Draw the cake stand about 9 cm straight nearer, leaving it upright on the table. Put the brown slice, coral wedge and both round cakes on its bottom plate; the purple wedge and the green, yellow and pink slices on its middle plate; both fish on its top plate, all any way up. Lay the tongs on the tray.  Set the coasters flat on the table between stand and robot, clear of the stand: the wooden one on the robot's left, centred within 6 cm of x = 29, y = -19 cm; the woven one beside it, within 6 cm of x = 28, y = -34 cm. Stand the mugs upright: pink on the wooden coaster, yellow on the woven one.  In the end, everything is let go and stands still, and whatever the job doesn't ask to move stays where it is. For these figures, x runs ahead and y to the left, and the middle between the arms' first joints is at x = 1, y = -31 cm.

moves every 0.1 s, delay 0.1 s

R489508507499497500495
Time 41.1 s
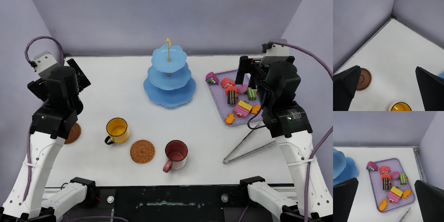C560 R574641373508521598600493494093 L415652365447527580580486558093

R478515514499493501495
R468522521498490501500
R472516518499491502500
R469510519502490502492
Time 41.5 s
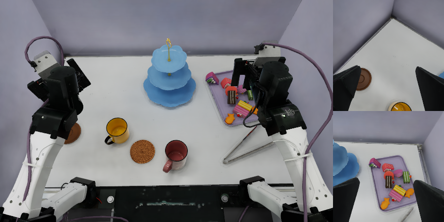C560 R568649377502526596600492500088 L415652365447527580580486558093

R466506519504490503492
R460507521505488504494
R456511524504487504492
R456512524504487504492
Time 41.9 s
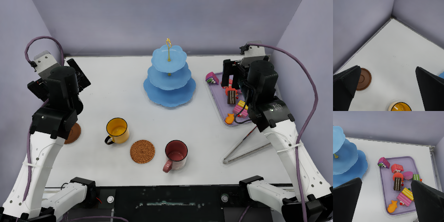C560 R560655382493527596599492509079 L415652365447527580580486558093

R457508523505487505494
R456507522505487505492
R456507523505487505492
R456507522505487505494
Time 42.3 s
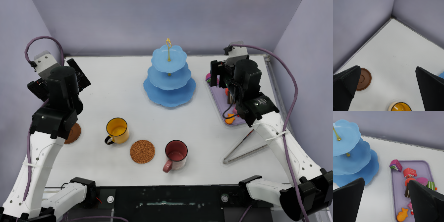C560 R549661388482527594598494520066 L415652365447527580580486558093

R454506523506486506492
R453503523506486506493
R455499522507486506494
R454498522507486506492
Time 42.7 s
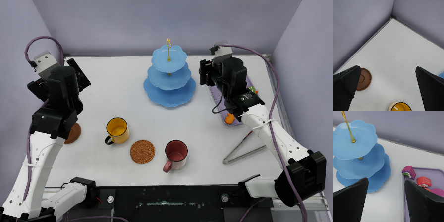C560 R539667394472527592595495530059 L415652365447527580580486558093

R453496522507486507492
R453492522508486507494
R455489522508487507494
R459484521509489507494
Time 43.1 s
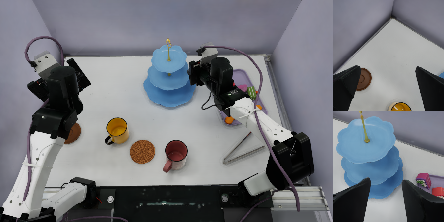C560 R527676401460528587591498542050 L415652365447527580580486558093

R464481519509490507500
R469481516508491506500
R474481514508493506500
R479481513507495505500
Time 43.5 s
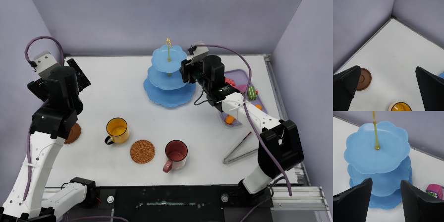C560 R520678406454526585588499548046 L415652365447527580580486558093

R482481512507497505500
R484481511506497504500
R485480511506498504500
R485481511506498504500
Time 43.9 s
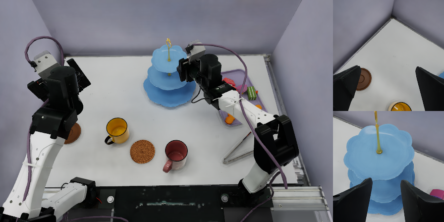C560 R518679408453525584587499549046 L415652365447527580580486558093

R486481509506498504500
R487482507506498504500
R488482507505498504500
R488480506505498504500
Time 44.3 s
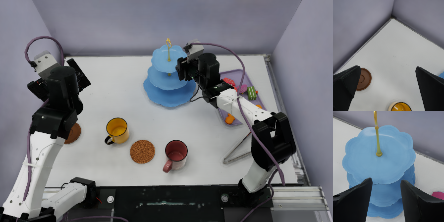C560 R517680410453525584587499549046 L415652365447527580580486558093

R489480505505498504500
R489480504505498504500
R490481503505498504500
R490481503505498504500
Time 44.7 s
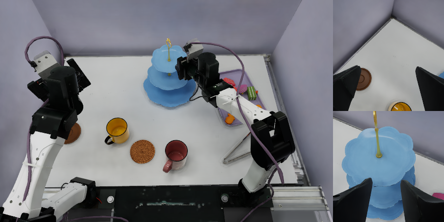C560 R517680411453525585587499549046 L415652365447527580580486558093

R490481503505498504500
R490481503505498504500
R490481503505498504500
R490482502505498503500
R493487501503499503500
R496493500
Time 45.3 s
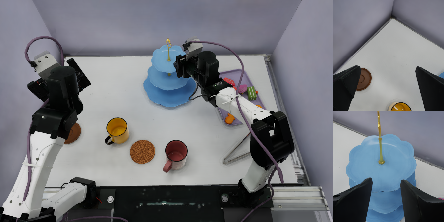C560 R514676411451520585586499550046 L415652365447527580580486558093

hold
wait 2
R491503511499501501500
R483506522499503501500
R477512530498503500500
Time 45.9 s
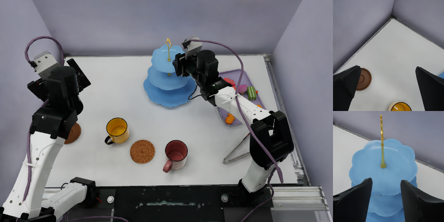C560 R513675413450519585586500551046 L415652365447527580580486558093

R477518530496503499500
R484515527496503498500
R490510525497504498500
R495507519497503498500
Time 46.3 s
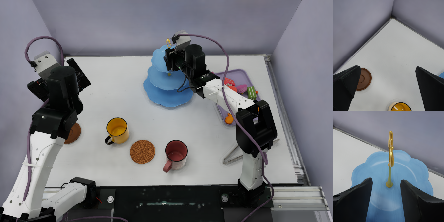C560 R503678423450519584586501551046 L415652365447527580580486558093

R498508513497503498500
R501510506497503498500
R503510502497503498500
R504509500497502498460
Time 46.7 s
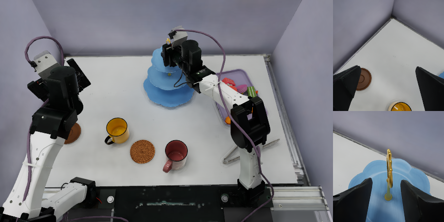C560 R502678427451519585587501550046 L415652365447527580580486558093

R504508500497502498460
R504508500497502498466
R503509500497502498495
R503508500497502498495
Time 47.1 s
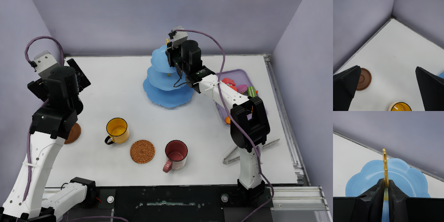C560 R502678427452519585587501549006 L415652365447527580580486558093

R503508500497501498495
R504489493499501499495
R506469487501501500495
R506474475
R506479463
R507480454
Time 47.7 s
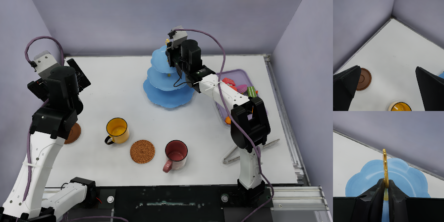C560 R502678424452522585587500549006 L415652365447527580580486558093

R507480451503501501495
R507480455504501502495
R507480461505501502495
R507480469505502503495
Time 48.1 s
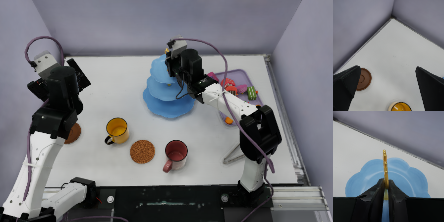C560 R502678410450524583586500551006 L415652365447527580580486558093

R507486479504502503495
R507490486504502502495
R507494490504502502495
R506496491503502501495
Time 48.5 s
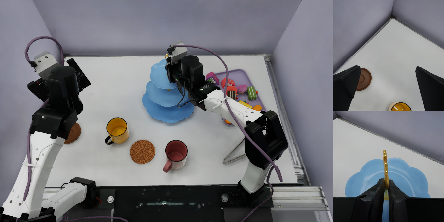C560 R502678405450523583586500552006 L415652365447527580580486558093

R506499492
R506501492501501500495
R506504491
R504504493501501500495
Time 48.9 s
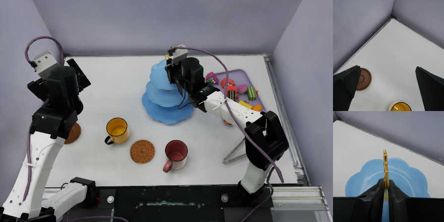C560 R502678405450521584586500551006 L415652365447527580580486558093

R503504495502501501495
R503503495
R503503495
R504504495
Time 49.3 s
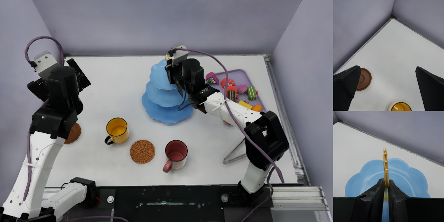C560 R502678405450519584586500551006 L415652365447527580580486558093

R504503495
R504503494
R503503494
R504504495
R504504495
R504503494
R504504494
R504504495
R504504495
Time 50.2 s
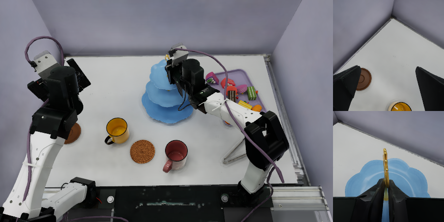C560 R502678405450519584586500551006 L415652365447527580580486558093

R504503494
R505501490
R507500486501501499495
R507500486
R507500487
R507500491500501498539
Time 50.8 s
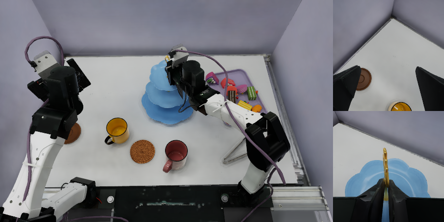C560 R502678403449518584586500552006 L415652365447527580580486558093

R507500493500501498539
R507500494500501498534
R506501496
R506503496
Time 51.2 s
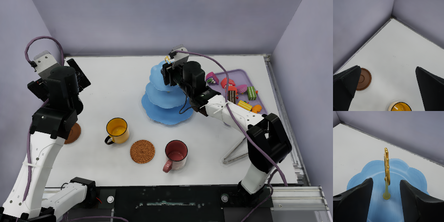C560 R502677402449518584586500552044 L415652365447527580580486558093

R506503496
R506503496
R514502484498501497500
R522501471497501497500
R523500468497501497500
R524493467498502498500
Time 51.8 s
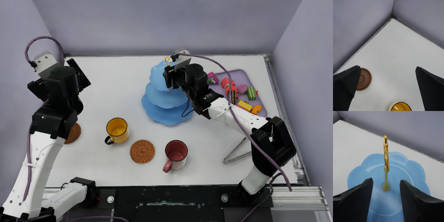C560 R506677396449519584586500552044 L415652365447527580580486558093

R525494468498503498500
R526502468496504497500
R535508476494509497506
R543511486493514498506
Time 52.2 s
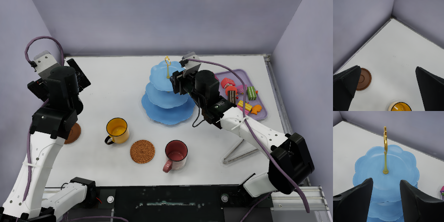C560 R513671387451518585586500550045 L415652365447527580580486558093

R547517493492517498500
R551528497490520498506
R553534500490522498505
R551536501490522498500
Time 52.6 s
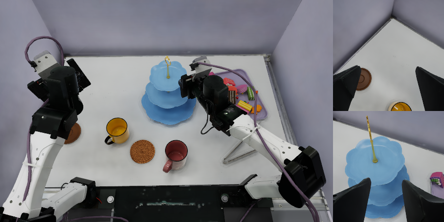C560 R522672384460520590592501540052 L415652365447527580580486558093

R551537500491522498506
R551536499491522499506
R551535499492522499500
R552534499492522500506
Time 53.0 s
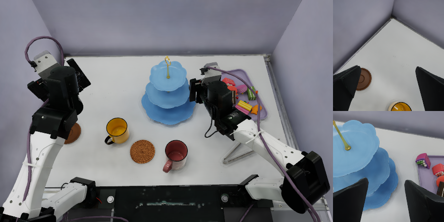C560 R535681384479527594598502521060 L415652365447527580580486558093

R552535498493522500505
R550535497493522500500
R550536497493522499505
R549535497493522499505
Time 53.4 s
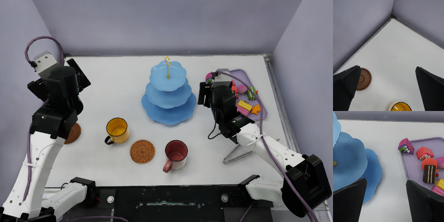C560 R547690383496533594600502503065 L415652365447527580580486558093

R549536497493522499500
R550537497493522500506
R549539498492522500506
R549540498492522499505
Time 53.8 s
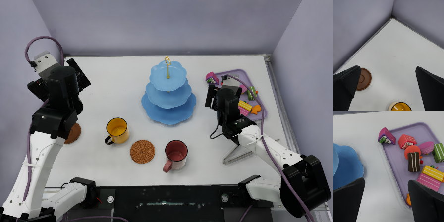C560 R560697383513537592599502485074 L415652365447527580580486558093

R549541497492522499506
R549540495492522499505
R549536494493522499500
R547535494494522500505
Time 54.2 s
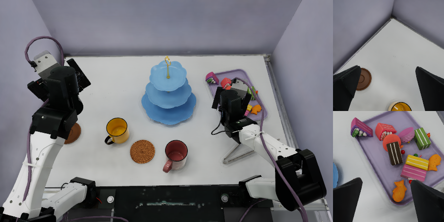C560 R570706383528542586595500469079 L415652365447527580580486558093

R544534494495520499505
R540532493495518499500
R534528494495515499500
R527523497497512500500
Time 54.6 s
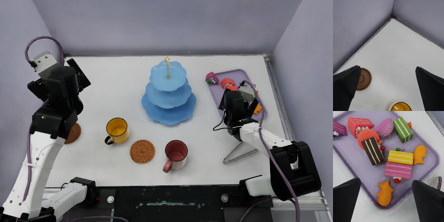C560 R582714383542546578588498453084 L415652365447527580580486558093

R522521500498510500500
R518520501499508500500
R516519501499507500500
R516518500499506500500
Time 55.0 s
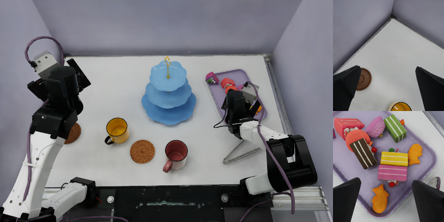C560 R585717384545547576586499449084 L415652365447527580580486558093

R514515499499506499500
R512516500498505499500
R510517500498504499500
R510516500498504499500
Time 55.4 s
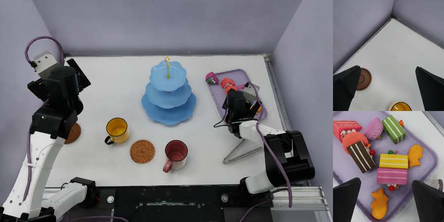C560 R586719386546546576585500448084 L415652365447527580580486558093

R510513498498504499500
R510511497498504499500
R510510495497504499500
R510511495497504499500
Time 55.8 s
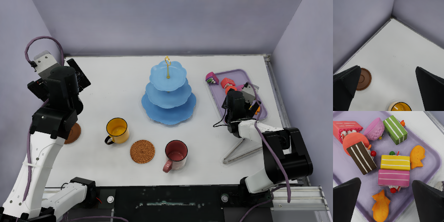C560 R586720387546545576585501448084 L415652365447527580580486558093

R510512494496504499500
R510512494496504499500
R510512494496504499500
R510512494496504499500
R511512494496504499500
R509511494497503499500
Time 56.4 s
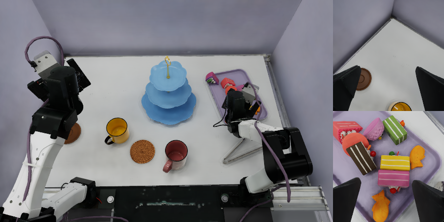C560 R587721387547546575585500447084 L415652365447527580580486558093

R507507495498502499500
R504505495
R504504497
R503503497
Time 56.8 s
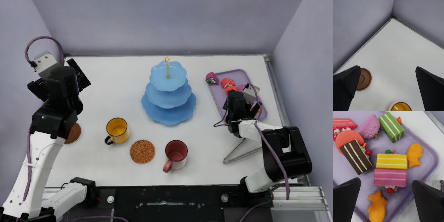C560 R587722386548546575584500446084 L415652365447527580580486558093

R503503497
R503503497
R503503497
R503503497
R503503497
R503503497
R503503497
R503502498
R502501499
hold
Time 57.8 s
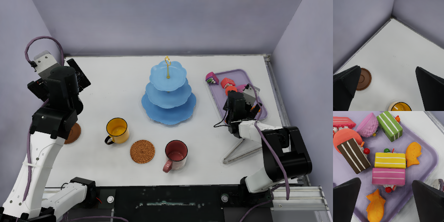C560 R588722385548547574584499446084 L415652365447527580580486558093

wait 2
R508505510500501499500
R515509520501501498500
R515522516500501498500
R509526512500499498500
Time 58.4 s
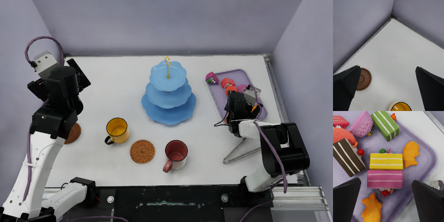C560 R593729386552548570581496442084 L415652365447527580580486558093

R500519511502496499500
R498520506501496499500
R497514505501496500500
R496508506502496500500
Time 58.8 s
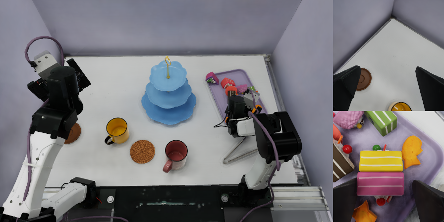C560 R593735388553547571581497442084 L415652365447527580580486558093

R496507503500496500500
R496506501499496500500
R497506500497496499494
R497506499497496499494
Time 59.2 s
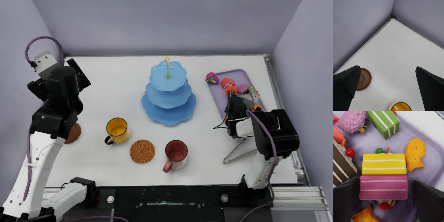C560 R593735389552545573581499442083 L415652365447527580580486558093

R497506499496496499488
R497506499496497499488
R497506498496497499488
R497506498496497500488
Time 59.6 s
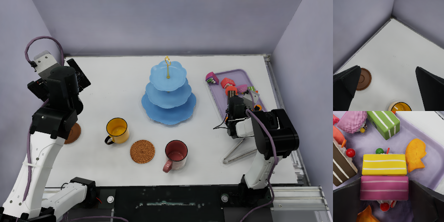C560 R593735389552544573582499442069 L415652365447527580580486558093

R497506498496497500488
R497506498496497500488
R497506498496497500488
R497506498496497500494
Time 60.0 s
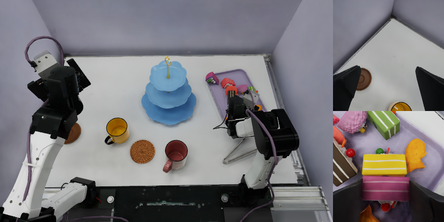C560 R593735389552544573582499442064 L415652365447527580580486558093

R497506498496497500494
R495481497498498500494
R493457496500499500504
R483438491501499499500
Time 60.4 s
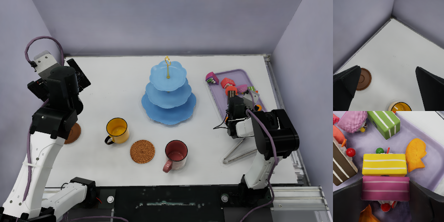C560 R593734388552547572582497443064 L415652365447527580580486558093

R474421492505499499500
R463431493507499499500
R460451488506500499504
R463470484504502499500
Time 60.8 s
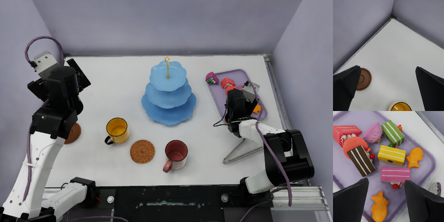C560 R585716386548543577585499448058 L415652365447527580580486558093

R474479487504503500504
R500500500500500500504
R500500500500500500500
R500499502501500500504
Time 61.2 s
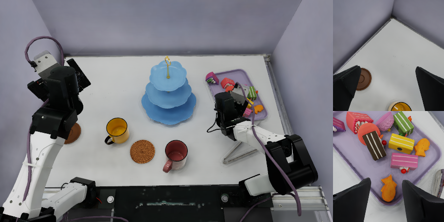C560 R578716382546546576587495450049 L415652365447527580580486558093

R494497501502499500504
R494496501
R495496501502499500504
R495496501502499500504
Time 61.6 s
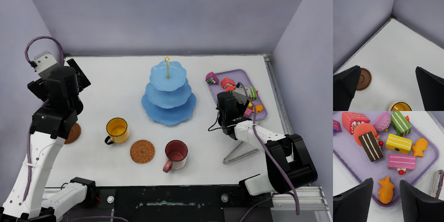C560 R578716382546546576587495450042 L415652365447527580580486558093

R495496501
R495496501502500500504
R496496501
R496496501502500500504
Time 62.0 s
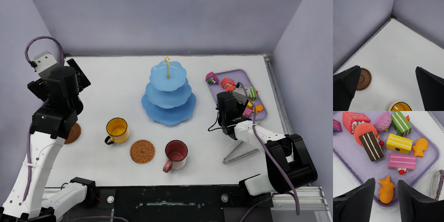C560 R577716382546546576587495451034 L415652365447527580580486558093

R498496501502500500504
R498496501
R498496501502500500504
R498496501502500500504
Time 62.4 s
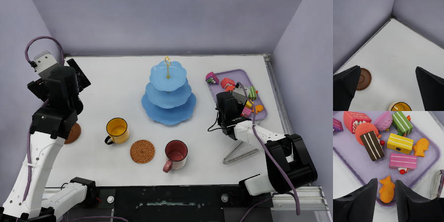C560 R577716382546546576587495451028 L415652365447527580580486558093

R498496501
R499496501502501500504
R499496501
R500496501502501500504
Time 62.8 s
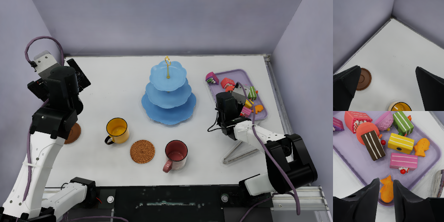C560 R577716382545546576587495452021 L415652365447527580580486558093

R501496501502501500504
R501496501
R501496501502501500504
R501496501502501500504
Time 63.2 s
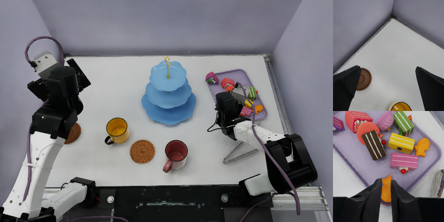C560 R577716382545546577587495452013 L415652365447527580580486558093

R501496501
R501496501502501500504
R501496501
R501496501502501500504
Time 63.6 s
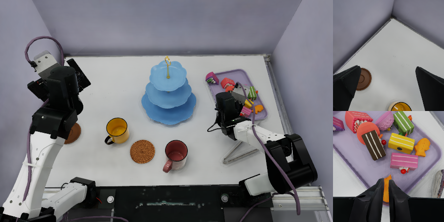C560 R577716382545546577587495452005 L415652365447527580580486558093

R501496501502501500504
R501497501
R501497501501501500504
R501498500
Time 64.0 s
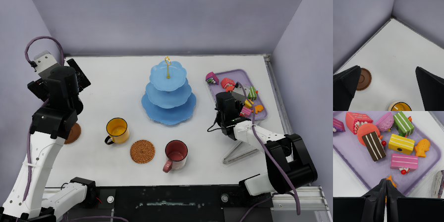C560 R577715382545545577587495451000 L415652365447527580580486558093

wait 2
R508501502501502501500
R520505506500504503500
R527507507500506504500
R522508506500504504500
R510508504499501503500
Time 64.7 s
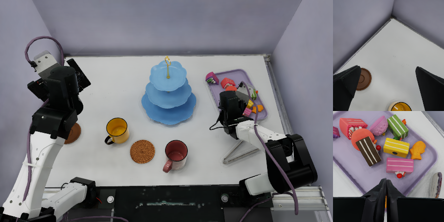C560 R583715383550545575584498446000 L415652365447527580580486558093

R499508503499498502500
R498507503498498502500
R498508502498498501500
R498508502498498501500
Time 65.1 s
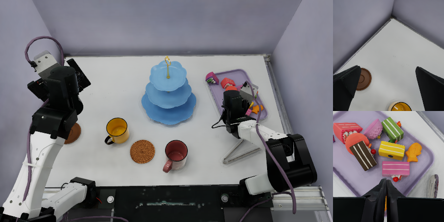C560 R584715384549544575584499445000 L415652365447527580580486558093

R498508502498498501500
R498508501498498501500
R499508501497498501500
R499508501497498501500
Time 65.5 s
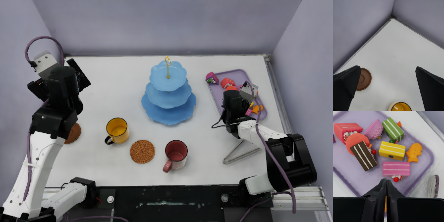C560 R584715384549544575584499445000 L415652365447527580580486558093

R498508501497498501500
R499508501497498501500
R499508501497498501500
R499508501497498501500
R505515502496498501540
R509520503495497501540
R512523503495497501536
R513520502496497501506
R507512503499497501500
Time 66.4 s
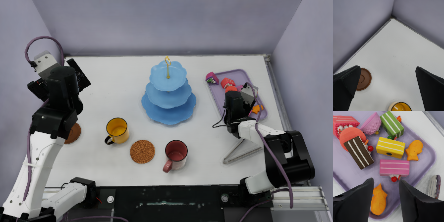C560 R586720384548548574585497447042 L415652365447527580580486558093

R505506506500497501531
R505504507501498501531
R508503508501499501523
R509503507
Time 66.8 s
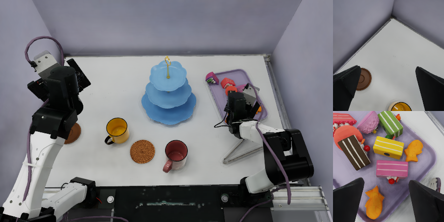C560 R588722385547548574585497448074 L415652365447527580580486558093

R508503506
R507501506502499501512
R506501505502500501512
R504501504502500501509
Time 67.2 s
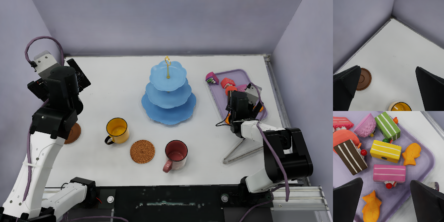C560 R590722386547547574585498447081 L415652365447527580580486558093

R503502502
R502503501
R502504501
R502504501
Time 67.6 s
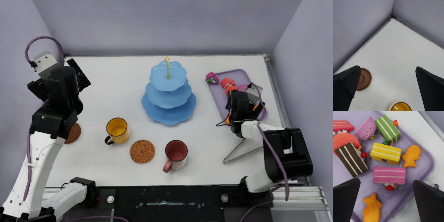C560 R590721386547546575585499447086 L415652365447527580580486558093

R502503501
R502504501
R502504501
R502504501
R502504501
R502504501
R502503501
R501502500
hold
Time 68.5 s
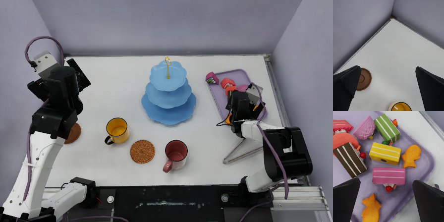C560 R591722386547547575585499447086 L415652365447527580580486558093

hold
hold
R506510503
R511521505499501500500
R513529507
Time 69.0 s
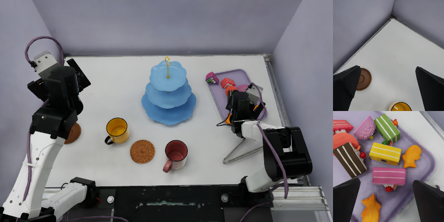C560 R592725387548547574585499447086 L415652365447527580580486558093

R510529509
R505521512
R503514514505499500500
R502507513505499500500
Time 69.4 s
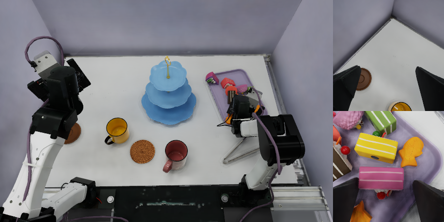C560 R595735388548549572584497446086 L415652365447527580580486558093

R502504511505499500500
R501503505
R500503503
R500503500499500500494
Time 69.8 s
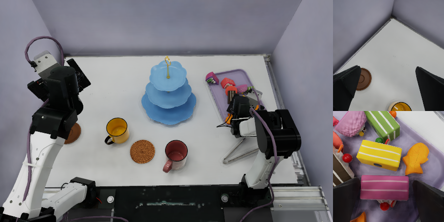C560 R596735391548545575584500446086 L415652365447527580580486558093

R500503499498500500494
R500503499498500500488
R500503499498500500488
R499503499498500500488
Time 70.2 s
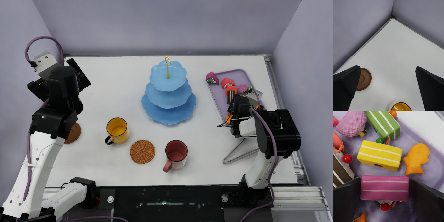C560 R596735391548545575584500446073 L415652365447527580580486558093

R500503499498500500488
R500503499498500500488
R500503499498500500488
R500503499498500500488
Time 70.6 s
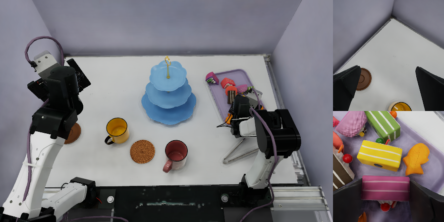C560 R596735391548545575584500446065 L415652365447527580580486558093

R500503499498500500488
R500503499498500500494
R500503499498500500494
R498479497500501500494
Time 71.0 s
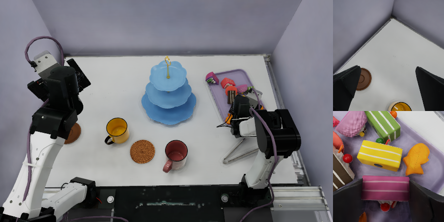C560 R596735391548545575584500446064 L415652365447527580580486558093

R496454496501502500504
R484435490502501500500
R474418489507501500500
R462432489508500500500
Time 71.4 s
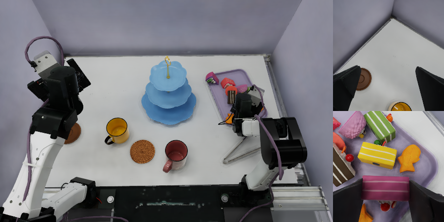C560 R595726388548547574584498446064 L415652365447527580580486558093

R458456485505500500500
R461476482503502500500
R473484485503503500500
R472476488507503501500
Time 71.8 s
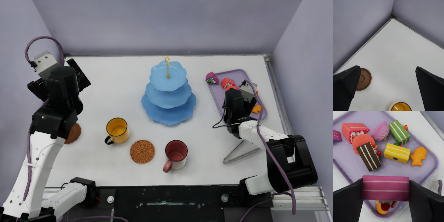C560 R579715384544545578588497452064 L415652365447527580580486558093

R471469490510504502500
R463465490511503502500
R469467493511503502500
R470471493509503502500
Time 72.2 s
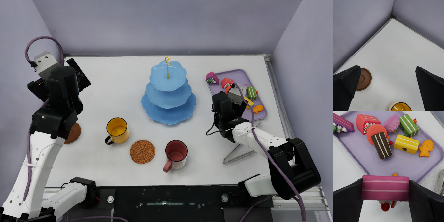C560 R568710380541542581589498455064 L415652365447527580580486558093

R469476491508503501500
R461478490507502500500
R470481493507503500500
R472481493507503500500
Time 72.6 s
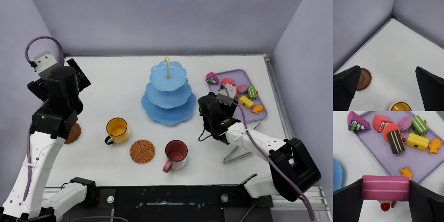C560 R557707377539540583591498459064 L415652365447527580580486558093

R473480493507504500500
R463475492508502501500
R467476494508502502500
R470477494508502501500
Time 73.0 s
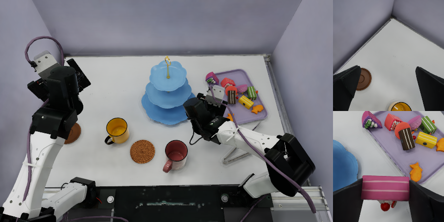C560 R546704375537537585592498461064 L415652365447527580580486558093

R471477493508503500500
R463475494508502500500
R468477495508502501500
R470477495508502501500
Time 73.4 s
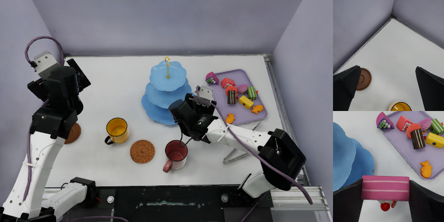C560 R536701374535535587593498463064 L415652365447527580580486558093

R471478495508502500500
R463475495508501500500
R469477496508501500500
R470477496508501500500
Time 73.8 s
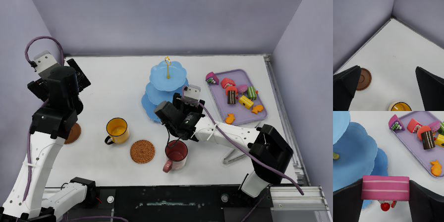C560 R523697372532533589594498467064 L415652365447527580580486558093

R470476497508501499500
R462474498509500499500
R468476497508500500500
R470477497508500500500
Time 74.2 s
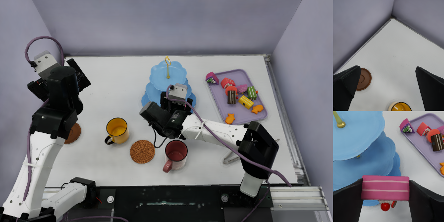C560 R512693372530530591595498470064 L415652365447527580580486558093

R470476498508501500500
R462473499509500500500
R469477497508500500500
R469479495506499499500
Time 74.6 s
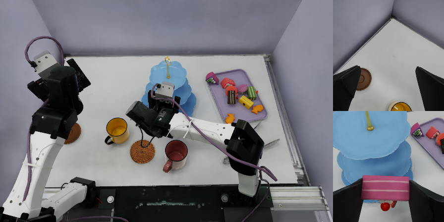C560 R502690373528527592596499472064 L415652365447527580580486558093

R469479496505499498500
R463477497505498498500
R471481495505498498500
R480490498505499498500
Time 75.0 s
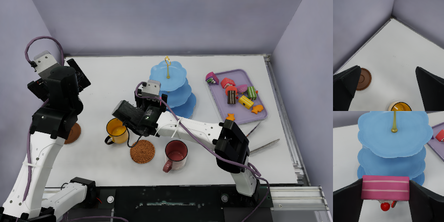C560 R489687373524526594597499476064 L415652365447527580580486558093

R487495502506500499500
R487496506507501500500
R486495506507501502500
R492496505506502501500
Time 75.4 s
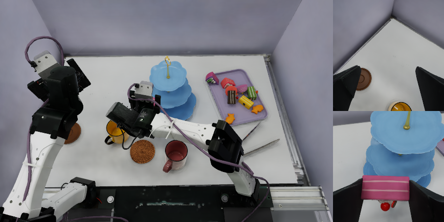C560 R485690373522525594598497478064 L415652365447527580580486558093

R497496503506502501500
R500495502505503501500
R502496502505503501500
R505500501504503500500
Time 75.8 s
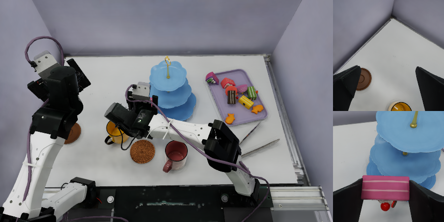C560 R484691374521525594598498479064 L415652365447527580580486558093

R505502501504503499500
R505501500504502499500
R504498500504502499500
R503496500504502500500
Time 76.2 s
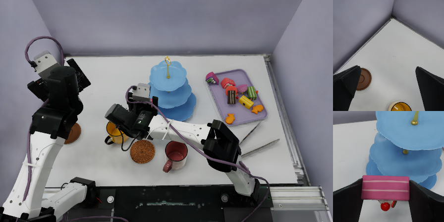C560 R484694374521525595598497479064 L415652365447527580580486558093

R503492500504503500500
R503492500504503500500
R504492499504503500500
R503492499504503500500
R503492500504503500500
R503491499504503500500
R503492499504503500500
R503491500504503500500
R503491500504503501500
R503491500504503501500
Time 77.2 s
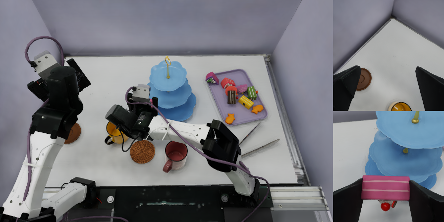C560 R484694374521525595598496479064 L415652365447527580580486558093

R510485504507504501500
R517480508509506502500
R517485512508505503500
R515485515506503505500
R512479516506502507500
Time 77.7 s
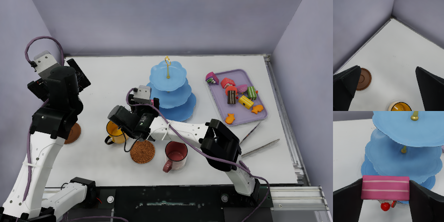C560 R487698377524523594597493477064 L415652365447527580580486558093

R510478516505501507500
R508481515505500507500
R507485515504500506500
R506495514503500504500
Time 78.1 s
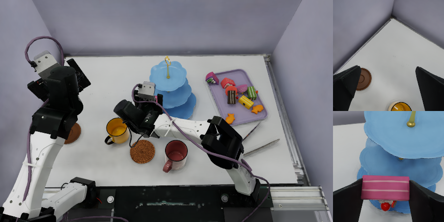C560 R489699382524522594597494476064 L415652365447527580580486558093

R505501514503500503500
R504507512502500502500
R504512511
R503513511
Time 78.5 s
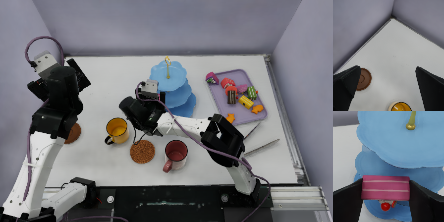C560 R491700386525522594597495476064 L415652365447527580580486558093

R504516511
R503513509
R502509508
R500503505502499502500
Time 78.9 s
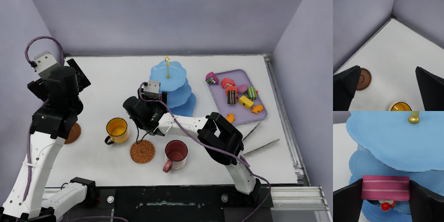C560 R493705389525522594597495476064 L415652365447527580580486558093

R500503502
R500502500501499501518
R500502500501500501518
R500501500501500501515
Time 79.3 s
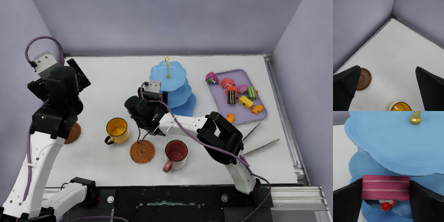C560 R493706390524521595597496477081 L415652365447527580580486558093

hold
hold
hold
hold
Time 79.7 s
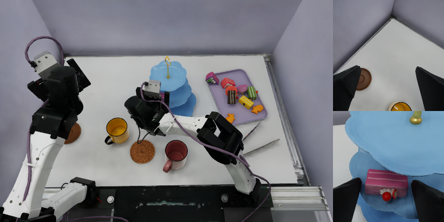C560 R493706390524521595597496477081 L415652365447527580580486558093

R498482489502501503500
R495462479503502504500
R491449461504502504500
R487434446506502506500
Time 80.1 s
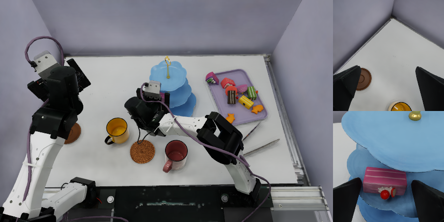C560 R493706388525522594597493476081 L415652365447527580580486558093

R489437453507502508500
R506449458503498506500
R527466465499495503500
R533478473498495501500
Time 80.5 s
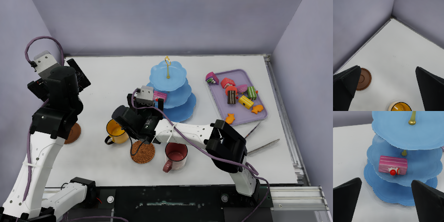C560 R489694374519521596598497481081 L415652365447527580580486558093

R536484484498493502500
R535488498498492503500
R540496505497490501500
R531492509498491502500
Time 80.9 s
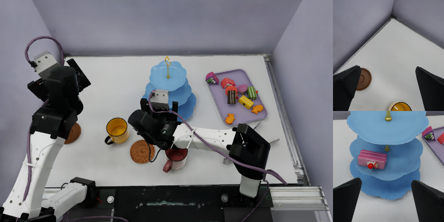C560 R501694369515525596599495486081 L415652365447527580580486558093

R528487510499490504494
R526487509499488504494
R533492508498487503494
R525490507500489503500
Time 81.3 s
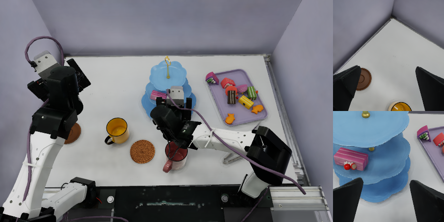C560 R515696373508530595600492494076 L415652365447527580580486558093

R524489508500488504500
R523491507499486503500
R530496507498484502500
R536495508498484502495
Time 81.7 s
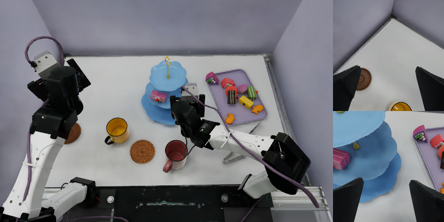C560 R525698375501534594600492501075 L415652365447527580580486558093

R533494508499482502495
R529495507499481502500
R527497506498480501500
R526499504497480500500
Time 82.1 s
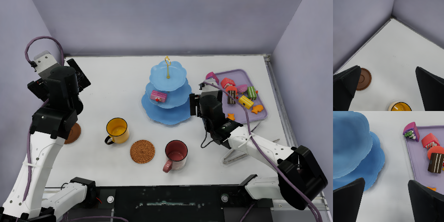C560 R543700379492540591599493512071 L415652365447527580580486558093

R526501503496479500500
R514500499497482500500
R514502501497482500494
R515502504497481500494
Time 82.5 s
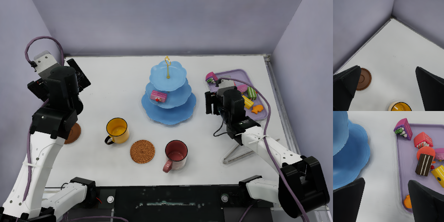C560 R554702382483544588597493522069 L415652365447527580580486558093

R524503508496480500495
R518501507497485500500
R513498506498482501500
R513490508500481501500
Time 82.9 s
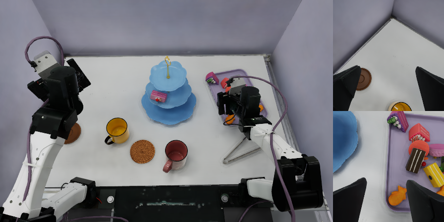C560 R565707383477551583595494530065 L415652365447527580580486558093

R524487512501480502500
R519486511502485501500
R515489508501483501495
R516490507500481501495
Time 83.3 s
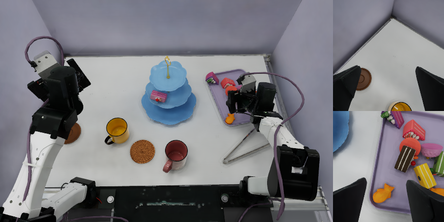C560 R575709386469553579592496539064 L415652365447527580580486558093

R526491510500480501500
R522490508501485501500
R518492505501483501500
R517492504500482502500
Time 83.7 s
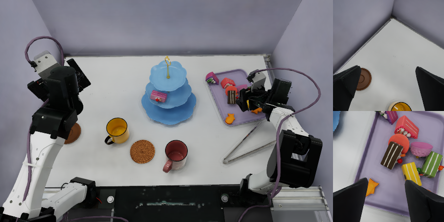C560 R586710389460556573587498549060 L415652365447527580580486558093

R526492508500481502500
R522492505500486502500
R518495502500485502494
R514496502499484503494
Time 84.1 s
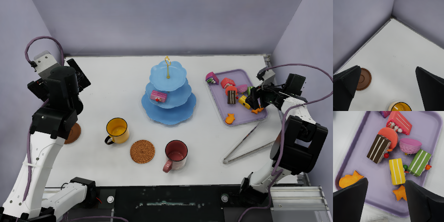C560 R597712391454558567582499558059 L415652365447527580580486558093

R518495506499484503500
R516494504500488503500
R507499499500490504500
R496500499500490504500
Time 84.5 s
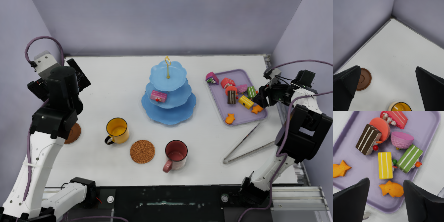C560 R606714394449561561576500565055 L415652365447527580580486558093

R495501503501492504500
R495501505502493504500
R495497504502494505500
R495494505502496504500
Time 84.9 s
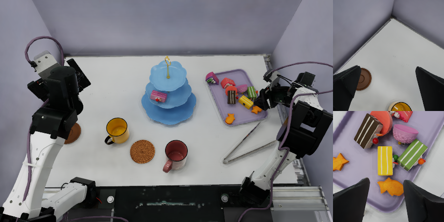C560 R606719394445562556573502569055 L415652365447527580580486558093

R495492505502497503500
R495493504502498503500
R495495503501499502500
R496497504
R496496503
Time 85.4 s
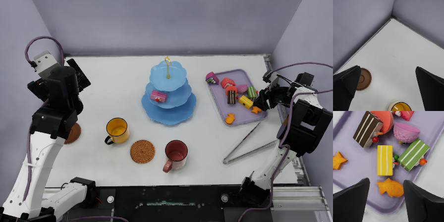C560 R606720394445562556572502569055 L415652365447527580580486558093

R496496503
R496495502
R495495502
R496495502
R495495502
R496495501
R496495501
R496495501
R495495502
R495495502
R496495502
R496495501
R486505506500499503500
R477516510500498504500
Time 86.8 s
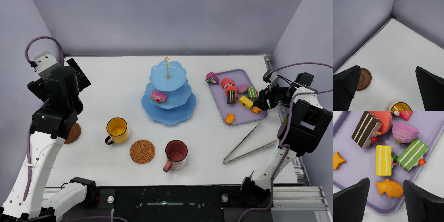C560 R606720395445562556572501569055 L415652365447527580580486558093

R477517510500498505500
R478526508499499504500
R485528507
R492528505
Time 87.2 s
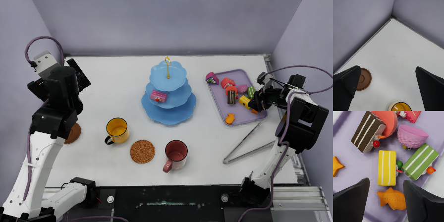C560 R602727397443561555571502571055 L415652365447527580580486558093

R496528504
R497521504
R498514504501500500500
R497506503
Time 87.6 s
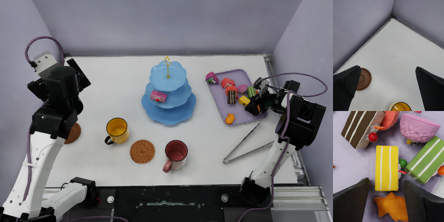C560 R602736398444561556571501570055 L415652365447527580580486558093

R496506499
R495506497498500502494
R495506497498500502494
R495505497498500502488
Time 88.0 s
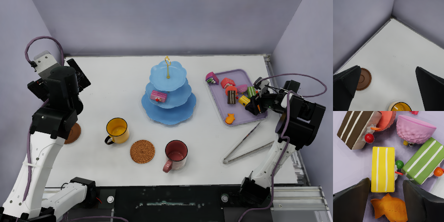C560 R602736398444560557571500570052 L415652365447527580580486558093

R495506497498500502488
R495506497498500502488
R495506497497500501488
R495506497497500501488
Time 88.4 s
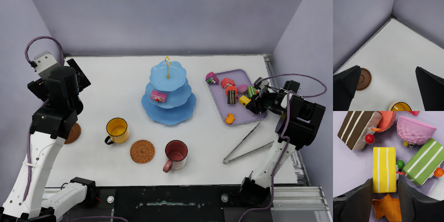C560 R602736398443560557571500571035 L415652365447527580580486558093

R496506497497501501488
R496506497497501501488
R496506497497501501488
R496506497497500501494
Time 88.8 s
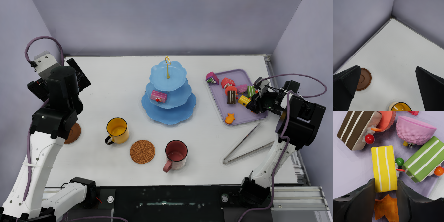C560 R602736398444560557571500570030 L415652365447527580580486558093

R495506496497500501494
R498482496499500501494
R501458495500500500504
R494436495501497501500
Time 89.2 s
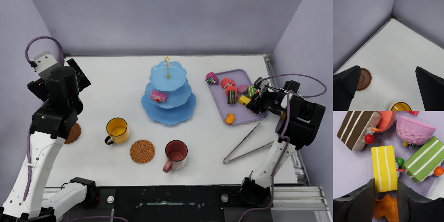C560 R602736398443560556571501570030 L415652365447527580580486558093

R487416496503494502500
R488424501506494501500
R468431502507489503500
R446442500505484507500
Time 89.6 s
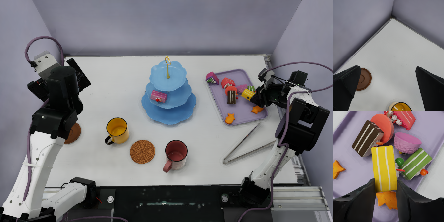C560 R602718398444560557570498571030 L415652365447527580580486558093

R434451502504481509500
R433450505505480510500
R442453505505482510500
R448454504505484510500
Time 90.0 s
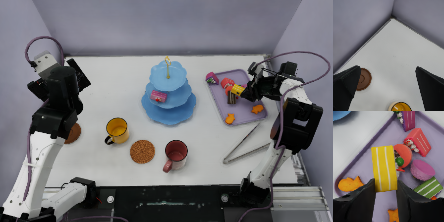C560 R586712400433558547559502581030 L415652365447527580580486558093

R448458504505484510500
R449465502503484510500
R448466502502484510500
R449466502502484510500
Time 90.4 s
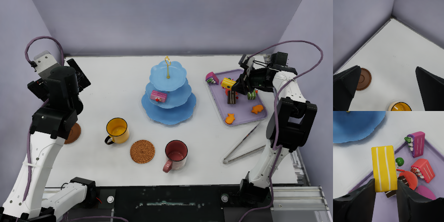C560 R572703402424553538546502589030 L415652365447527580580486558093

R450464501502485510500
R449462500503484510500
R449462500503484510500
R450463500502485510500
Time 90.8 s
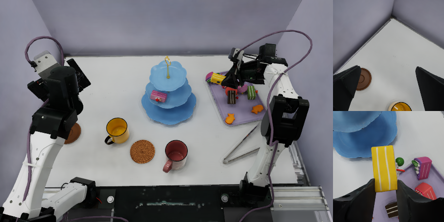C560 R560696405418549529534502594030 L415652365447527580580486558093

R450467499501485509500
R453470498501486507500
R458473498501487506500
R470478495500490506500
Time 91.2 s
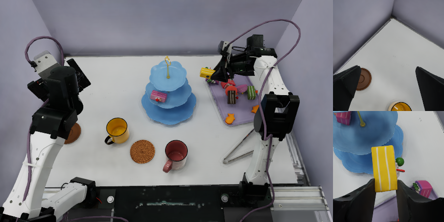C560 R547691408414546520522500597030 L415652365447527580580486558093

R477487494499493506500
R482495493498495506500
R482498494498496506500
R481500495498496506500
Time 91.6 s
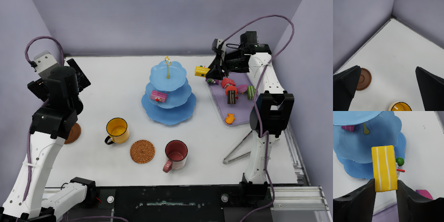C560 R544691408413546517519500598030 L415652365447527580580486558093

R482501495498496507500
R484499496498497507500
R487499497499497506500
R488499497499498506500
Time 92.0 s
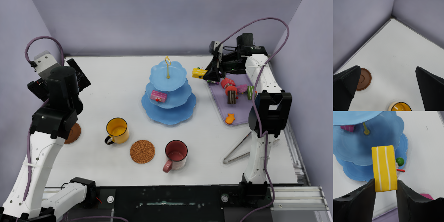C560 R542694408412545516518501598030 L415652365447527580580486558093

R489498497500497505500
R489497496499497505500
R489492496500497505500
R490491495500497505500
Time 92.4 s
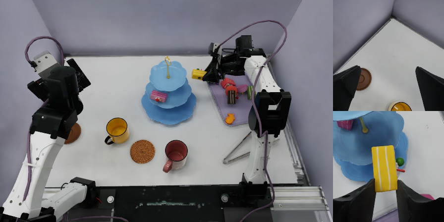C560 R542696409412545516518501598030 L415652365447527580580486558093

R490491495499497505500
R490491494499497505500
R490491494499497505500
R490491494499497505500
R490491494499497505500
R490491494499497505500
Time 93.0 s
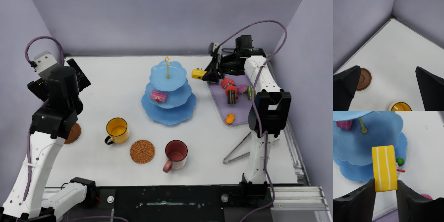C560 R541696409412545516518500598030 L415652365447527580580486558093

R491492494499498505500
R493493495499498504500
R496495497
R499494498
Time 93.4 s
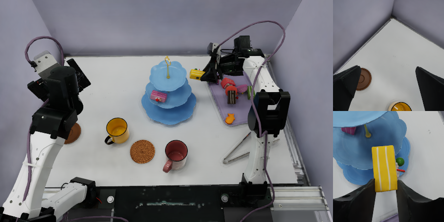C560 R539695408410542514516502599030 L415652365447527580580486558093

R499494498
R499495499
R500495499
R500495499
R500495499
R500495499
R500495499
R500495499
R500496499
R500496499
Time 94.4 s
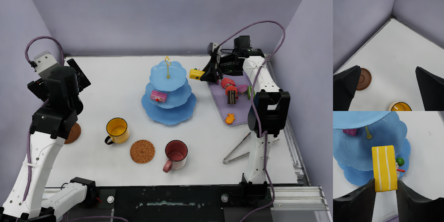C560 R539695407410541513516503599030 L415652365447527580580486558093

R500496499
R500496499
R500496499
R500496499
R500496499
R500496499
R500496499
R501496499
R495493499502502498500
R489490499504503497500
R482493500505503497500
R478496501506503497500
R478500505506503497500
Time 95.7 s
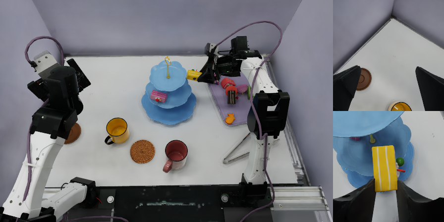C560 R535694406410541513515504599030 L415652365447527580580486558093

R480505508505504497500
R482507510505504497500
R482508509505504497500
R486512509505504497500
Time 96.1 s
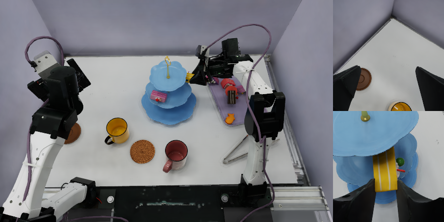C560 R526697405409541512515503599030 L415652365447527580580486558093

R489518510504505497500
R494520510503505497500
R498520511503505496500
R501514511504504496500
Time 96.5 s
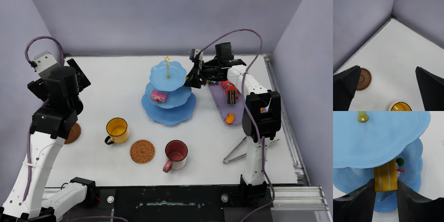C560 R522702405410541512515504599030 L415652365447527580580486558093

R502511510503504496500
R503511508502503497518
R503511507502503497518
R503512507502503497515
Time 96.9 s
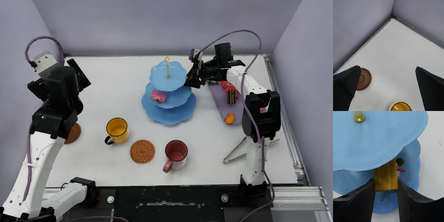C560 R522701406410541514516502599047 L415652365447527580580486558093

R503512506501503497500
R503512506501503497500
R503512505501503496500
R503512506501503496500
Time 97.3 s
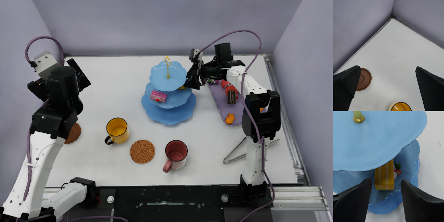C560 R522701406410541514516502599047 L415652365447527580580486558093

R513490503503502498500
R524468500506501499500
R536462498506501499500
R545455497508500500500
R550458494508500500500
R550473491505505499500
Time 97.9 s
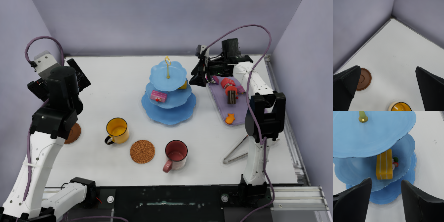C560 R532693406410540515517501598047 L415652365447527580580486558093

R549488488503510498500
R544496487502512498500
R542502491503517498500
R540505499505523498500
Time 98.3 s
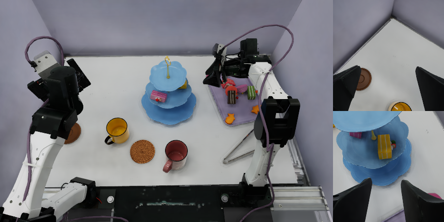C560 R544690401411540523526502597047 L415652365447527580580486558093

R538510503506527498500
R537510508508531498500
R537506514510533498500
R538505517510534498500
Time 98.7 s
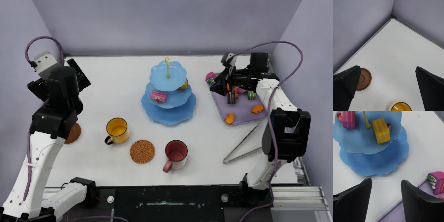C560 R552696395418540541546504589047 L415652365447527580580486558093

R540504518510535499500
R541503518510536499500
R543504515510536499505
R543503514510536499505
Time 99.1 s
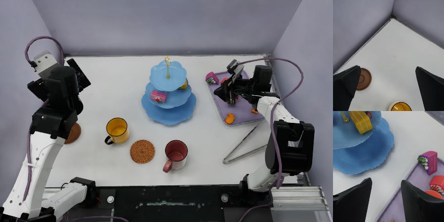C560 R558701395430539559565503576048 L415652365447527580580486558093

R542501513510536499505
R541501512510536499500
R542501510510536499500
R542500509511536499500
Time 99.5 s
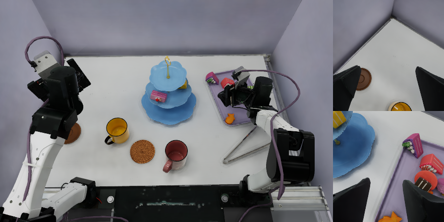C560 R566706394451538578585502553053 L415652365447527580580486558093

R544500508511537500500
R543499506511537500500
R540505507509534499500
R536508507508531499500
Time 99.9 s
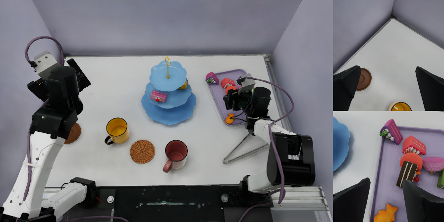C560 R574712393474537589596502528053 L415652365447527580580486558093

R533509508507527498500
R527508507505521499500
R523510506505517499500
R519507507506514498500
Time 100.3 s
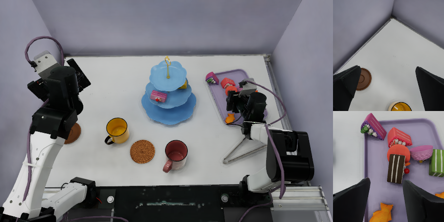C560 R578716394488536592599501512053 L415652365447527580580486558093

R517508507506513498500
R515508506505511498500
R514504505506510498500
R512501505506508498500
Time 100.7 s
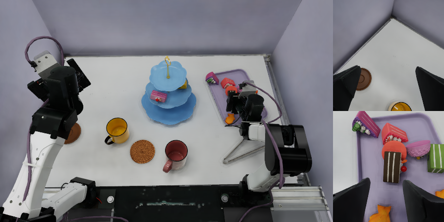C560 R579720395492536593600501508053 L415652365447527580580486558093

R510502505505507498500
R508503505505506499500
R507502505505505499500
R508500504505505499500
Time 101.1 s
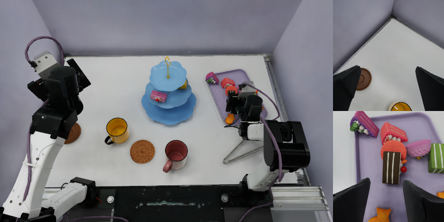C560 R579723396492535593600502507053 L415652365447527580580486558093

R509497503505506498500
R509496502505506498500
R509497501504506498500
R509498501503506498500
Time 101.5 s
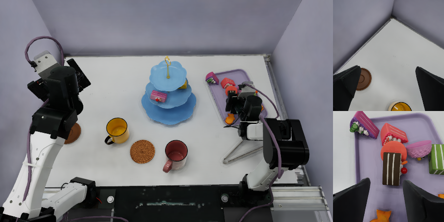C560 R579722396492534594600502507053 L415652365447527580580486558093

R509499500503506498500
R509499500503506498500
R509499500503506498500
R509499500503506498500
R509499500503506498500
R509498501503505498500
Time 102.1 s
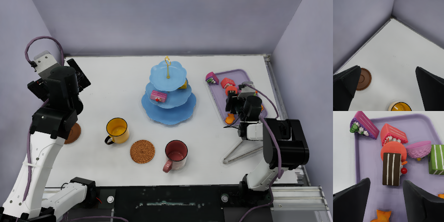C560 R580722396494533594600501506053 L415652365447527580580486558093

R507498502502504499500
R505497502502503499500
R504498501
R503498501
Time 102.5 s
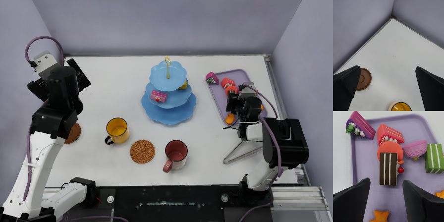C560 R581722396496532595600500504053 L415652365447527580580486558093

R502499501
R502500500
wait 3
R502500500
hold
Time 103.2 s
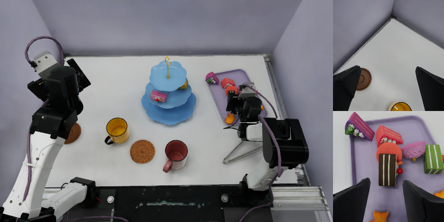C560 R581722396497531595600500503053 L415652365447527580580486558093

hold
hold
R501504513502501500500
R500508526503501501500
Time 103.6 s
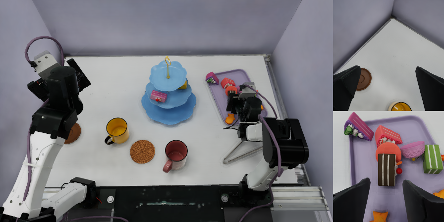C560 R581722397498531595600500503053 L415652365447527580580486558093

R500516528503501501500
R499513528505501500500
R499506522507500500500
R499504518508500500500
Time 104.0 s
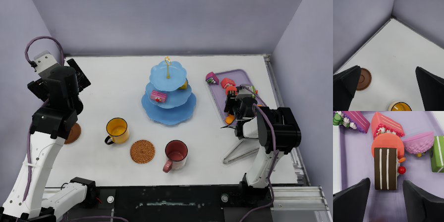C560 R581734401499535594600500501053 L415652365447527580580486558093

R500498516508500500500
R500495515507500500500
R499495511504500500500
R499495510
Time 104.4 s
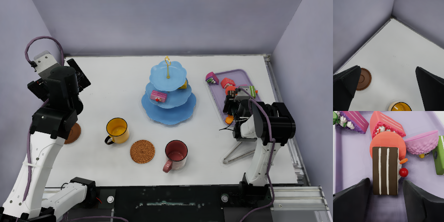C560 R581735403499530595600500501053 L415652365447527580580486558093

R499495508502500500494
R499495508502499500494
R499495508502499500488
R499495508501499500488
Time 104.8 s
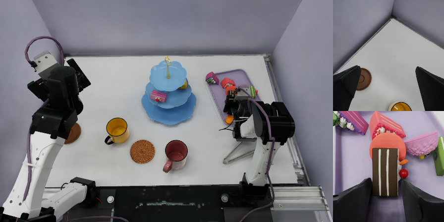C560 R581735403499530596600500501046 L415652365447527580580486558093

R499495507501499500488
R499495507501499500488
R499495507501499500488
R499495507501499500488
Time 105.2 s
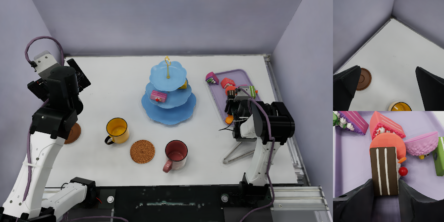C560 R581735403499530596600500501034 L415652365447527580580486558093

R499495507501499500488
R499496507501499500488
R499497505500500500494
R500500502500500500494
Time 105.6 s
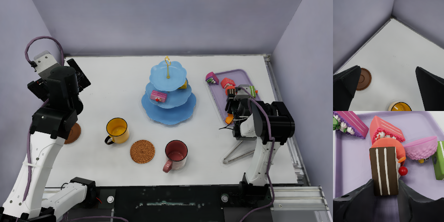C560 R581734405499528596600500501032 L415652365447527580580486558093

R500483492498500500494
R500463484498500500504
R488447473497494499500
R475437465497489498500
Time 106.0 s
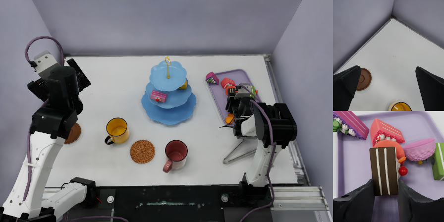C560 R581729404499529596600500501032 L415652365447527580580486558093

R465462460493486497500
R457495458486484496500
R458520456482484495500
R471530464482488495500
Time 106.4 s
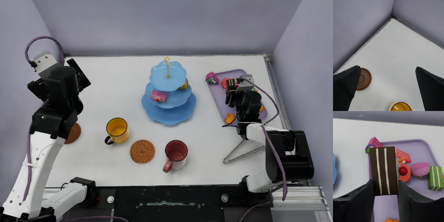C560 R572708396488525596599499512032 L415652365447527580580486558093

R473521464486489495500
R472511465489489495500
R466507461490487495500
R475506469492490495500
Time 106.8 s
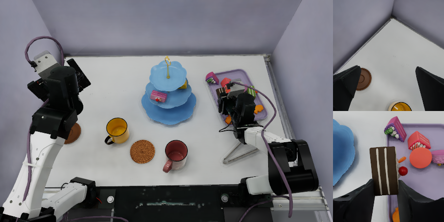C560 R560711387477537590597499525032 L415652365447527580580486558093

R478505471492491495500
R477504472492492495500
R470498470492491495500
R466492469493489496500
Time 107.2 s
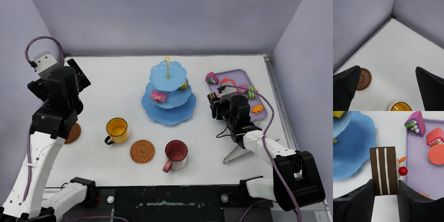C560 R551711379468544584593499536032 L415652365447527580580486558093

R467490470493490497500
R469492470493490497500
R478496476494494498500
R478498476493494498500
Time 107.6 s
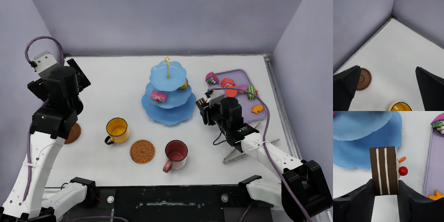C560 R541708371460548578588498547032 L415652365447527580580486558093

R476497476493493498500
R471494474493491498500
R479492481496494499500
R488503489496497498500
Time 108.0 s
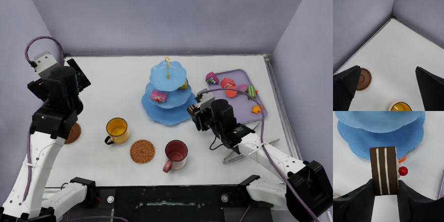C560 R530707363452555569582500557032 L415652365447527580580486558093

R495512495497500498500
R495517497497500498500
R494519497497499498500
R495517498
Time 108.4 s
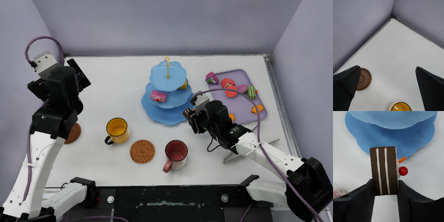C560 R528711361453559566581500558032 L415652365447527580580486558093

R496515499499500499500
R497514498
R499513498499500499500
R500513499
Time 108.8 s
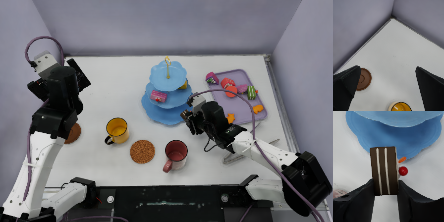C560 R527713361452560565581500559032 L415652365447527580580486558093

R501513500
R501515500
R501513499
R502510498
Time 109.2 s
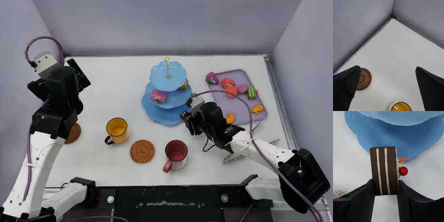C560 R526716362453560564580500559032 L415652365447527580580486558093

R502507498
R502506498
R502506498
R503507497
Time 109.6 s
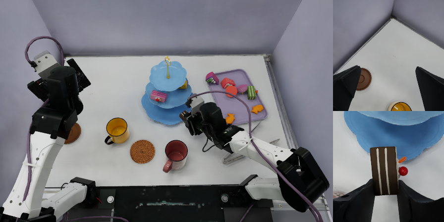C560 R526716362452560565580500559032 L415652365447527580580486558093

R503507497
R503507497
R503507497
R503507497
R503507497
R502506497
R501503499
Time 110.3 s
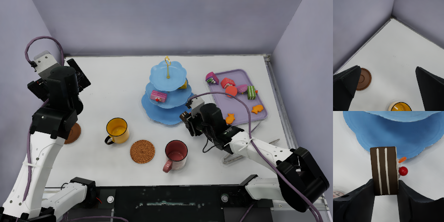C560 R527718361453561564581500559032 L415652365447527580580486558093

hold
hold
hold
hold
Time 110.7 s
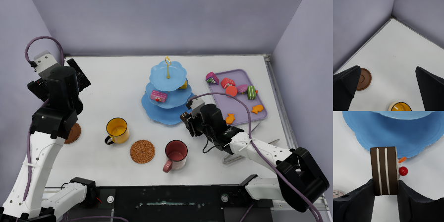C560 R527717361453560565581500559032 L415652365447527580580486558093

hold
R494500513501500501500
R487499526502499502500
R482503536
R480498542504500503500
R482488536506500504500
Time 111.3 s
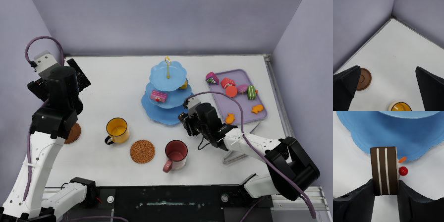C560 R523724366455564562581500559032 L415652365447527580580486558093

R486491530506500504500
R489495523504499503500
R490500522503499502500
R492499519
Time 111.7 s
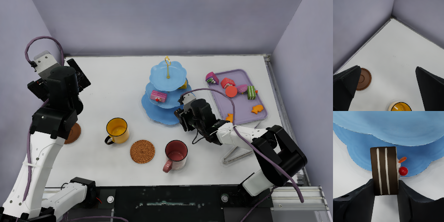C560 R520726371454562563581500559032 L415652365447527580580486558093

R493496518503499502500
R493493517504499502500
R493492518504499503500
R493494517504499502500
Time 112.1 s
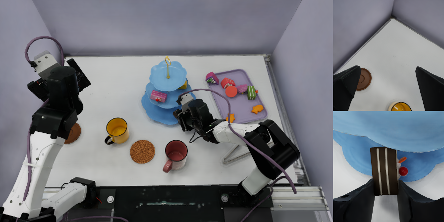C560 R519730372455563563581500559032 L415652365447527580580486558093

R494492516504499502500
R495494514503499502500
R497496512503499501500
R497495511
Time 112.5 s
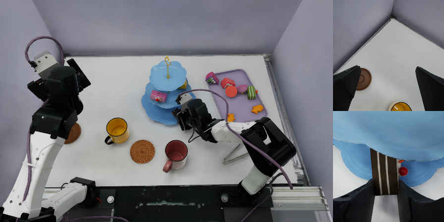C560 R518731374454562564581500559032 L415652365447527580580486558093

R498495510
R499495509
R499495508
R500496508
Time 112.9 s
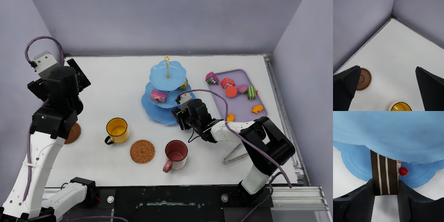C560 R518731375453561564581500559032 L415652365447527580580486558093

R500496508
R500496508
R500495508
R500496508
R500496507
R500496507
R500496507
R500496507
R500496506
R500496506
R499496505
R499495504
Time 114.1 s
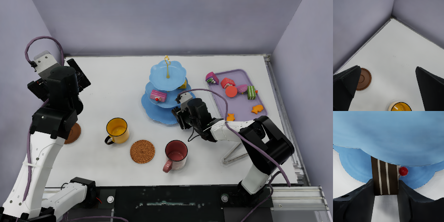C560 R518731376454561564581500558032 L415652365447527580580486558093

R499495504
R499495504
R499495504
R499495504
R499496503
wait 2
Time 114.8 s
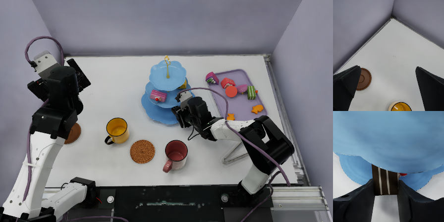C560 R517729377453560565581499559032 L415652365447527580580486558093

R500501498
R500501498
hold
hold
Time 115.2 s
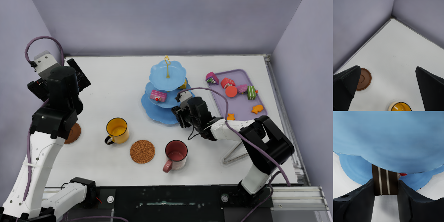C560 R518729377453560565581499559032 L415652365447527580580486558093

hold
R500500499499500500518
R500500500499500500518
R500500500500500501515
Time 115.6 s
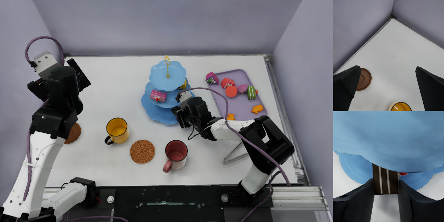C560 R518730377453561564581500559048 L415652365447527580580486558093

hold
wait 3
R509490488499500500500
R517479476498500499500
R524474465
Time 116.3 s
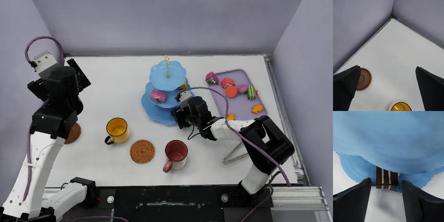C560 R518728376453561564580500559049 L415652365447527580580486558093

R529473458
R530482456497500499500
R539495465495506497500
R545500475495511496500
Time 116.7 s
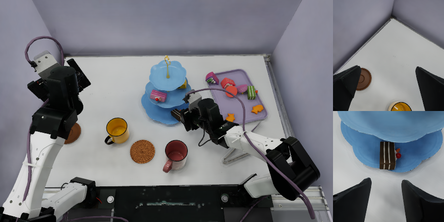C560 R525716368451556567581500559049 L415652365447527580580486558093

R549501484495516497500
R545503501497518497507
R541504515498520498507
R536506526499520499506
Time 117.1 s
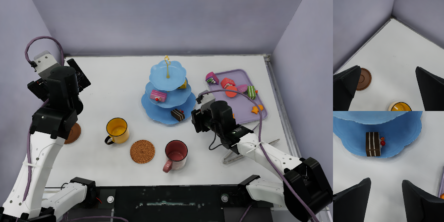C560 R538712367461556573588499548055 L415652365447527580580486558093

R535505530500522500505
R534497535503522501505
R530488535505521502500
R531485537507521503505
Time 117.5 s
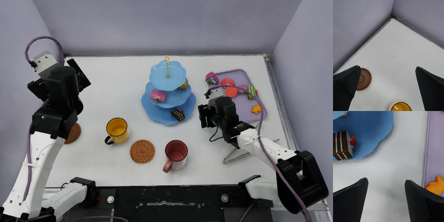C560 R548716375477559577595498531060 L415652365447527580580486558093

R533486537507522503505
R531488534506521502500
R533489535506522502505
R533487536507522502500
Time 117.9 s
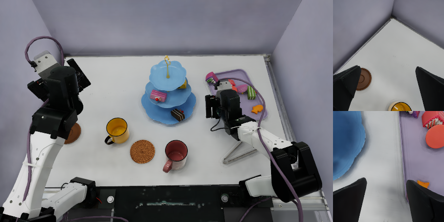C560 R557715384491556582599497513066 L415652365447527580580486558093

R532488534507521502500
R534488535507522502500
R535488535507523501500
R533488533507521501500
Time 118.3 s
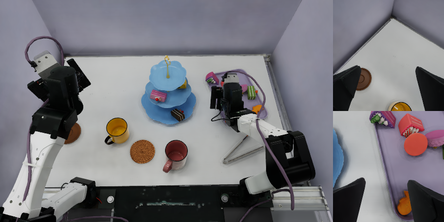C560 R565714394505553584600497495069 L415652365447527580580486558093

R534490533507521501508
R532492530506520501508
R530493528506518501506
R522493520505514501500
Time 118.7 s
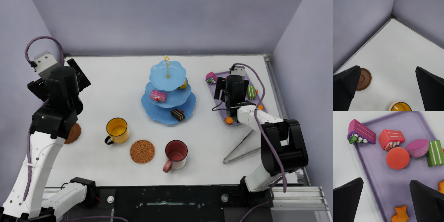C560 R574714403519551584598497479076 L415652365447527580580486558093

R516497516505511501500
R512501513504508501500
R510503514504507501500
R510504512503507501500
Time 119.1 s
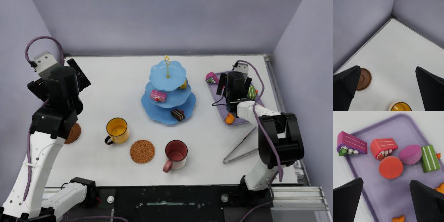C560 R577716407524550583597497474076 L415652365447527580580486558093

R509501512504506501500
R507497511504506501500
R506498510504505501500
R505499508504505501500
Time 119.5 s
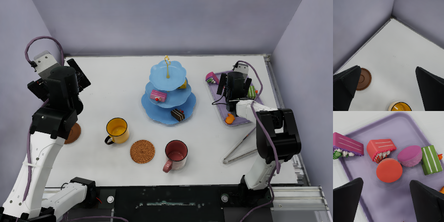C560 R578718409525550583596497472076 L415652365447527580580486558093

R505501507504504501500
R505500506503504501500
R505499504503504500500
R504498503502504500500
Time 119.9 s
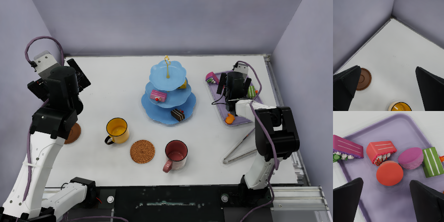C560 R579719410526549583596498472076 L415652365447527580580486558093

R503497502502504500500
R503497502502504500500
R503497502502504500500
R503497502502504500500
R503497502502504501500
R503498502502504501500
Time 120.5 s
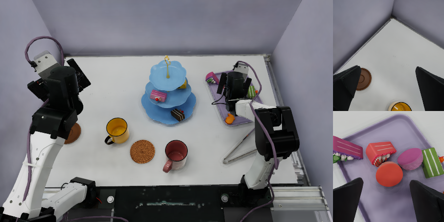C560 R579719411526548584596498471076 L415652365447527580580486558093

R502498502502503501500
R502497502501503500500
R502497501
R502497501
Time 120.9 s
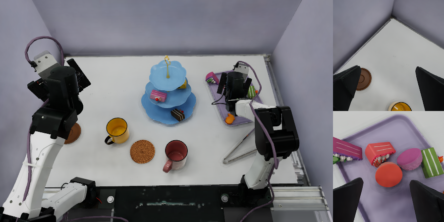C560 R579719411527548584595498470076 L415652365447527580580486558093

R501498501
R501498501
R501498501
R501498501
R501498501
R501498501
hold
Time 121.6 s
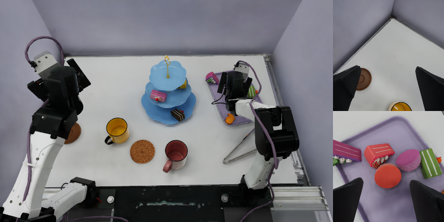C560 R580718411529547584595498469076 L415652365447527580580486558093

hold
R500502499
R500503499
R499502499
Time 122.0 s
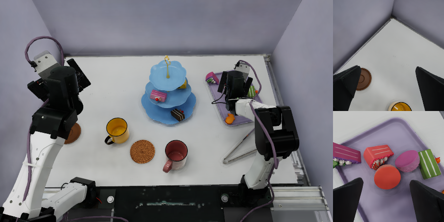C560 R580718411529547583595499467076 L415652365447527580580486558093

R500502499
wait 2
R501510508499497500500
R503520518499494500500
R503533515498494500500
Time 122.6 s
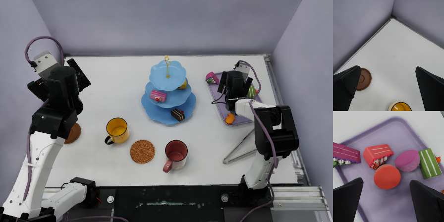C560 R580720413529548583595499468076 L415652365447527580580486558093

R503540508497495500500
R499532502499495499500
R496525500501495499500
R496518498502495499500
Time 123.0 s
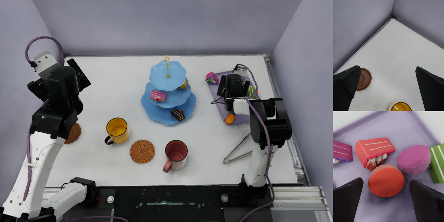C560 R582731415528551581595498468076 L415652365447527580580486558093

R496516496501496499500
R497511496501496499500
R497506496500496499500
R497505495500496499494
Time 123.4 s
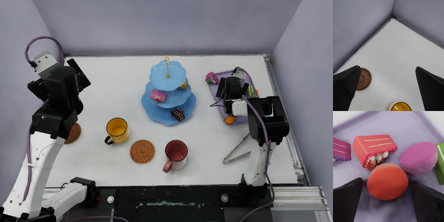C560 R582734416528550582595499469076 L415652365447527580580486558093

R497506494499496498494
R497506494499496498488
R497507494498496498488
R498507493498496499488
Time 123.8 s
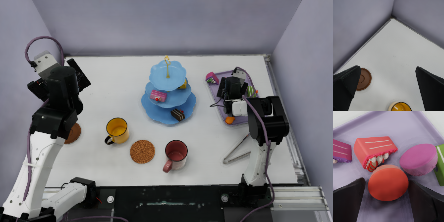C560 R582734416528549583595499469063 L415652365447527580580486558093

R498508493498496499488
R498508493498496499488
R497508493498496498488
R497508493498496498488
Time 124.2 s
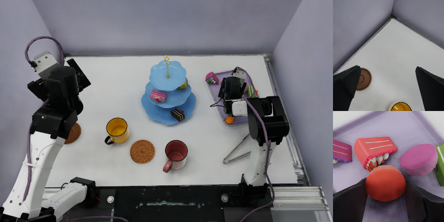C560 R581734416527549583595499469054 L415652365447527580580486558093

R497508493498496498488
R498508493498496499494
R498508493498496499494
R496485492498497499494
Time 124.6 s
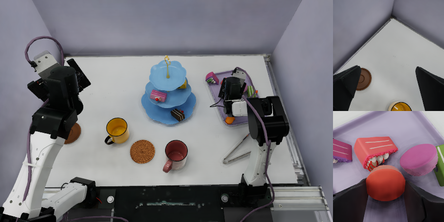C560 R581734416527548583595499469053 L415652365447527580580486558093

R494463490499497499504
R487446480499490499500
R480431474501484499500
R474440473503477500500
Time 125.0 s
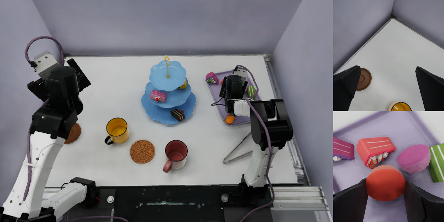C560 R580722413524548585596499473053 L415652365447527580580486558093

R472463472502473499500
R469491472499469499500
R467505471497468498500
R465503471498466499500
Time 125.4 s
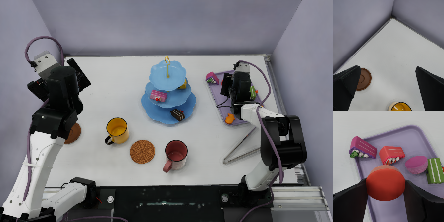C560 R573713406503546589600501496053 L415652365447527580580486558093

R466494472500466499500
R466490472502466500500
R466491471502466500500
R465494469501466500500
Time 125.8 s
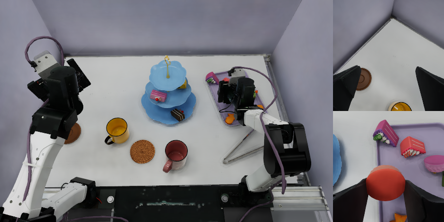C560 R566712399479546586597501523053 L415652365447527580580486558093

R465495469501466500500
R465491470502466501500
R465488471504465501500
R466485471505465501500
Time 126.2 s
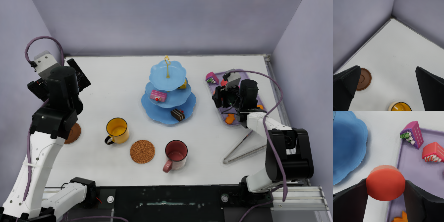C560 R559711394458545579589502546053 L415652365447527580580486558093

R466483471505465501500
R465490472503466501500
R466495475502469502500
R469497479502473502500
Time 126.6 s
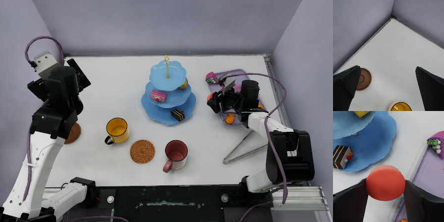C560 R550710387436544563571502571053 L415652365447527580580486558093

R474505484501479502500
R479509488500484502500
R482508491501487501500
R483506492502489501500
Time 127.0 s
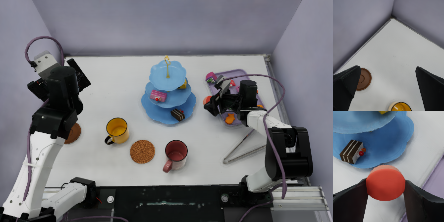C560 R547714385429545554562504578053 L415652365447527580580486558093

R485503494503490501500
R486501494503492502500
R488501497503493502500
R490500499503495502500
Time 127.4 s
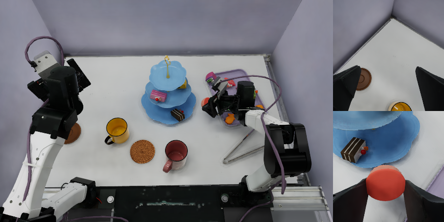C560 R546715385428545552560503580053 L415652365447527580580486558093

R491501500503495502500
R491501499502495502500
R491499497502495502500
R491498496502495502500
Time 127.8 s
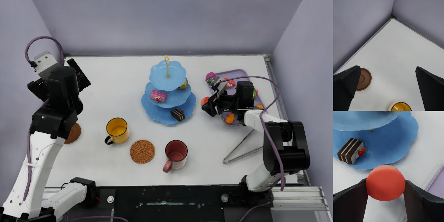C560 R545716386427544553560502580053 L415652365447527580580486558093

R491497495502495502500
R491497494501495502500
R491498494501495502500
R492498493500495502500
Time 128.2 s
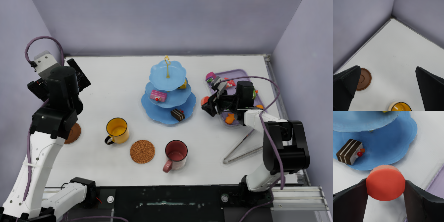C560 R545716387427543554560501580053 L415652365447527580580486558093

R491498493500495502500
R492499493500495502500
R491499493500495502500
R491498493500495502500
R491498493500495502500
R491498493500495502500
R479500499501495502500
R466502505502494502500
R457507510502495502500
R458508517502498502500
R467505521504501502500
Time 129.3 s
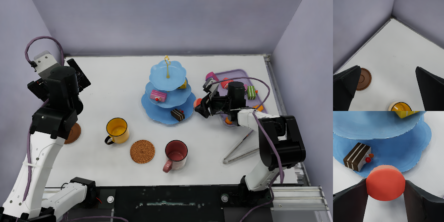C560 R534721386424544547554503584053 L415652365447527580580486558093

R474504522505502502500
R483509514503502502500
R490515507501502501500
R494513504
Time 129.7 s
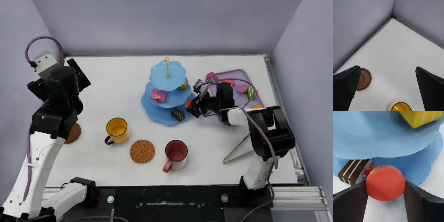C560 R528727390424544548554502584053 L415652365447527580580486558093

R495510503
R496505501
R496503499
R497501497500500501518
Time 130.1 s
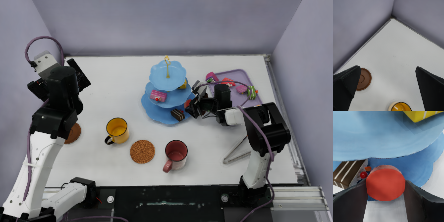C560 R528729391424543549555501583053 L415652365447527580580486558093

R497501496500500501518
R498502496499500501515
R498503495
R498504495
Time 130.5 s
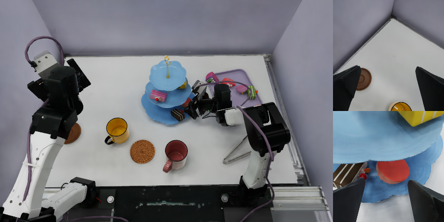C560 R528728391424542550555500583070 L415652365447527580580486558093

R498504495
R498504495
R507487488500498501500
R515469481501497501500
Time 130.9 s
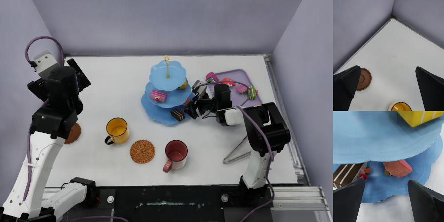C560 R527728392424542550555500583070 L415652365447527580580486558093

R526464473501497501500
R532460470502497502500
R535469468501497501500
R544476473496498498500
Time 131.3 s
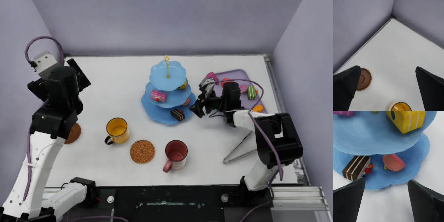C560 R534717388424539552556498583070 L415652365447527580580486558093

R551475481493500495500
R551478496490502492500
R544479509489503491500
R533488511487502491500
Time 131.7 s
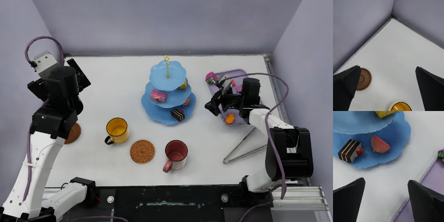C560 R551708387429544556561498579070 L415652365447527580580486558093

R531502511483504490500
R534512512480506489500
R537513513481508489500
R539510516483509488505
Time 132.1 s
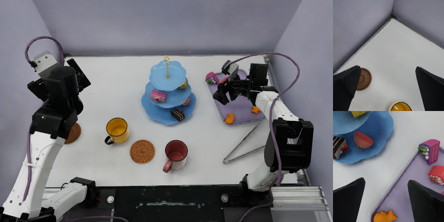C560 R561704397437557553565501576070 L415652365447527580580486558093

R539510516483509488505
R538510515484508488500
R539512516483509488500
R541513514483509488500
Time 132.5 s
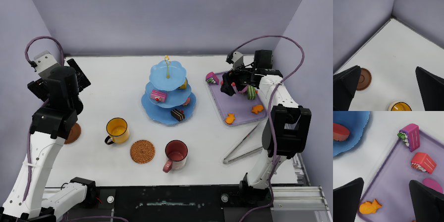C560 R570705405448568552571501570074 L415652365447527580580486558093

R539513514483509489500
R540516513483509489500
R539518511482509489500
R537519508483509489500
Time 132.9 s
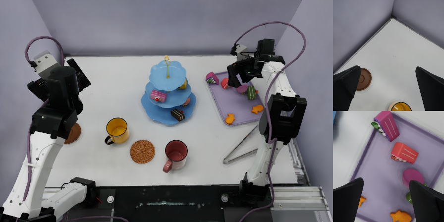C560 R580708415460578547577501563074 L415652365447527580580486558093

R526515499486506492500
R522515493486506493500
R519513492487505495500
R519511497489505495500
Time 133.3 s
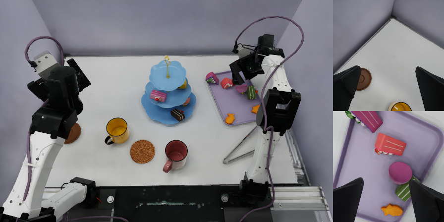C560 R588713420471587540582501558074 L415652365447527580580486558093

R518513496489505496500
R516513492489505497500
R513510491491505498500
R511507492492504498500
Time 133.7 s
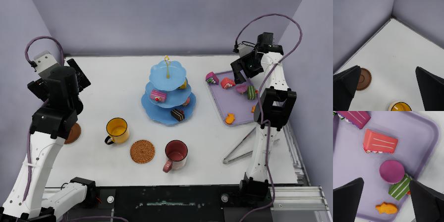C560 R591717422476590536583500555074 L415652365447527580580486558093

R510505494494504498500
R509505497495504499500
R509506496495503499500
R507505494495503500500
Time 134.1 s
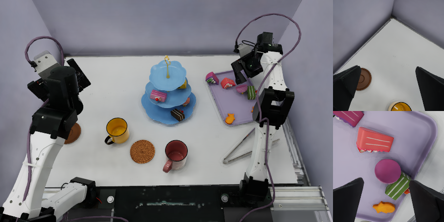C560 R593718423478591535584499554074 L415652365447527580580486558093

R506503493495503500500
R505501491495503501500
R504499492496503501500
R504500492496502501500
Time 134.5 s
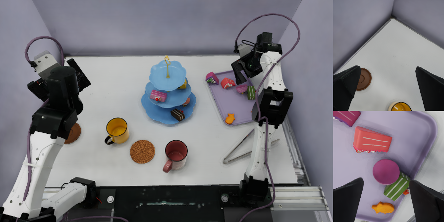C560 R594719424479592534584499554074 L415652365447527580580486558093

R504501492496502501500
R504501492497502501500
R504501492497502501500
R504501492497502501500
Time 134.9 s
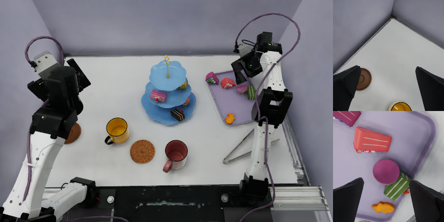C560 R594719423479592534584500554074 L415652365447527580580486558093

R504501492497502501500
R504501492497502501500
R504501492497502501500
R504501492497502501500
R503501492497502501500
R501501493497502501500
R499499494
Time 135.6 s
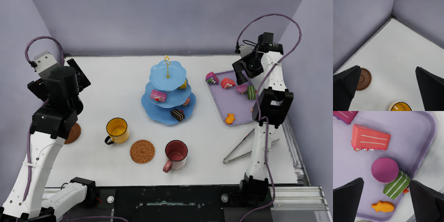C560 R595720422479592532585501552074 L415652365447527580580486558093

R498497496
R498497497
R498497497
R498497498
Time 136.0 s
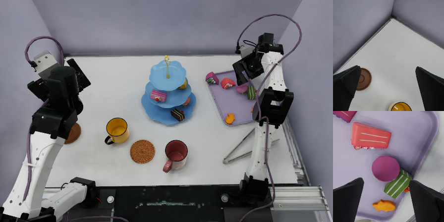C560 R595720422479592532585501552074 L415652365447527580580486558093

R498497498
R499497498
R498512498498501501500
R498527497496503501500
R498527498496503501500
R498517502501502500500
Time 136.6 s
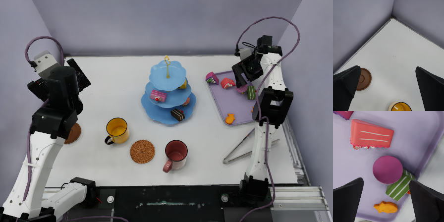C560 R595725420479594528586504551074 L415652365447527580580486558093

R498504509506501499500
R499507508506500499500
R499503508507500499500
R499505505504500499500
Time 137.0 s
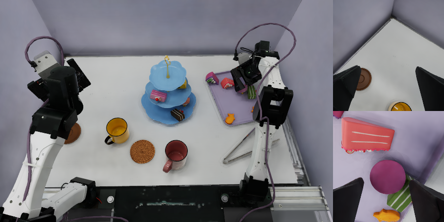C560 R595730421479593529587504550074 L415652365447527580580486558093

R498506503
R498505501
R498505499
R497504497499500501494
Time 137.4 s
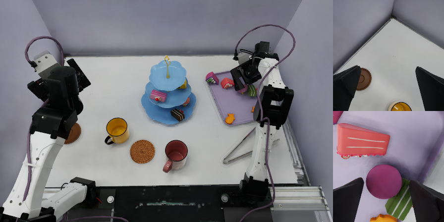C560 R595731423480592533587501550074 L415652365447527580580486558093

R497504496499500501494
R497504496498500501488
R496503494497500501488
R496500495498500501488
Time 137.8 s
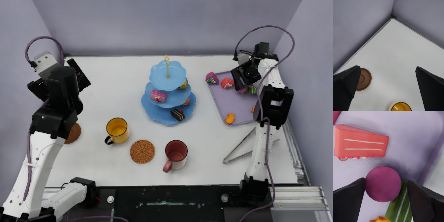C560 R595732423480592533587501550061 L415652365447527580580486558093

R497499496499500501488
R497499497499500501488
R497499497499500500488
R497498497499500500488
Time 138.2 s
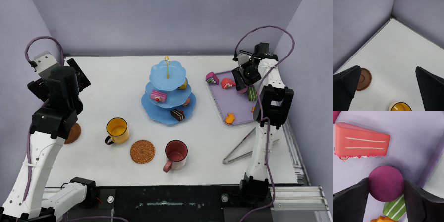C560 R595732422480592533587501549052 L415652365447527580580486558093

R497499497499500500488
R497498497499500500488
R497499497499500500494
R497499497499500500494
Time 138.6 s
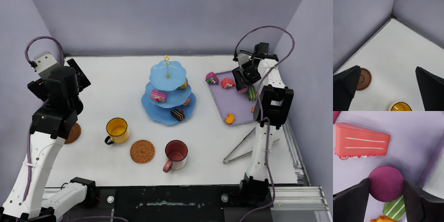C560 R595732422480592533587501549051 L415652365447527580580486558093

R498477496499499500494
R499456494499499501504
R489438492503494506500
R479430493508489510500
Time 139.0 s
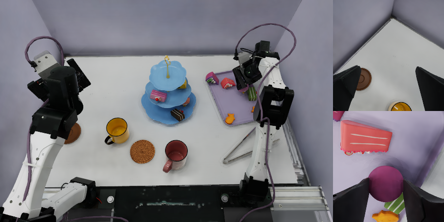C560 R595724423480592534587501549051 L415652365447527580580486558093

R467452487508483515500
R459463487511480518500
R453466492515478520500
R450469495518477520500
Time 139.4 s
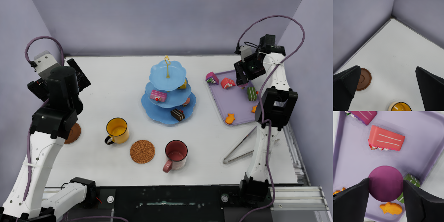C560 R588717417463587532580512559051 L415652365447527580580486558093

R450468502521476520500
R450468503522476520500
R451466503523477521500
R450465502523477521500
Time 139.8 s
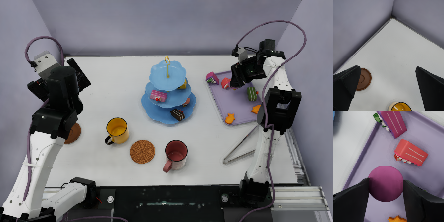C560 R578715415443575534567518572051 L415652365447527580580486558093

R449464500523476522500
R448463500524476522500
R447465498523476522500
R447467496522476523500
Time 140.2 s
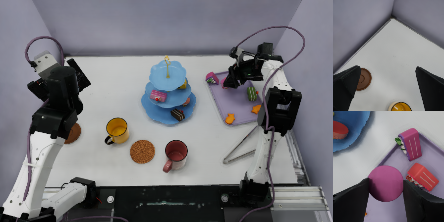C560 R570713415428561533554519582051 L415652365447527580580486558093

R448472496521477523500
R449478495520477524500
R451482493518478524500
R453483493517479522500
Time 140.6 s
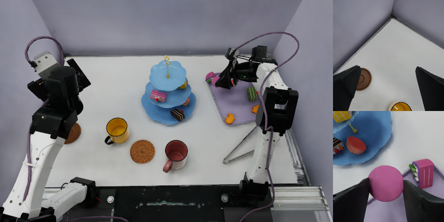C560 R559710414413542527536516592051 L415652365447527580580486558093

R463488494514483518500
R470498495509487514500
R476505495506490510500
R479508496504492508500
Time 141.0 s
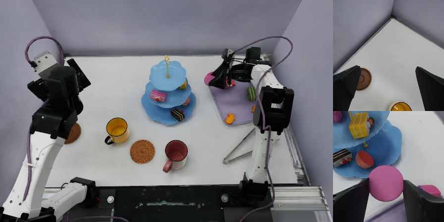C560 R551708413406528520523509597051 L415652365447527580580486558093

R479509496503493507500
R480507496503493507500
R482505496502494506500
R484503499504495506500
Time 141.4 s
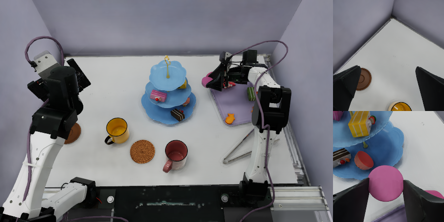C560 R548711413405526518520507598051 L415652365447527580580486558093

R486502501505495505500
R486501502505495505500
R487497501505495504500
R487497499503495505500
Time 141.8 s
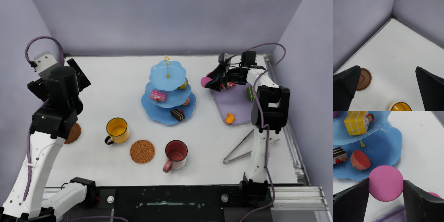C560 R548712415405525519520503598051 L415652365447527580580486558093

R487497497501495505500
R488497496500495505500
R488498495500495505500
R488498495500495505500
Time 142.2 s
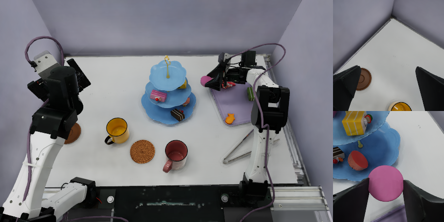C560 R548712415405525519520501598051 L415652365447527580580486558093

R488498495500495505500
R488497495500495505500
R488498495499495505500
R488498495499495505500
R488498495499495505500
R488497495500495505500
R488496495500495505500
R489496495500496504500
R491496496500497503500
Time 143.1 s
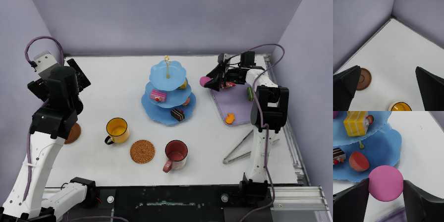C560 R547712415405524518519502598051 L415652365447527580580486558093

R492497497500497503500
R492497496500497503500
R492497496500497503500
R492497496500497503500
R492497496500497503500
R492497496500497503500
R492497496500497503500
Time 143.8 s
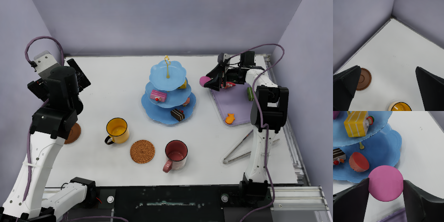C560 R547712415404523518519502598051 L415652365447527580580486558093

R493498496500497503500
R495498497500498502500
R496499497
R496499497
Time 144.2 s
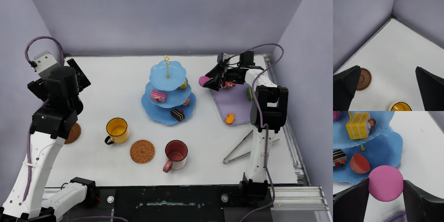C560 R546712415404522517518501598051 L415652365447527580580486558093

R496499497
R496499497
R496499497
R496499497
R496499497
R496499497
R496500497
R497500497
R498500498
R498500498
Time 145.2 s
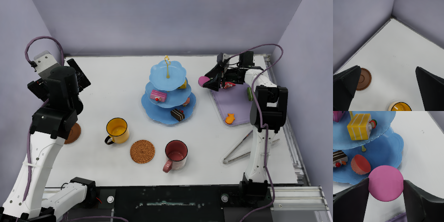C560 R545712414404522516517501599052 L415652365447527580580486558093

R498500499
R498500499
R498499499
R498499499
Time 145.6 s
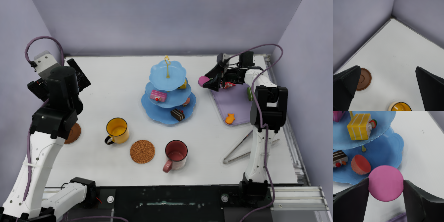C560 R545712414404522516517502599052 L415652365447527580580486558093

R493496498501499501500
R488493497502499500500
R486494499503500499500
R486492502504501498500
R487489504505502497500
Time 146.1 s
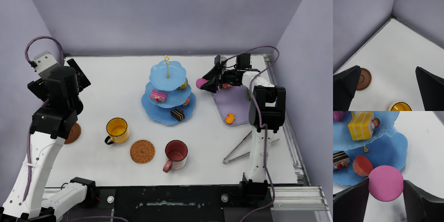C560 R541715413403521514515505599052 L415652365447527580580486558093

R489488506506503497500
R490487507506503497500
R490488507506503497500
R489489507506503498500
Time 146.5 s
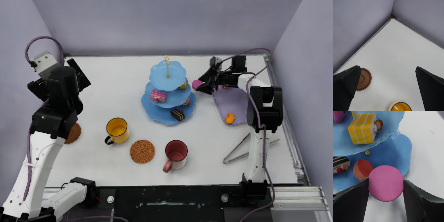C560 R537716412403521513515504599052 L415652365447527580580486558093

R489490507506503498500
R489496506505503498500
R489499507504503498500
R493499508504504497500
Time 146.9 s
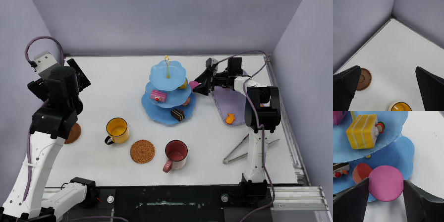C560 R533718412403521513514504599052 L415652365447527580580486558093

R495503507503504498500
R496507507502503498500
R497510506502503498500
R497511506501503498500
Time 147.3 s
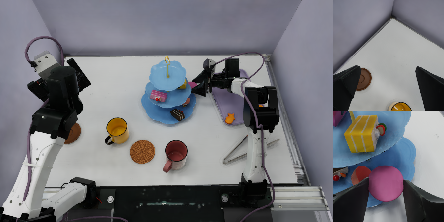C560 R531719412403520513514503599052 L415652365447527580580486558093

R497514505501503498500
R497516504500503498500
R496516504500503498500
R496515505500503498500
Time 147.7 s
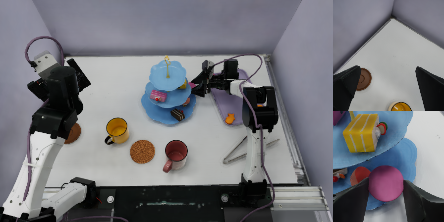C560 R530721411403519513514504599052 L415652365447527580580486558093

R497513505501503498500
R499511506501503498500
R501510506501503498500
R501508507501503497500
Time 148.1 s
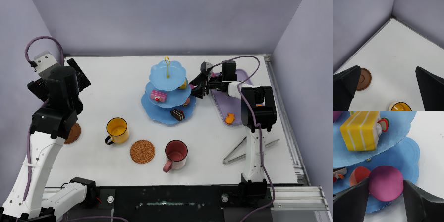C560 R529723411403519512513503599052 L415652365447527580580486558093

R501507506501503497500
R501506506501503497500
R501506506501503497500
R502506506501503497500
R501506506501503497500
R501506506501503497500
R501506506501503497500
R501506506501503497500
R501506506501503497500
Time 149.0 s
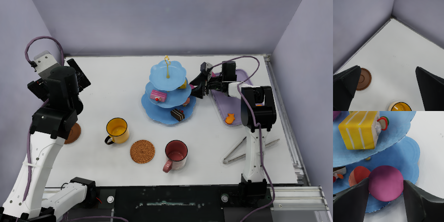C560 R529723411403519513513503599052 L415652365447527580580486558093

R501505505501503498500
R501504504
R501501503
R501500502
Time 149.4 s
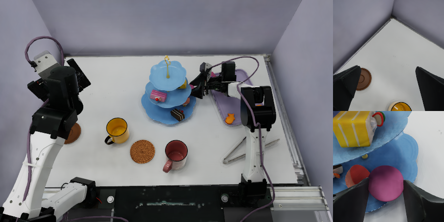C560 R529724412403521515516503599052 L415652365447527580580486558093

R501500502
hold
hold
hold
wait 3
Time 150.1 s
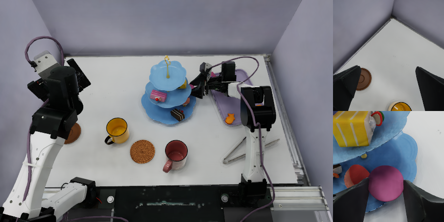C560 R529724412403521515516503599052 L415652365447527580580486558093

hold
hold
hold
hold
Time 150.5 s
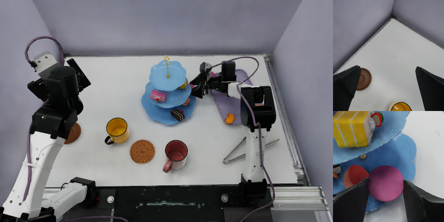C560 R529724413403521515516502599052 L415652365447527580580486558093

R500501499499500500518
R501501499499500500518
R501501499499500500515
hold
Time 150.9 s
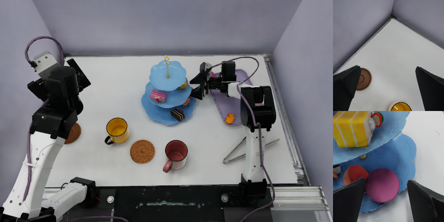C560 R529724413403521515516502599069 L415652365447527580580486558093

hold
hold
hold
R511482498501500501500
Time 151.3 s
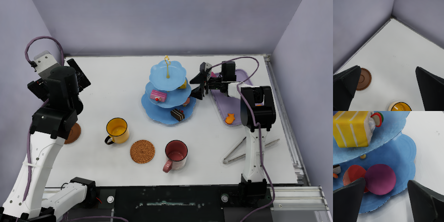C560 R529724413403521515516502599069 L415652365447527580580486558093

R521462497504499501500
R540451494504499501500
R556436492507499502500
R546437496509499503500
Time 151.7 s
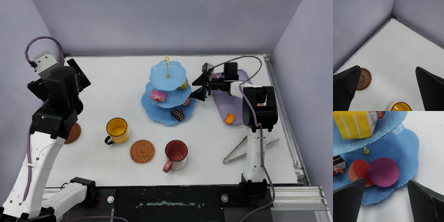C560 R534723411404523515517506598069 L415652365447527580580486558093

R539447494506506502500
R527462491501512501500
R520472492498518501500
R522472504499524500500
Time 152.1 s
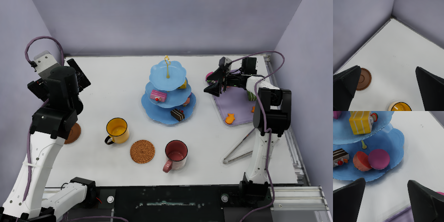C560 R548714409406523524526507596069 L415652365447527580580486558093

R523471514500528499500
R524471520501530499500
R520472520501531499500
R517473519501531499500
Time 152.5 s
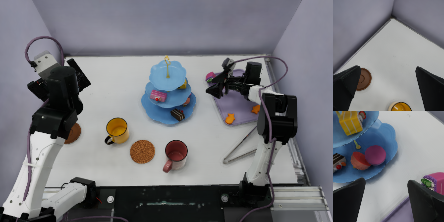C560 R552713410415527544549512586069 L415652365447527580580486558093

R516473518501531499500
R517473518501532499500
R515474517501531499500
R513475516501531500500
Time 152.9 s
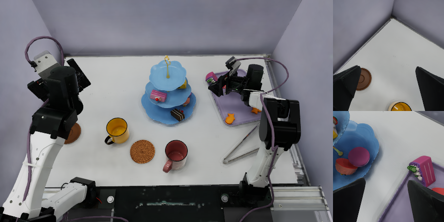C560 R557713412431533565571515569069 L415652365447527580580486558093

R515477516500532500500
R516478515500532500500
R517478514499533499500
R518477513499533499500
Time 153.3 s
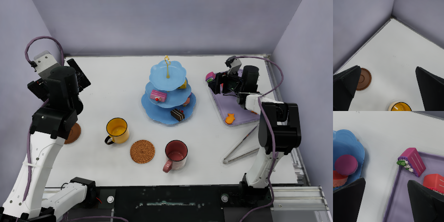C560 R559713415449538577586517549069 L415652365447527580580486558093

R518474514500533499500
R519471515501533500500
R520472515500533500500
R520471516501534500500
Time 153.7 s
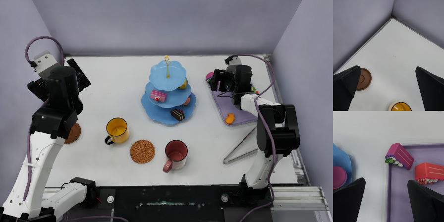C560 R562714417475547585597516520069 L415652365447527580580486558093

R520470517501534499500
R520474515501534499500
R521481513499534499500
R521490512497534499500
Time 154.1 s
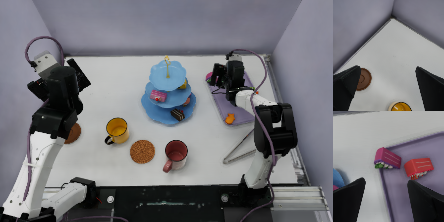C560 R564711420497549587599514496069 L415652365447527580580486558093

R522497510496534498500
R521498508495534498500
R521494505496534497500
R521489505497535497500
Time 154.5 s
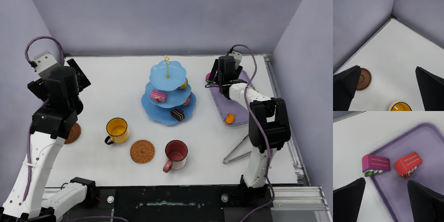C560 R568713423522555580594510468069 L415652365447527580580486558093

R521487504498535497500
R521489502498535497500
R522492499497534496500
R522495497496534495500
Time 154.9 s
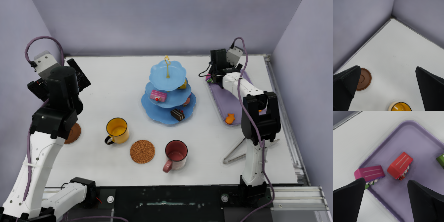C560 R571712426544558568581507442069 L415652365447527580580486558093

R524497496496533495500
R526499494496533494500
R525503491496528494505
R523504489496523494505
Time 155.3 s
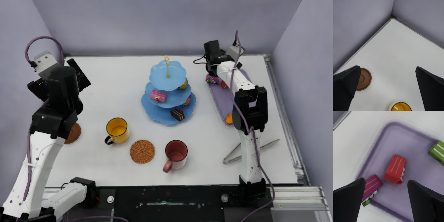C560 R575714430561560551563503422069 L415652365447527580580486558093

R522503487497518494500
R520498489498514494500
R515494492500510495500
R511492495501506496500
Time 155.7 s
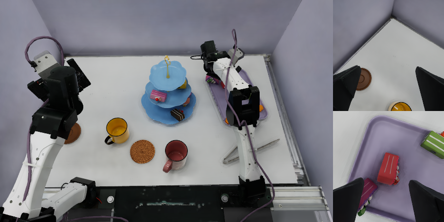C560 R577720428568562539552497414073 L415652365447527580580486558093

R509493497502505497500
R507494500502504498500
R507496500502503498500
R507495501502503498500
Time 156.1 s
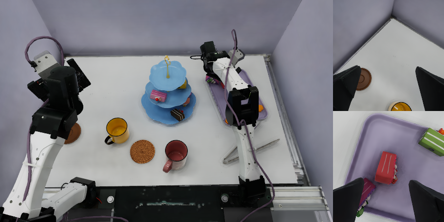C560 R577721427568563537550497413073 L415652365447527580580486558093

R507493501502503498500
R507492501503503498500
R507492501502503498500
R507491501503502498500
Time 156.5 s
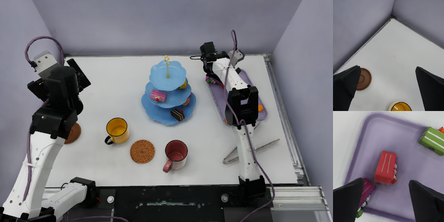C560 R577721427569563536549497413073 L415652365447527580580486558093

R507491501502502498500
R507491501503502498500
R507491501502502498500
R507491501502502498500
R507491501502502497500
R507491501502502497500
R507491501502502498500
R507491501502502498500
R518500504503502495500
R529509507503502493500
R530522507502502494500
R527524508502502495500
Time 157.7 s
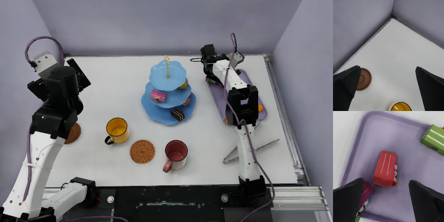C560 R580728427569563535549494413073 L415652365447527580580486558093

R518518511504501496500
R510520509504500496500
R508517505502500496500
R508512504502500496500
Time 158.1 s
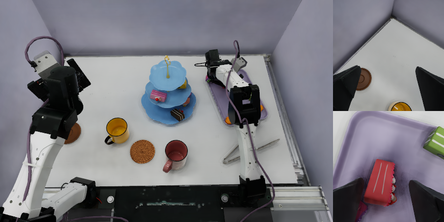C560 R584734429570562536548496412073 L415652365447527580580486558093

R506504504501500497500
R506504501500500497500
R506504498498500497494
R506504498498500497494
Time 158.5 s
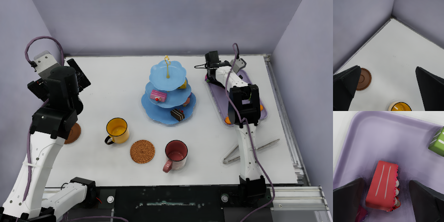C560 R584736430570561538548499412073 L415652365447527580580486558093

R506504497498500497488
R506503496497501496488
R506503496497501496488
R506503496497501497488
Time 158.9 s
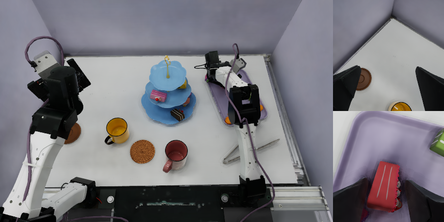C560 R584736431570560538548500412058 L415652365447527580580486558093

R507503496497501497488
R507503495497501497488
R506504495497501497488
R506503495497500497488
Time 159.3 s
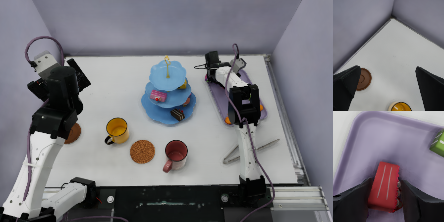C560 R584736431570560538548500412044 L415652365447527580580486558093

R506503495497500497488
R506504495497500497488
R505503495497500497488
R506504495497501497494
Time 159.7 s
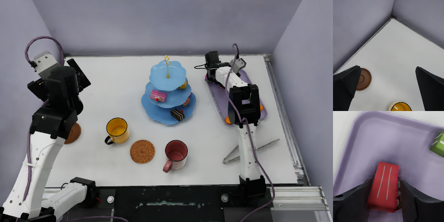C560 R584736431570560539548500412041 L415652365447527580580486558093

R506504495497501497494
R503482494498501498494
R499459494498501498504
R493439485499500497500
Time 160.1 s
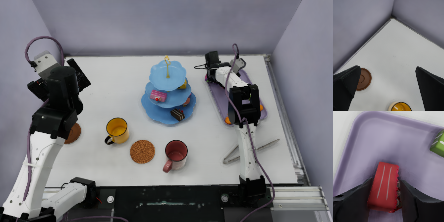C560 R584735430570560537548498412041 L415652365447527580580486558093

R488419479502499497500
R489431481503499497500
R482428469506497497500
R480433456508495496500
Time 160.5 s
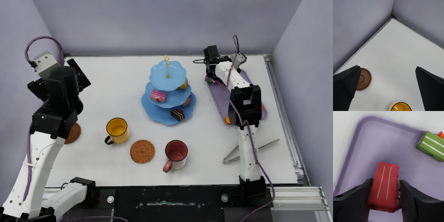C560 R579721426569561539551497414041 L415652365447527580580486558093

R481443449507495495500
R480442457511495496500
R482443469515497497500
R491456479514499497500
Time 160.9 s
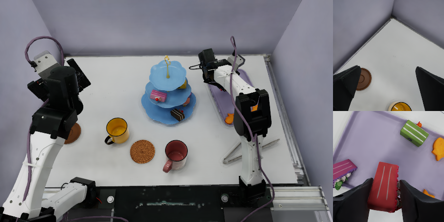C560 R572711410566561545558496419041 L415652365447527580580486558093

R494462475511500496500
R494464472509499495500
R492463464507498494500
R494463470507498495500
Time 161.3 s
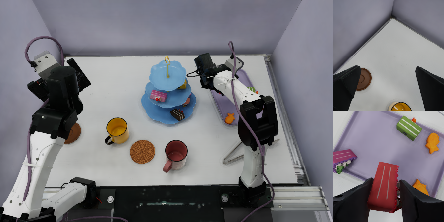C560 R567707401564559549562498421041 L415652365447527580580486558093

R494460469508498495500
R495462467508499495500
R492464460507498494500
R495468469506499494500
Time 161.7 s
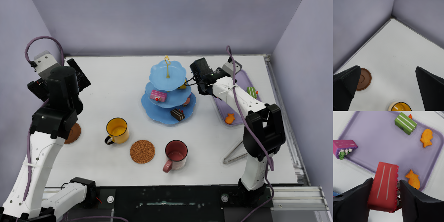C560 R563701393562557554566500425041 L415652365447527580580486558093

R493469470507498494500
R492471469507498494500
R487472463507497494500
R477473465507496494500
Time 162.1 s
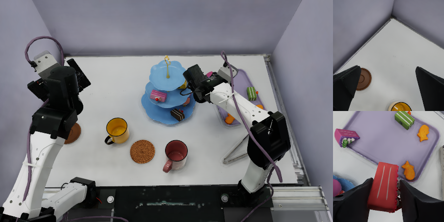C560 R556696383559555559571500430041 L415652365447527580580486558093

R475475469508496494500
R473480474507496493500
R483480483507498494500
R480482488508498495500
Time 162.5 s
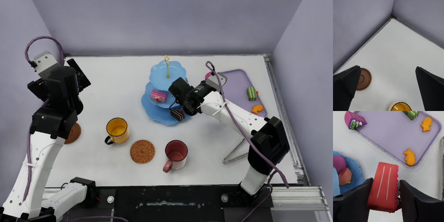C560 R544694374554553565577499436041 L415652365447527580580486558093

R477485490508498495500
R469488488509496494500
R475487491508497495500
R476489493508497495500
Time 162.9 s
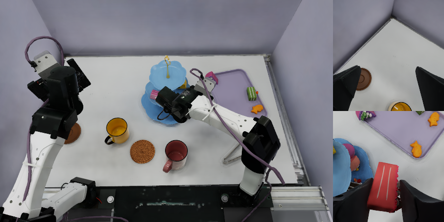C560 R533696369551551569581499441041 L415652365447527580580486558093

R476489497509497496500
R467491497510496496500
R473491498509496496500
R472492498508496496500
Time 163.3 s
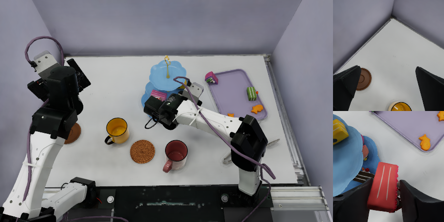C560 R523698367548549572583500444041 L415652365447527580580486558093

R472491500509496496500
R465492500509495496500
R472491499509495495500
R472493498508495495500
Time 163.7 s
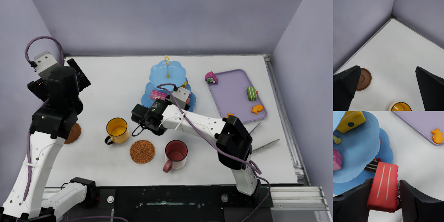C560 R514701365546548575585500447041 L415652365447527580580486558093

R473492499508495496500
R465493499508494497500
R472493499507495496500
R471495498506494496500
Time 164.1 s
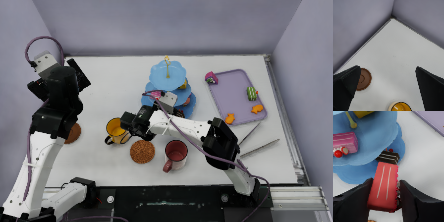C560 R503705363542547578588501452041 L415652365447527580580486558093

R473495499506495496500
R472495499507495496500
R476494499507495496500
R487498501506496495500
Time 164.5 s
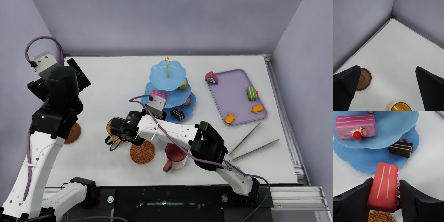C560 R493709362539546580590500456041 L415652365447527580580486558093

R496497505506497495500
R500496508506498496500
R500498509506498496500
R501500509505498495500
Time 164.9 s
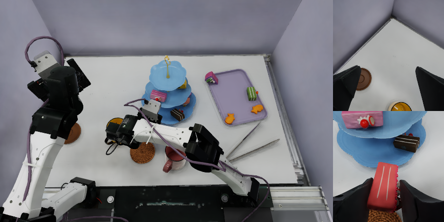C560 R490712361538546580590501457041 L415652365447527580580486558093

R502502509505498493500
R503502509505498493500
R504500509505498493500
R505497509505498494500
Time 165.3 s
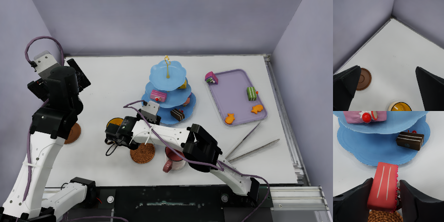C560 R489715361537546580591500458041 L415652365447527580580486558093

R505495510506498495500
R505494509506499495500
R505491508506499495500
R505488508506499496500
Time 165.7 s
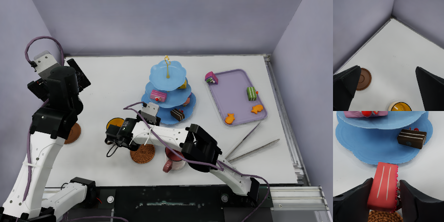C560 R489717362537546581591500459041 L415652365447527580580486558093

R505488508506499496500
R505488508506499496500
R506488507506499495500
R507488507505499494500
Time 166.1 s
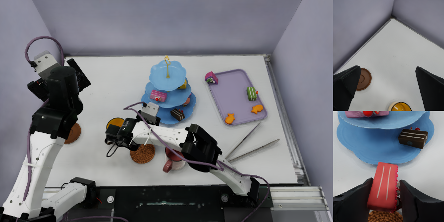C560 R488717362536546581591501459041 L415652365447527580580486558093

R506488506505499495500
R506489506504499495500
R506489506504499495500
R506490505504499496500
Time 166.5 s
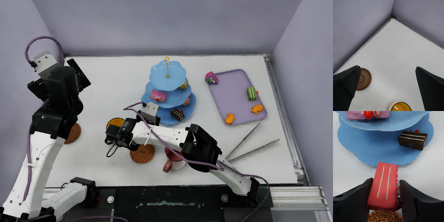C560 R488717362536545582591500459041 L415652365447527580580486558093

R506490505504499496500
R506490505504499496500
R505488506504499497500
R504487506504500497500
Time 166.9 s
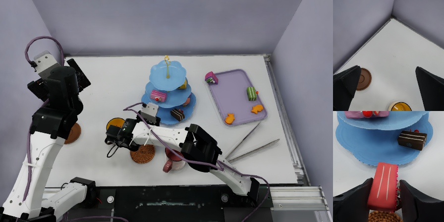C560 R489718362537545582591499459041 L415652365447527580580486558093

R504487506504500497500
R504486506504500497500
R504486506504500497500
R504486506504500497500
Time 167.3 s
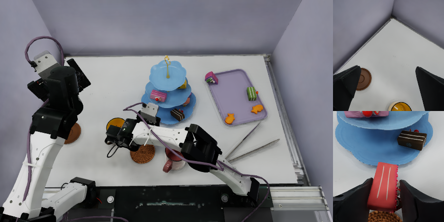C560 R489718362537545582591499460041 L415652365447527580580486558093

R507480513506500499500
R510474521507500500500
R511477526507500500500
R512479527507500500500
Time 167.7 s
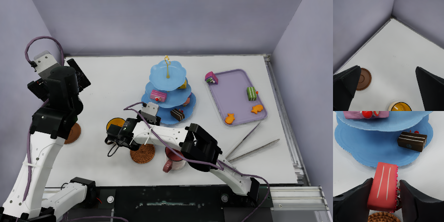C560 R490719365538544581591497459041 L415652365447527580580486558093

R509478526507500502500
R506480524507499502500
R505487523506499501500
R506493523505499499500
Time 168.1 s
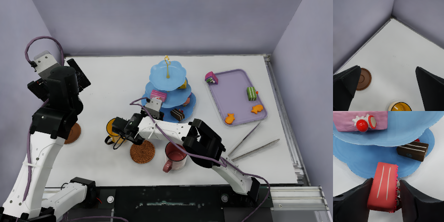C560 R493721370538544581591497459041 L415652365447527580580486558093

R506491524505500500500
R506488524505500500500
R505490523505500500500
R506493521505499500500
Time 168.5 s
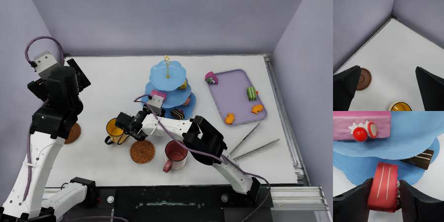C560 R494724375538544581591497459041 L415652365447527580580486558093

R505492516504499500500
R503493512504499500500
R500489510505500501500
R500491508504500501500
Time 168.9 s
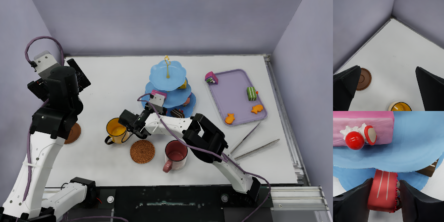C560 R496727378538543582591495460041 L415652365447527580580486558093

R502494507504500500500
R503496507503500499500
R504495506503501499500
R503495507503501500500
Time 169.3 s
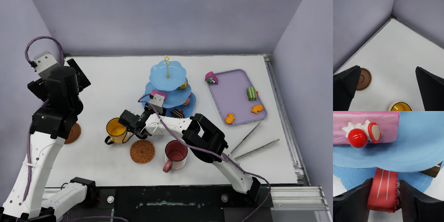C560 R495728379537543582592497461041 L415652365447527580580486558093

R502497506503501500500
R503497506503501500500
R503497505
R504497504
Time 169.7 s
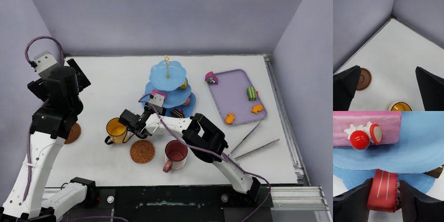C560 R495728380536543583592499461041 L415652365447527580580486558093

R504496504
R505496504
R505496504
R505496504
R505496504
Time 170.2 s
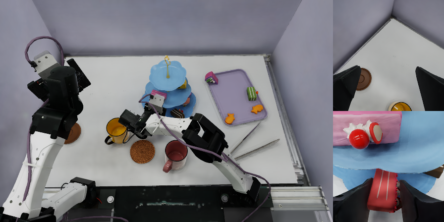C560 R495729380536543583592499461041 L415652365447527580580486558093

R505496504
R504496504
R504496503
R504496503
R504496503
R504496503502501498518
R504496503502501498518
R504496503502501498515
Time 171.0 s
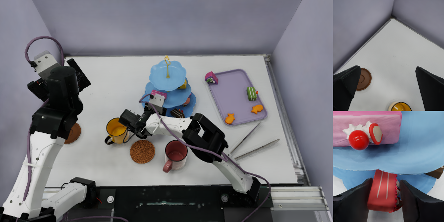C560 R495729380536543583592499461057 L415652365447527580580486558093

R504496503
R503496503
R503496502
R502497502
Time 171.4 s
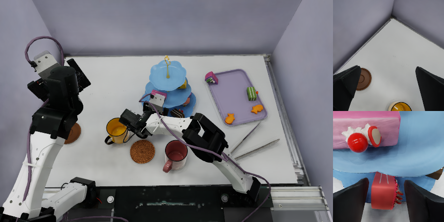C560 R495728380537542583592498460058 L415652365447527580580486558093

R497475494504501500500
R492453487506501502500
R486450474506500501500
R480451465506500501500
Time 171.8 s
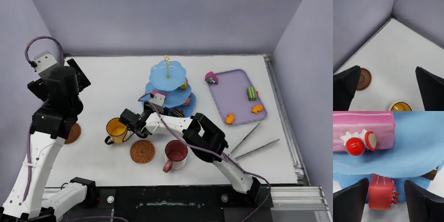C560 R495724379539541583591497459058 L415652365447527580580486558093

R480461460505499500500
R497460455502503501500
R517460454499508503500
R538470468498511501505
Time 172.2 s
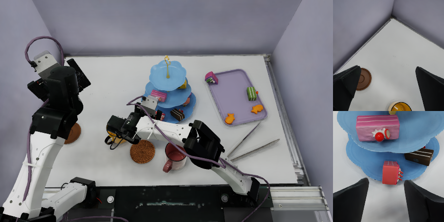C560 R489712367537539584591502460058 L415652365447527580580486558093

R548478482498513501505
R554485491498513501500
R540486494498510503500
R541484499499511504500
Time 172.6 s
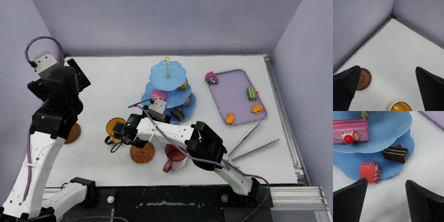C560 R502710364546539580587497451062 L415652365447527580580486558093

R540484500499511505500
R548485499498511504500
R537486498498509504500
R536482499500509506506
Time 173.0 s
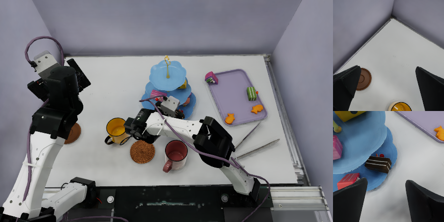C560 R514709366554539575582496443062 L415652365447527580580486558093

R534481500501509507506
R543481499501511506500
R535481500502509507500
R537482502502510507500
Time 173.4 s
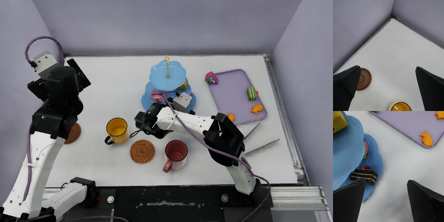C560 R525705367559539570577498436068 L415652365447527580580486558093

R538484502501509506500
R543486503500510505500
R535487502500508504500
R535488504500508504506
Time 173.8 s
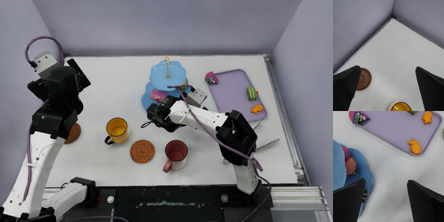C560 R536703369564540565571500430068 L415652365447527580580486558093

R534490505500507503506
R541491508500509502505
R532490507500507502500
R532490510500507502500
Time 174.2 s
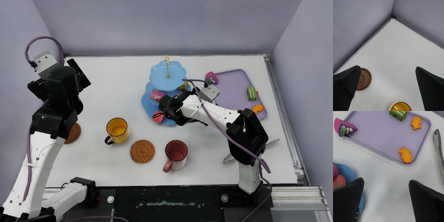C560 R547701372570541559564501423074 L415652365447527580580486558093

R531492511500506501500
R537494514500508501500
R530493511501506501500
R528495515501506501506
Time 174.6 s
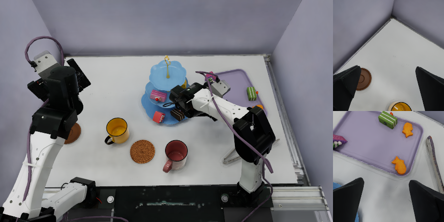C560 R558702377575541552556500417074 L415652365447527580580486558093

R525499519501506501506
R529501525500507501500
R524501521500506501500
R524504524500506501500
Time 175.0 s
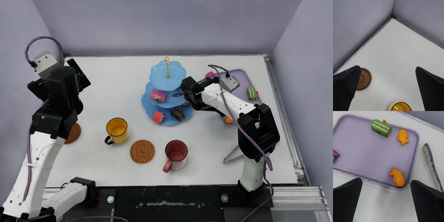C560 R570703383580542543548500412079 L415652365447527580580486558093

R521505527500506502500
R524506532501507503500
R529506535501508503506
R532507534501509503506
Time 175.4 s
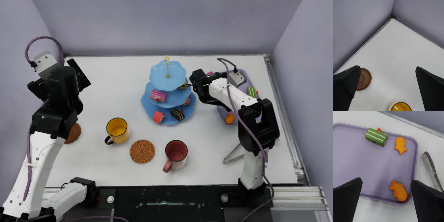C560 R579706390583542536540499408081 L415652365447527580580486558093

R529506534501508503500
R517503526501505503500
R518504524500505503500
R521505524499506503500
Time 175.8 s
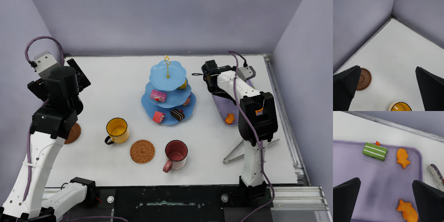C560 R588709398587542527531498405085 L415652365447527580580486558093

R528506527498508503500
R533511528498509503505
R532513525497508503505
R526512521497506503500
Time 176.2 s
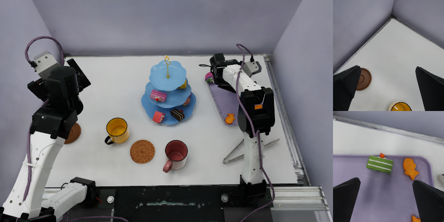C560 R599712407589542519522499402089 L415652365447527580580486558093

R514507515498503503500
R508508512500502503500
R505509510501501503500
R505510511502501503500
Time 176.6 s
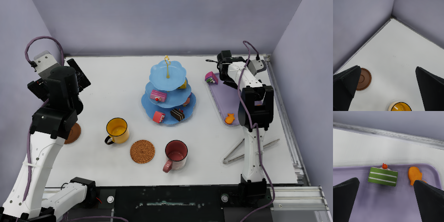C560 R604716411589543515518497402089 L415652365447527580580486558093

R505511511502501504500
R504508511503500504500
R501505510503500504500
R498505508503499503500
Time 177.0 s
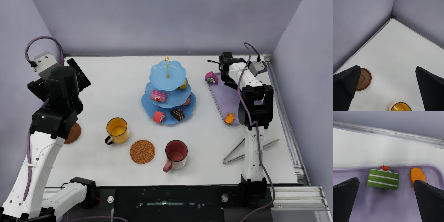C560 R606719412589543513516497401089 L415652365447527580580486558093

R496507505501499503500
R496510503
R496513501499499503500
R497513500499499503500
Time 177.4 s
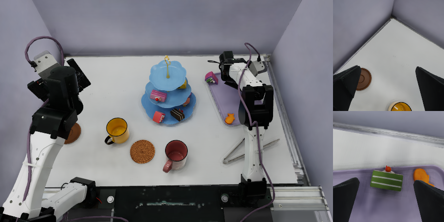C560 R606720413589543514516499401089 L415652365447527580580486558093

R497511500498499503500
R497508501
R497506501
R497506501
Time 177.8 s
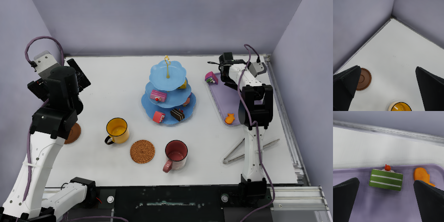C560 R606721413589544514517498401089 L415652365447527580580486558093

R497505501
R497505501
R497505501
R497505501
R497505501
R497505501
R497504501
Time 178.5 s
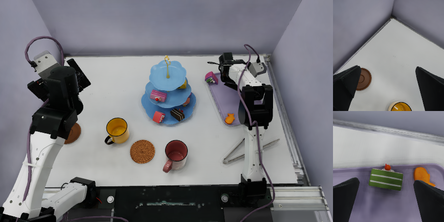C560 R606722413588545514517498401089 L415652365447527580580486558093

R498503501
hold
hold
R499498501
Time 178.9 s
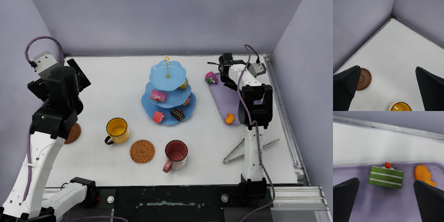C560 R605723413588546514517497402089 L415652365447527580580486558093

R499498501
R499498501
R500498501
R500498501
R500498501
R500498501
R499498501
R507502503502500500500
R514506504504499499500
R515520504502499499500
R513531501
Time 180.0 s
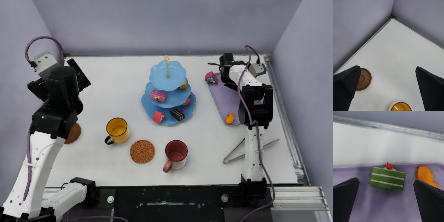C560 R608727412588546514518496402089 L415652365447527580580486558093

R507524505
R502525506
R500522503
R499517502
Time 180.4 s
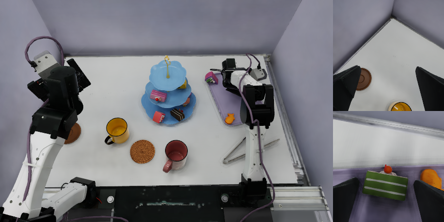C560 R610734413588545515518498402089 L415652365447527580580486558093

R499510501
R499505500
R500504499500500500494
R500505498499500500494
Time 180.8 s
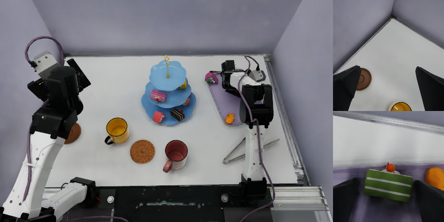C560 R610735414588545516518499402088 L415652365447527580580486558093

R499504498499500500488
R499504498499500500488
R499504498499500500488
R499504498499500500488
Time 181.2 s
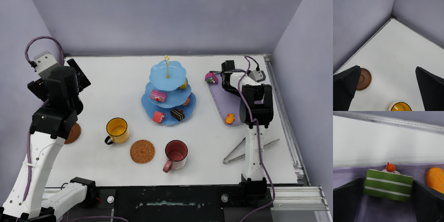C560 R610735414588545516518499402072 L415652365447527580580486558093

R500504498499500500488
R500504497499500500488
R499504497499500500488
R499504497498500500488
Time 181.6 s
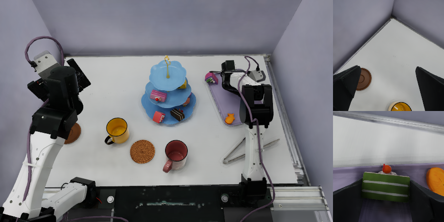C560 R610735414588545516518500402064 L415652365447527580580486558093

R500504497498500500488
R500504497498500500494
R500504497499500500494
R496482497500500500494
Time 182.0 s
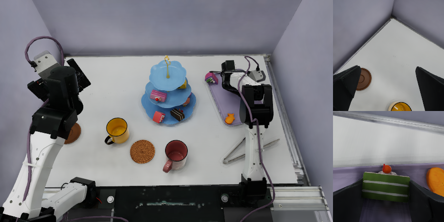C560 R610735414588545516518500402063 L415652365447527580580486558093

R492461498501500500504
R481442493500496500500
R473423491502493500500
R473430494505493501500
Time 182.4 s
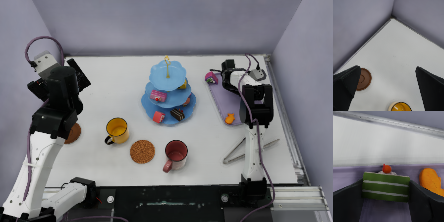C560 R608730412588546514519494402063 L415652365447527580580486558093

R467437492507489501500
R465454486505486501500
R462467481502483501500
R457469484504480501500
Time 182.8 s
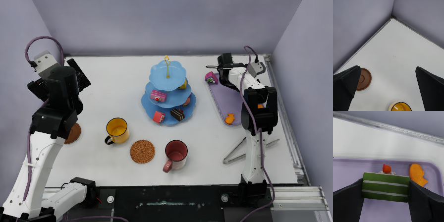C560 R599717407585546525530495405063 L415652365447527580580486558093

R454465489506479501500
R460468492507481501500
R460468492507481502500
R460471490506481502500
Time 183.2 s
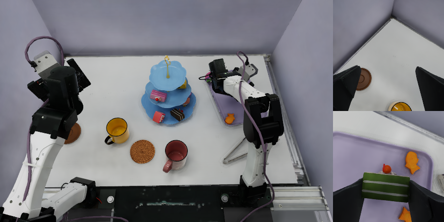C560 R587712402579547541548496412063 L415652365447527580580486558093

R463474489505482502500
R459472488506481502500
R458472487506480503500
R462475487505482502500
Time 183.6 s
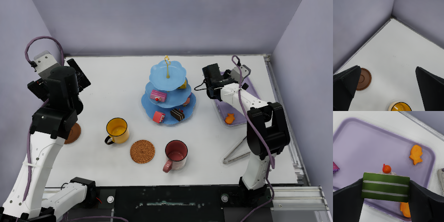C560 R577708396570547554563496422063 L415652365447527580580486558093

R460474487505481503500
R459473486505480503500
R462477486504482503500
R460476484504481503500
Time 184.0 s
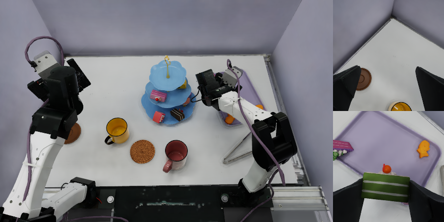C560 R566704391558548566576496435063 L415652365447527580580486558093

R458475484504481503500
R462479484504482503500
R460478482503481503500
R460478481503480503500
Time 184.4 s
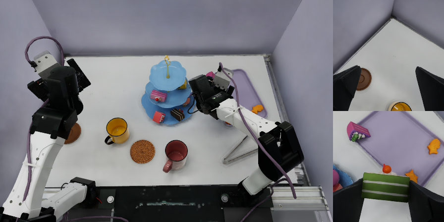C560 R555699386546549575586497450063 L415652365447527580580486558093

R464479482503482503500
R462480480502481502500
R461480479501480502500
R465483480501482502500
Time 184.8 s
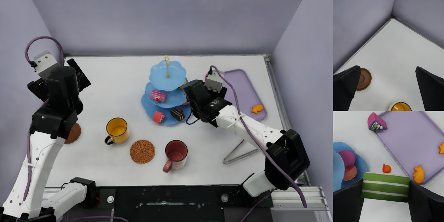C560 R544695380531549581594497466063 L415652365447527580580486558093

R464479480501482502500
R464475481502482503500
R462471482503481504500
R458468481504480505500
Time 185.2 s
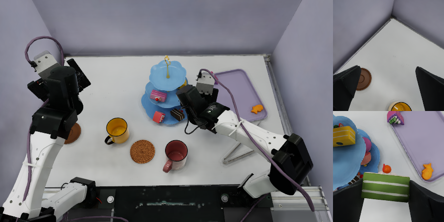C560 R534693374517551584598495483063 L415652365447527580580486558093

R455464481504479506500
R459465483504481506500
R457466482504480506500
R458469482503481506500
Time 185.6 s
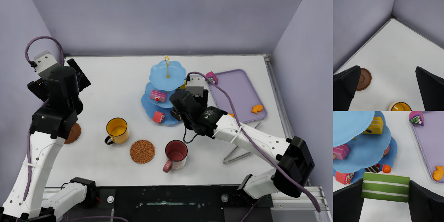C560 R524690369503551586600496499063 L415652365447527580580486558093

R463471484503483506500
R470482491503487506500
R478494497502491505500
R482501501502493504500
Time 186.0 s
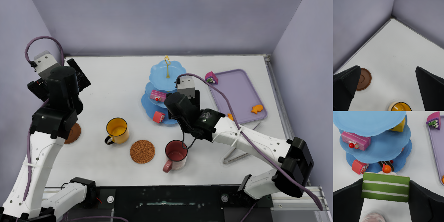C560 R516687365491552585599496513063 L415652365447527580580486558093

R482505502502494504500
R484509501502494503500
R486508501502495503500
R487503501502496504500
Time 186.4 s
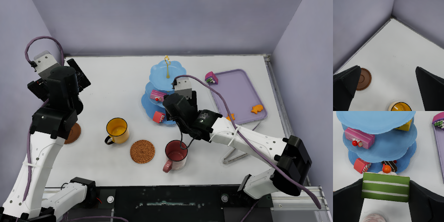C560 R514691366488553584599495516063 L415652365447527580580486558093

R488500502502497504500
R489500503502497505500
R491501504502498505500
R493501504502498505500
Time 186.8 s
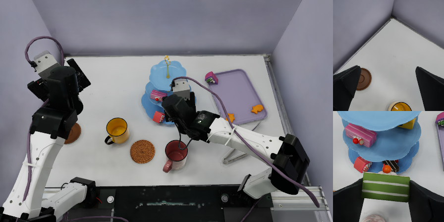C560 R512693366487554583598495518063 L415652365447527580580486558093

R494499504503498504500
R493497503503498504500
R493495502503498504500
R493494502503499505500
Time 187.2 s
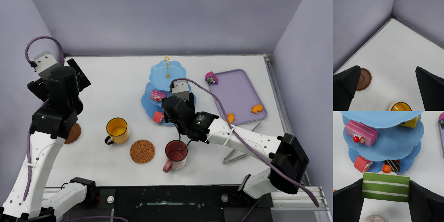C560 R512695366487554583598495519063 L415652365447527580580486558093

R494494502502499505500
R494494502502499504500
R494494502502499504500
R494494502502499504500
R494493502502499505500
R494493501503499505500
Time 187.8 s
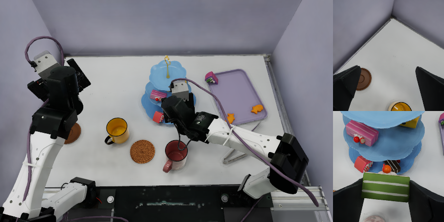C560 R512695366486554583598495519063 L415652365447527580580486558093

R495493501503499504500
R495493501503499504500
R497494501502500504500
R497494501502500503500
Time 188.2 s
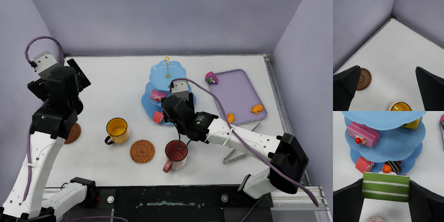C560 R511694366486553584598496519063 L415652365447527580580486558093

R498495501502500503500
R497495501502500503500
R498495502502500503500
R498495501502500503500
R498495501502500503500
R497494501502499503500
R497495501502499503500
R497495501502500503500
R490497513502498506500
R483500525502496508500
R481504537502496507500
R481504543503497506500
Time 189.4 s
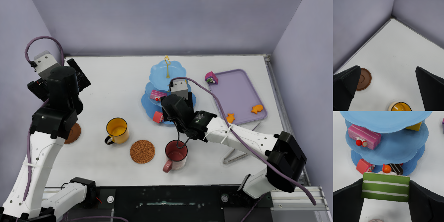C560 R510699371485555582598497520063 L415652365447527580580486558093

R481499541505496507500
R480493538506496508500
R484498527506497507500
R488505518505497506500
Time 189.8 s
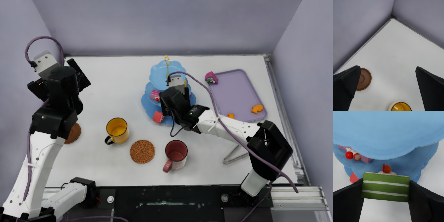C560 R508706380485556581598497521063 L415652365447527580580486558093

R490504512505498505500
R492504508504498505500
R495504506502498503500
R497504503501499502500
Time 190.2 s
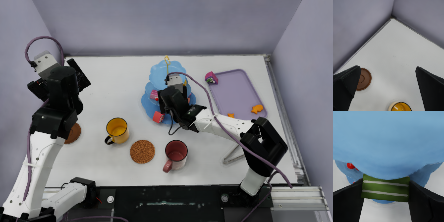C560 R506707383482553583598499522063 L415652365447527580580486558093

R498503502501499502518
R499503501500499502518
R499503501500499502515
hold
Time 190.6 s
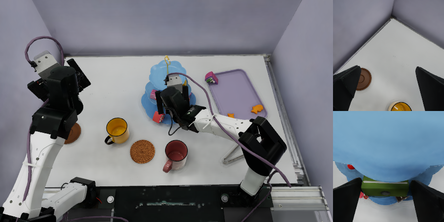C560 R506708383482553583597499522080 L415652365447527580580486558093

hold
hold
hold
R501477491503501504500
R503453481505503505500
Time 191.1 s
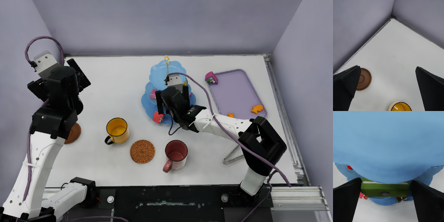C560 R506708383481553583597500523080 L415652365447527580580486558093

R507451467504503504500
R512452457503503504500
R513464451502503502500
R514485463499504499500
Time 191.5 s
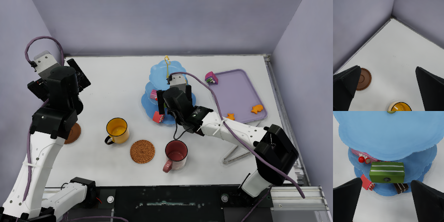C560 R507695374478549585597503523080 L415652365447527580580486558093

R524492478500497498500
R534491490502489498500
R539492505504483498500
R534486520507480501500
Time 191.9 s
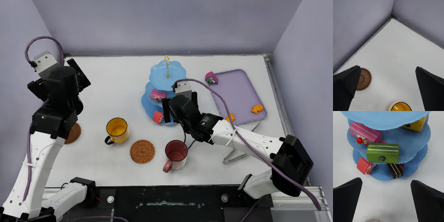C560 R517697368476553582596500528080 L415652365447527580580486558093

R522487531509478501500
R506493520507480500500
R503497519506479499500
R504499521506478500500
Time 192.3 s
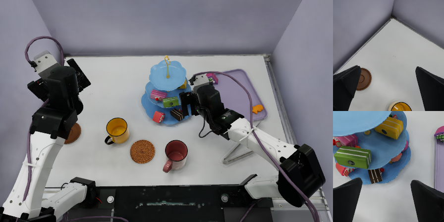C560 R527696377466549580592499539080 L415652365447527580580486558093

R511506528505477499500
R511507523504482499500
R507502523505480499500
R505494525507478500500
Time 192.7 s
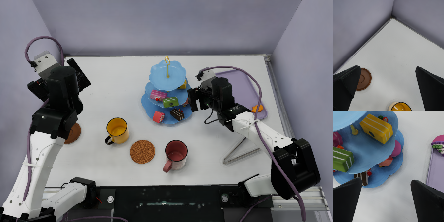C560 R535701386457551575586498551080 L415652365447527580580486558093

R509490533509476501500
R508484531510481502500
R507481531511479502500
R506483528510477502500
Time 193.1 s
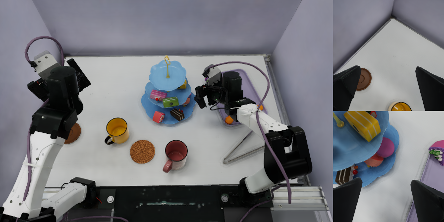C560 R541706393448551569579498561080 L415652365447527580580486558093

R512487532508475502500
R520492534508475501500
R519495531507475501500
R516495528507473501500
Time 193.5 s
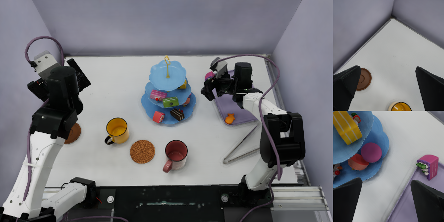C560 R550707406435547560566495575080 L415652365447527580580486558093

R505492516505478501500
R507493515505479502500
R509494515504479502500
R516495524505477502500
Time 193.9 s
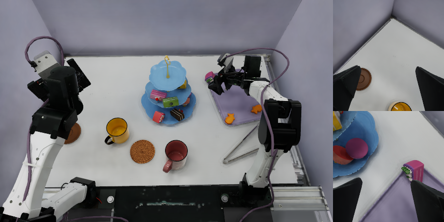C560 R555708414426544551553492584080 L415652365447527580580486558093

R512497516503482502500
R513500512502482503500
R510501509501481504500
R511498518503480504500
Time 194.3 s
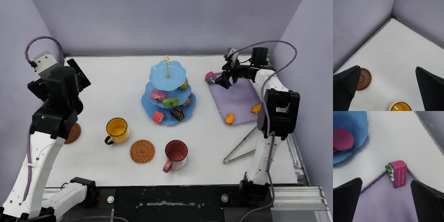C560 R563710423421544544543488589080 L415652365447527580580486558093

R504499508501484504500
R501506497497488504496
R495507491496490505500
R492503498498491505500
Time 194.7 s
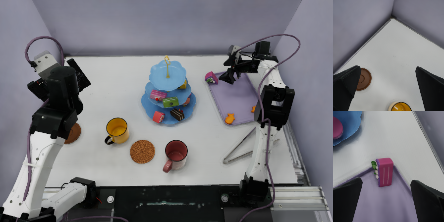C560 R568714431417543535531485594077 L415652365447527580580486558093

R493504500499492505500
R492503497498494504500
R493500494497496503500
R493497493497498502500
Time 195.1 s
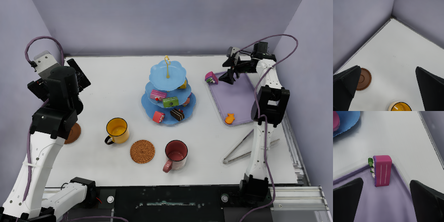C560 R568719432416544531527485595076 L415652365447527580580486558093

R494496496498499501500
R495498497499499500500
R497501498498500499500
R497500498
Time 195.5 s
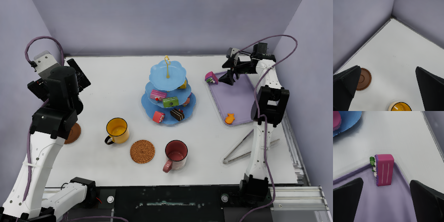C560 R568719432416544531527485595076 L415652365447527580580486558093

R497500497
R496499496
R496498496
R495498496
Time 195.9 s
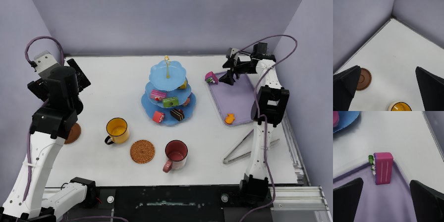C560 R568720432417546531527485595076 L415652365447527580580486558093

R495498496
R495498496
R495498496
R495498496
R496498496
R496498496
R496498496
R496498496
R488495495497498507500
R480491495496497513500
R476483496496497518500
R472475496496497521500
R472475496496497521505
R473472497497497520505
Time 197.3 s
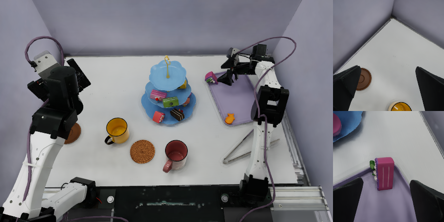C560 R566721432413538531530491595077 L415652365447527580580486558093

R475474500499497517505
R477475503501498513500
R480483504502498509500
R483489503502498506500
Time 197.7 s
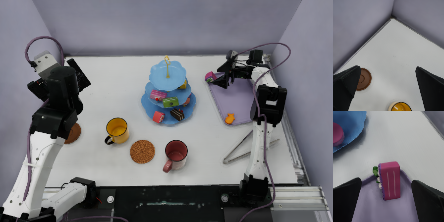C560 R562726433409529530532502595081 L415652365447527580580486558093

R484492502502497505500
R486496500501497504500
R487499498500497504500
R487504497499497504500
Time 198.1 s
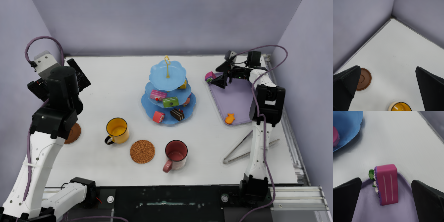C560 R561727434409527532533500594081 L415652365447527580580486558093

R488506496498497504500
R488507496498497504500
R489509496497497504500
R488509495497497504500
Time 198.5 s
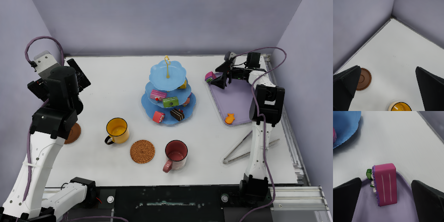C560 R561729435409527533533499594081 L415652365447527580580486558093

R488509496497497504500
R489508495497497504500
R489505496497497503500
R489503495497497503500
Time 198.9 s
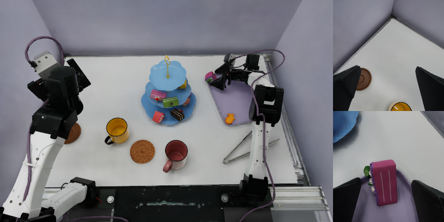C560 R561731435409526533534499594081 L415652365447527580580486558093

R488501494497497503500
R489500494497497503500
R488500494497497503500
R488500494497497503500
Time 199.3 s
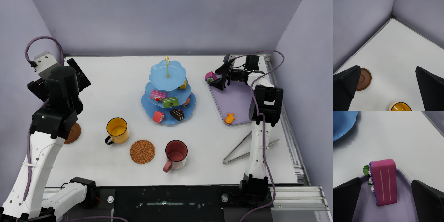C560 R561732435409526533534499594081 L415652365447527580580486558093

R488500494497497503500
R489500494497497503500
R489500494496497503500
R489500494496497503500
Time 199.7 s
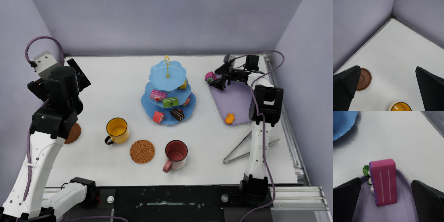C560 R561732435409526533534498594081 L415652365447527580580486558093

R489500494496497503500
R489500494496497503500
R489500494496497503500
R489500494496497503500
R491500494497498503500
R495500496497499502500
R497501497
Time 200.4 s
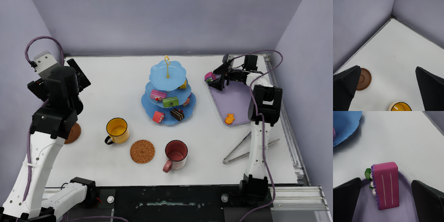C560 R558732434408525531532501595082 L415652365447527580580486558093

R499501498
R501501498
R501501498
R501501498
R501501498
R501501498
R501501498
R501502499
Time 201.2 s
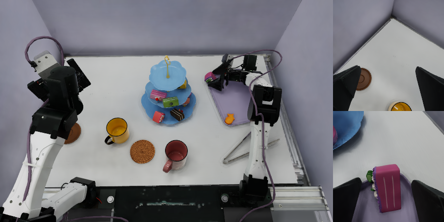C560 R558732434408525530531501595082 L415652365447527580580486558093

R501501499
R501501499
R501501499
R507501499
R513500499500501499500
R513500499
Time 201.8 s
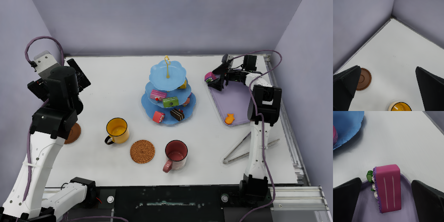C560 R558732434408524530531501595082 L415652365447527580580486558093

R512500500
R510500502500502499494
R510500503500502498494
R510501503500502498488
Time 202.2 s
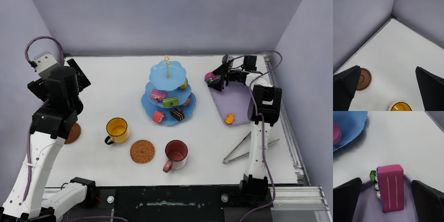C560 R557732433407523528529502596077 L415652365447527580580486558093

R510500504501502498488
R510498506503502498488
R511498508504503497488
R511498509505503497488
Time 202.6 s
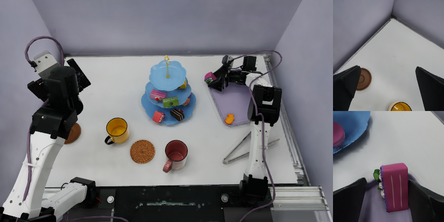C560 R557732431407523527529506596062 L415652365447527580580486558093

R511498509505503497488
R511498509505503497488
R511498509505503497488
R511499509504503497488
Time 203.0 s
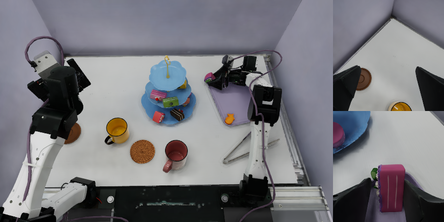C560 R557732432407523527529505596045 L415652365447527580580486558093

R511499508504503497488
R511499508504503497488
R511499509504503497488
R511499508504503497494
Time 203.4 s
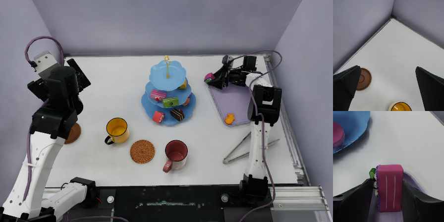C560 R557732432407523527529505596042 L415652365447527580580486558093

R511499508504503497494
R515477507505503497494
R519455506506503496504
R518433497506503495500
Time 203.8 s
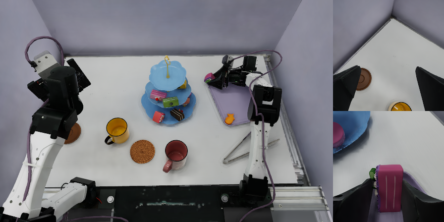C560 R557732431407523527529507595042 L415652365447527580580486558093

R516413489507502492500
R513418493510502492500
R501420481511501489500
R491432467509500487500
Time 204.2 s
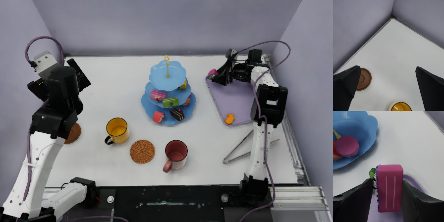C560 R559715427407526527530507595042 L415652365447527580580486558093

R487448458505500486500
R484454460505499486500
R482459465507498486500
R488471474506499488500
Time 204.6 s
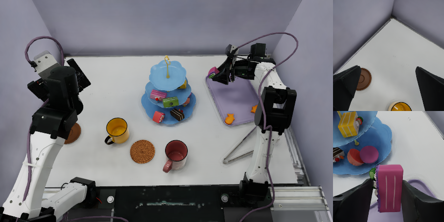C560 R554702414410534525529506596042 L415652365447527580580486558093

R491473473505500489500
R492471473504500489500
R490467468504500489500
R491467474505500490500
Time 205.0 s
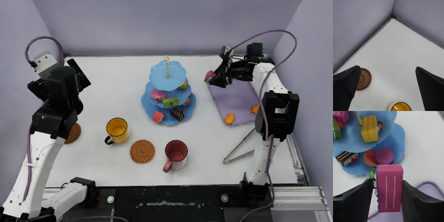C560 R549698405412541522528507596042 L415652365447527580580486558093

R490466472505500490500
R492469472504500490500
R492472471503501491500
R494475475503501492500
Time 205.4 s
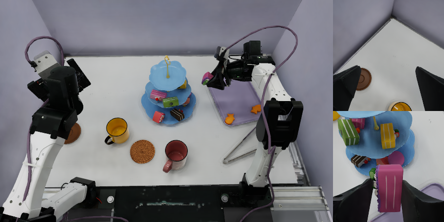C560 R544691396414547521526505597042 L415652365447527580580486558093

R493485483503501494500
R494495491503501495500
R493503495502500496500
R494502499504500497500
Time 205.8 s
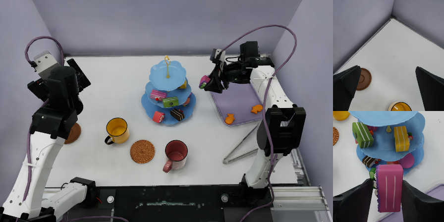C560 R541691390415550517525508597042 L415652365447527580580486558093

R495496503507500497500
R497494505508501497500
R498494506508501498500
R499493507509501498500
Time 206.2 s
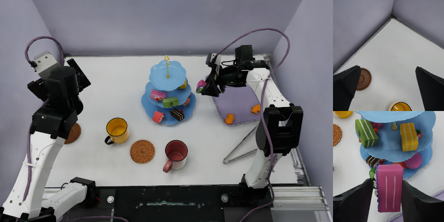C560 R539693389415551516524510597042 L415652365447527580580486558093

R499493508509501498500
R500491508509501498500
R500488508509501498500
R502487507509501498500
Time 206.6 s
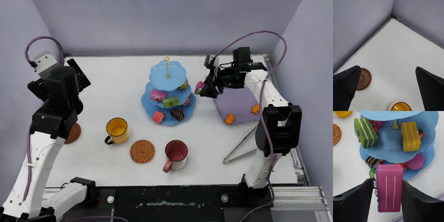C560 R538696389415550515523510597042 L415652365447527580580486558093

R503487507509501498500
R503487507509501498500
R503487506508501498500
R503486506508501498500
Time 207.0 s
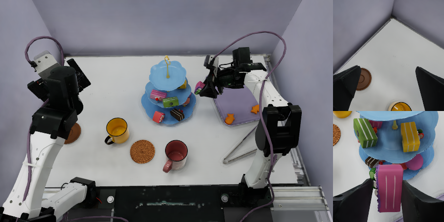C560 R538696389415550516524510597042 L415652365447527580580486558093

R503486506508501498500
R503486506508501498500
R503486506508501498500
R503486506508501498500
R503486506508501498500
R503487506508501498500
R502488505507501498500
R501492504505500499500
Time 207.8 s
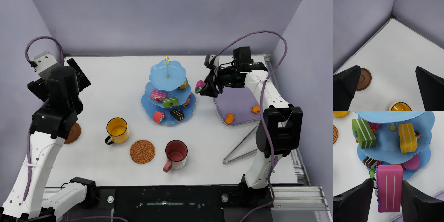C560 R538693390416550519524505597042 L415652365447527580580486558093

R501496503503500499500
R501498503
R501498503
R500498503
R500498503
R500498503
R500498503
R500498503
R500498503
R500498503
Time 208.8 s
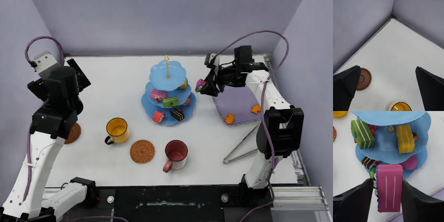C560 R538693390416551520525504597042 L415652365447527580580486558093

R500498502
R490503502503503504500
R480508501504506507500
R468514501503508509500
R461515506502508509500
R460513520503507507500
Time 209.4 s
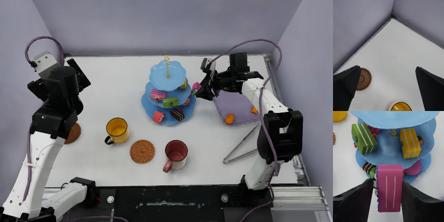C560 R530698388414546523528503596042 L415652365447527580580486558093

R463515528502506505500
R475515526500506503500
R485529517496505501500
R491534510495505500500
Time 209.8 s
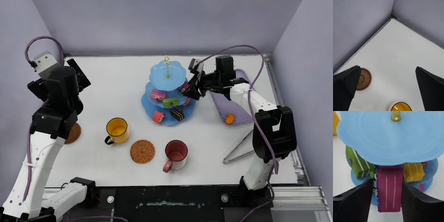C560 R520701393414543526530502595042 L415652365447527580580486558093

R494529506496503500500
R495531502496502500500
R497527501495502500500
R500523500496502500500
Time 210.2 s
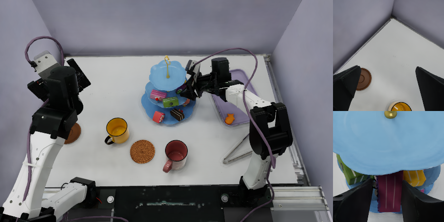C560 R518704395413541528531500595042 L415652365447527580580486558093

R501523499494502499518
R501523498494502499518
R501523497494502498515
R501521497494502499500
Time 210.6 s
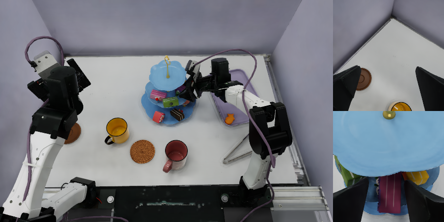C560 R518704395413541529532500595059 L415652365447527580580486558093

R502521497494502499500
R502520497494501499500
R502520498494501499500
R511500495496500500500
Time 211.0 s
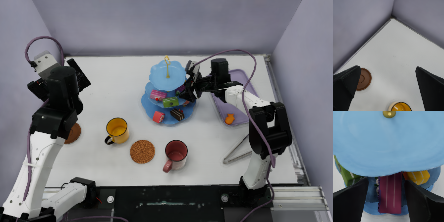C560 R518705395414541529532501595059 L415652365447527580580486558093

R521481492498500500500
R540469485499500501500
R554455480
R559458482502505502500
R555473483500509501500
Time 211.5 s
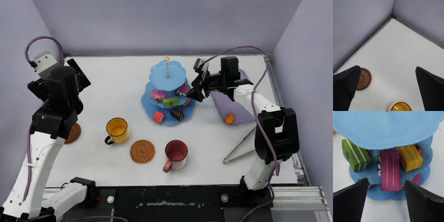C560 R532694392415541533536500593059 L415652365447527580580486558093

R541492483497510501500
R535509485494515501500
R533518488493520501500
R534519495493526501500
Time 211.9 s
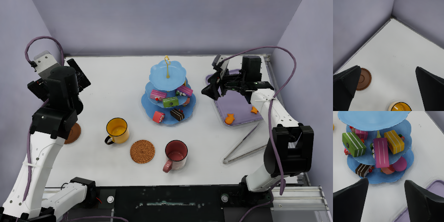C560 R542691387419541542546500589059 L415652365447527580580486558093

R536513503496530501500
R536510509498532501500
R535511510498533501500
R534512510498533501500
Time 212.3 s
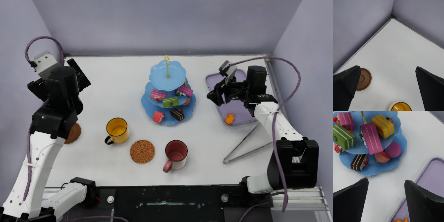C560 R550693386432542560567501574059 L415652365447527580580486558093

R533512510498533501500
R533512509499533501500
R535512509499534501500
R535512508499534501500
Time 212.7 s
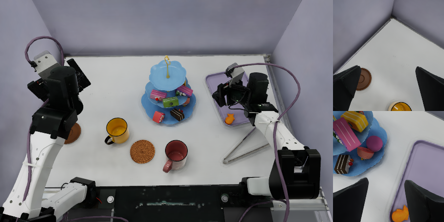C560 R558696388453544576585502552059 L415652365447527580580486558093

R534511507499534501500
R535511507500534501500
R536511506500534501500
R537516505499534500500
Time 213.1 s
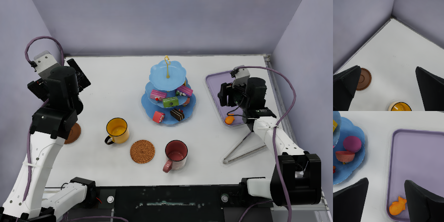C560 R566699389476545586596501527059 L415652365447527580580486558093

R537521505498534500500
R536522504498534500500
R537523504497535500500
R537520504498535500500
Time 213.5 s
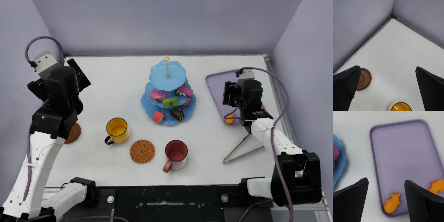C560 R573702390500547588600500499059 L415652365447527580580486558093

R537514504499535499500
R538511503500535499500
R537509502500535499500
R537507502501536499500
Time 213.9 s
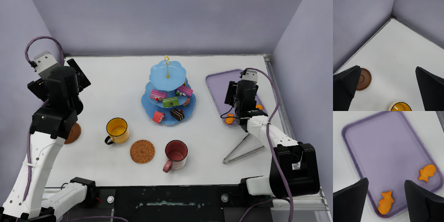C560 R581706391526549583596498472059 L415652365447527580580486558093

R537507500501536498500
R538509498500536498500
R539510496500536497500
R540510495500536497500
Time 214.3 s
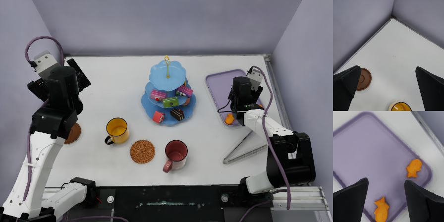C560 R589708392549548573584497445059 L415652365447527580580486558093

R541510493500536497500
R542511492500536496500
R542511490499537496500
R543515489499536495500
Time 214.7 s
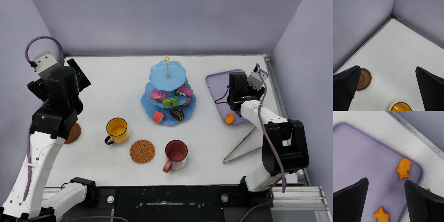C560 R596710394567547557566497425059 L415652365447527580580486558093

R542516487498534495500
R534515485498527495500
R529515484498521495500
R525514485498517495500
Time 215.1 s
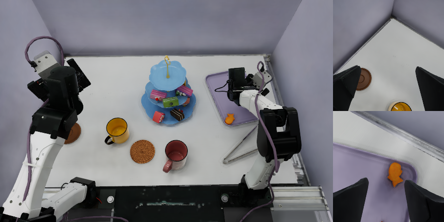C560 R603713394579547540547497412059 L415652365447527580580486558093

R523514487498515495500
R522513490498513495500
R519511490498511495500
R515509493499508496500
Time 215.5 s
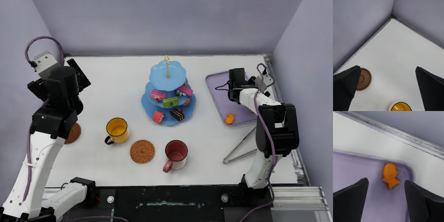C560 R606717393581547534540497408059 L415652365447527580580486558093

R512508495500506497500
R510509497500505498500
R509510498501504499500
R509511497500504499500
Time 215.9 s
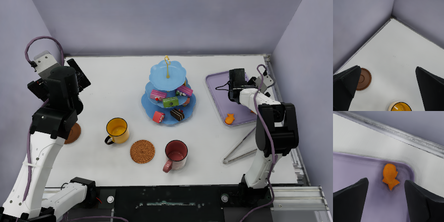C560 R606717393581547534539499408059 L415652365447527580580486558093

R510511496499504498500
R510512494498504498500
R510512493497504498500
R510513493497504498500
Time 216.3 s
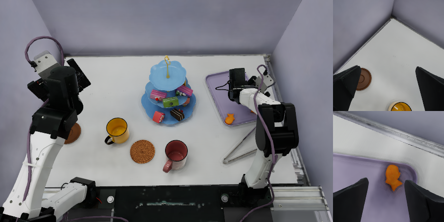C560 R606716394581546535539501408059 L415652365447527580580486558093

R510513492496504498500
R510513492496504498500
R510513492496504498500
R510513492496504498500
R510513492496504498500
R510513492496504498500
R510513492496504498500
R509512492497504498500
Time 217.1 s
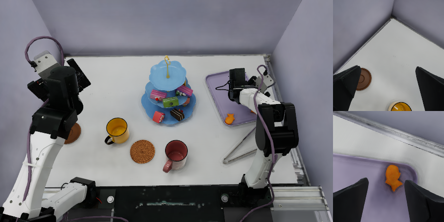C560 R607718394582547534538500408059 L415652365447527580580486558093

R506507493498503498500
R503502494
R502500495
R503500495
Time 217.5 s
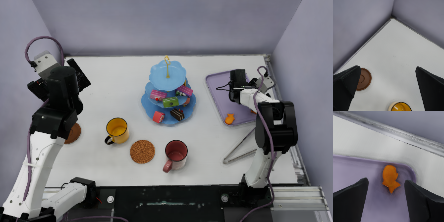C560 R608720393582547532537499407059 L415652365447527580580486558093

R503500495
R503500495
R503500495
R503500495
R502500495
R502499497
R501498498
hold
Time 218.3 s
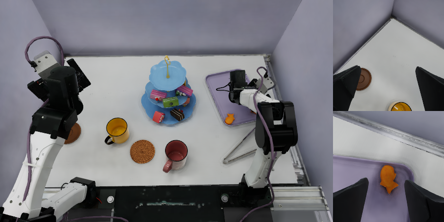C560 R608720392583546531536498407059 L415652365447527580580486558093

hold
R506512500500498500500
R512525501500495500500
R513534501500494500500
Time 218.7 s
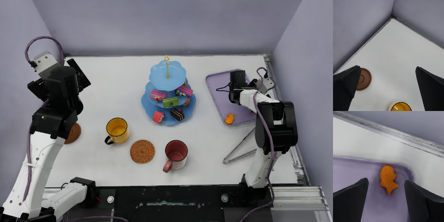C560 R609721392583546531536498407059 L415652365447527580580486558093

R509536506500493500500
R501531513502493501500
R496526516503493502500
R495519515503494502500
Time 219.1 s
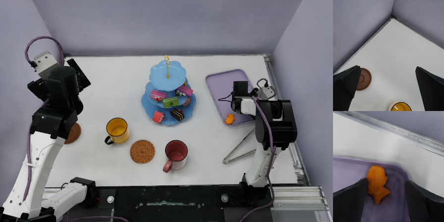C560 R613733390584545532537497407059 L415652365447527580580486558093

R495517510501495502500
R495511508500495502500
R495508506499495502500
R495508503497495502494
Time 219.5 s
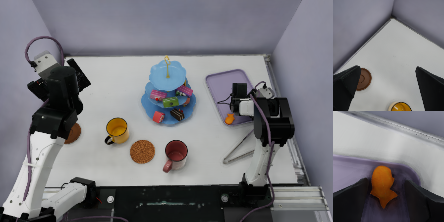C560 R613735392583543534538499407059 L415652365447527580580486558093

R495508502497496503494
R495508502497496503488
R495507502497496503488
R495507502497496502488
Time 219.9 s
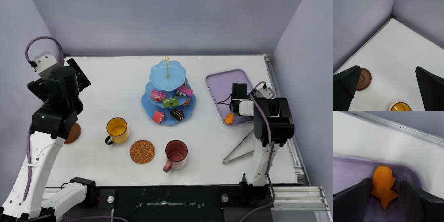C560 R613735392583543534538500408049 L415652365447527580580486558093

R495507502496496502488
R495507501496496502488
R495507501496496502488
R495508501496496502488
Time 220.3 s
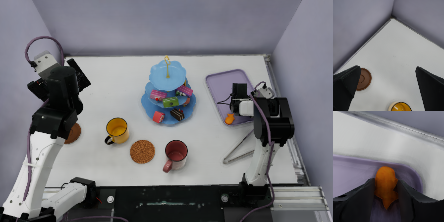C560 R613735392583543535538500408036 L415652365447527580580486558093

R495508501496496502494
R495507501496496502494
R492486501497496502494
R489465501498497502504
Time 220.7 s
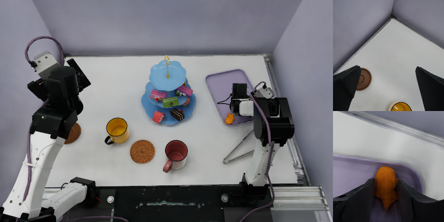C560 R613735392583543535538500408036 L415652365447527580580486558093

R478445498498494502500
R470427500500492502500
R451425502502486503500
R437434501501482504500
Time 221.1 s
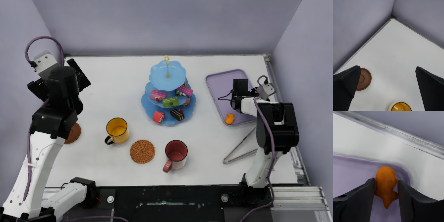C560 R608720391581544538543499410036 L415652365447527580580486558093

R438453496498482504500
R443466494496483504500
R450470494496485505500
R462475496498488505500
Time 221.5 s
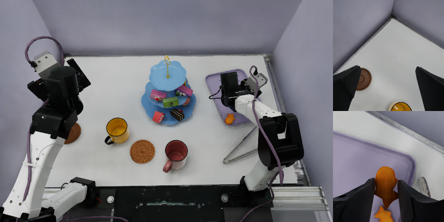C560 R593710389575546548555497417036 L415652365447527580580486558093

R452467497499485506500
R442460495500482507500
R437457495500480507500
R439458494500481507500
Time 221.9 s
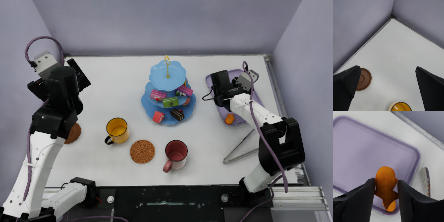C560 R578701388565549558568496427036 L415652365447527580580486558093

R448464492499483507500
R463474493498488506500
R460479493496487505500
R456480493495486504500
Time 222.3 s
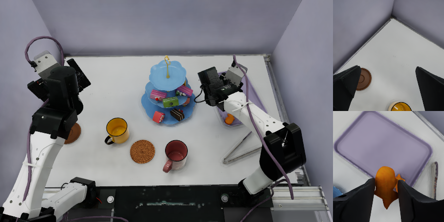C560 R566694386557551564576497435036 L415652365447527580580486558093

R449480494495484504500
R446480494494483503500
R448482493493482502500
R450481491492482501500
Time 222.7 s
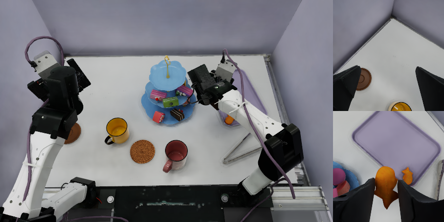C560 R553688385547553570584496446036 L415652365447527580580486558093

R463485492494486501500
R462483491494486501500
R461483491494485501500
R452479490494483501500
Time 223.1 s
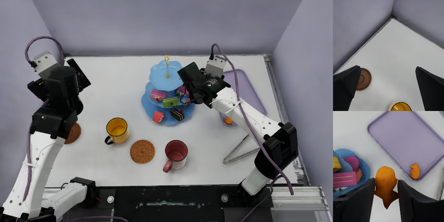C560 R543683383539556573589496455036 L415652365447527580580486558093

R460482491495485502500
R461482490494485501500
R461483490494484501500
R453479490494482501500
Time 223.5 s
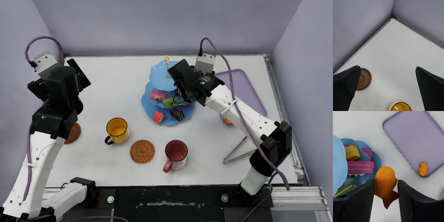C560 R533678382531558576594496465036 L415652365447527580580486558093

R461484489495485501500
R461483488494485501500
R461483487494484500500
R454479488494482501500
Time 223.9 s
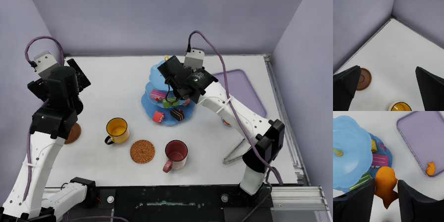C560 R522672381522559577597497475036 L415652365447527580580486558093

R462484487495484500500
R463484487494484500500
R465485488494485500500
R461482489494484500500
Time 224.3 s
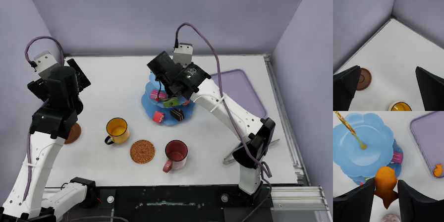C560 R512667380513561578599498486036 L415652365447527580580486558093

R469488488495486500500
R476500489494488499500
R482508491494489498500
R481510494496490499500
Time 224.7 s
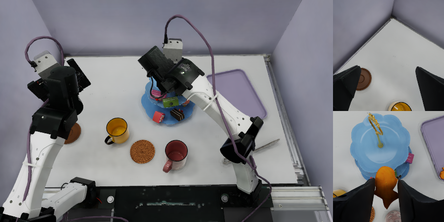C560 R505665380507563578600498492036 L415652365447527580580486558093

R479508496497490501500
R479506497498491502500
R479505497498491502500
R481506498499492502500
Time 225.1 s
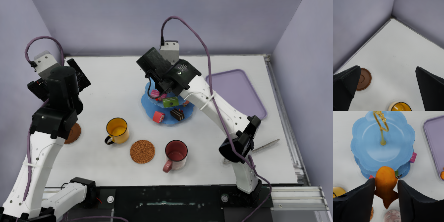C560 R504667380506564576600497496036 L415652365447527580580486558093

R484508499498493502500
R486509500498494502500
R488504499499494502500
R489501499500494503500
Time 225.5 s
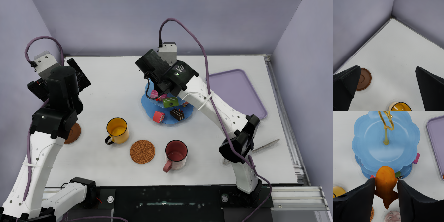C560 R502670381505565576600496497036 L415652365447527580580486558093

R490500498500494502500
R491496497500495503500
R491490497500495504500
R492489497500495504500
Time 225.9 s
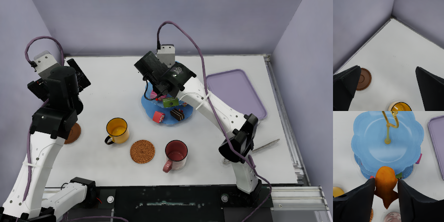C560 R501673381505565575600495498036 L415652365447527580580486558093

R492489496500495504500
R492489496500495504500
R492489496500495504500
R492489496500495504500
R492489496501495504500
R492489496501495504500
R493489497501496504500
R494489497501496503500
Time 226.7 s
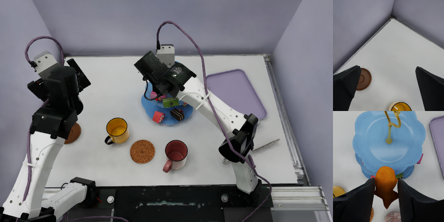C560 R501673381504566575600496499036 L415652365447527580580486558093

R495489497501496503500
R495489497501497503500
R491501506499494503500
R488512515497492502500
R488512514497492502500
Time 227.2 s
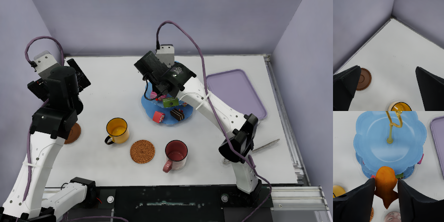C560 R500673381501566575600497501036 L415652365447527580580486558093

R491519521497494501500
R493523525498495500500
R493522522499496501500
R494520519500496501500
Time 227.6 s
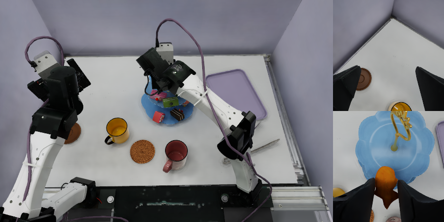C560 R500678388500567574600497503036 L415652365447527580580486558093

R494512511501496503500
R494505507503496504500
R494502505503496504500
R495496504503496505500
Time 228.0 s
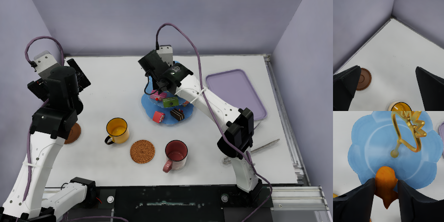C560 R499686391501568573600495504036 L415652365447527580580486558093

R496489502503497505500
R497489501502497504500
R498489499502497504518
R498489499502497503518
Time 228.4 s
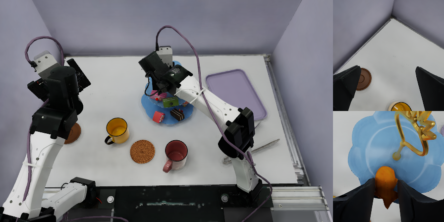C560 R499686392499567574600497504038 L415652365447527580580486558093

R498489499501497503516
R498488498501497503500
R497488497501497503500
R497487498501497503500
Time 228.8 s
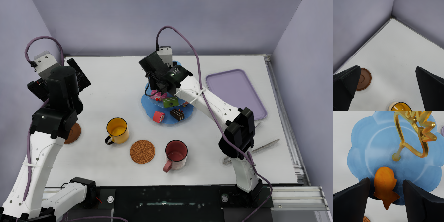C560 R499686392500567574600497504053 L415652365447527580580486558093

R497488497501497503500
R499469484502498503500
R500451471503500503500
R512450463501502503500
R523453459501505503500
R530468461499506502500
R540487474496509503500
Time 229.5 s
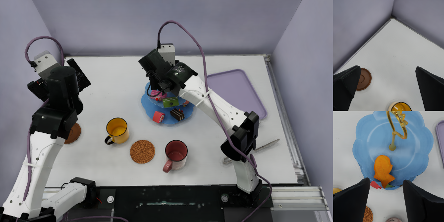C560 R503674383500567574600498501053 L415652365447527580580486558093

R542504484495510504500
R542515492494510505500
R543517496494511506500
R539511498496510508500
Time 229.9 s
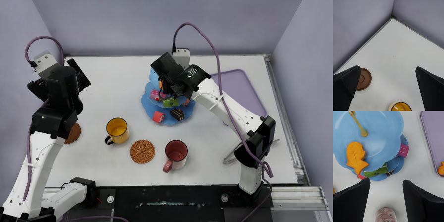C560 R517679380509572569600496491053 L415652365447527580580486558093

R536509497498510509500
R522503496499506509500
R522505496499506508500
R523508497499506508500
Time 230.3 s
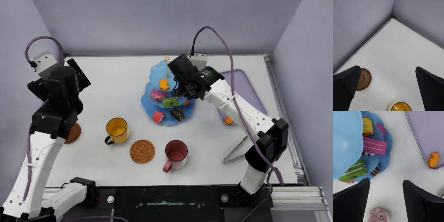C560 R528683379514574565598498481053 L415652365447527580580486558093

R531515496498508507500
R524509498499506507500
R522508499500506507500
R521510499500505507500
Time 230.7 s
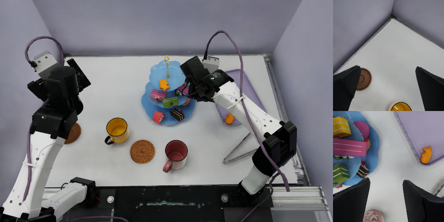C560 R539689379519577561596498473053 L415652365447527580580486558093

R529517497498506506500
R523512498499505506500
R522512499499504506500
R521513499500504505500
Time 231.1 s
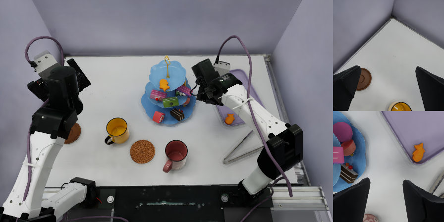C560 R549695379522579556594498465053 L415652365447527580580486558093

R527519498498504505500
R521513499499503504500
R521514500499503504500
R521515500500502504500
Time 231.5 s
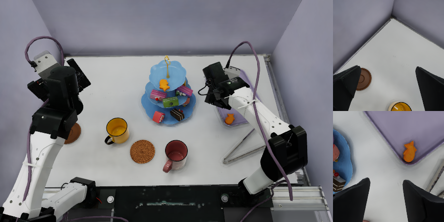C560 R559701378526582552590498457053 L415652365447527580580486558093

R527521499499504505500
R521515500500502504500
R519516502500502504505
R515517503500501503505
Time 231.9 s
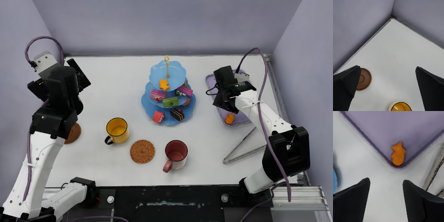C560 R568709377528584547587498451055 L415652365447527580580486558093

R516521502499502503500
R518520502498502502500
R510514503
R505516503499499502500
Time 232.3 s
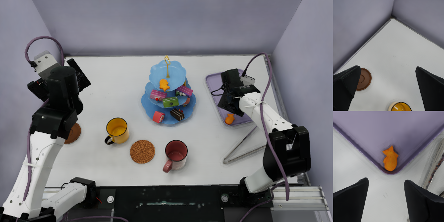C560 R574713377530584544584498447058 L415652365447527580580486558093

R502518503499499501500
R503519502
R503518502499500501500
R502514502
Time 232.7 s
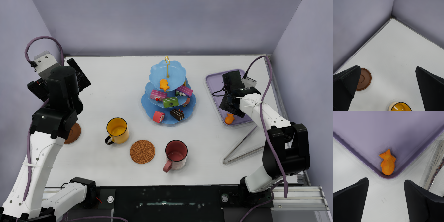C560 R576718377531585543584497445058 L415652365447527580580486558093

R502512503
R502512502
R502512502500499501500
R501513502
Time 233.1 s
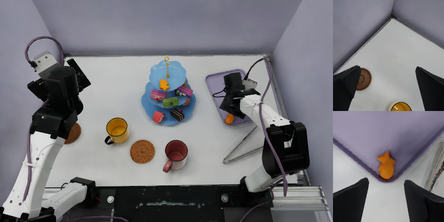C560 R577720378531584544583498444058 L415652365447527580580486558093

R499510502
R499508502
R499506501
R499505500
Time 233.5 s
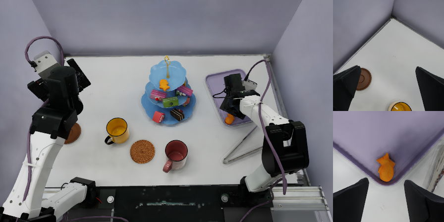C560 R577721379531584544583499444058 L415652365447527580580486558093

R498506499
R498506498
R498506498
R498506498
R498505499
R498505499
R498505499
R498504499
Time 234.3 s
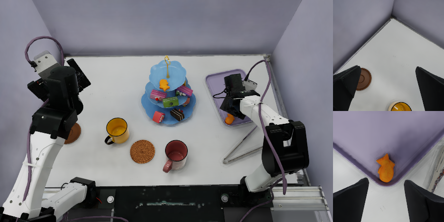C560 R577721379531584544583498444058 L415652365447527580580486558093

R498504499
R500519500498499502500
R501534501497499502500
R501533501497499502500
R500532502498499502500
R498524507
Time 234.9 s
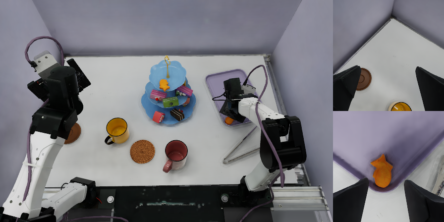C560 R579731377532586540582496444058 L415652365447527580580486558093

R497523508502498502500
R497526505
R497521503
R497515502
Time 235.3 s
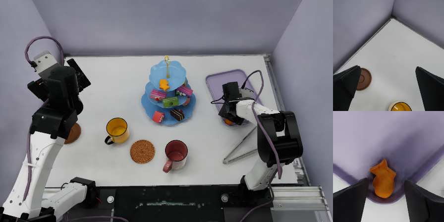C560 R579736379531585542582497444058 L415652365447527580580486558093

R498512499
R498512496
R498512494497499501494
R499512493496499501494
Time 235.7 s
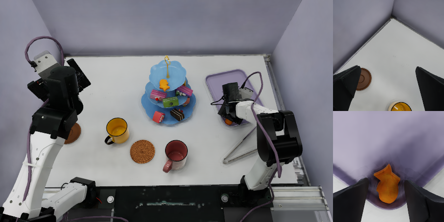C560 R578737381531584545583500444057 L415652365447527580580486558093

R499512492496499501488
R499512492495499501488
R499512491495499501488
R498512491495499502488
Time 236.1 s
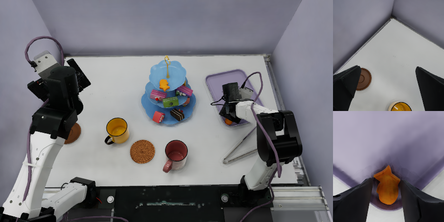C560 R578737381531583545582500443043 L415652365447527580580486558093

R498512491495498502488
R498512490495498502488
R497512490495498502488
R498512490495498502494
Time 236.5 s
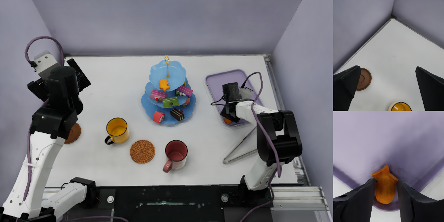C560 R579737382531583545582500443035 L415652365447527580580486558093

R498512490495498502494
R495488491496499502494
R493465492498499502504
R486442492499495502500
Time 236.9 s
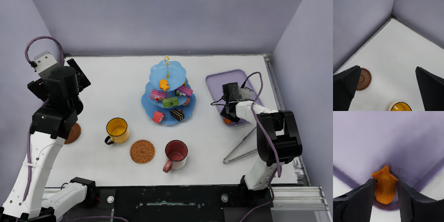C560 R579736381532584544582499443035 L415652365447527580580486558093

R479422497503491503500
R469420502507483503500
R460432501507477502500
R456447498505472501500
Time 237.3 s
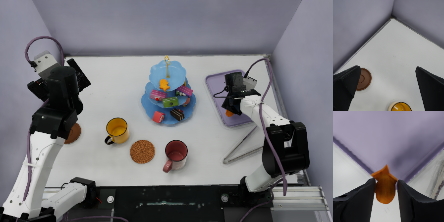C560 R573714382526581553587504451035 L415652365447527580580486558093

R456453500505470500500
R456451503507469501500
R455446505510469501500
R454444506511469502500
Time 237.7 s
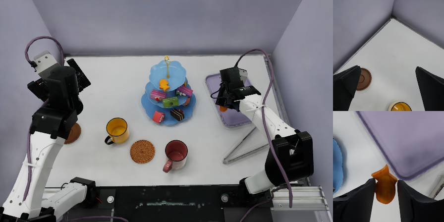C560 R562704382512579561597505475035 L415652365447527580580486558093

R453444506512469502500
R454449507510469501500
R453454507509469501500
R452455508509468501500
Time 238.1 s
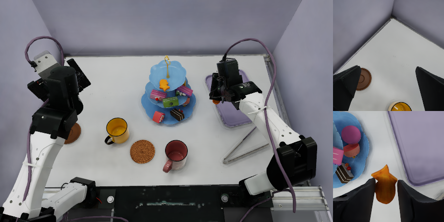C560 R551691385494573568600507501035 L415652365447527580580486558093

R451459508508468501500
R451460507508468501500
R451459506508468501500
R450456504509467501500
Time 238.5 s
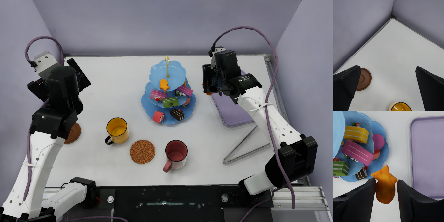C560 R540681388477568570596506527035 L415652365447527580580486558093

R450452504510467502500
R451454502510468502500
R452458501509468502500
R461474501507475501500
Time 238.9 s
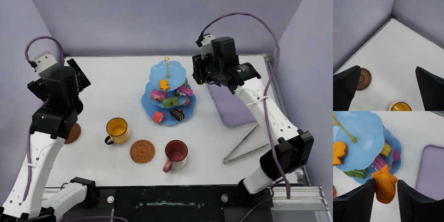C560 R530670391460562568588504548035 L415652365447527580580486558093

R469488500505481501500
R478499499503486501500
R481500500503489501500
R482500502503491502500
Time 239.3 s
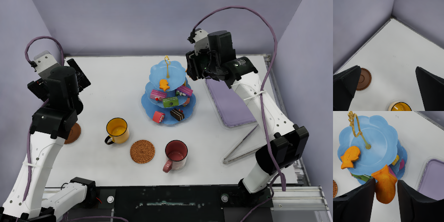C560 R525667392451561563580502560035 L415652365447527580580486558093

R482500504504492502500
R483499503504492502500
R483497503504493503500
R484496503505494503500
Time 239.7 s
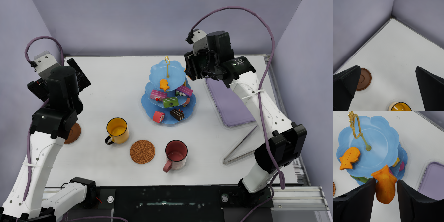C560 R524668394451560563579501561035 L415652365447527580580486558093

R485495502504494503500
R485496501504494503500
R486495500503494503500
R486495499503494503500
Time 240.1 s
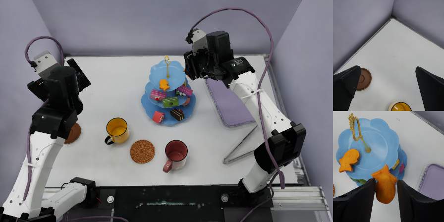C560 R523668394450559564579500562035 L415652365447527580580486558093

R486496499502494503500
R487496498502494502500
R487496498502495502500
R487496498502495502500
R487496498502495502500
R487496499502495502500
R487496499502495502500
R489496499502495502500
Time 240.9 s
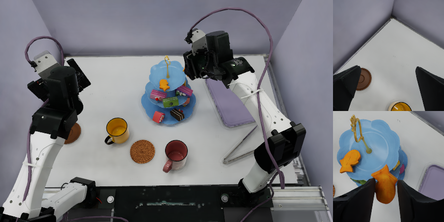C560 R522668394449559563578500562035 L415652365447527580580486558093

R491495499503496502500
R491494499503496503500
R491494499503496502500
R492495499502496502500
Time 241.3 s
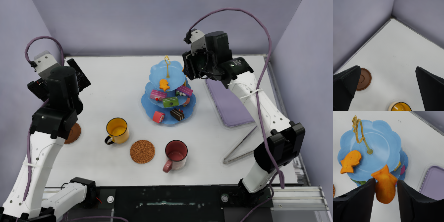C560 R522669394449558563578500563035 L415652365447527580580486558093

R492494498502496502500
R492494498502496502500
R492494498502496502500
R492494498502496502500
R492494498502496502500
R493494499502497502500
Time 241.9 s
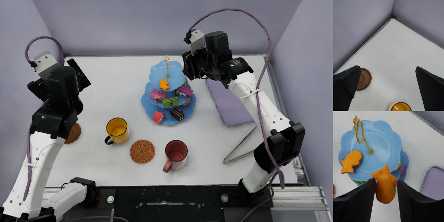C560 R521668394448558563577501564035 L415652365447527580580486558093

R494495499502497502500
R497496500
R499497500
R500498500
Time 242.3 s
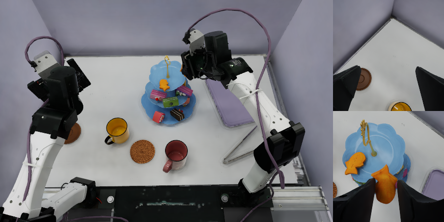C560 R520668394446556562576501565035 L415652365447527580580486558093

hold
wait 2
R492500509502497500500
R484502518503494501500
R479509523503493501500
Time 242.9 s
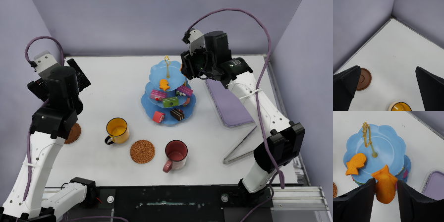C560 R519668395445556562575501567035 L415652365447527580580486558093

R477513524502492501500
R483518516501495500500
R488520509501498500500
R492513505
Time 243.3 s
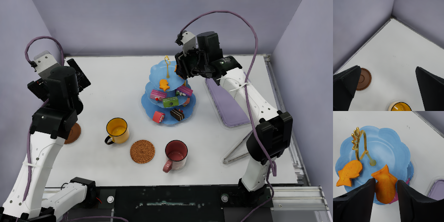C560 R514676401442557558571501571035 L415652365447527580580486558093

R495513504
R497507503
R499502503
R500502502500501500518
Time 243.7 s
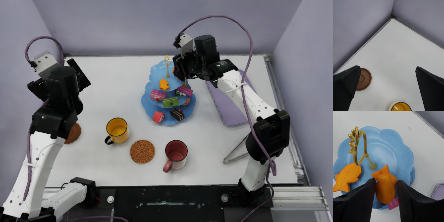C560 R513679401441556558570501571035 L415652365447527580580486558093

R500503501499501500518
R500503501499501499515
R500503500
R500503500
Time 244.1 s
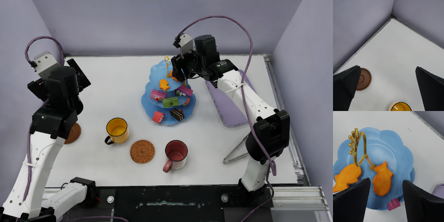C560 R513679401441556558570500571052 L415652365447527580580486558093

R500503500
R500503500
R510485491
R519466482500501500500
R530462474499505500500
R539454469500510501500
R544454467500513502500
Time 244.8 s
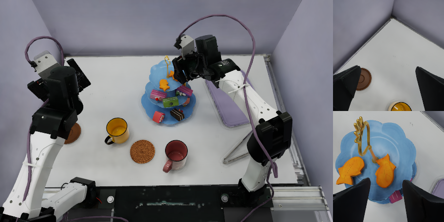C560 R515676397442558557570501571052 L415652365447527580580486558093

R538469475498513502500
R539496477493519501506
R540518478489524501506
R544531475485529501507
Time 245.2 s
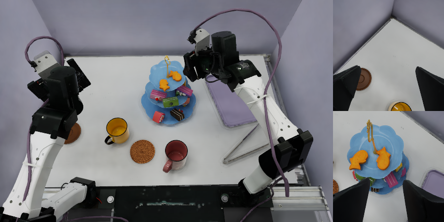C560 R525666389447556564578502563057 L415652365447527580580486558093

R547526474487531502500
R538512482491526503500
R539512482492526503500
R540516481491527502500
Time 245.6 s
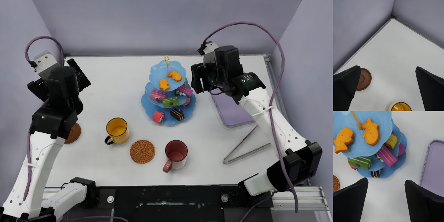C560 R534672382461562568589508545060 L415652365447527580580486558093

R535518483491524501500
R537519480491526501507
R539518479491528502507
R545524474490531502508
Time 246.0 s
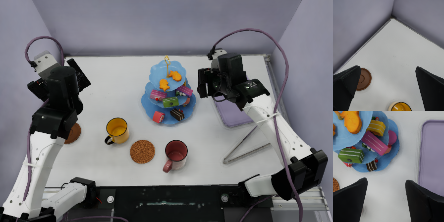C560 R541678377473567569596511527066 L415652365447527580580486558093

R548525472489533502500
R548524472489533501506
R548525472489534501500
R548527471489534501506
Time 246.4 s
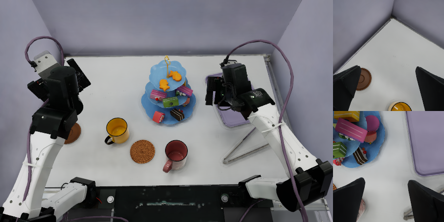C560 R552685370489573567599514501073 L415652365447527580580486558093

R548528470488534501500
R548527469488534500506
R547526469488534500500
R547527467488534500506
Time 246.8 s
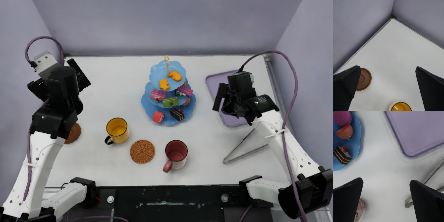C560 R562692364505580560595514473079 L415652365447527580580486558093

R547528465488533499500
R545529464488533500506
R542530464487532500500
R541529464486532500506
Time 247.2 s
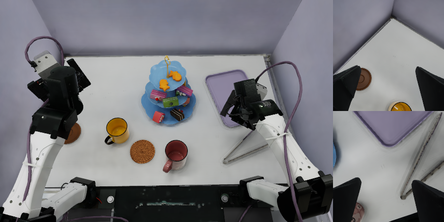C560 R573700356518586549584512448085 L415652365447527580580486558093

R540528464486531500500
R538528465486530500505
R535528466486527499500
R529525470488522498500
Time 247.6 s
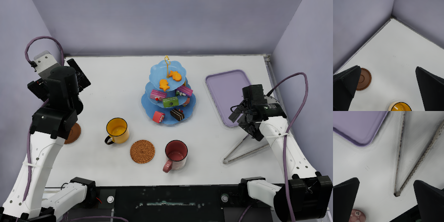C560 R583708349526591534568508427090 L415652365447527580580486558093

R522524477490517498500
R517523482492512497500
R515521487493510497500
R513517491495508497500
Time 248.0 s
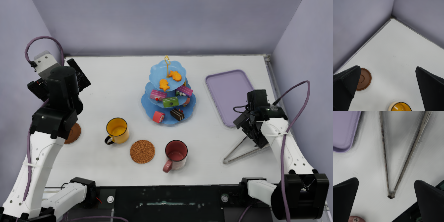C560 R586714345528593525561503421091 L415652365447527580580486558093

R513514493496508496500
R512511493497507496500
R511511492497506496500
R511511492497506496500
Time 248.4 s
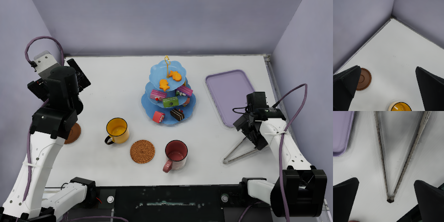C560 R587717346528593524559503420091 L415652365447527580580486558093

R511512492497506496500
R511510492497506496500
R511507492497506496500
R511504492497506496500
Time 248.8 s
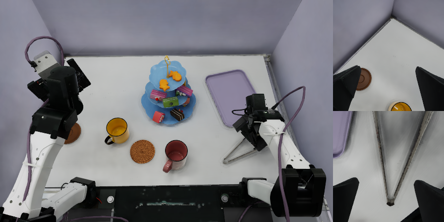C560 R587720346528593524559503419091 L415652365447527580580486558093

R510503491496506496500
R510503491496506496500
R510503490496506496500
R510503490496506496500
R510503490496505496500
R510503490496505496500
R510503490496505496500
R510503490496505496500
R510503490496505496500
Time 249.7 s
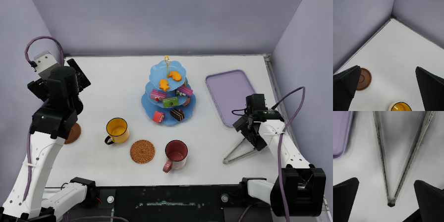C560 R587720346529593525559503419091 L415652365447527580580486558093

R509503491496505497500
R507503491496504498500
R504502493497502499500
R502502494
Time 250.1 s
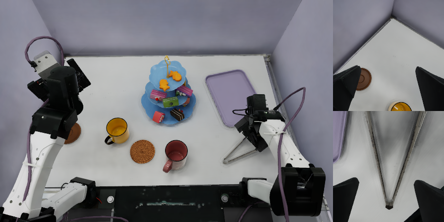C560 R589720345532592522556501417091 L415652365447527580580486558093

R501501495
R500501495
R500500496
R500500496
R500500496
R500501496
R500500496
R500500496
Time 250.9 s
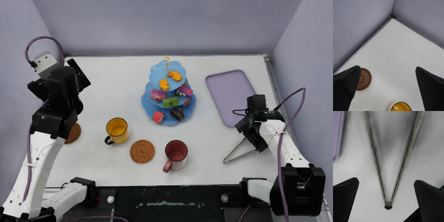C560 R589720344532592521555500417091 L415652365447527580580486558093

R500500497
R500500497
R500500497
R500500498
R500500498
R500500498
R500500498
R500500498
R500500498
hold
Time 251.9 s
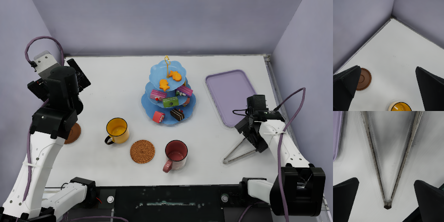C560 R589720344532592521555499417091 L415652365447527580580486558093

hold
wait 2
R500512498499499500500
R500524496499497500500
R500532496499497500500
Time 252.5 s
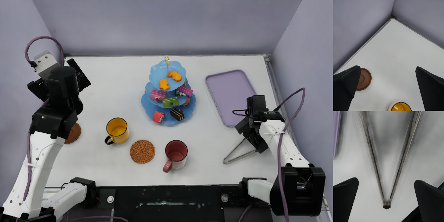C560 R589723342532593519555498417091 L415652365447527580580486558093

R499533501501496500500
R500526508503497500500
R500523512504497500500
R500516513505497500500
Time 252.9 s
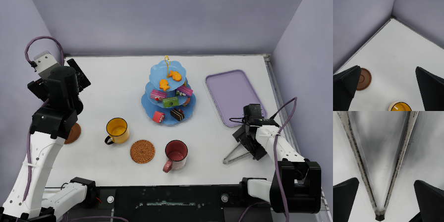C560 R589733339532593516555495417091 L415652365447527580580486558093

R500512512504497500500
R500505510504497500460
R499502509503497500460
R499501507503497500460
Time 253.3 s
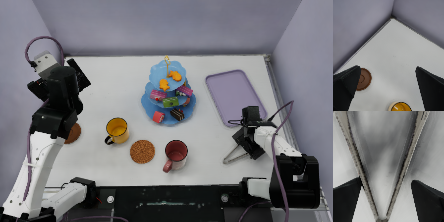C560 R590736341532593518555497417067 L415652365447527580580486558093

R499501505502497500460
R499501505502497500460
R499500504501497500466
R499500504501497500485
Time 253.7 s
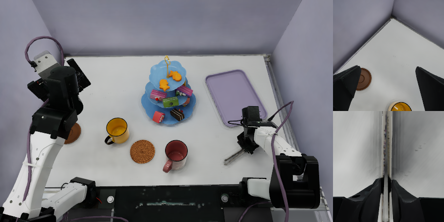C560 R590736341533593519555497417015 L415652365447527580580486558093

R499500504501497500486
R499500504501497500486
R500475506503497500490
R500451508505497500490
R497440517503491502490
R494437529502486504490
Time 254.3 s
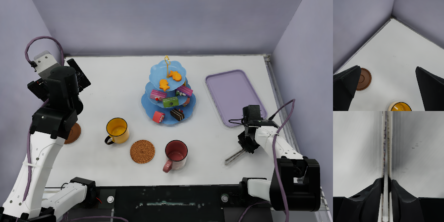C560 R590728343533592521557499418015 L415652365447527580580486558093

R494460535500480503490
R494481537498477503490
R495494532499478502490
R495494541502476502490
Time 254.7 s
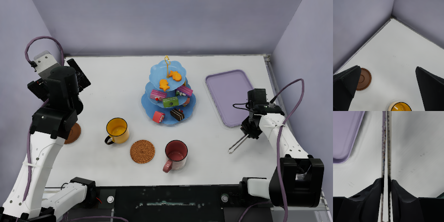C560 R589720351528593524567498426015 L415652365447527580580486558093

R496490553506473502490
R496488563508470502490
R496488567508469502490
R496489567508468502490
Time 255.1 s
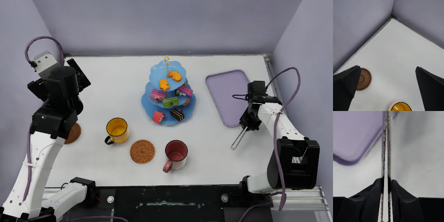C560 R589721361522594526582497442015 L415652365447527580580486558093

R496488566508468502490
R496488566509467502490
R496488565509467502490
R495489561507467502490
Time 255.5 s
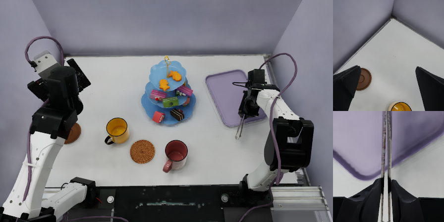C560 R588722376512594531594499465015 L415652365447527580580486558093

R494490558506467502490
R494490557506467503490
R494490556505467503490
R494491554505467503490
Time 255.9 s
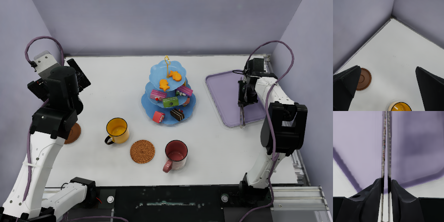C560 R588723392503594534600500492015 L415652365447527580580486558093

R494492553505468503490
R496502546505473502490
R498508539506479501490
R499509529506485501490
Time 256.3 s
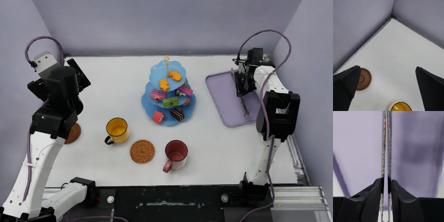C560 R588726407494594534598500518015 L415652365447527580580486558093

R498509519505489502490
R497504518507492502490
R496501517508494503490
R496502515508496503490
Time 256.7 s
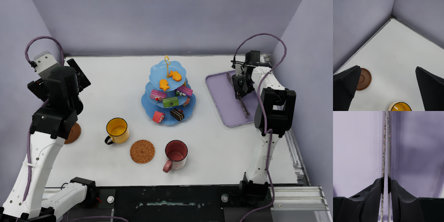C560 R589731408493595531597499524015 L415652365447527580580486558093

R495506511506496504490
R495507508504496504490
R495505509504496504490
R495505510505496504490
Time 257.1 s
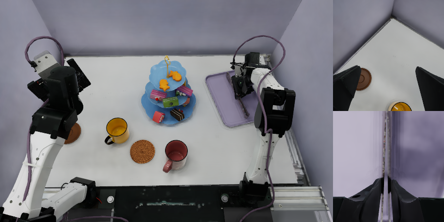C560 R589734408493594532597499524015 L415652365447527580580486558093

R495506509505497504490
R495508508504497504490
R495506507503497504490
R495504506503497504490
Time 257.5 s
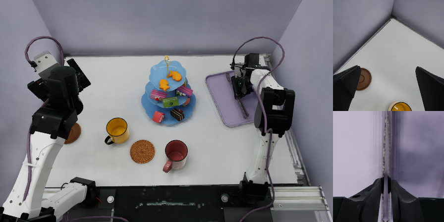C560 R589735409493594534597498524015 L415652365447527580580486558093

R495503505502497504490
R495503505502497504490
R495503504502497504490
R495502504502497504490
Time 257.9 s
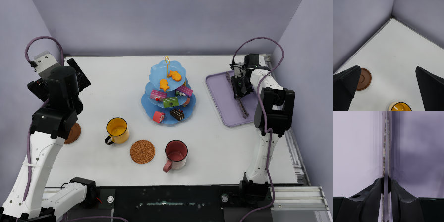C560 R589736409493594535597498525015 L415652365447527580580486558093

R495502504502497504490
R495502504502497504490
R495502504502497504490
R495503504502497504490
R495502504502497504490
R495502504502497504490
R495502504502497504490
R495502504502497504540
R495502504502497504540
R495502504502497503540
R497501504502498502527
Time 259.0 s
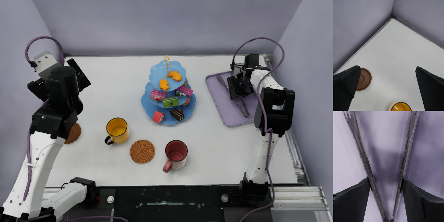C560 R588736410491593535597500526056 L415652365447527580580486558093

R498501503501498501523
R499500502501499501514
R499500502
R499499502
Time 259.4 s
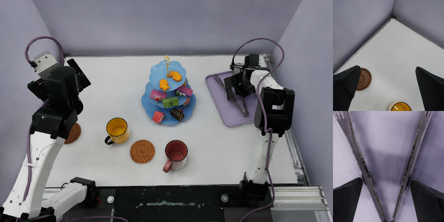C560 R588736410489593535596501527078 L415652365447527580580486558093

R499499502
R500484503502499500500 L505506496497504501500
R500469504 L510512492494508502500
R500454506504499500500 L514519488491512502500
R500454507505500500500 L513520489491511503500
R499448499507499501500 L516524489488513503494
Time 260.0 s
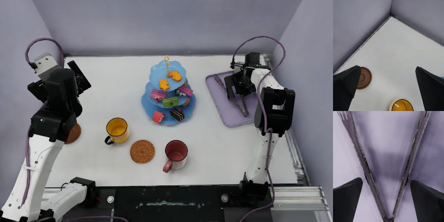C560 R587732411489593536596501527078 L417653362451529582583487554093

R497443488507498503500 L518527490486514504494
R496434482508497504500 L520531488485515504495
R497433474512497504506 L521534486484517505500
R498440468514497503506 L522535484483518505500
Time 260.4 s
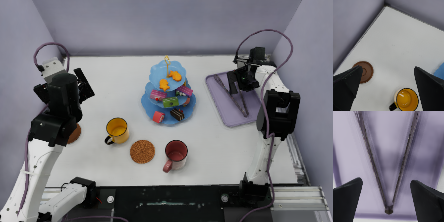C560 R587720408486590541596502528079 L421659360460536584589494545087

R498452466514497502500 L520532485484517505500
R499455470515498502500 L521532485484517505493
R500455474516498502500 L520533485484516505493
R500456470516498502500 L520533484484517505495
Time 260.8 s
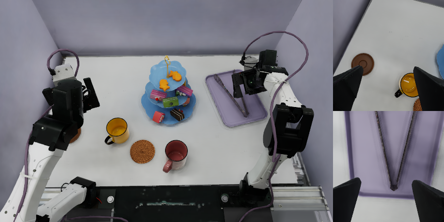C560 R588710395483586548596503529083 L426665357471545584595502532081

R500464480513498502500 L515525487488513504500
R499463480513499502507 L516526486487514504500
R498463479514499502507 L518528485486515504500
R498468476512499502505 L518529485486515504500
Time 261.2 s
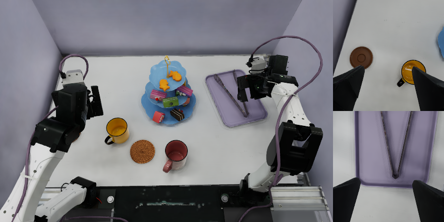C560 R588702387481581556596502529090 L431671354480553583598507520081

R500466472512500501500 L521535482483517505493
R502465474511501500500 L523538480481519505493
R502479478506501501500 L526542478479522506491
R502489484 L526544476478523506495
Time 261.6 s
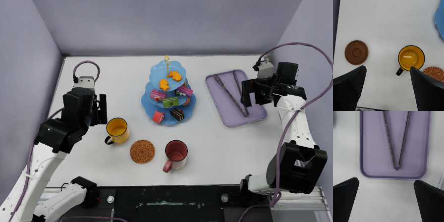C560 R590694379482575564596500527090 L437678350491562578599511503073

R499496491 L527546475477524507493
R497500493 L527546475476524507500
R497496495 L527545474477524507494
R497494497 L525544473477523506500
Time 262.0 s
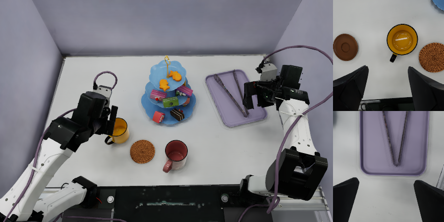C560 R590694378481575564596501527090 L445689345502576565597515479066

R497494497 L524543472477523506494
R497494497 L524542472477523506500
R498494497 L523539471478523505493
R498494497 L523539470478524505500
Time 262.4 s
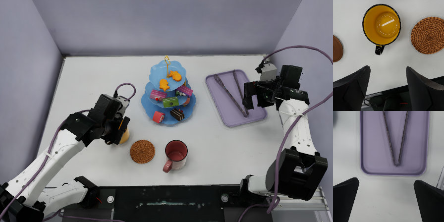C560 R590694378481575564596501527090 L453701340509588547589514457060

R497494497 L524538471479523504493
R497494497 L525537473480523504500
R498494497 L523535475482522503494
R498494497 L520532478484519502500
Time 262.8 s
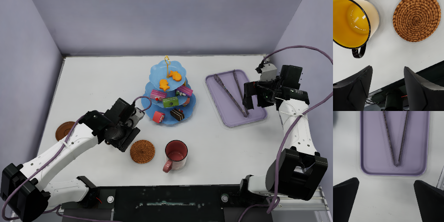C560 R590694378481575564596501527090 L460711334512595527578508437052

R498494497 L517527481487516501500
R498494497 L512518486491511500500
R498494497 L508517489494508500500
R498494497 L504516491495506500500
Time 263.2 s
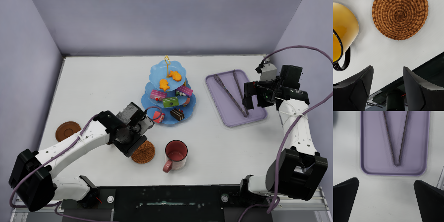C560 R590694377481575564596502527090 L464717331513597518570503429050

R498494497 L503518491495505500500
R499495498 L502517491495505501500
R499498500 L503516491496504500500
L503514491496504500500
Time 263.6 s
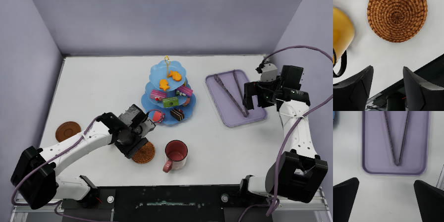C560 R590693377481574565596501528090 L465721330513598516569503427050

L502513491496504500500
L502512492496503500500
L501512493497503500500
L501510493497503500500
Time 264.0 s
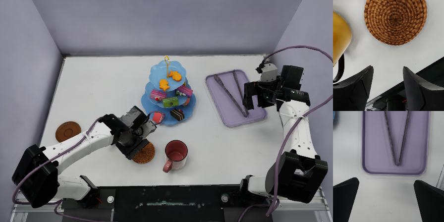C560 R590693377481574565596501528090 L465723330514598516568502427050

L501508492497503500500
L501506492497503500500
L500505492497503500500
L499506491496502501500
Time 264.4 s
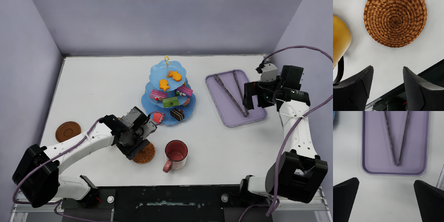C560 R590693377481574565596501528090 L466724331514598516568502426050

L499505491496502501500
L499505491496502501500
L499505491496502501500
L499505491496502501500
L499505491496502501500
L499505492496502501500
L498504493497502501500
L498502495
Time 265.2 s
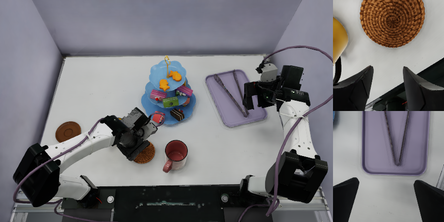C560 R590693377481574565596501528090 L466725330514598514567501426050

L498501496
L498500497
L498500497
L497500497
L497500497
L497501497
L498500497
L498500497
L498500497
L498500497
L498500497
L498511495498500500500
L498523493
L498530494
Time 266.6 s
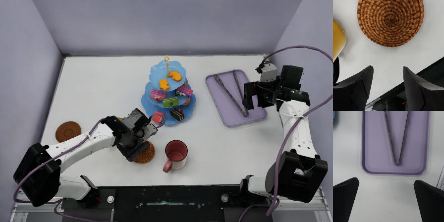C560 R590693377481574564596501528090 L465728328513598512566500425050

L501530499
L505523504502499497500
L508519507503499496500
L507514507503499497500
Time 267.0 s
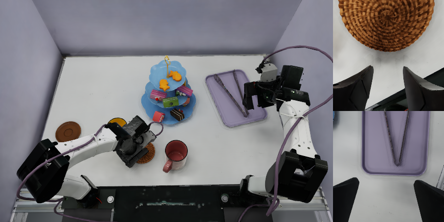C560 R590693377481574565596501528090 L464736326512599509566499425050

L506510506502499497500
L513502512503498497500
L520496519504497496500
L527495524504498496500
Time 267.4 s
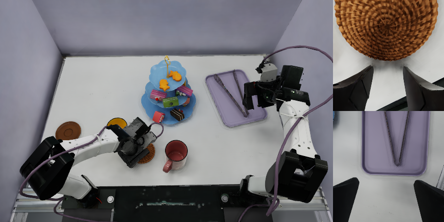C560 R590693377481574565596501528090 L465739327512599510566499425050

L534493529504498496500
L540494532504499497500
L544494534503500498500
L546494535503503498500
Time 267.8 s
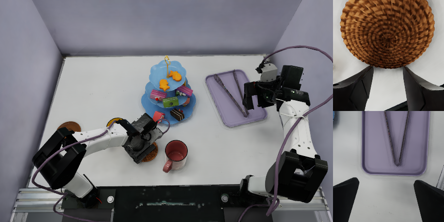C560 R590693377481574565596501528090 L473739333512599510565500424050

L547494535502506497500
L535495526502505497500
L530495524502506498508
L526495521501507498508
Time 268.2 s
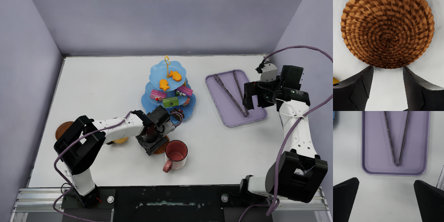C560 R590693377481574565596501528090 L484739341513599510562500421051

L524495520501507498508
L520495517501506498500
L503476507502504498500
L490457500503501497500
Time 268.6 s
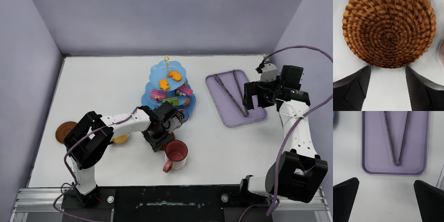C560 R590693377481574565596501527090 L489739346514598510558500418059

L481435500504497496500
L477417504505493495500
L462419514506486495494
L448430521506480497494
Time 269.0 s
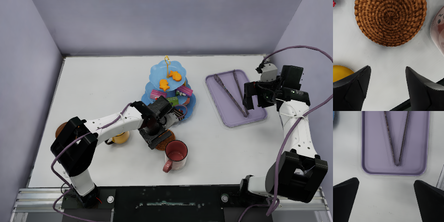C560 R590693377481574565596501527090 L485724345518598513558500419058

L440451518504478500490
L443463514502479500495
L452468513503481500500
L454473515503480498495
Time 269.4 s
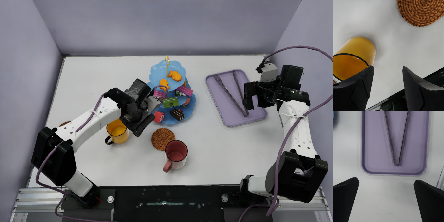C560 R590693377481574565596501527090 L468711351516597519575501433049

L453476518504479497495
L459480516504481497500
L461482517504482497494
L466484517504484497494
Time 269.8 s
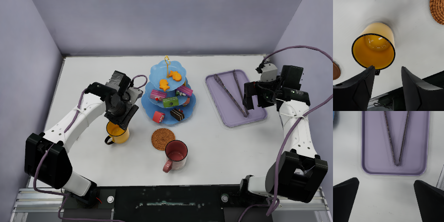C560 R590693377481574565596501527090 L455707355513596523586501448043

L468484517504484496500
L476484515505488497500
L483488512505491497500
L488492510505493497500
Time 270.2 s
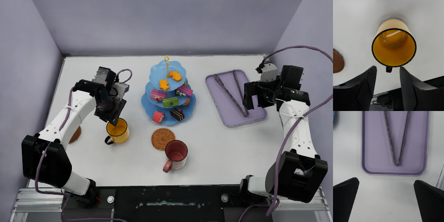C560 R590693377481574565596501527090 L447707358511596525591500459039

L488495510505493498500
L488498510505493498500
L489500509505493498500
L490500507504494498500
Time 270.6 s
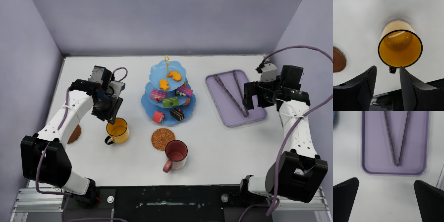C560 R590693377481574565596501527090 L443708359510596526593500463039

L492501507504495498500
L495501507505496498500
L497503506505497498500
L497500506504497499500
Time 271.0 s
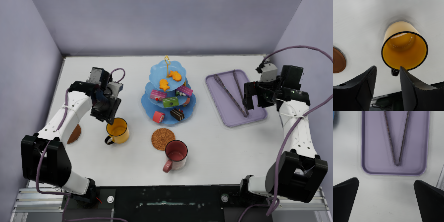C560 R590693377481574565596501527090 L442711360510596526594500465039

L497496507505497499500
L497493507505497499500
L497493507505497499500
L497493505504497499500
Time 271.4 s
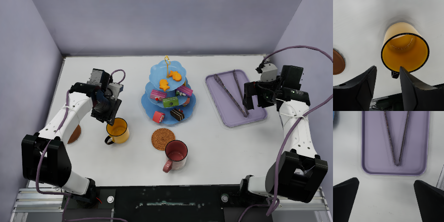C560 R590693377481574565596501527090 L442711360510596527594500465039

L497493505504497499500
L497493505504497499500
L497493505504497499500
L497493505504497499500
L497493505504497499500
L497494504504497499500
L497495504503497499500
L498497502
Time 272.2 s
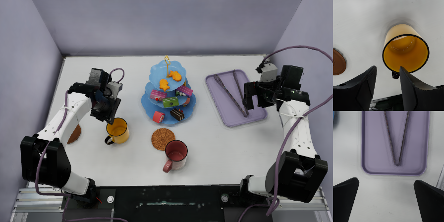C560 R590693377481574565596501527090 L442710361510595530594500466039

hold
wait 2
L496515502498500500500
L493529504496502501500
L493532503495502501500
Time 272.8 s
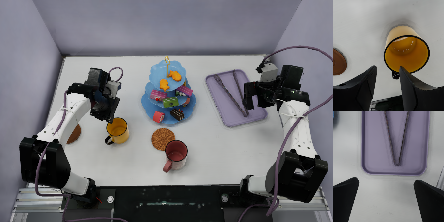C560 R590693377481574565596501527090 L441711361510595531595500468039

L495536503496503501500
L498535503498503500500
L500534503500503500500
L500534504500503500500
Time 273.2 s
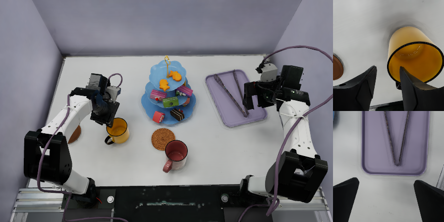C560 R590693377481574565596501527090 L439721361509596527595500468039

L501527505500503500500
L501521505500503500500
L501513504500503500500
L501509503
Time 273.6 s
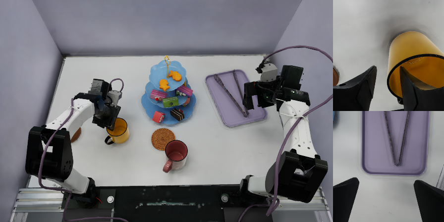C560 R590693377481574565596501527090 L439727362510596528595500468039

L500508500499503500461
L500508499498503500461
L500508498498503500474
L499508496497502500495
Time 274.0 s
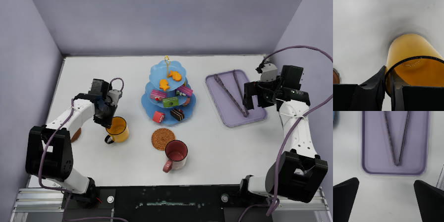C560 R590693377481574565596501527090 L439727363510595529595500468006

L499507496497502500495
L499508496497502500495
L500483498499502500495
L501459499501502500495
L510446497501498502495
L521435498504493503495
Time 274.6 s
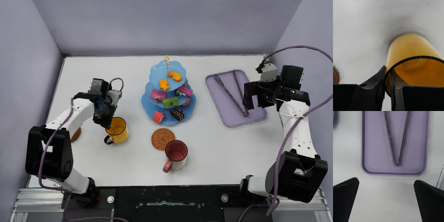C560 R590693377481574565596501527090 L439724362510596527595499468006

L534452495503489503495
L543476486499486503495
L542495483495484503495
L541498485496481503495
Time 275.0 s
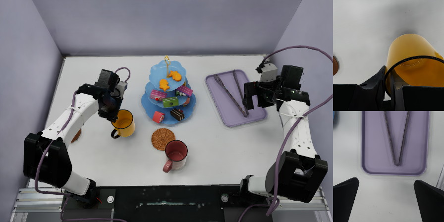C560 R590693377481574565596501527090 L451712360506595531597502475006

L541495491499480503495
L543490495502480502495
L544488496503480502495
L544488496503480502495
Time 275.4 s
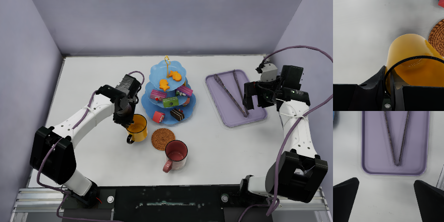C560 R590693377481574565596501527090 L463712356501596528599503487006

L543490495503480502495
L540491493503481502495
L535492493502483502495
L529492494502485502495
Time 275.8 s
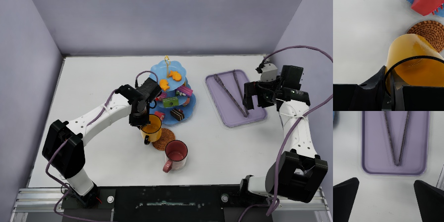C560 R590693377481574565596501527090 L478711354496596529600503504006

L524493496502487502495
L516493498502490502495
L512497499503492502495
L509499500503494501495
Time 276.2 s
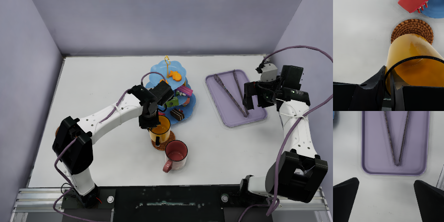C560 R590693377481574565596501527090 L485711352494596528599503514006

L508501501504495501495
L508503501504496500495
L509504501504497500495
L507507502504498501495
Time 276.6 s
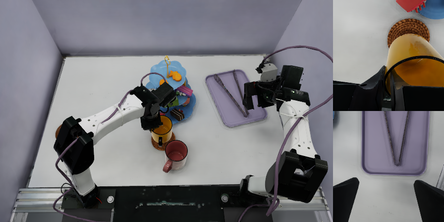C560 R590693377481574565596501527090 L486712352494596528598501518006

L505510502504499501495
L503509503503499502495
L502506503503500502495
L503502504503500502495
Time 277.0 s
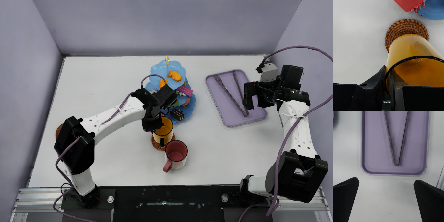C560 R590693377481574565596501527090 L487714351494596529598500520006

L503501504503500502495
L502501503503500502495
L502501503503501502495
L502501503503501502495
L502501502503501503495
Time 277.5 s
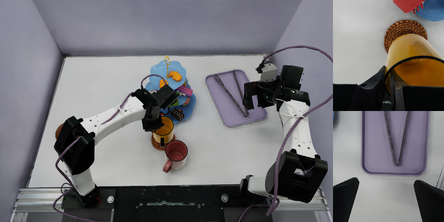C560 R590693377481574565596501527090 L488714352495595529598499520006

L501501502502501503495
L501501502502501503495
L501502502502501503495
L501501502502501503495
L501501502502501503495
L501501502502501503495
L501501502502501503495
L499514503503502505495
L498527504504504507495
L497532504504503506495
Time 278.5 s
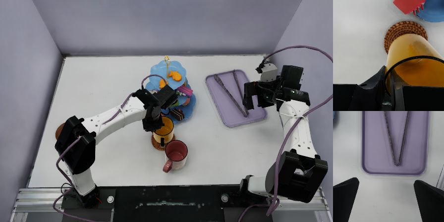C560 R590693377481574565596501527090 L488716352493595531598501520006

L497532504503503504495
L499522505503502502495
L502513507503502500495
L502506507503502500495
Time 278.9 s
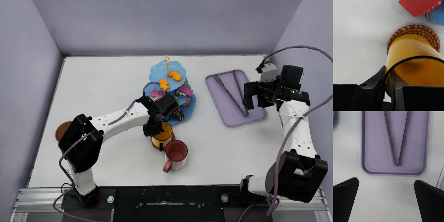C560 R590693377481574565596501527090 L487725352490595531598505519006

L501505505503502500495
L499504503502502501525
L498504503501502501525
L498504502501501502522
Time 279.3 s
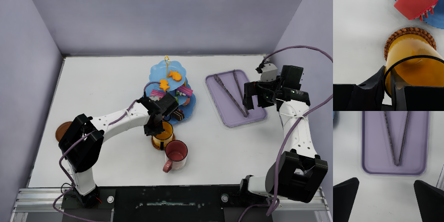C560 R590693377481574565596501527090 L488725353492594533598502518028

L496504500
L495504498500501503500
L494504499500501503500
L494504499500501503500
L494483498500501503500
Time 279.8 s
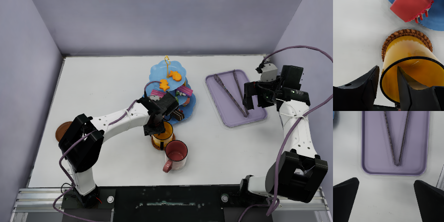C560 R590693377481574565596501527090 L488725354493594533598501518030

L494461498501501502500
L489441497500503500500
L484427496499506498500
L468446494498511499506
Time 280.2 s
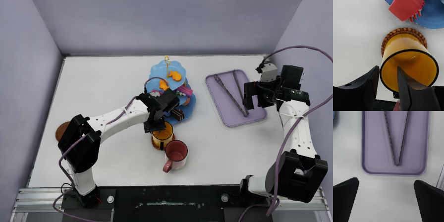C560 R590693377481574565596501527090 L490713355495593536599498517030

L453472492496515502506
L445498491494518505505
L445511490493521507505
L451511493495523505505
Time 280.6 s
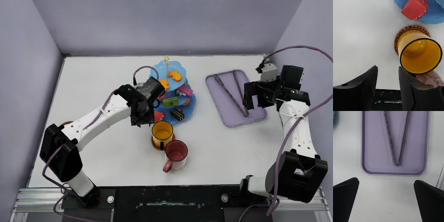C560 R590693377481574565596501527090 L475706354497594534600500507037

L457506497497524502500
L458503499498524501506
L458502501499525500505
L460504500499525501500
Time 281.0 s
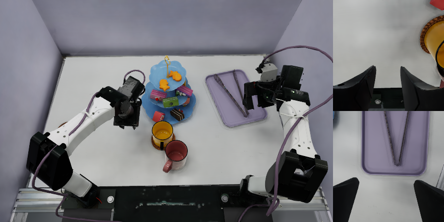C560 R590693377481574565596501527090 L461708353501595532600502490045

L458506499498525501505
L458505499498526501505
L460505499498525501500
L460506497497526501505
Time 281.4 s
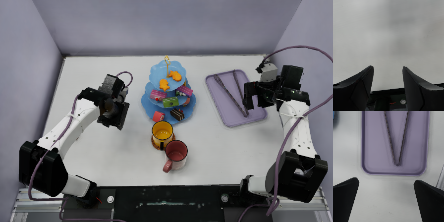C560 R590693377481574565596501527090 L446709354504595530597504474049

L460506494496527500505
L461507491495526500500
L460507493495526500506
L461508494494527499505
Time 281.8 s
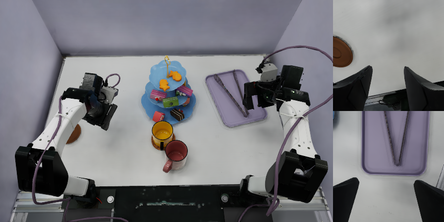C560 R590693377481574565596501527090 L432710355506596527591506458055

L463508497494527499500
L462509497494527498505
L462507498495527498505
L464502500497526497500
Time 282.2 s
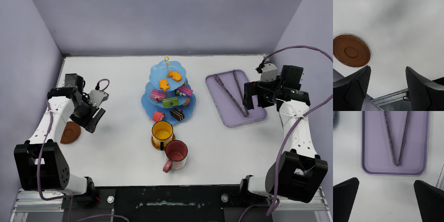C560 R590693377481574565596501527090 L418714354509598520581504442063

L463500501498526497505
L464501501498527496505
L465502500497526496500
L464503498497526496506
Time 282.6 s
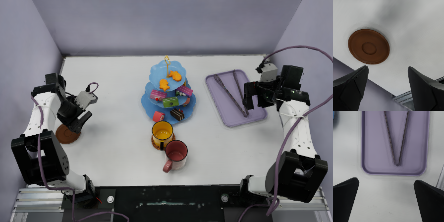C560 R590693377481574565596501527090 L406714355511598518571505430067

L464503498497526496505
L466502498497525495500
L466504497497525495505
L470504497497524495505
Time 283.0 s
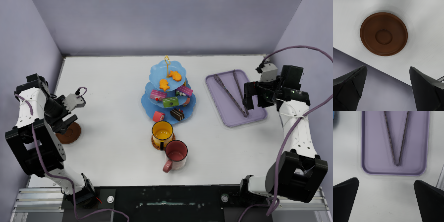C560 R590693377481574565596501527090 L390716356513598512555503417073

L474505495497522496500
L484503495497517495500
L492507495498513495500
L497511494498509495500
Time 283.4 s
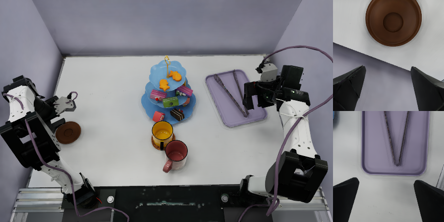C560 R590693377481574565596501527090 L381717356514598510542503409077

L499514494498507495500
L499515494498505495500
L500516494497504495500
L501516494497503495500
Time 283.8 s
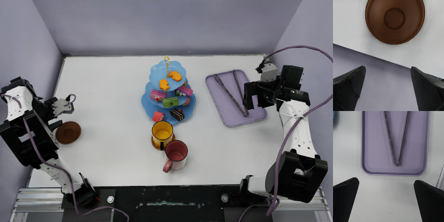C560 R590693377481574565596501527090 L379719356515598509538503408077

L503516493497503495500
L503516492498502495500
L504516491498502496500
L504514492498501496500
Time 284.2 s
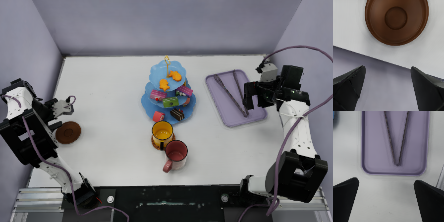C560 R590693377481574565596501527090 L378722356515598509537503407077

L505511493498501496500
L505508494498501496500
L505508493497501495500
L506508492497501495500
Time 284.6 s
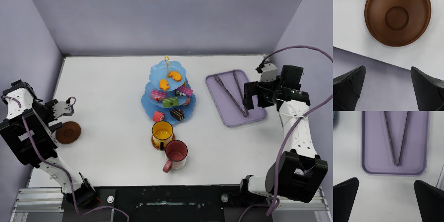C560 R590693377481574565596501527090 L378723357514598510537504407077

L506508491497501495500
L506507491497501495500
L506507491497501495500
L507507491497501495500
L507507491497501495500
L506507491497501495500
L506507491497501495500
L507507491497501495500
L507507491497501495500
L508522488497502492500
L509536484497502490500
L509537484497502489500
L508537488498502490500
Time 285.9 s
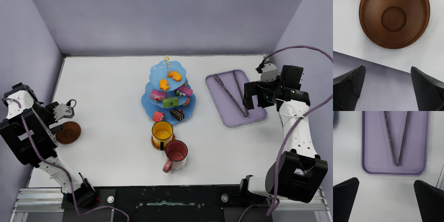C560 R590693377481574565596501527090 L378730353517598507537500407077

L507532496500502493500
L508530498501502494500
L509530497500502494500
L509524497500501494500
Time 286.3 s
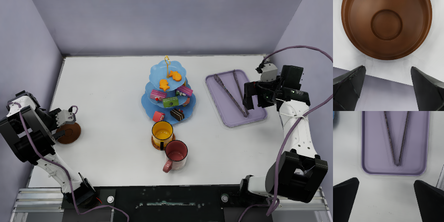C560 R590693377481574565596501527090 L378737353518598506536499407077

L509519497500501494500
L516507501502501495500
L523499505503501496500
L532500506502505496500
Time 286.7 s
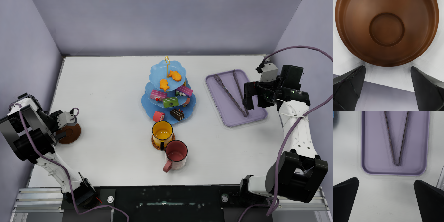C560 R590693377481574565596501527090 L378739353518598507536500407077

L538500508502509495500
L546500510501514494500
L550501509501516494500
L556501507500513494500
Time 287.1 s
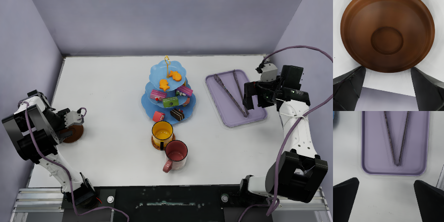C560 R590693377481574565596501527090 L385739357517598507528502404077

L560501504499509493500
L553501501499504493500
L551501500498507493500
L549501500498512493500
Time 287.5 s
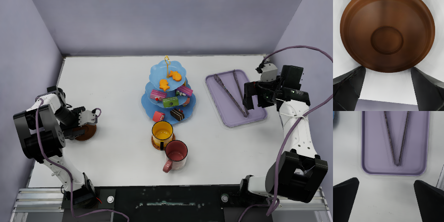C560 R590693377481574565596501527090 L399739361517598505516502401077

L551501499497517493500
L553501496496520493500
L554501494497517493500
L555501492497514494500
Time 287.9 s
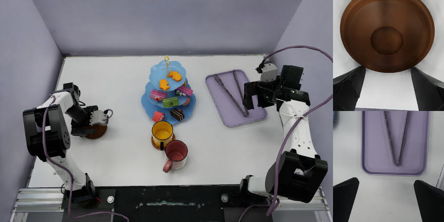C560 R590693377481574565596501527090 L412739364518598502499502400077

L543501489497509494500
L544501487497505494500
L545501485497501493500
L544501484497500494500
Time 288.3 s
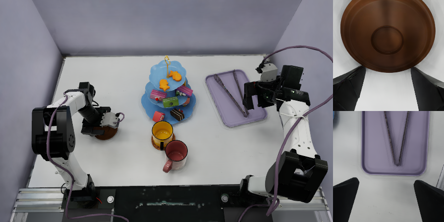C560 R590693377481574565596501527090 L422739364518598500489502401077

L550501483496500494500
L551501483496500494500
L545502484496499494500
L548503486495499494500
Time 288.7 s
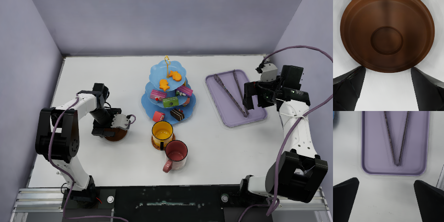C560 R590693377481574565596501527090 L435739363518598500486502401077

L548504489495499495500
L544505490494499495500
L544506490494499496500
L542506491494499496500
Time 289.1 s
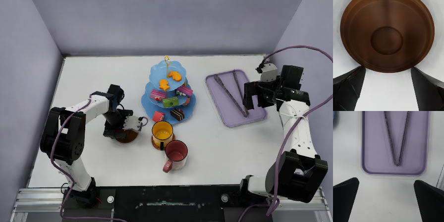C560 R590693377481574565596501527090 L448739361518598499484501401077

L536506491495499496500
L531506491495499496500
L511487493496499495500
L496468495497500494500
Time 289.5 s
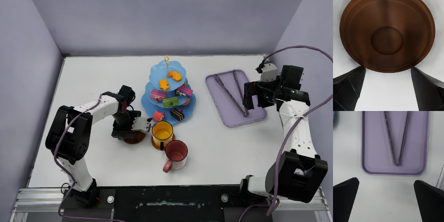C560 R590693377481574565596501527090 L455739361517599498484501401077

L499448491496498494500
L505431486496497494500
L524433473496493493494
L537445458494489494494
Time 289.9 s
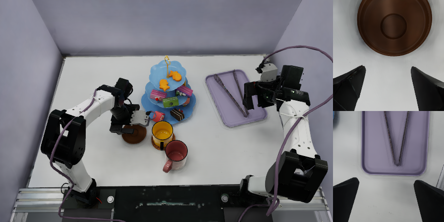C560 R590693377481574565596501527090 L455726363520598502487505401076

L545460447492485496490
L547465447492482498494
L542468457494481497491
L536469465496480497494
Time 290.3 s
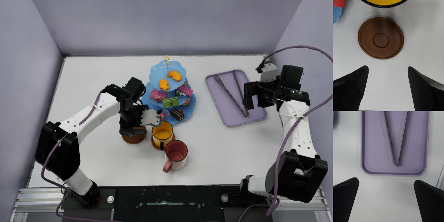C560 R590693377481574565596501527090 L469714352523597503495504400066

L531473469496481498500
L531478470496481499494
L534483470495482500494
L532488471495483501500
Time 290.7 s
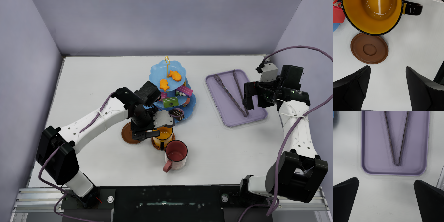C560 R590693377481574565596501527090 L482707343525597506511503401056

L533489472495483501493
L533490473496483501494
L533489474497483501500
L534489473498483500494
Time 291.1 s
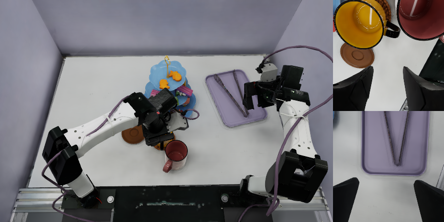C560 R590693377481574565596501527090 L494703335525597508524502403050

L535489473498483500494
L534491474498483500495
L534491475498483500494
L530492477499484500494
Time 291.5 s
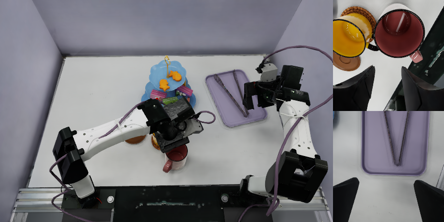C560 R590693377481574565596501527090 L505700329526596510534501406044

L525493480499485500500
L518495484499488501500
L514499489499490500500
L512502492500492500500
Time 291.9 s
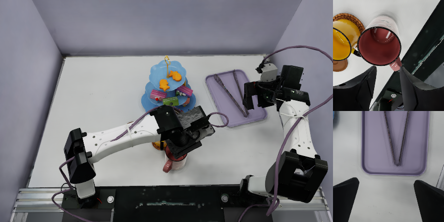C560 R590693377481574565596501527090 L514698323526595514546500411039

L511503493500494499500
L512503494500495499500
L514502496501496498500
L514501497501497497500
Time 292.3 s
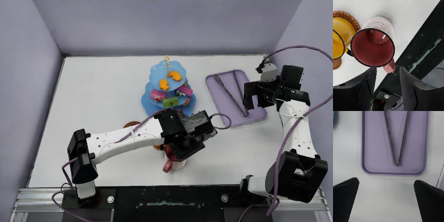C560 R590693377481574565596501527090 L516700321525596515550500413039

L512503499501498497500
L510504499501499497500
L508505500
L505506499
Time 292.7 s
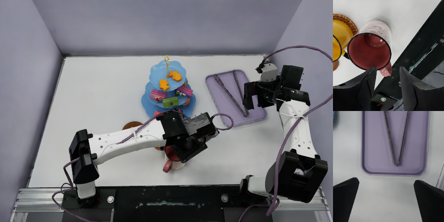C560 R590693377481574565596501527090 L519700321527595517552500414039

L503506498
L501507498
L500507498
L500507498
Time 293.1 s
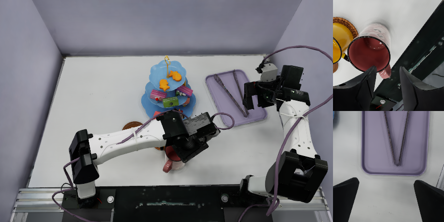C560 R590693377481574565596501527090 L519700321529594517552500415039

L499507498
L499507497
L499506498
L500505498
L500505498
L500505498
L500505498
L500505498
L500505498
L500504499
L500504499
L500504499
L500504499
L500504499
L499504499
L499504499
L499504499
L500503499
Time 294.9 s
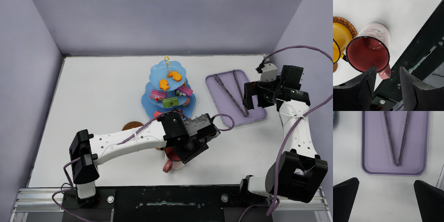C560 R590693377481574565596501527090 L519701320528595517552500414039

L500503499
L500503500
L500503500
L500503500
L500503500
L500502500
L500502500
L500502500
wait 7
L499507499501500499500
L499515499501500497500
L499525499
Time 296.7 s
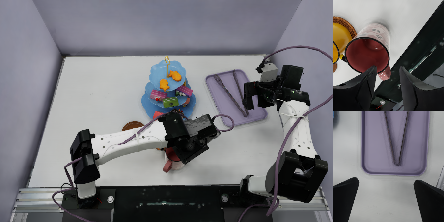C560 R590693377481574565596501527090 L519705320526595516552501414039

L501524499501500496500
L507519501502500494500
L509517502502500494500
L509513502502499494500
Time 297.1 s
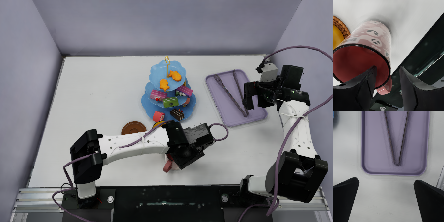C560 R590693377481574565596501527090 L517716319523596515551501414039

L507510502501499495500
L507504502501499496500
L506499502501500497500
L504497501501500497461
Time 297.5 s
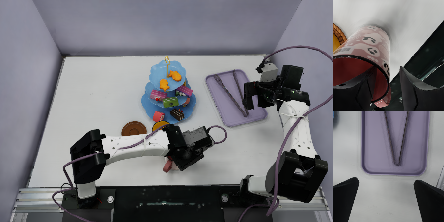C560 R590693377481574565596501527090 L518719320525595516552501414039

L503497501500500498461
L502498500500500498475
L500497501501500499494
L500498501501500499494
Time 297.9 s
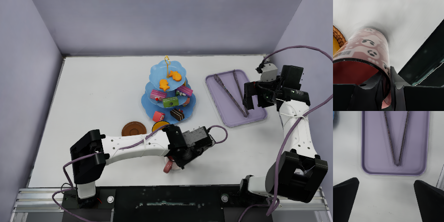C560 R590693377481574565596501527090 L519719320526595516552500415007

L500498501501500499494
L501473500
L502449498501500497494
L502436496501500499494
L506428495501500499494
L501425497
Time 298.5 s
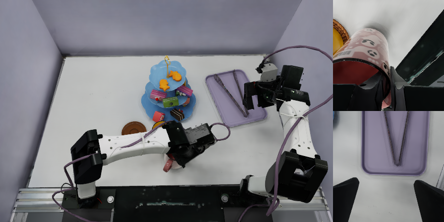C560 R590693377481574565596501527090 L521708319527595516552500414007

L491428498
L465436504499501502494
L444441509498502501494
L435458516498502499494
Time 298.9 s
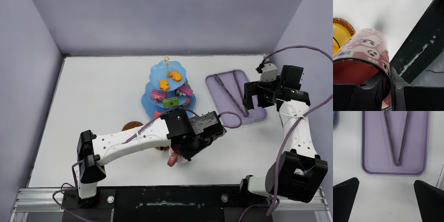C560 R590693377481574565596501527090 L520692318527595514551499414007

L434465524500502497494
L445473523502503494494
L453481520503504495494
L459486519502505495494
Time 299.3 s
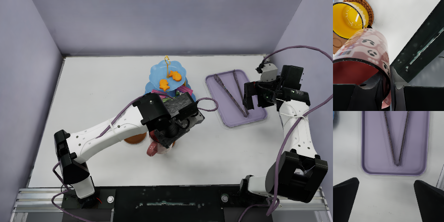C560 R590693377481574565596501527090 L501687326526596515554498416007

L460488520503505494494
L459487523504505494494
L458485523505505493494
L460484523505506493494
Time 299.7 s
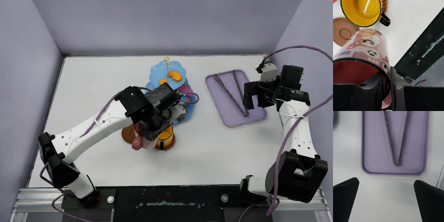C560 R590693377481574565596501527090 L490688332524596513554498416007

L464491524505506493494
L467499526505506494494
L469505527506506495494
L481500520506506495494
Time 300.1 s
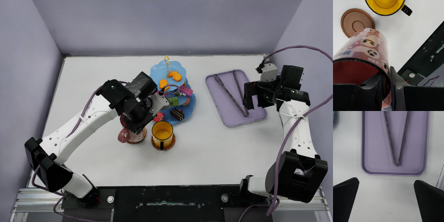C560 R590693377481574565596501527090 L475691340524596512555497416007

L492505521507505494494
L500509520507505494494
L502516521506504494494
L501515521505503495494
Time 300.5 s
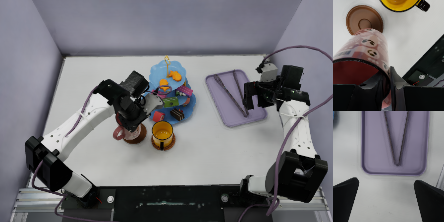C560 R590693377481574565596501527090 L472698344524596512553497415007

L503512521505502495494
L506509519505502495494
L507507516505502495494
L506504514504502495494
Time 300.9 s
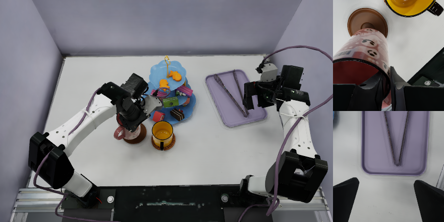C560 R590693377481574565596501527090 L472704347523596512553498415007

L505502513504501495494
L505501512504501496494
L504501511504501496494
L504500511504501496494
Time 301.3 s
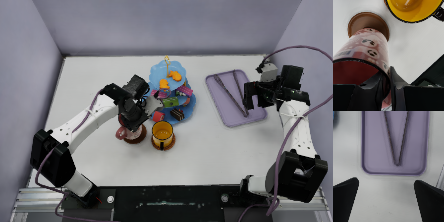C560 R590693377481574565596501527090 L472707348524596512552498415007

L505499512505501495494
L504497511505501495494
L504494510505501495494
L503492509504501496494
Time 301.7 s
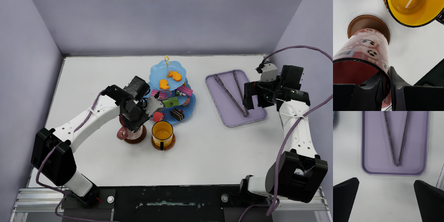C560 R590693377481574565596501527090 L473709349524596513552498415007

L503491508504501496494
L502491508504501496494
L502491508504501496494
L502491508504501496494
L502491508504501496494
L502491508504501496494
L502491507504501496494
L503492505503501497494
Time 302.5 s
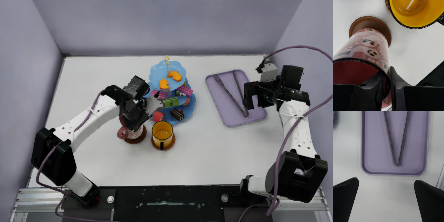C560 R590693377481574565596501527090 L473709350525596514552499415007

L503492503503501497494
L503492502502501497494
L503492502502501498494
L502492502502501498494
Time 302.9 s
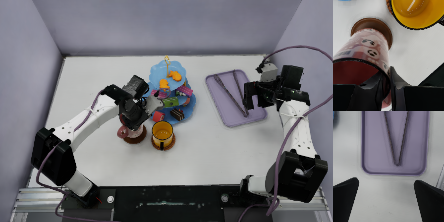C560 R590693377481574565596501527090 L473709351526596514552499415007

L502492502502500498494
L502492502502500498494
L502492502502500498494
L502492502502500498494
L502492502502500498494
L502492502
L502492502
L500500502504500497494
L499507502506500496494
L498518502504500497494
L498532500
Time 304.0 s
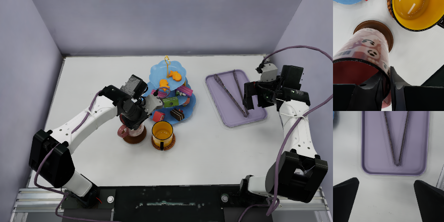C560 R590693377481574565596501527090 L473708351529594518552500415007

L499535500498501501494
L500534501497501501494
L501525501
L501520501
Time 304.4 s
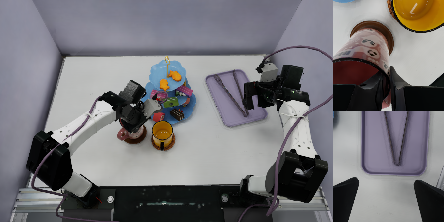C560 R590693377481574565596501527090 L472714351530594519552500415007

L500517499498501502524
L499516498498501502524
L498516497497500502521
L496517493495500503500
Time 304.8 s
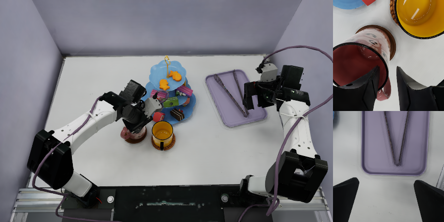C560 R590693377481574565596501527090 L474714353532592521552502414030

L495518491494500504500
L495518490494500504500
L495518490494500504500
L494493490495500503500
L494468489497500502500
L486451489498495503500
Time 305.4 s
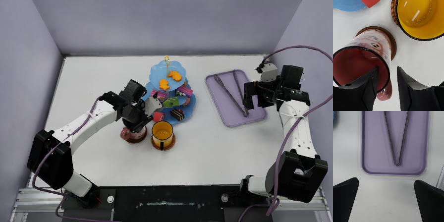C560 R590693377481574565596501527090 L474712354532592522552502414030

L478444488499489504500
L462469480495482505513
L450495474491475506513
L446510473490472505519
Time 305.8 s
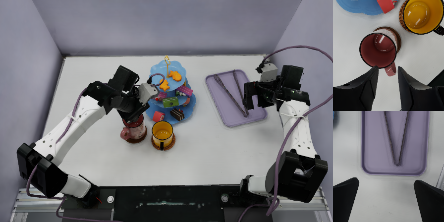C560 R590693377481574565596501527090 L469690355534588535560508421042

L448514476492470503510
L452513478493471502516
L455512481494471500510
L457512482494471499516
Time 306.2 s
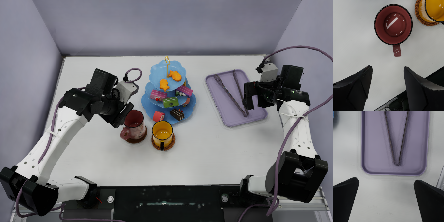C560 R590693377481574565596501527090 L454686351526585545579508440060

L459512482493471498509
L462511483494472497515
L464512485494473496510
L475517488492480498507
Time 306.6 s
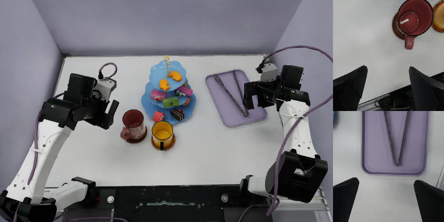C560 R590693377481574565596501527090 L443681348518580556593505463077

L478519490491482498509
L481521492490484498508
L480520493491484498506
L484520493491487498500
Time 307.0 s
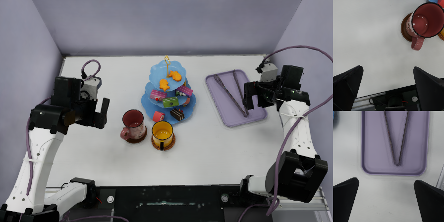C560 R590693377481574565596501527090 L436679347512579561598502478085

L488521493491490499505
L490523494490492500505
L490524495489492500500
L489524495489492500500
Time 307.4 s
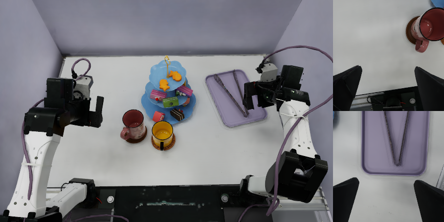C560 R590693377481574565596501527090 L433678347509577563599502485090

L491524495489493500500
L491524495489493500500
L492524495489494499500
L493524495489495499500
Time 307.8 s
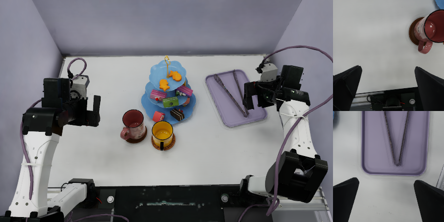C560 R590693377481574565596501527090 L430678347506578563599501488090

L495524495489496499500
L499524495489497500500
L500524495489498500500
L500524495489498500500
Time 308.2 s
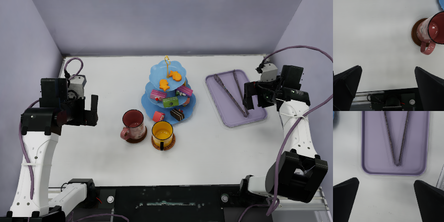C560 R590693377481574565596501527090 L429678347504578563600501491090

L500524495489498500500
L501524495489498500500
L501524495490498500500
L501523495490498499500
L500524495489498499500
L500524495489498499500
L500524495489498500500
L501524495489498500500
L500500500500500500500
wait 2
L500505501
L500511503495500500500
L500511503495500500500
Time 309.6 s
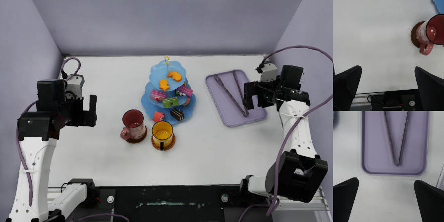C560 R590693377481574565596501527090 L429675346504574567600502491090

L500510502496500500500
L500507502497500500500
L500503501499500500500
L500500500
hold
L500504501
L500507501
L500509500496500500500
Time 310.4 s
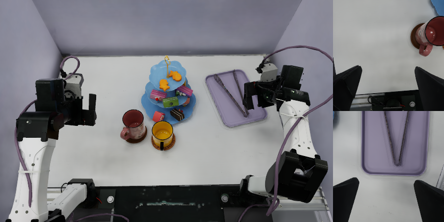C560 R590693377481574565596501527090 L429674346504573568600502491090

L500509500496500500500
L500509500496500500500
L500509500496500500500
L500509500496500500500
L500509500496500500500
L500508500497500500500
L500507499
L500506499
L500506499
L500507499
L500507499
L500507499
L500507499
L500507499
L500506499
L500506499
L500506499
L500506499
L500506499
L500506499
L500504500
hold
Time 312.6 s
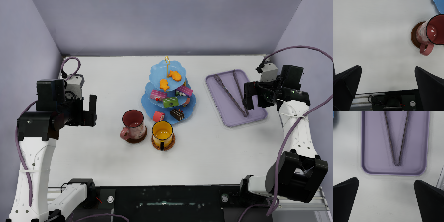C560 R590693377481574565596501527090 L429675346504574567600502491090

hold
hold
hold
hold
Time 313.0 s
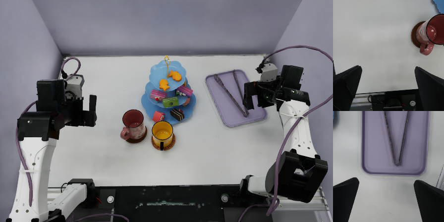C560 R590693377481574565596501527090 L429675346504574567600502491090

hold
hold
hold
hold
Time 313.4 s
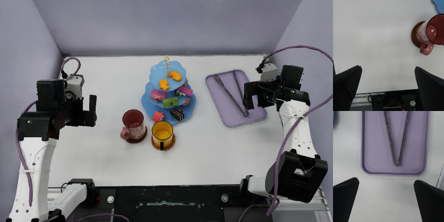C560 R590693377481574565596501527090 L429675346504574567600502491090

done
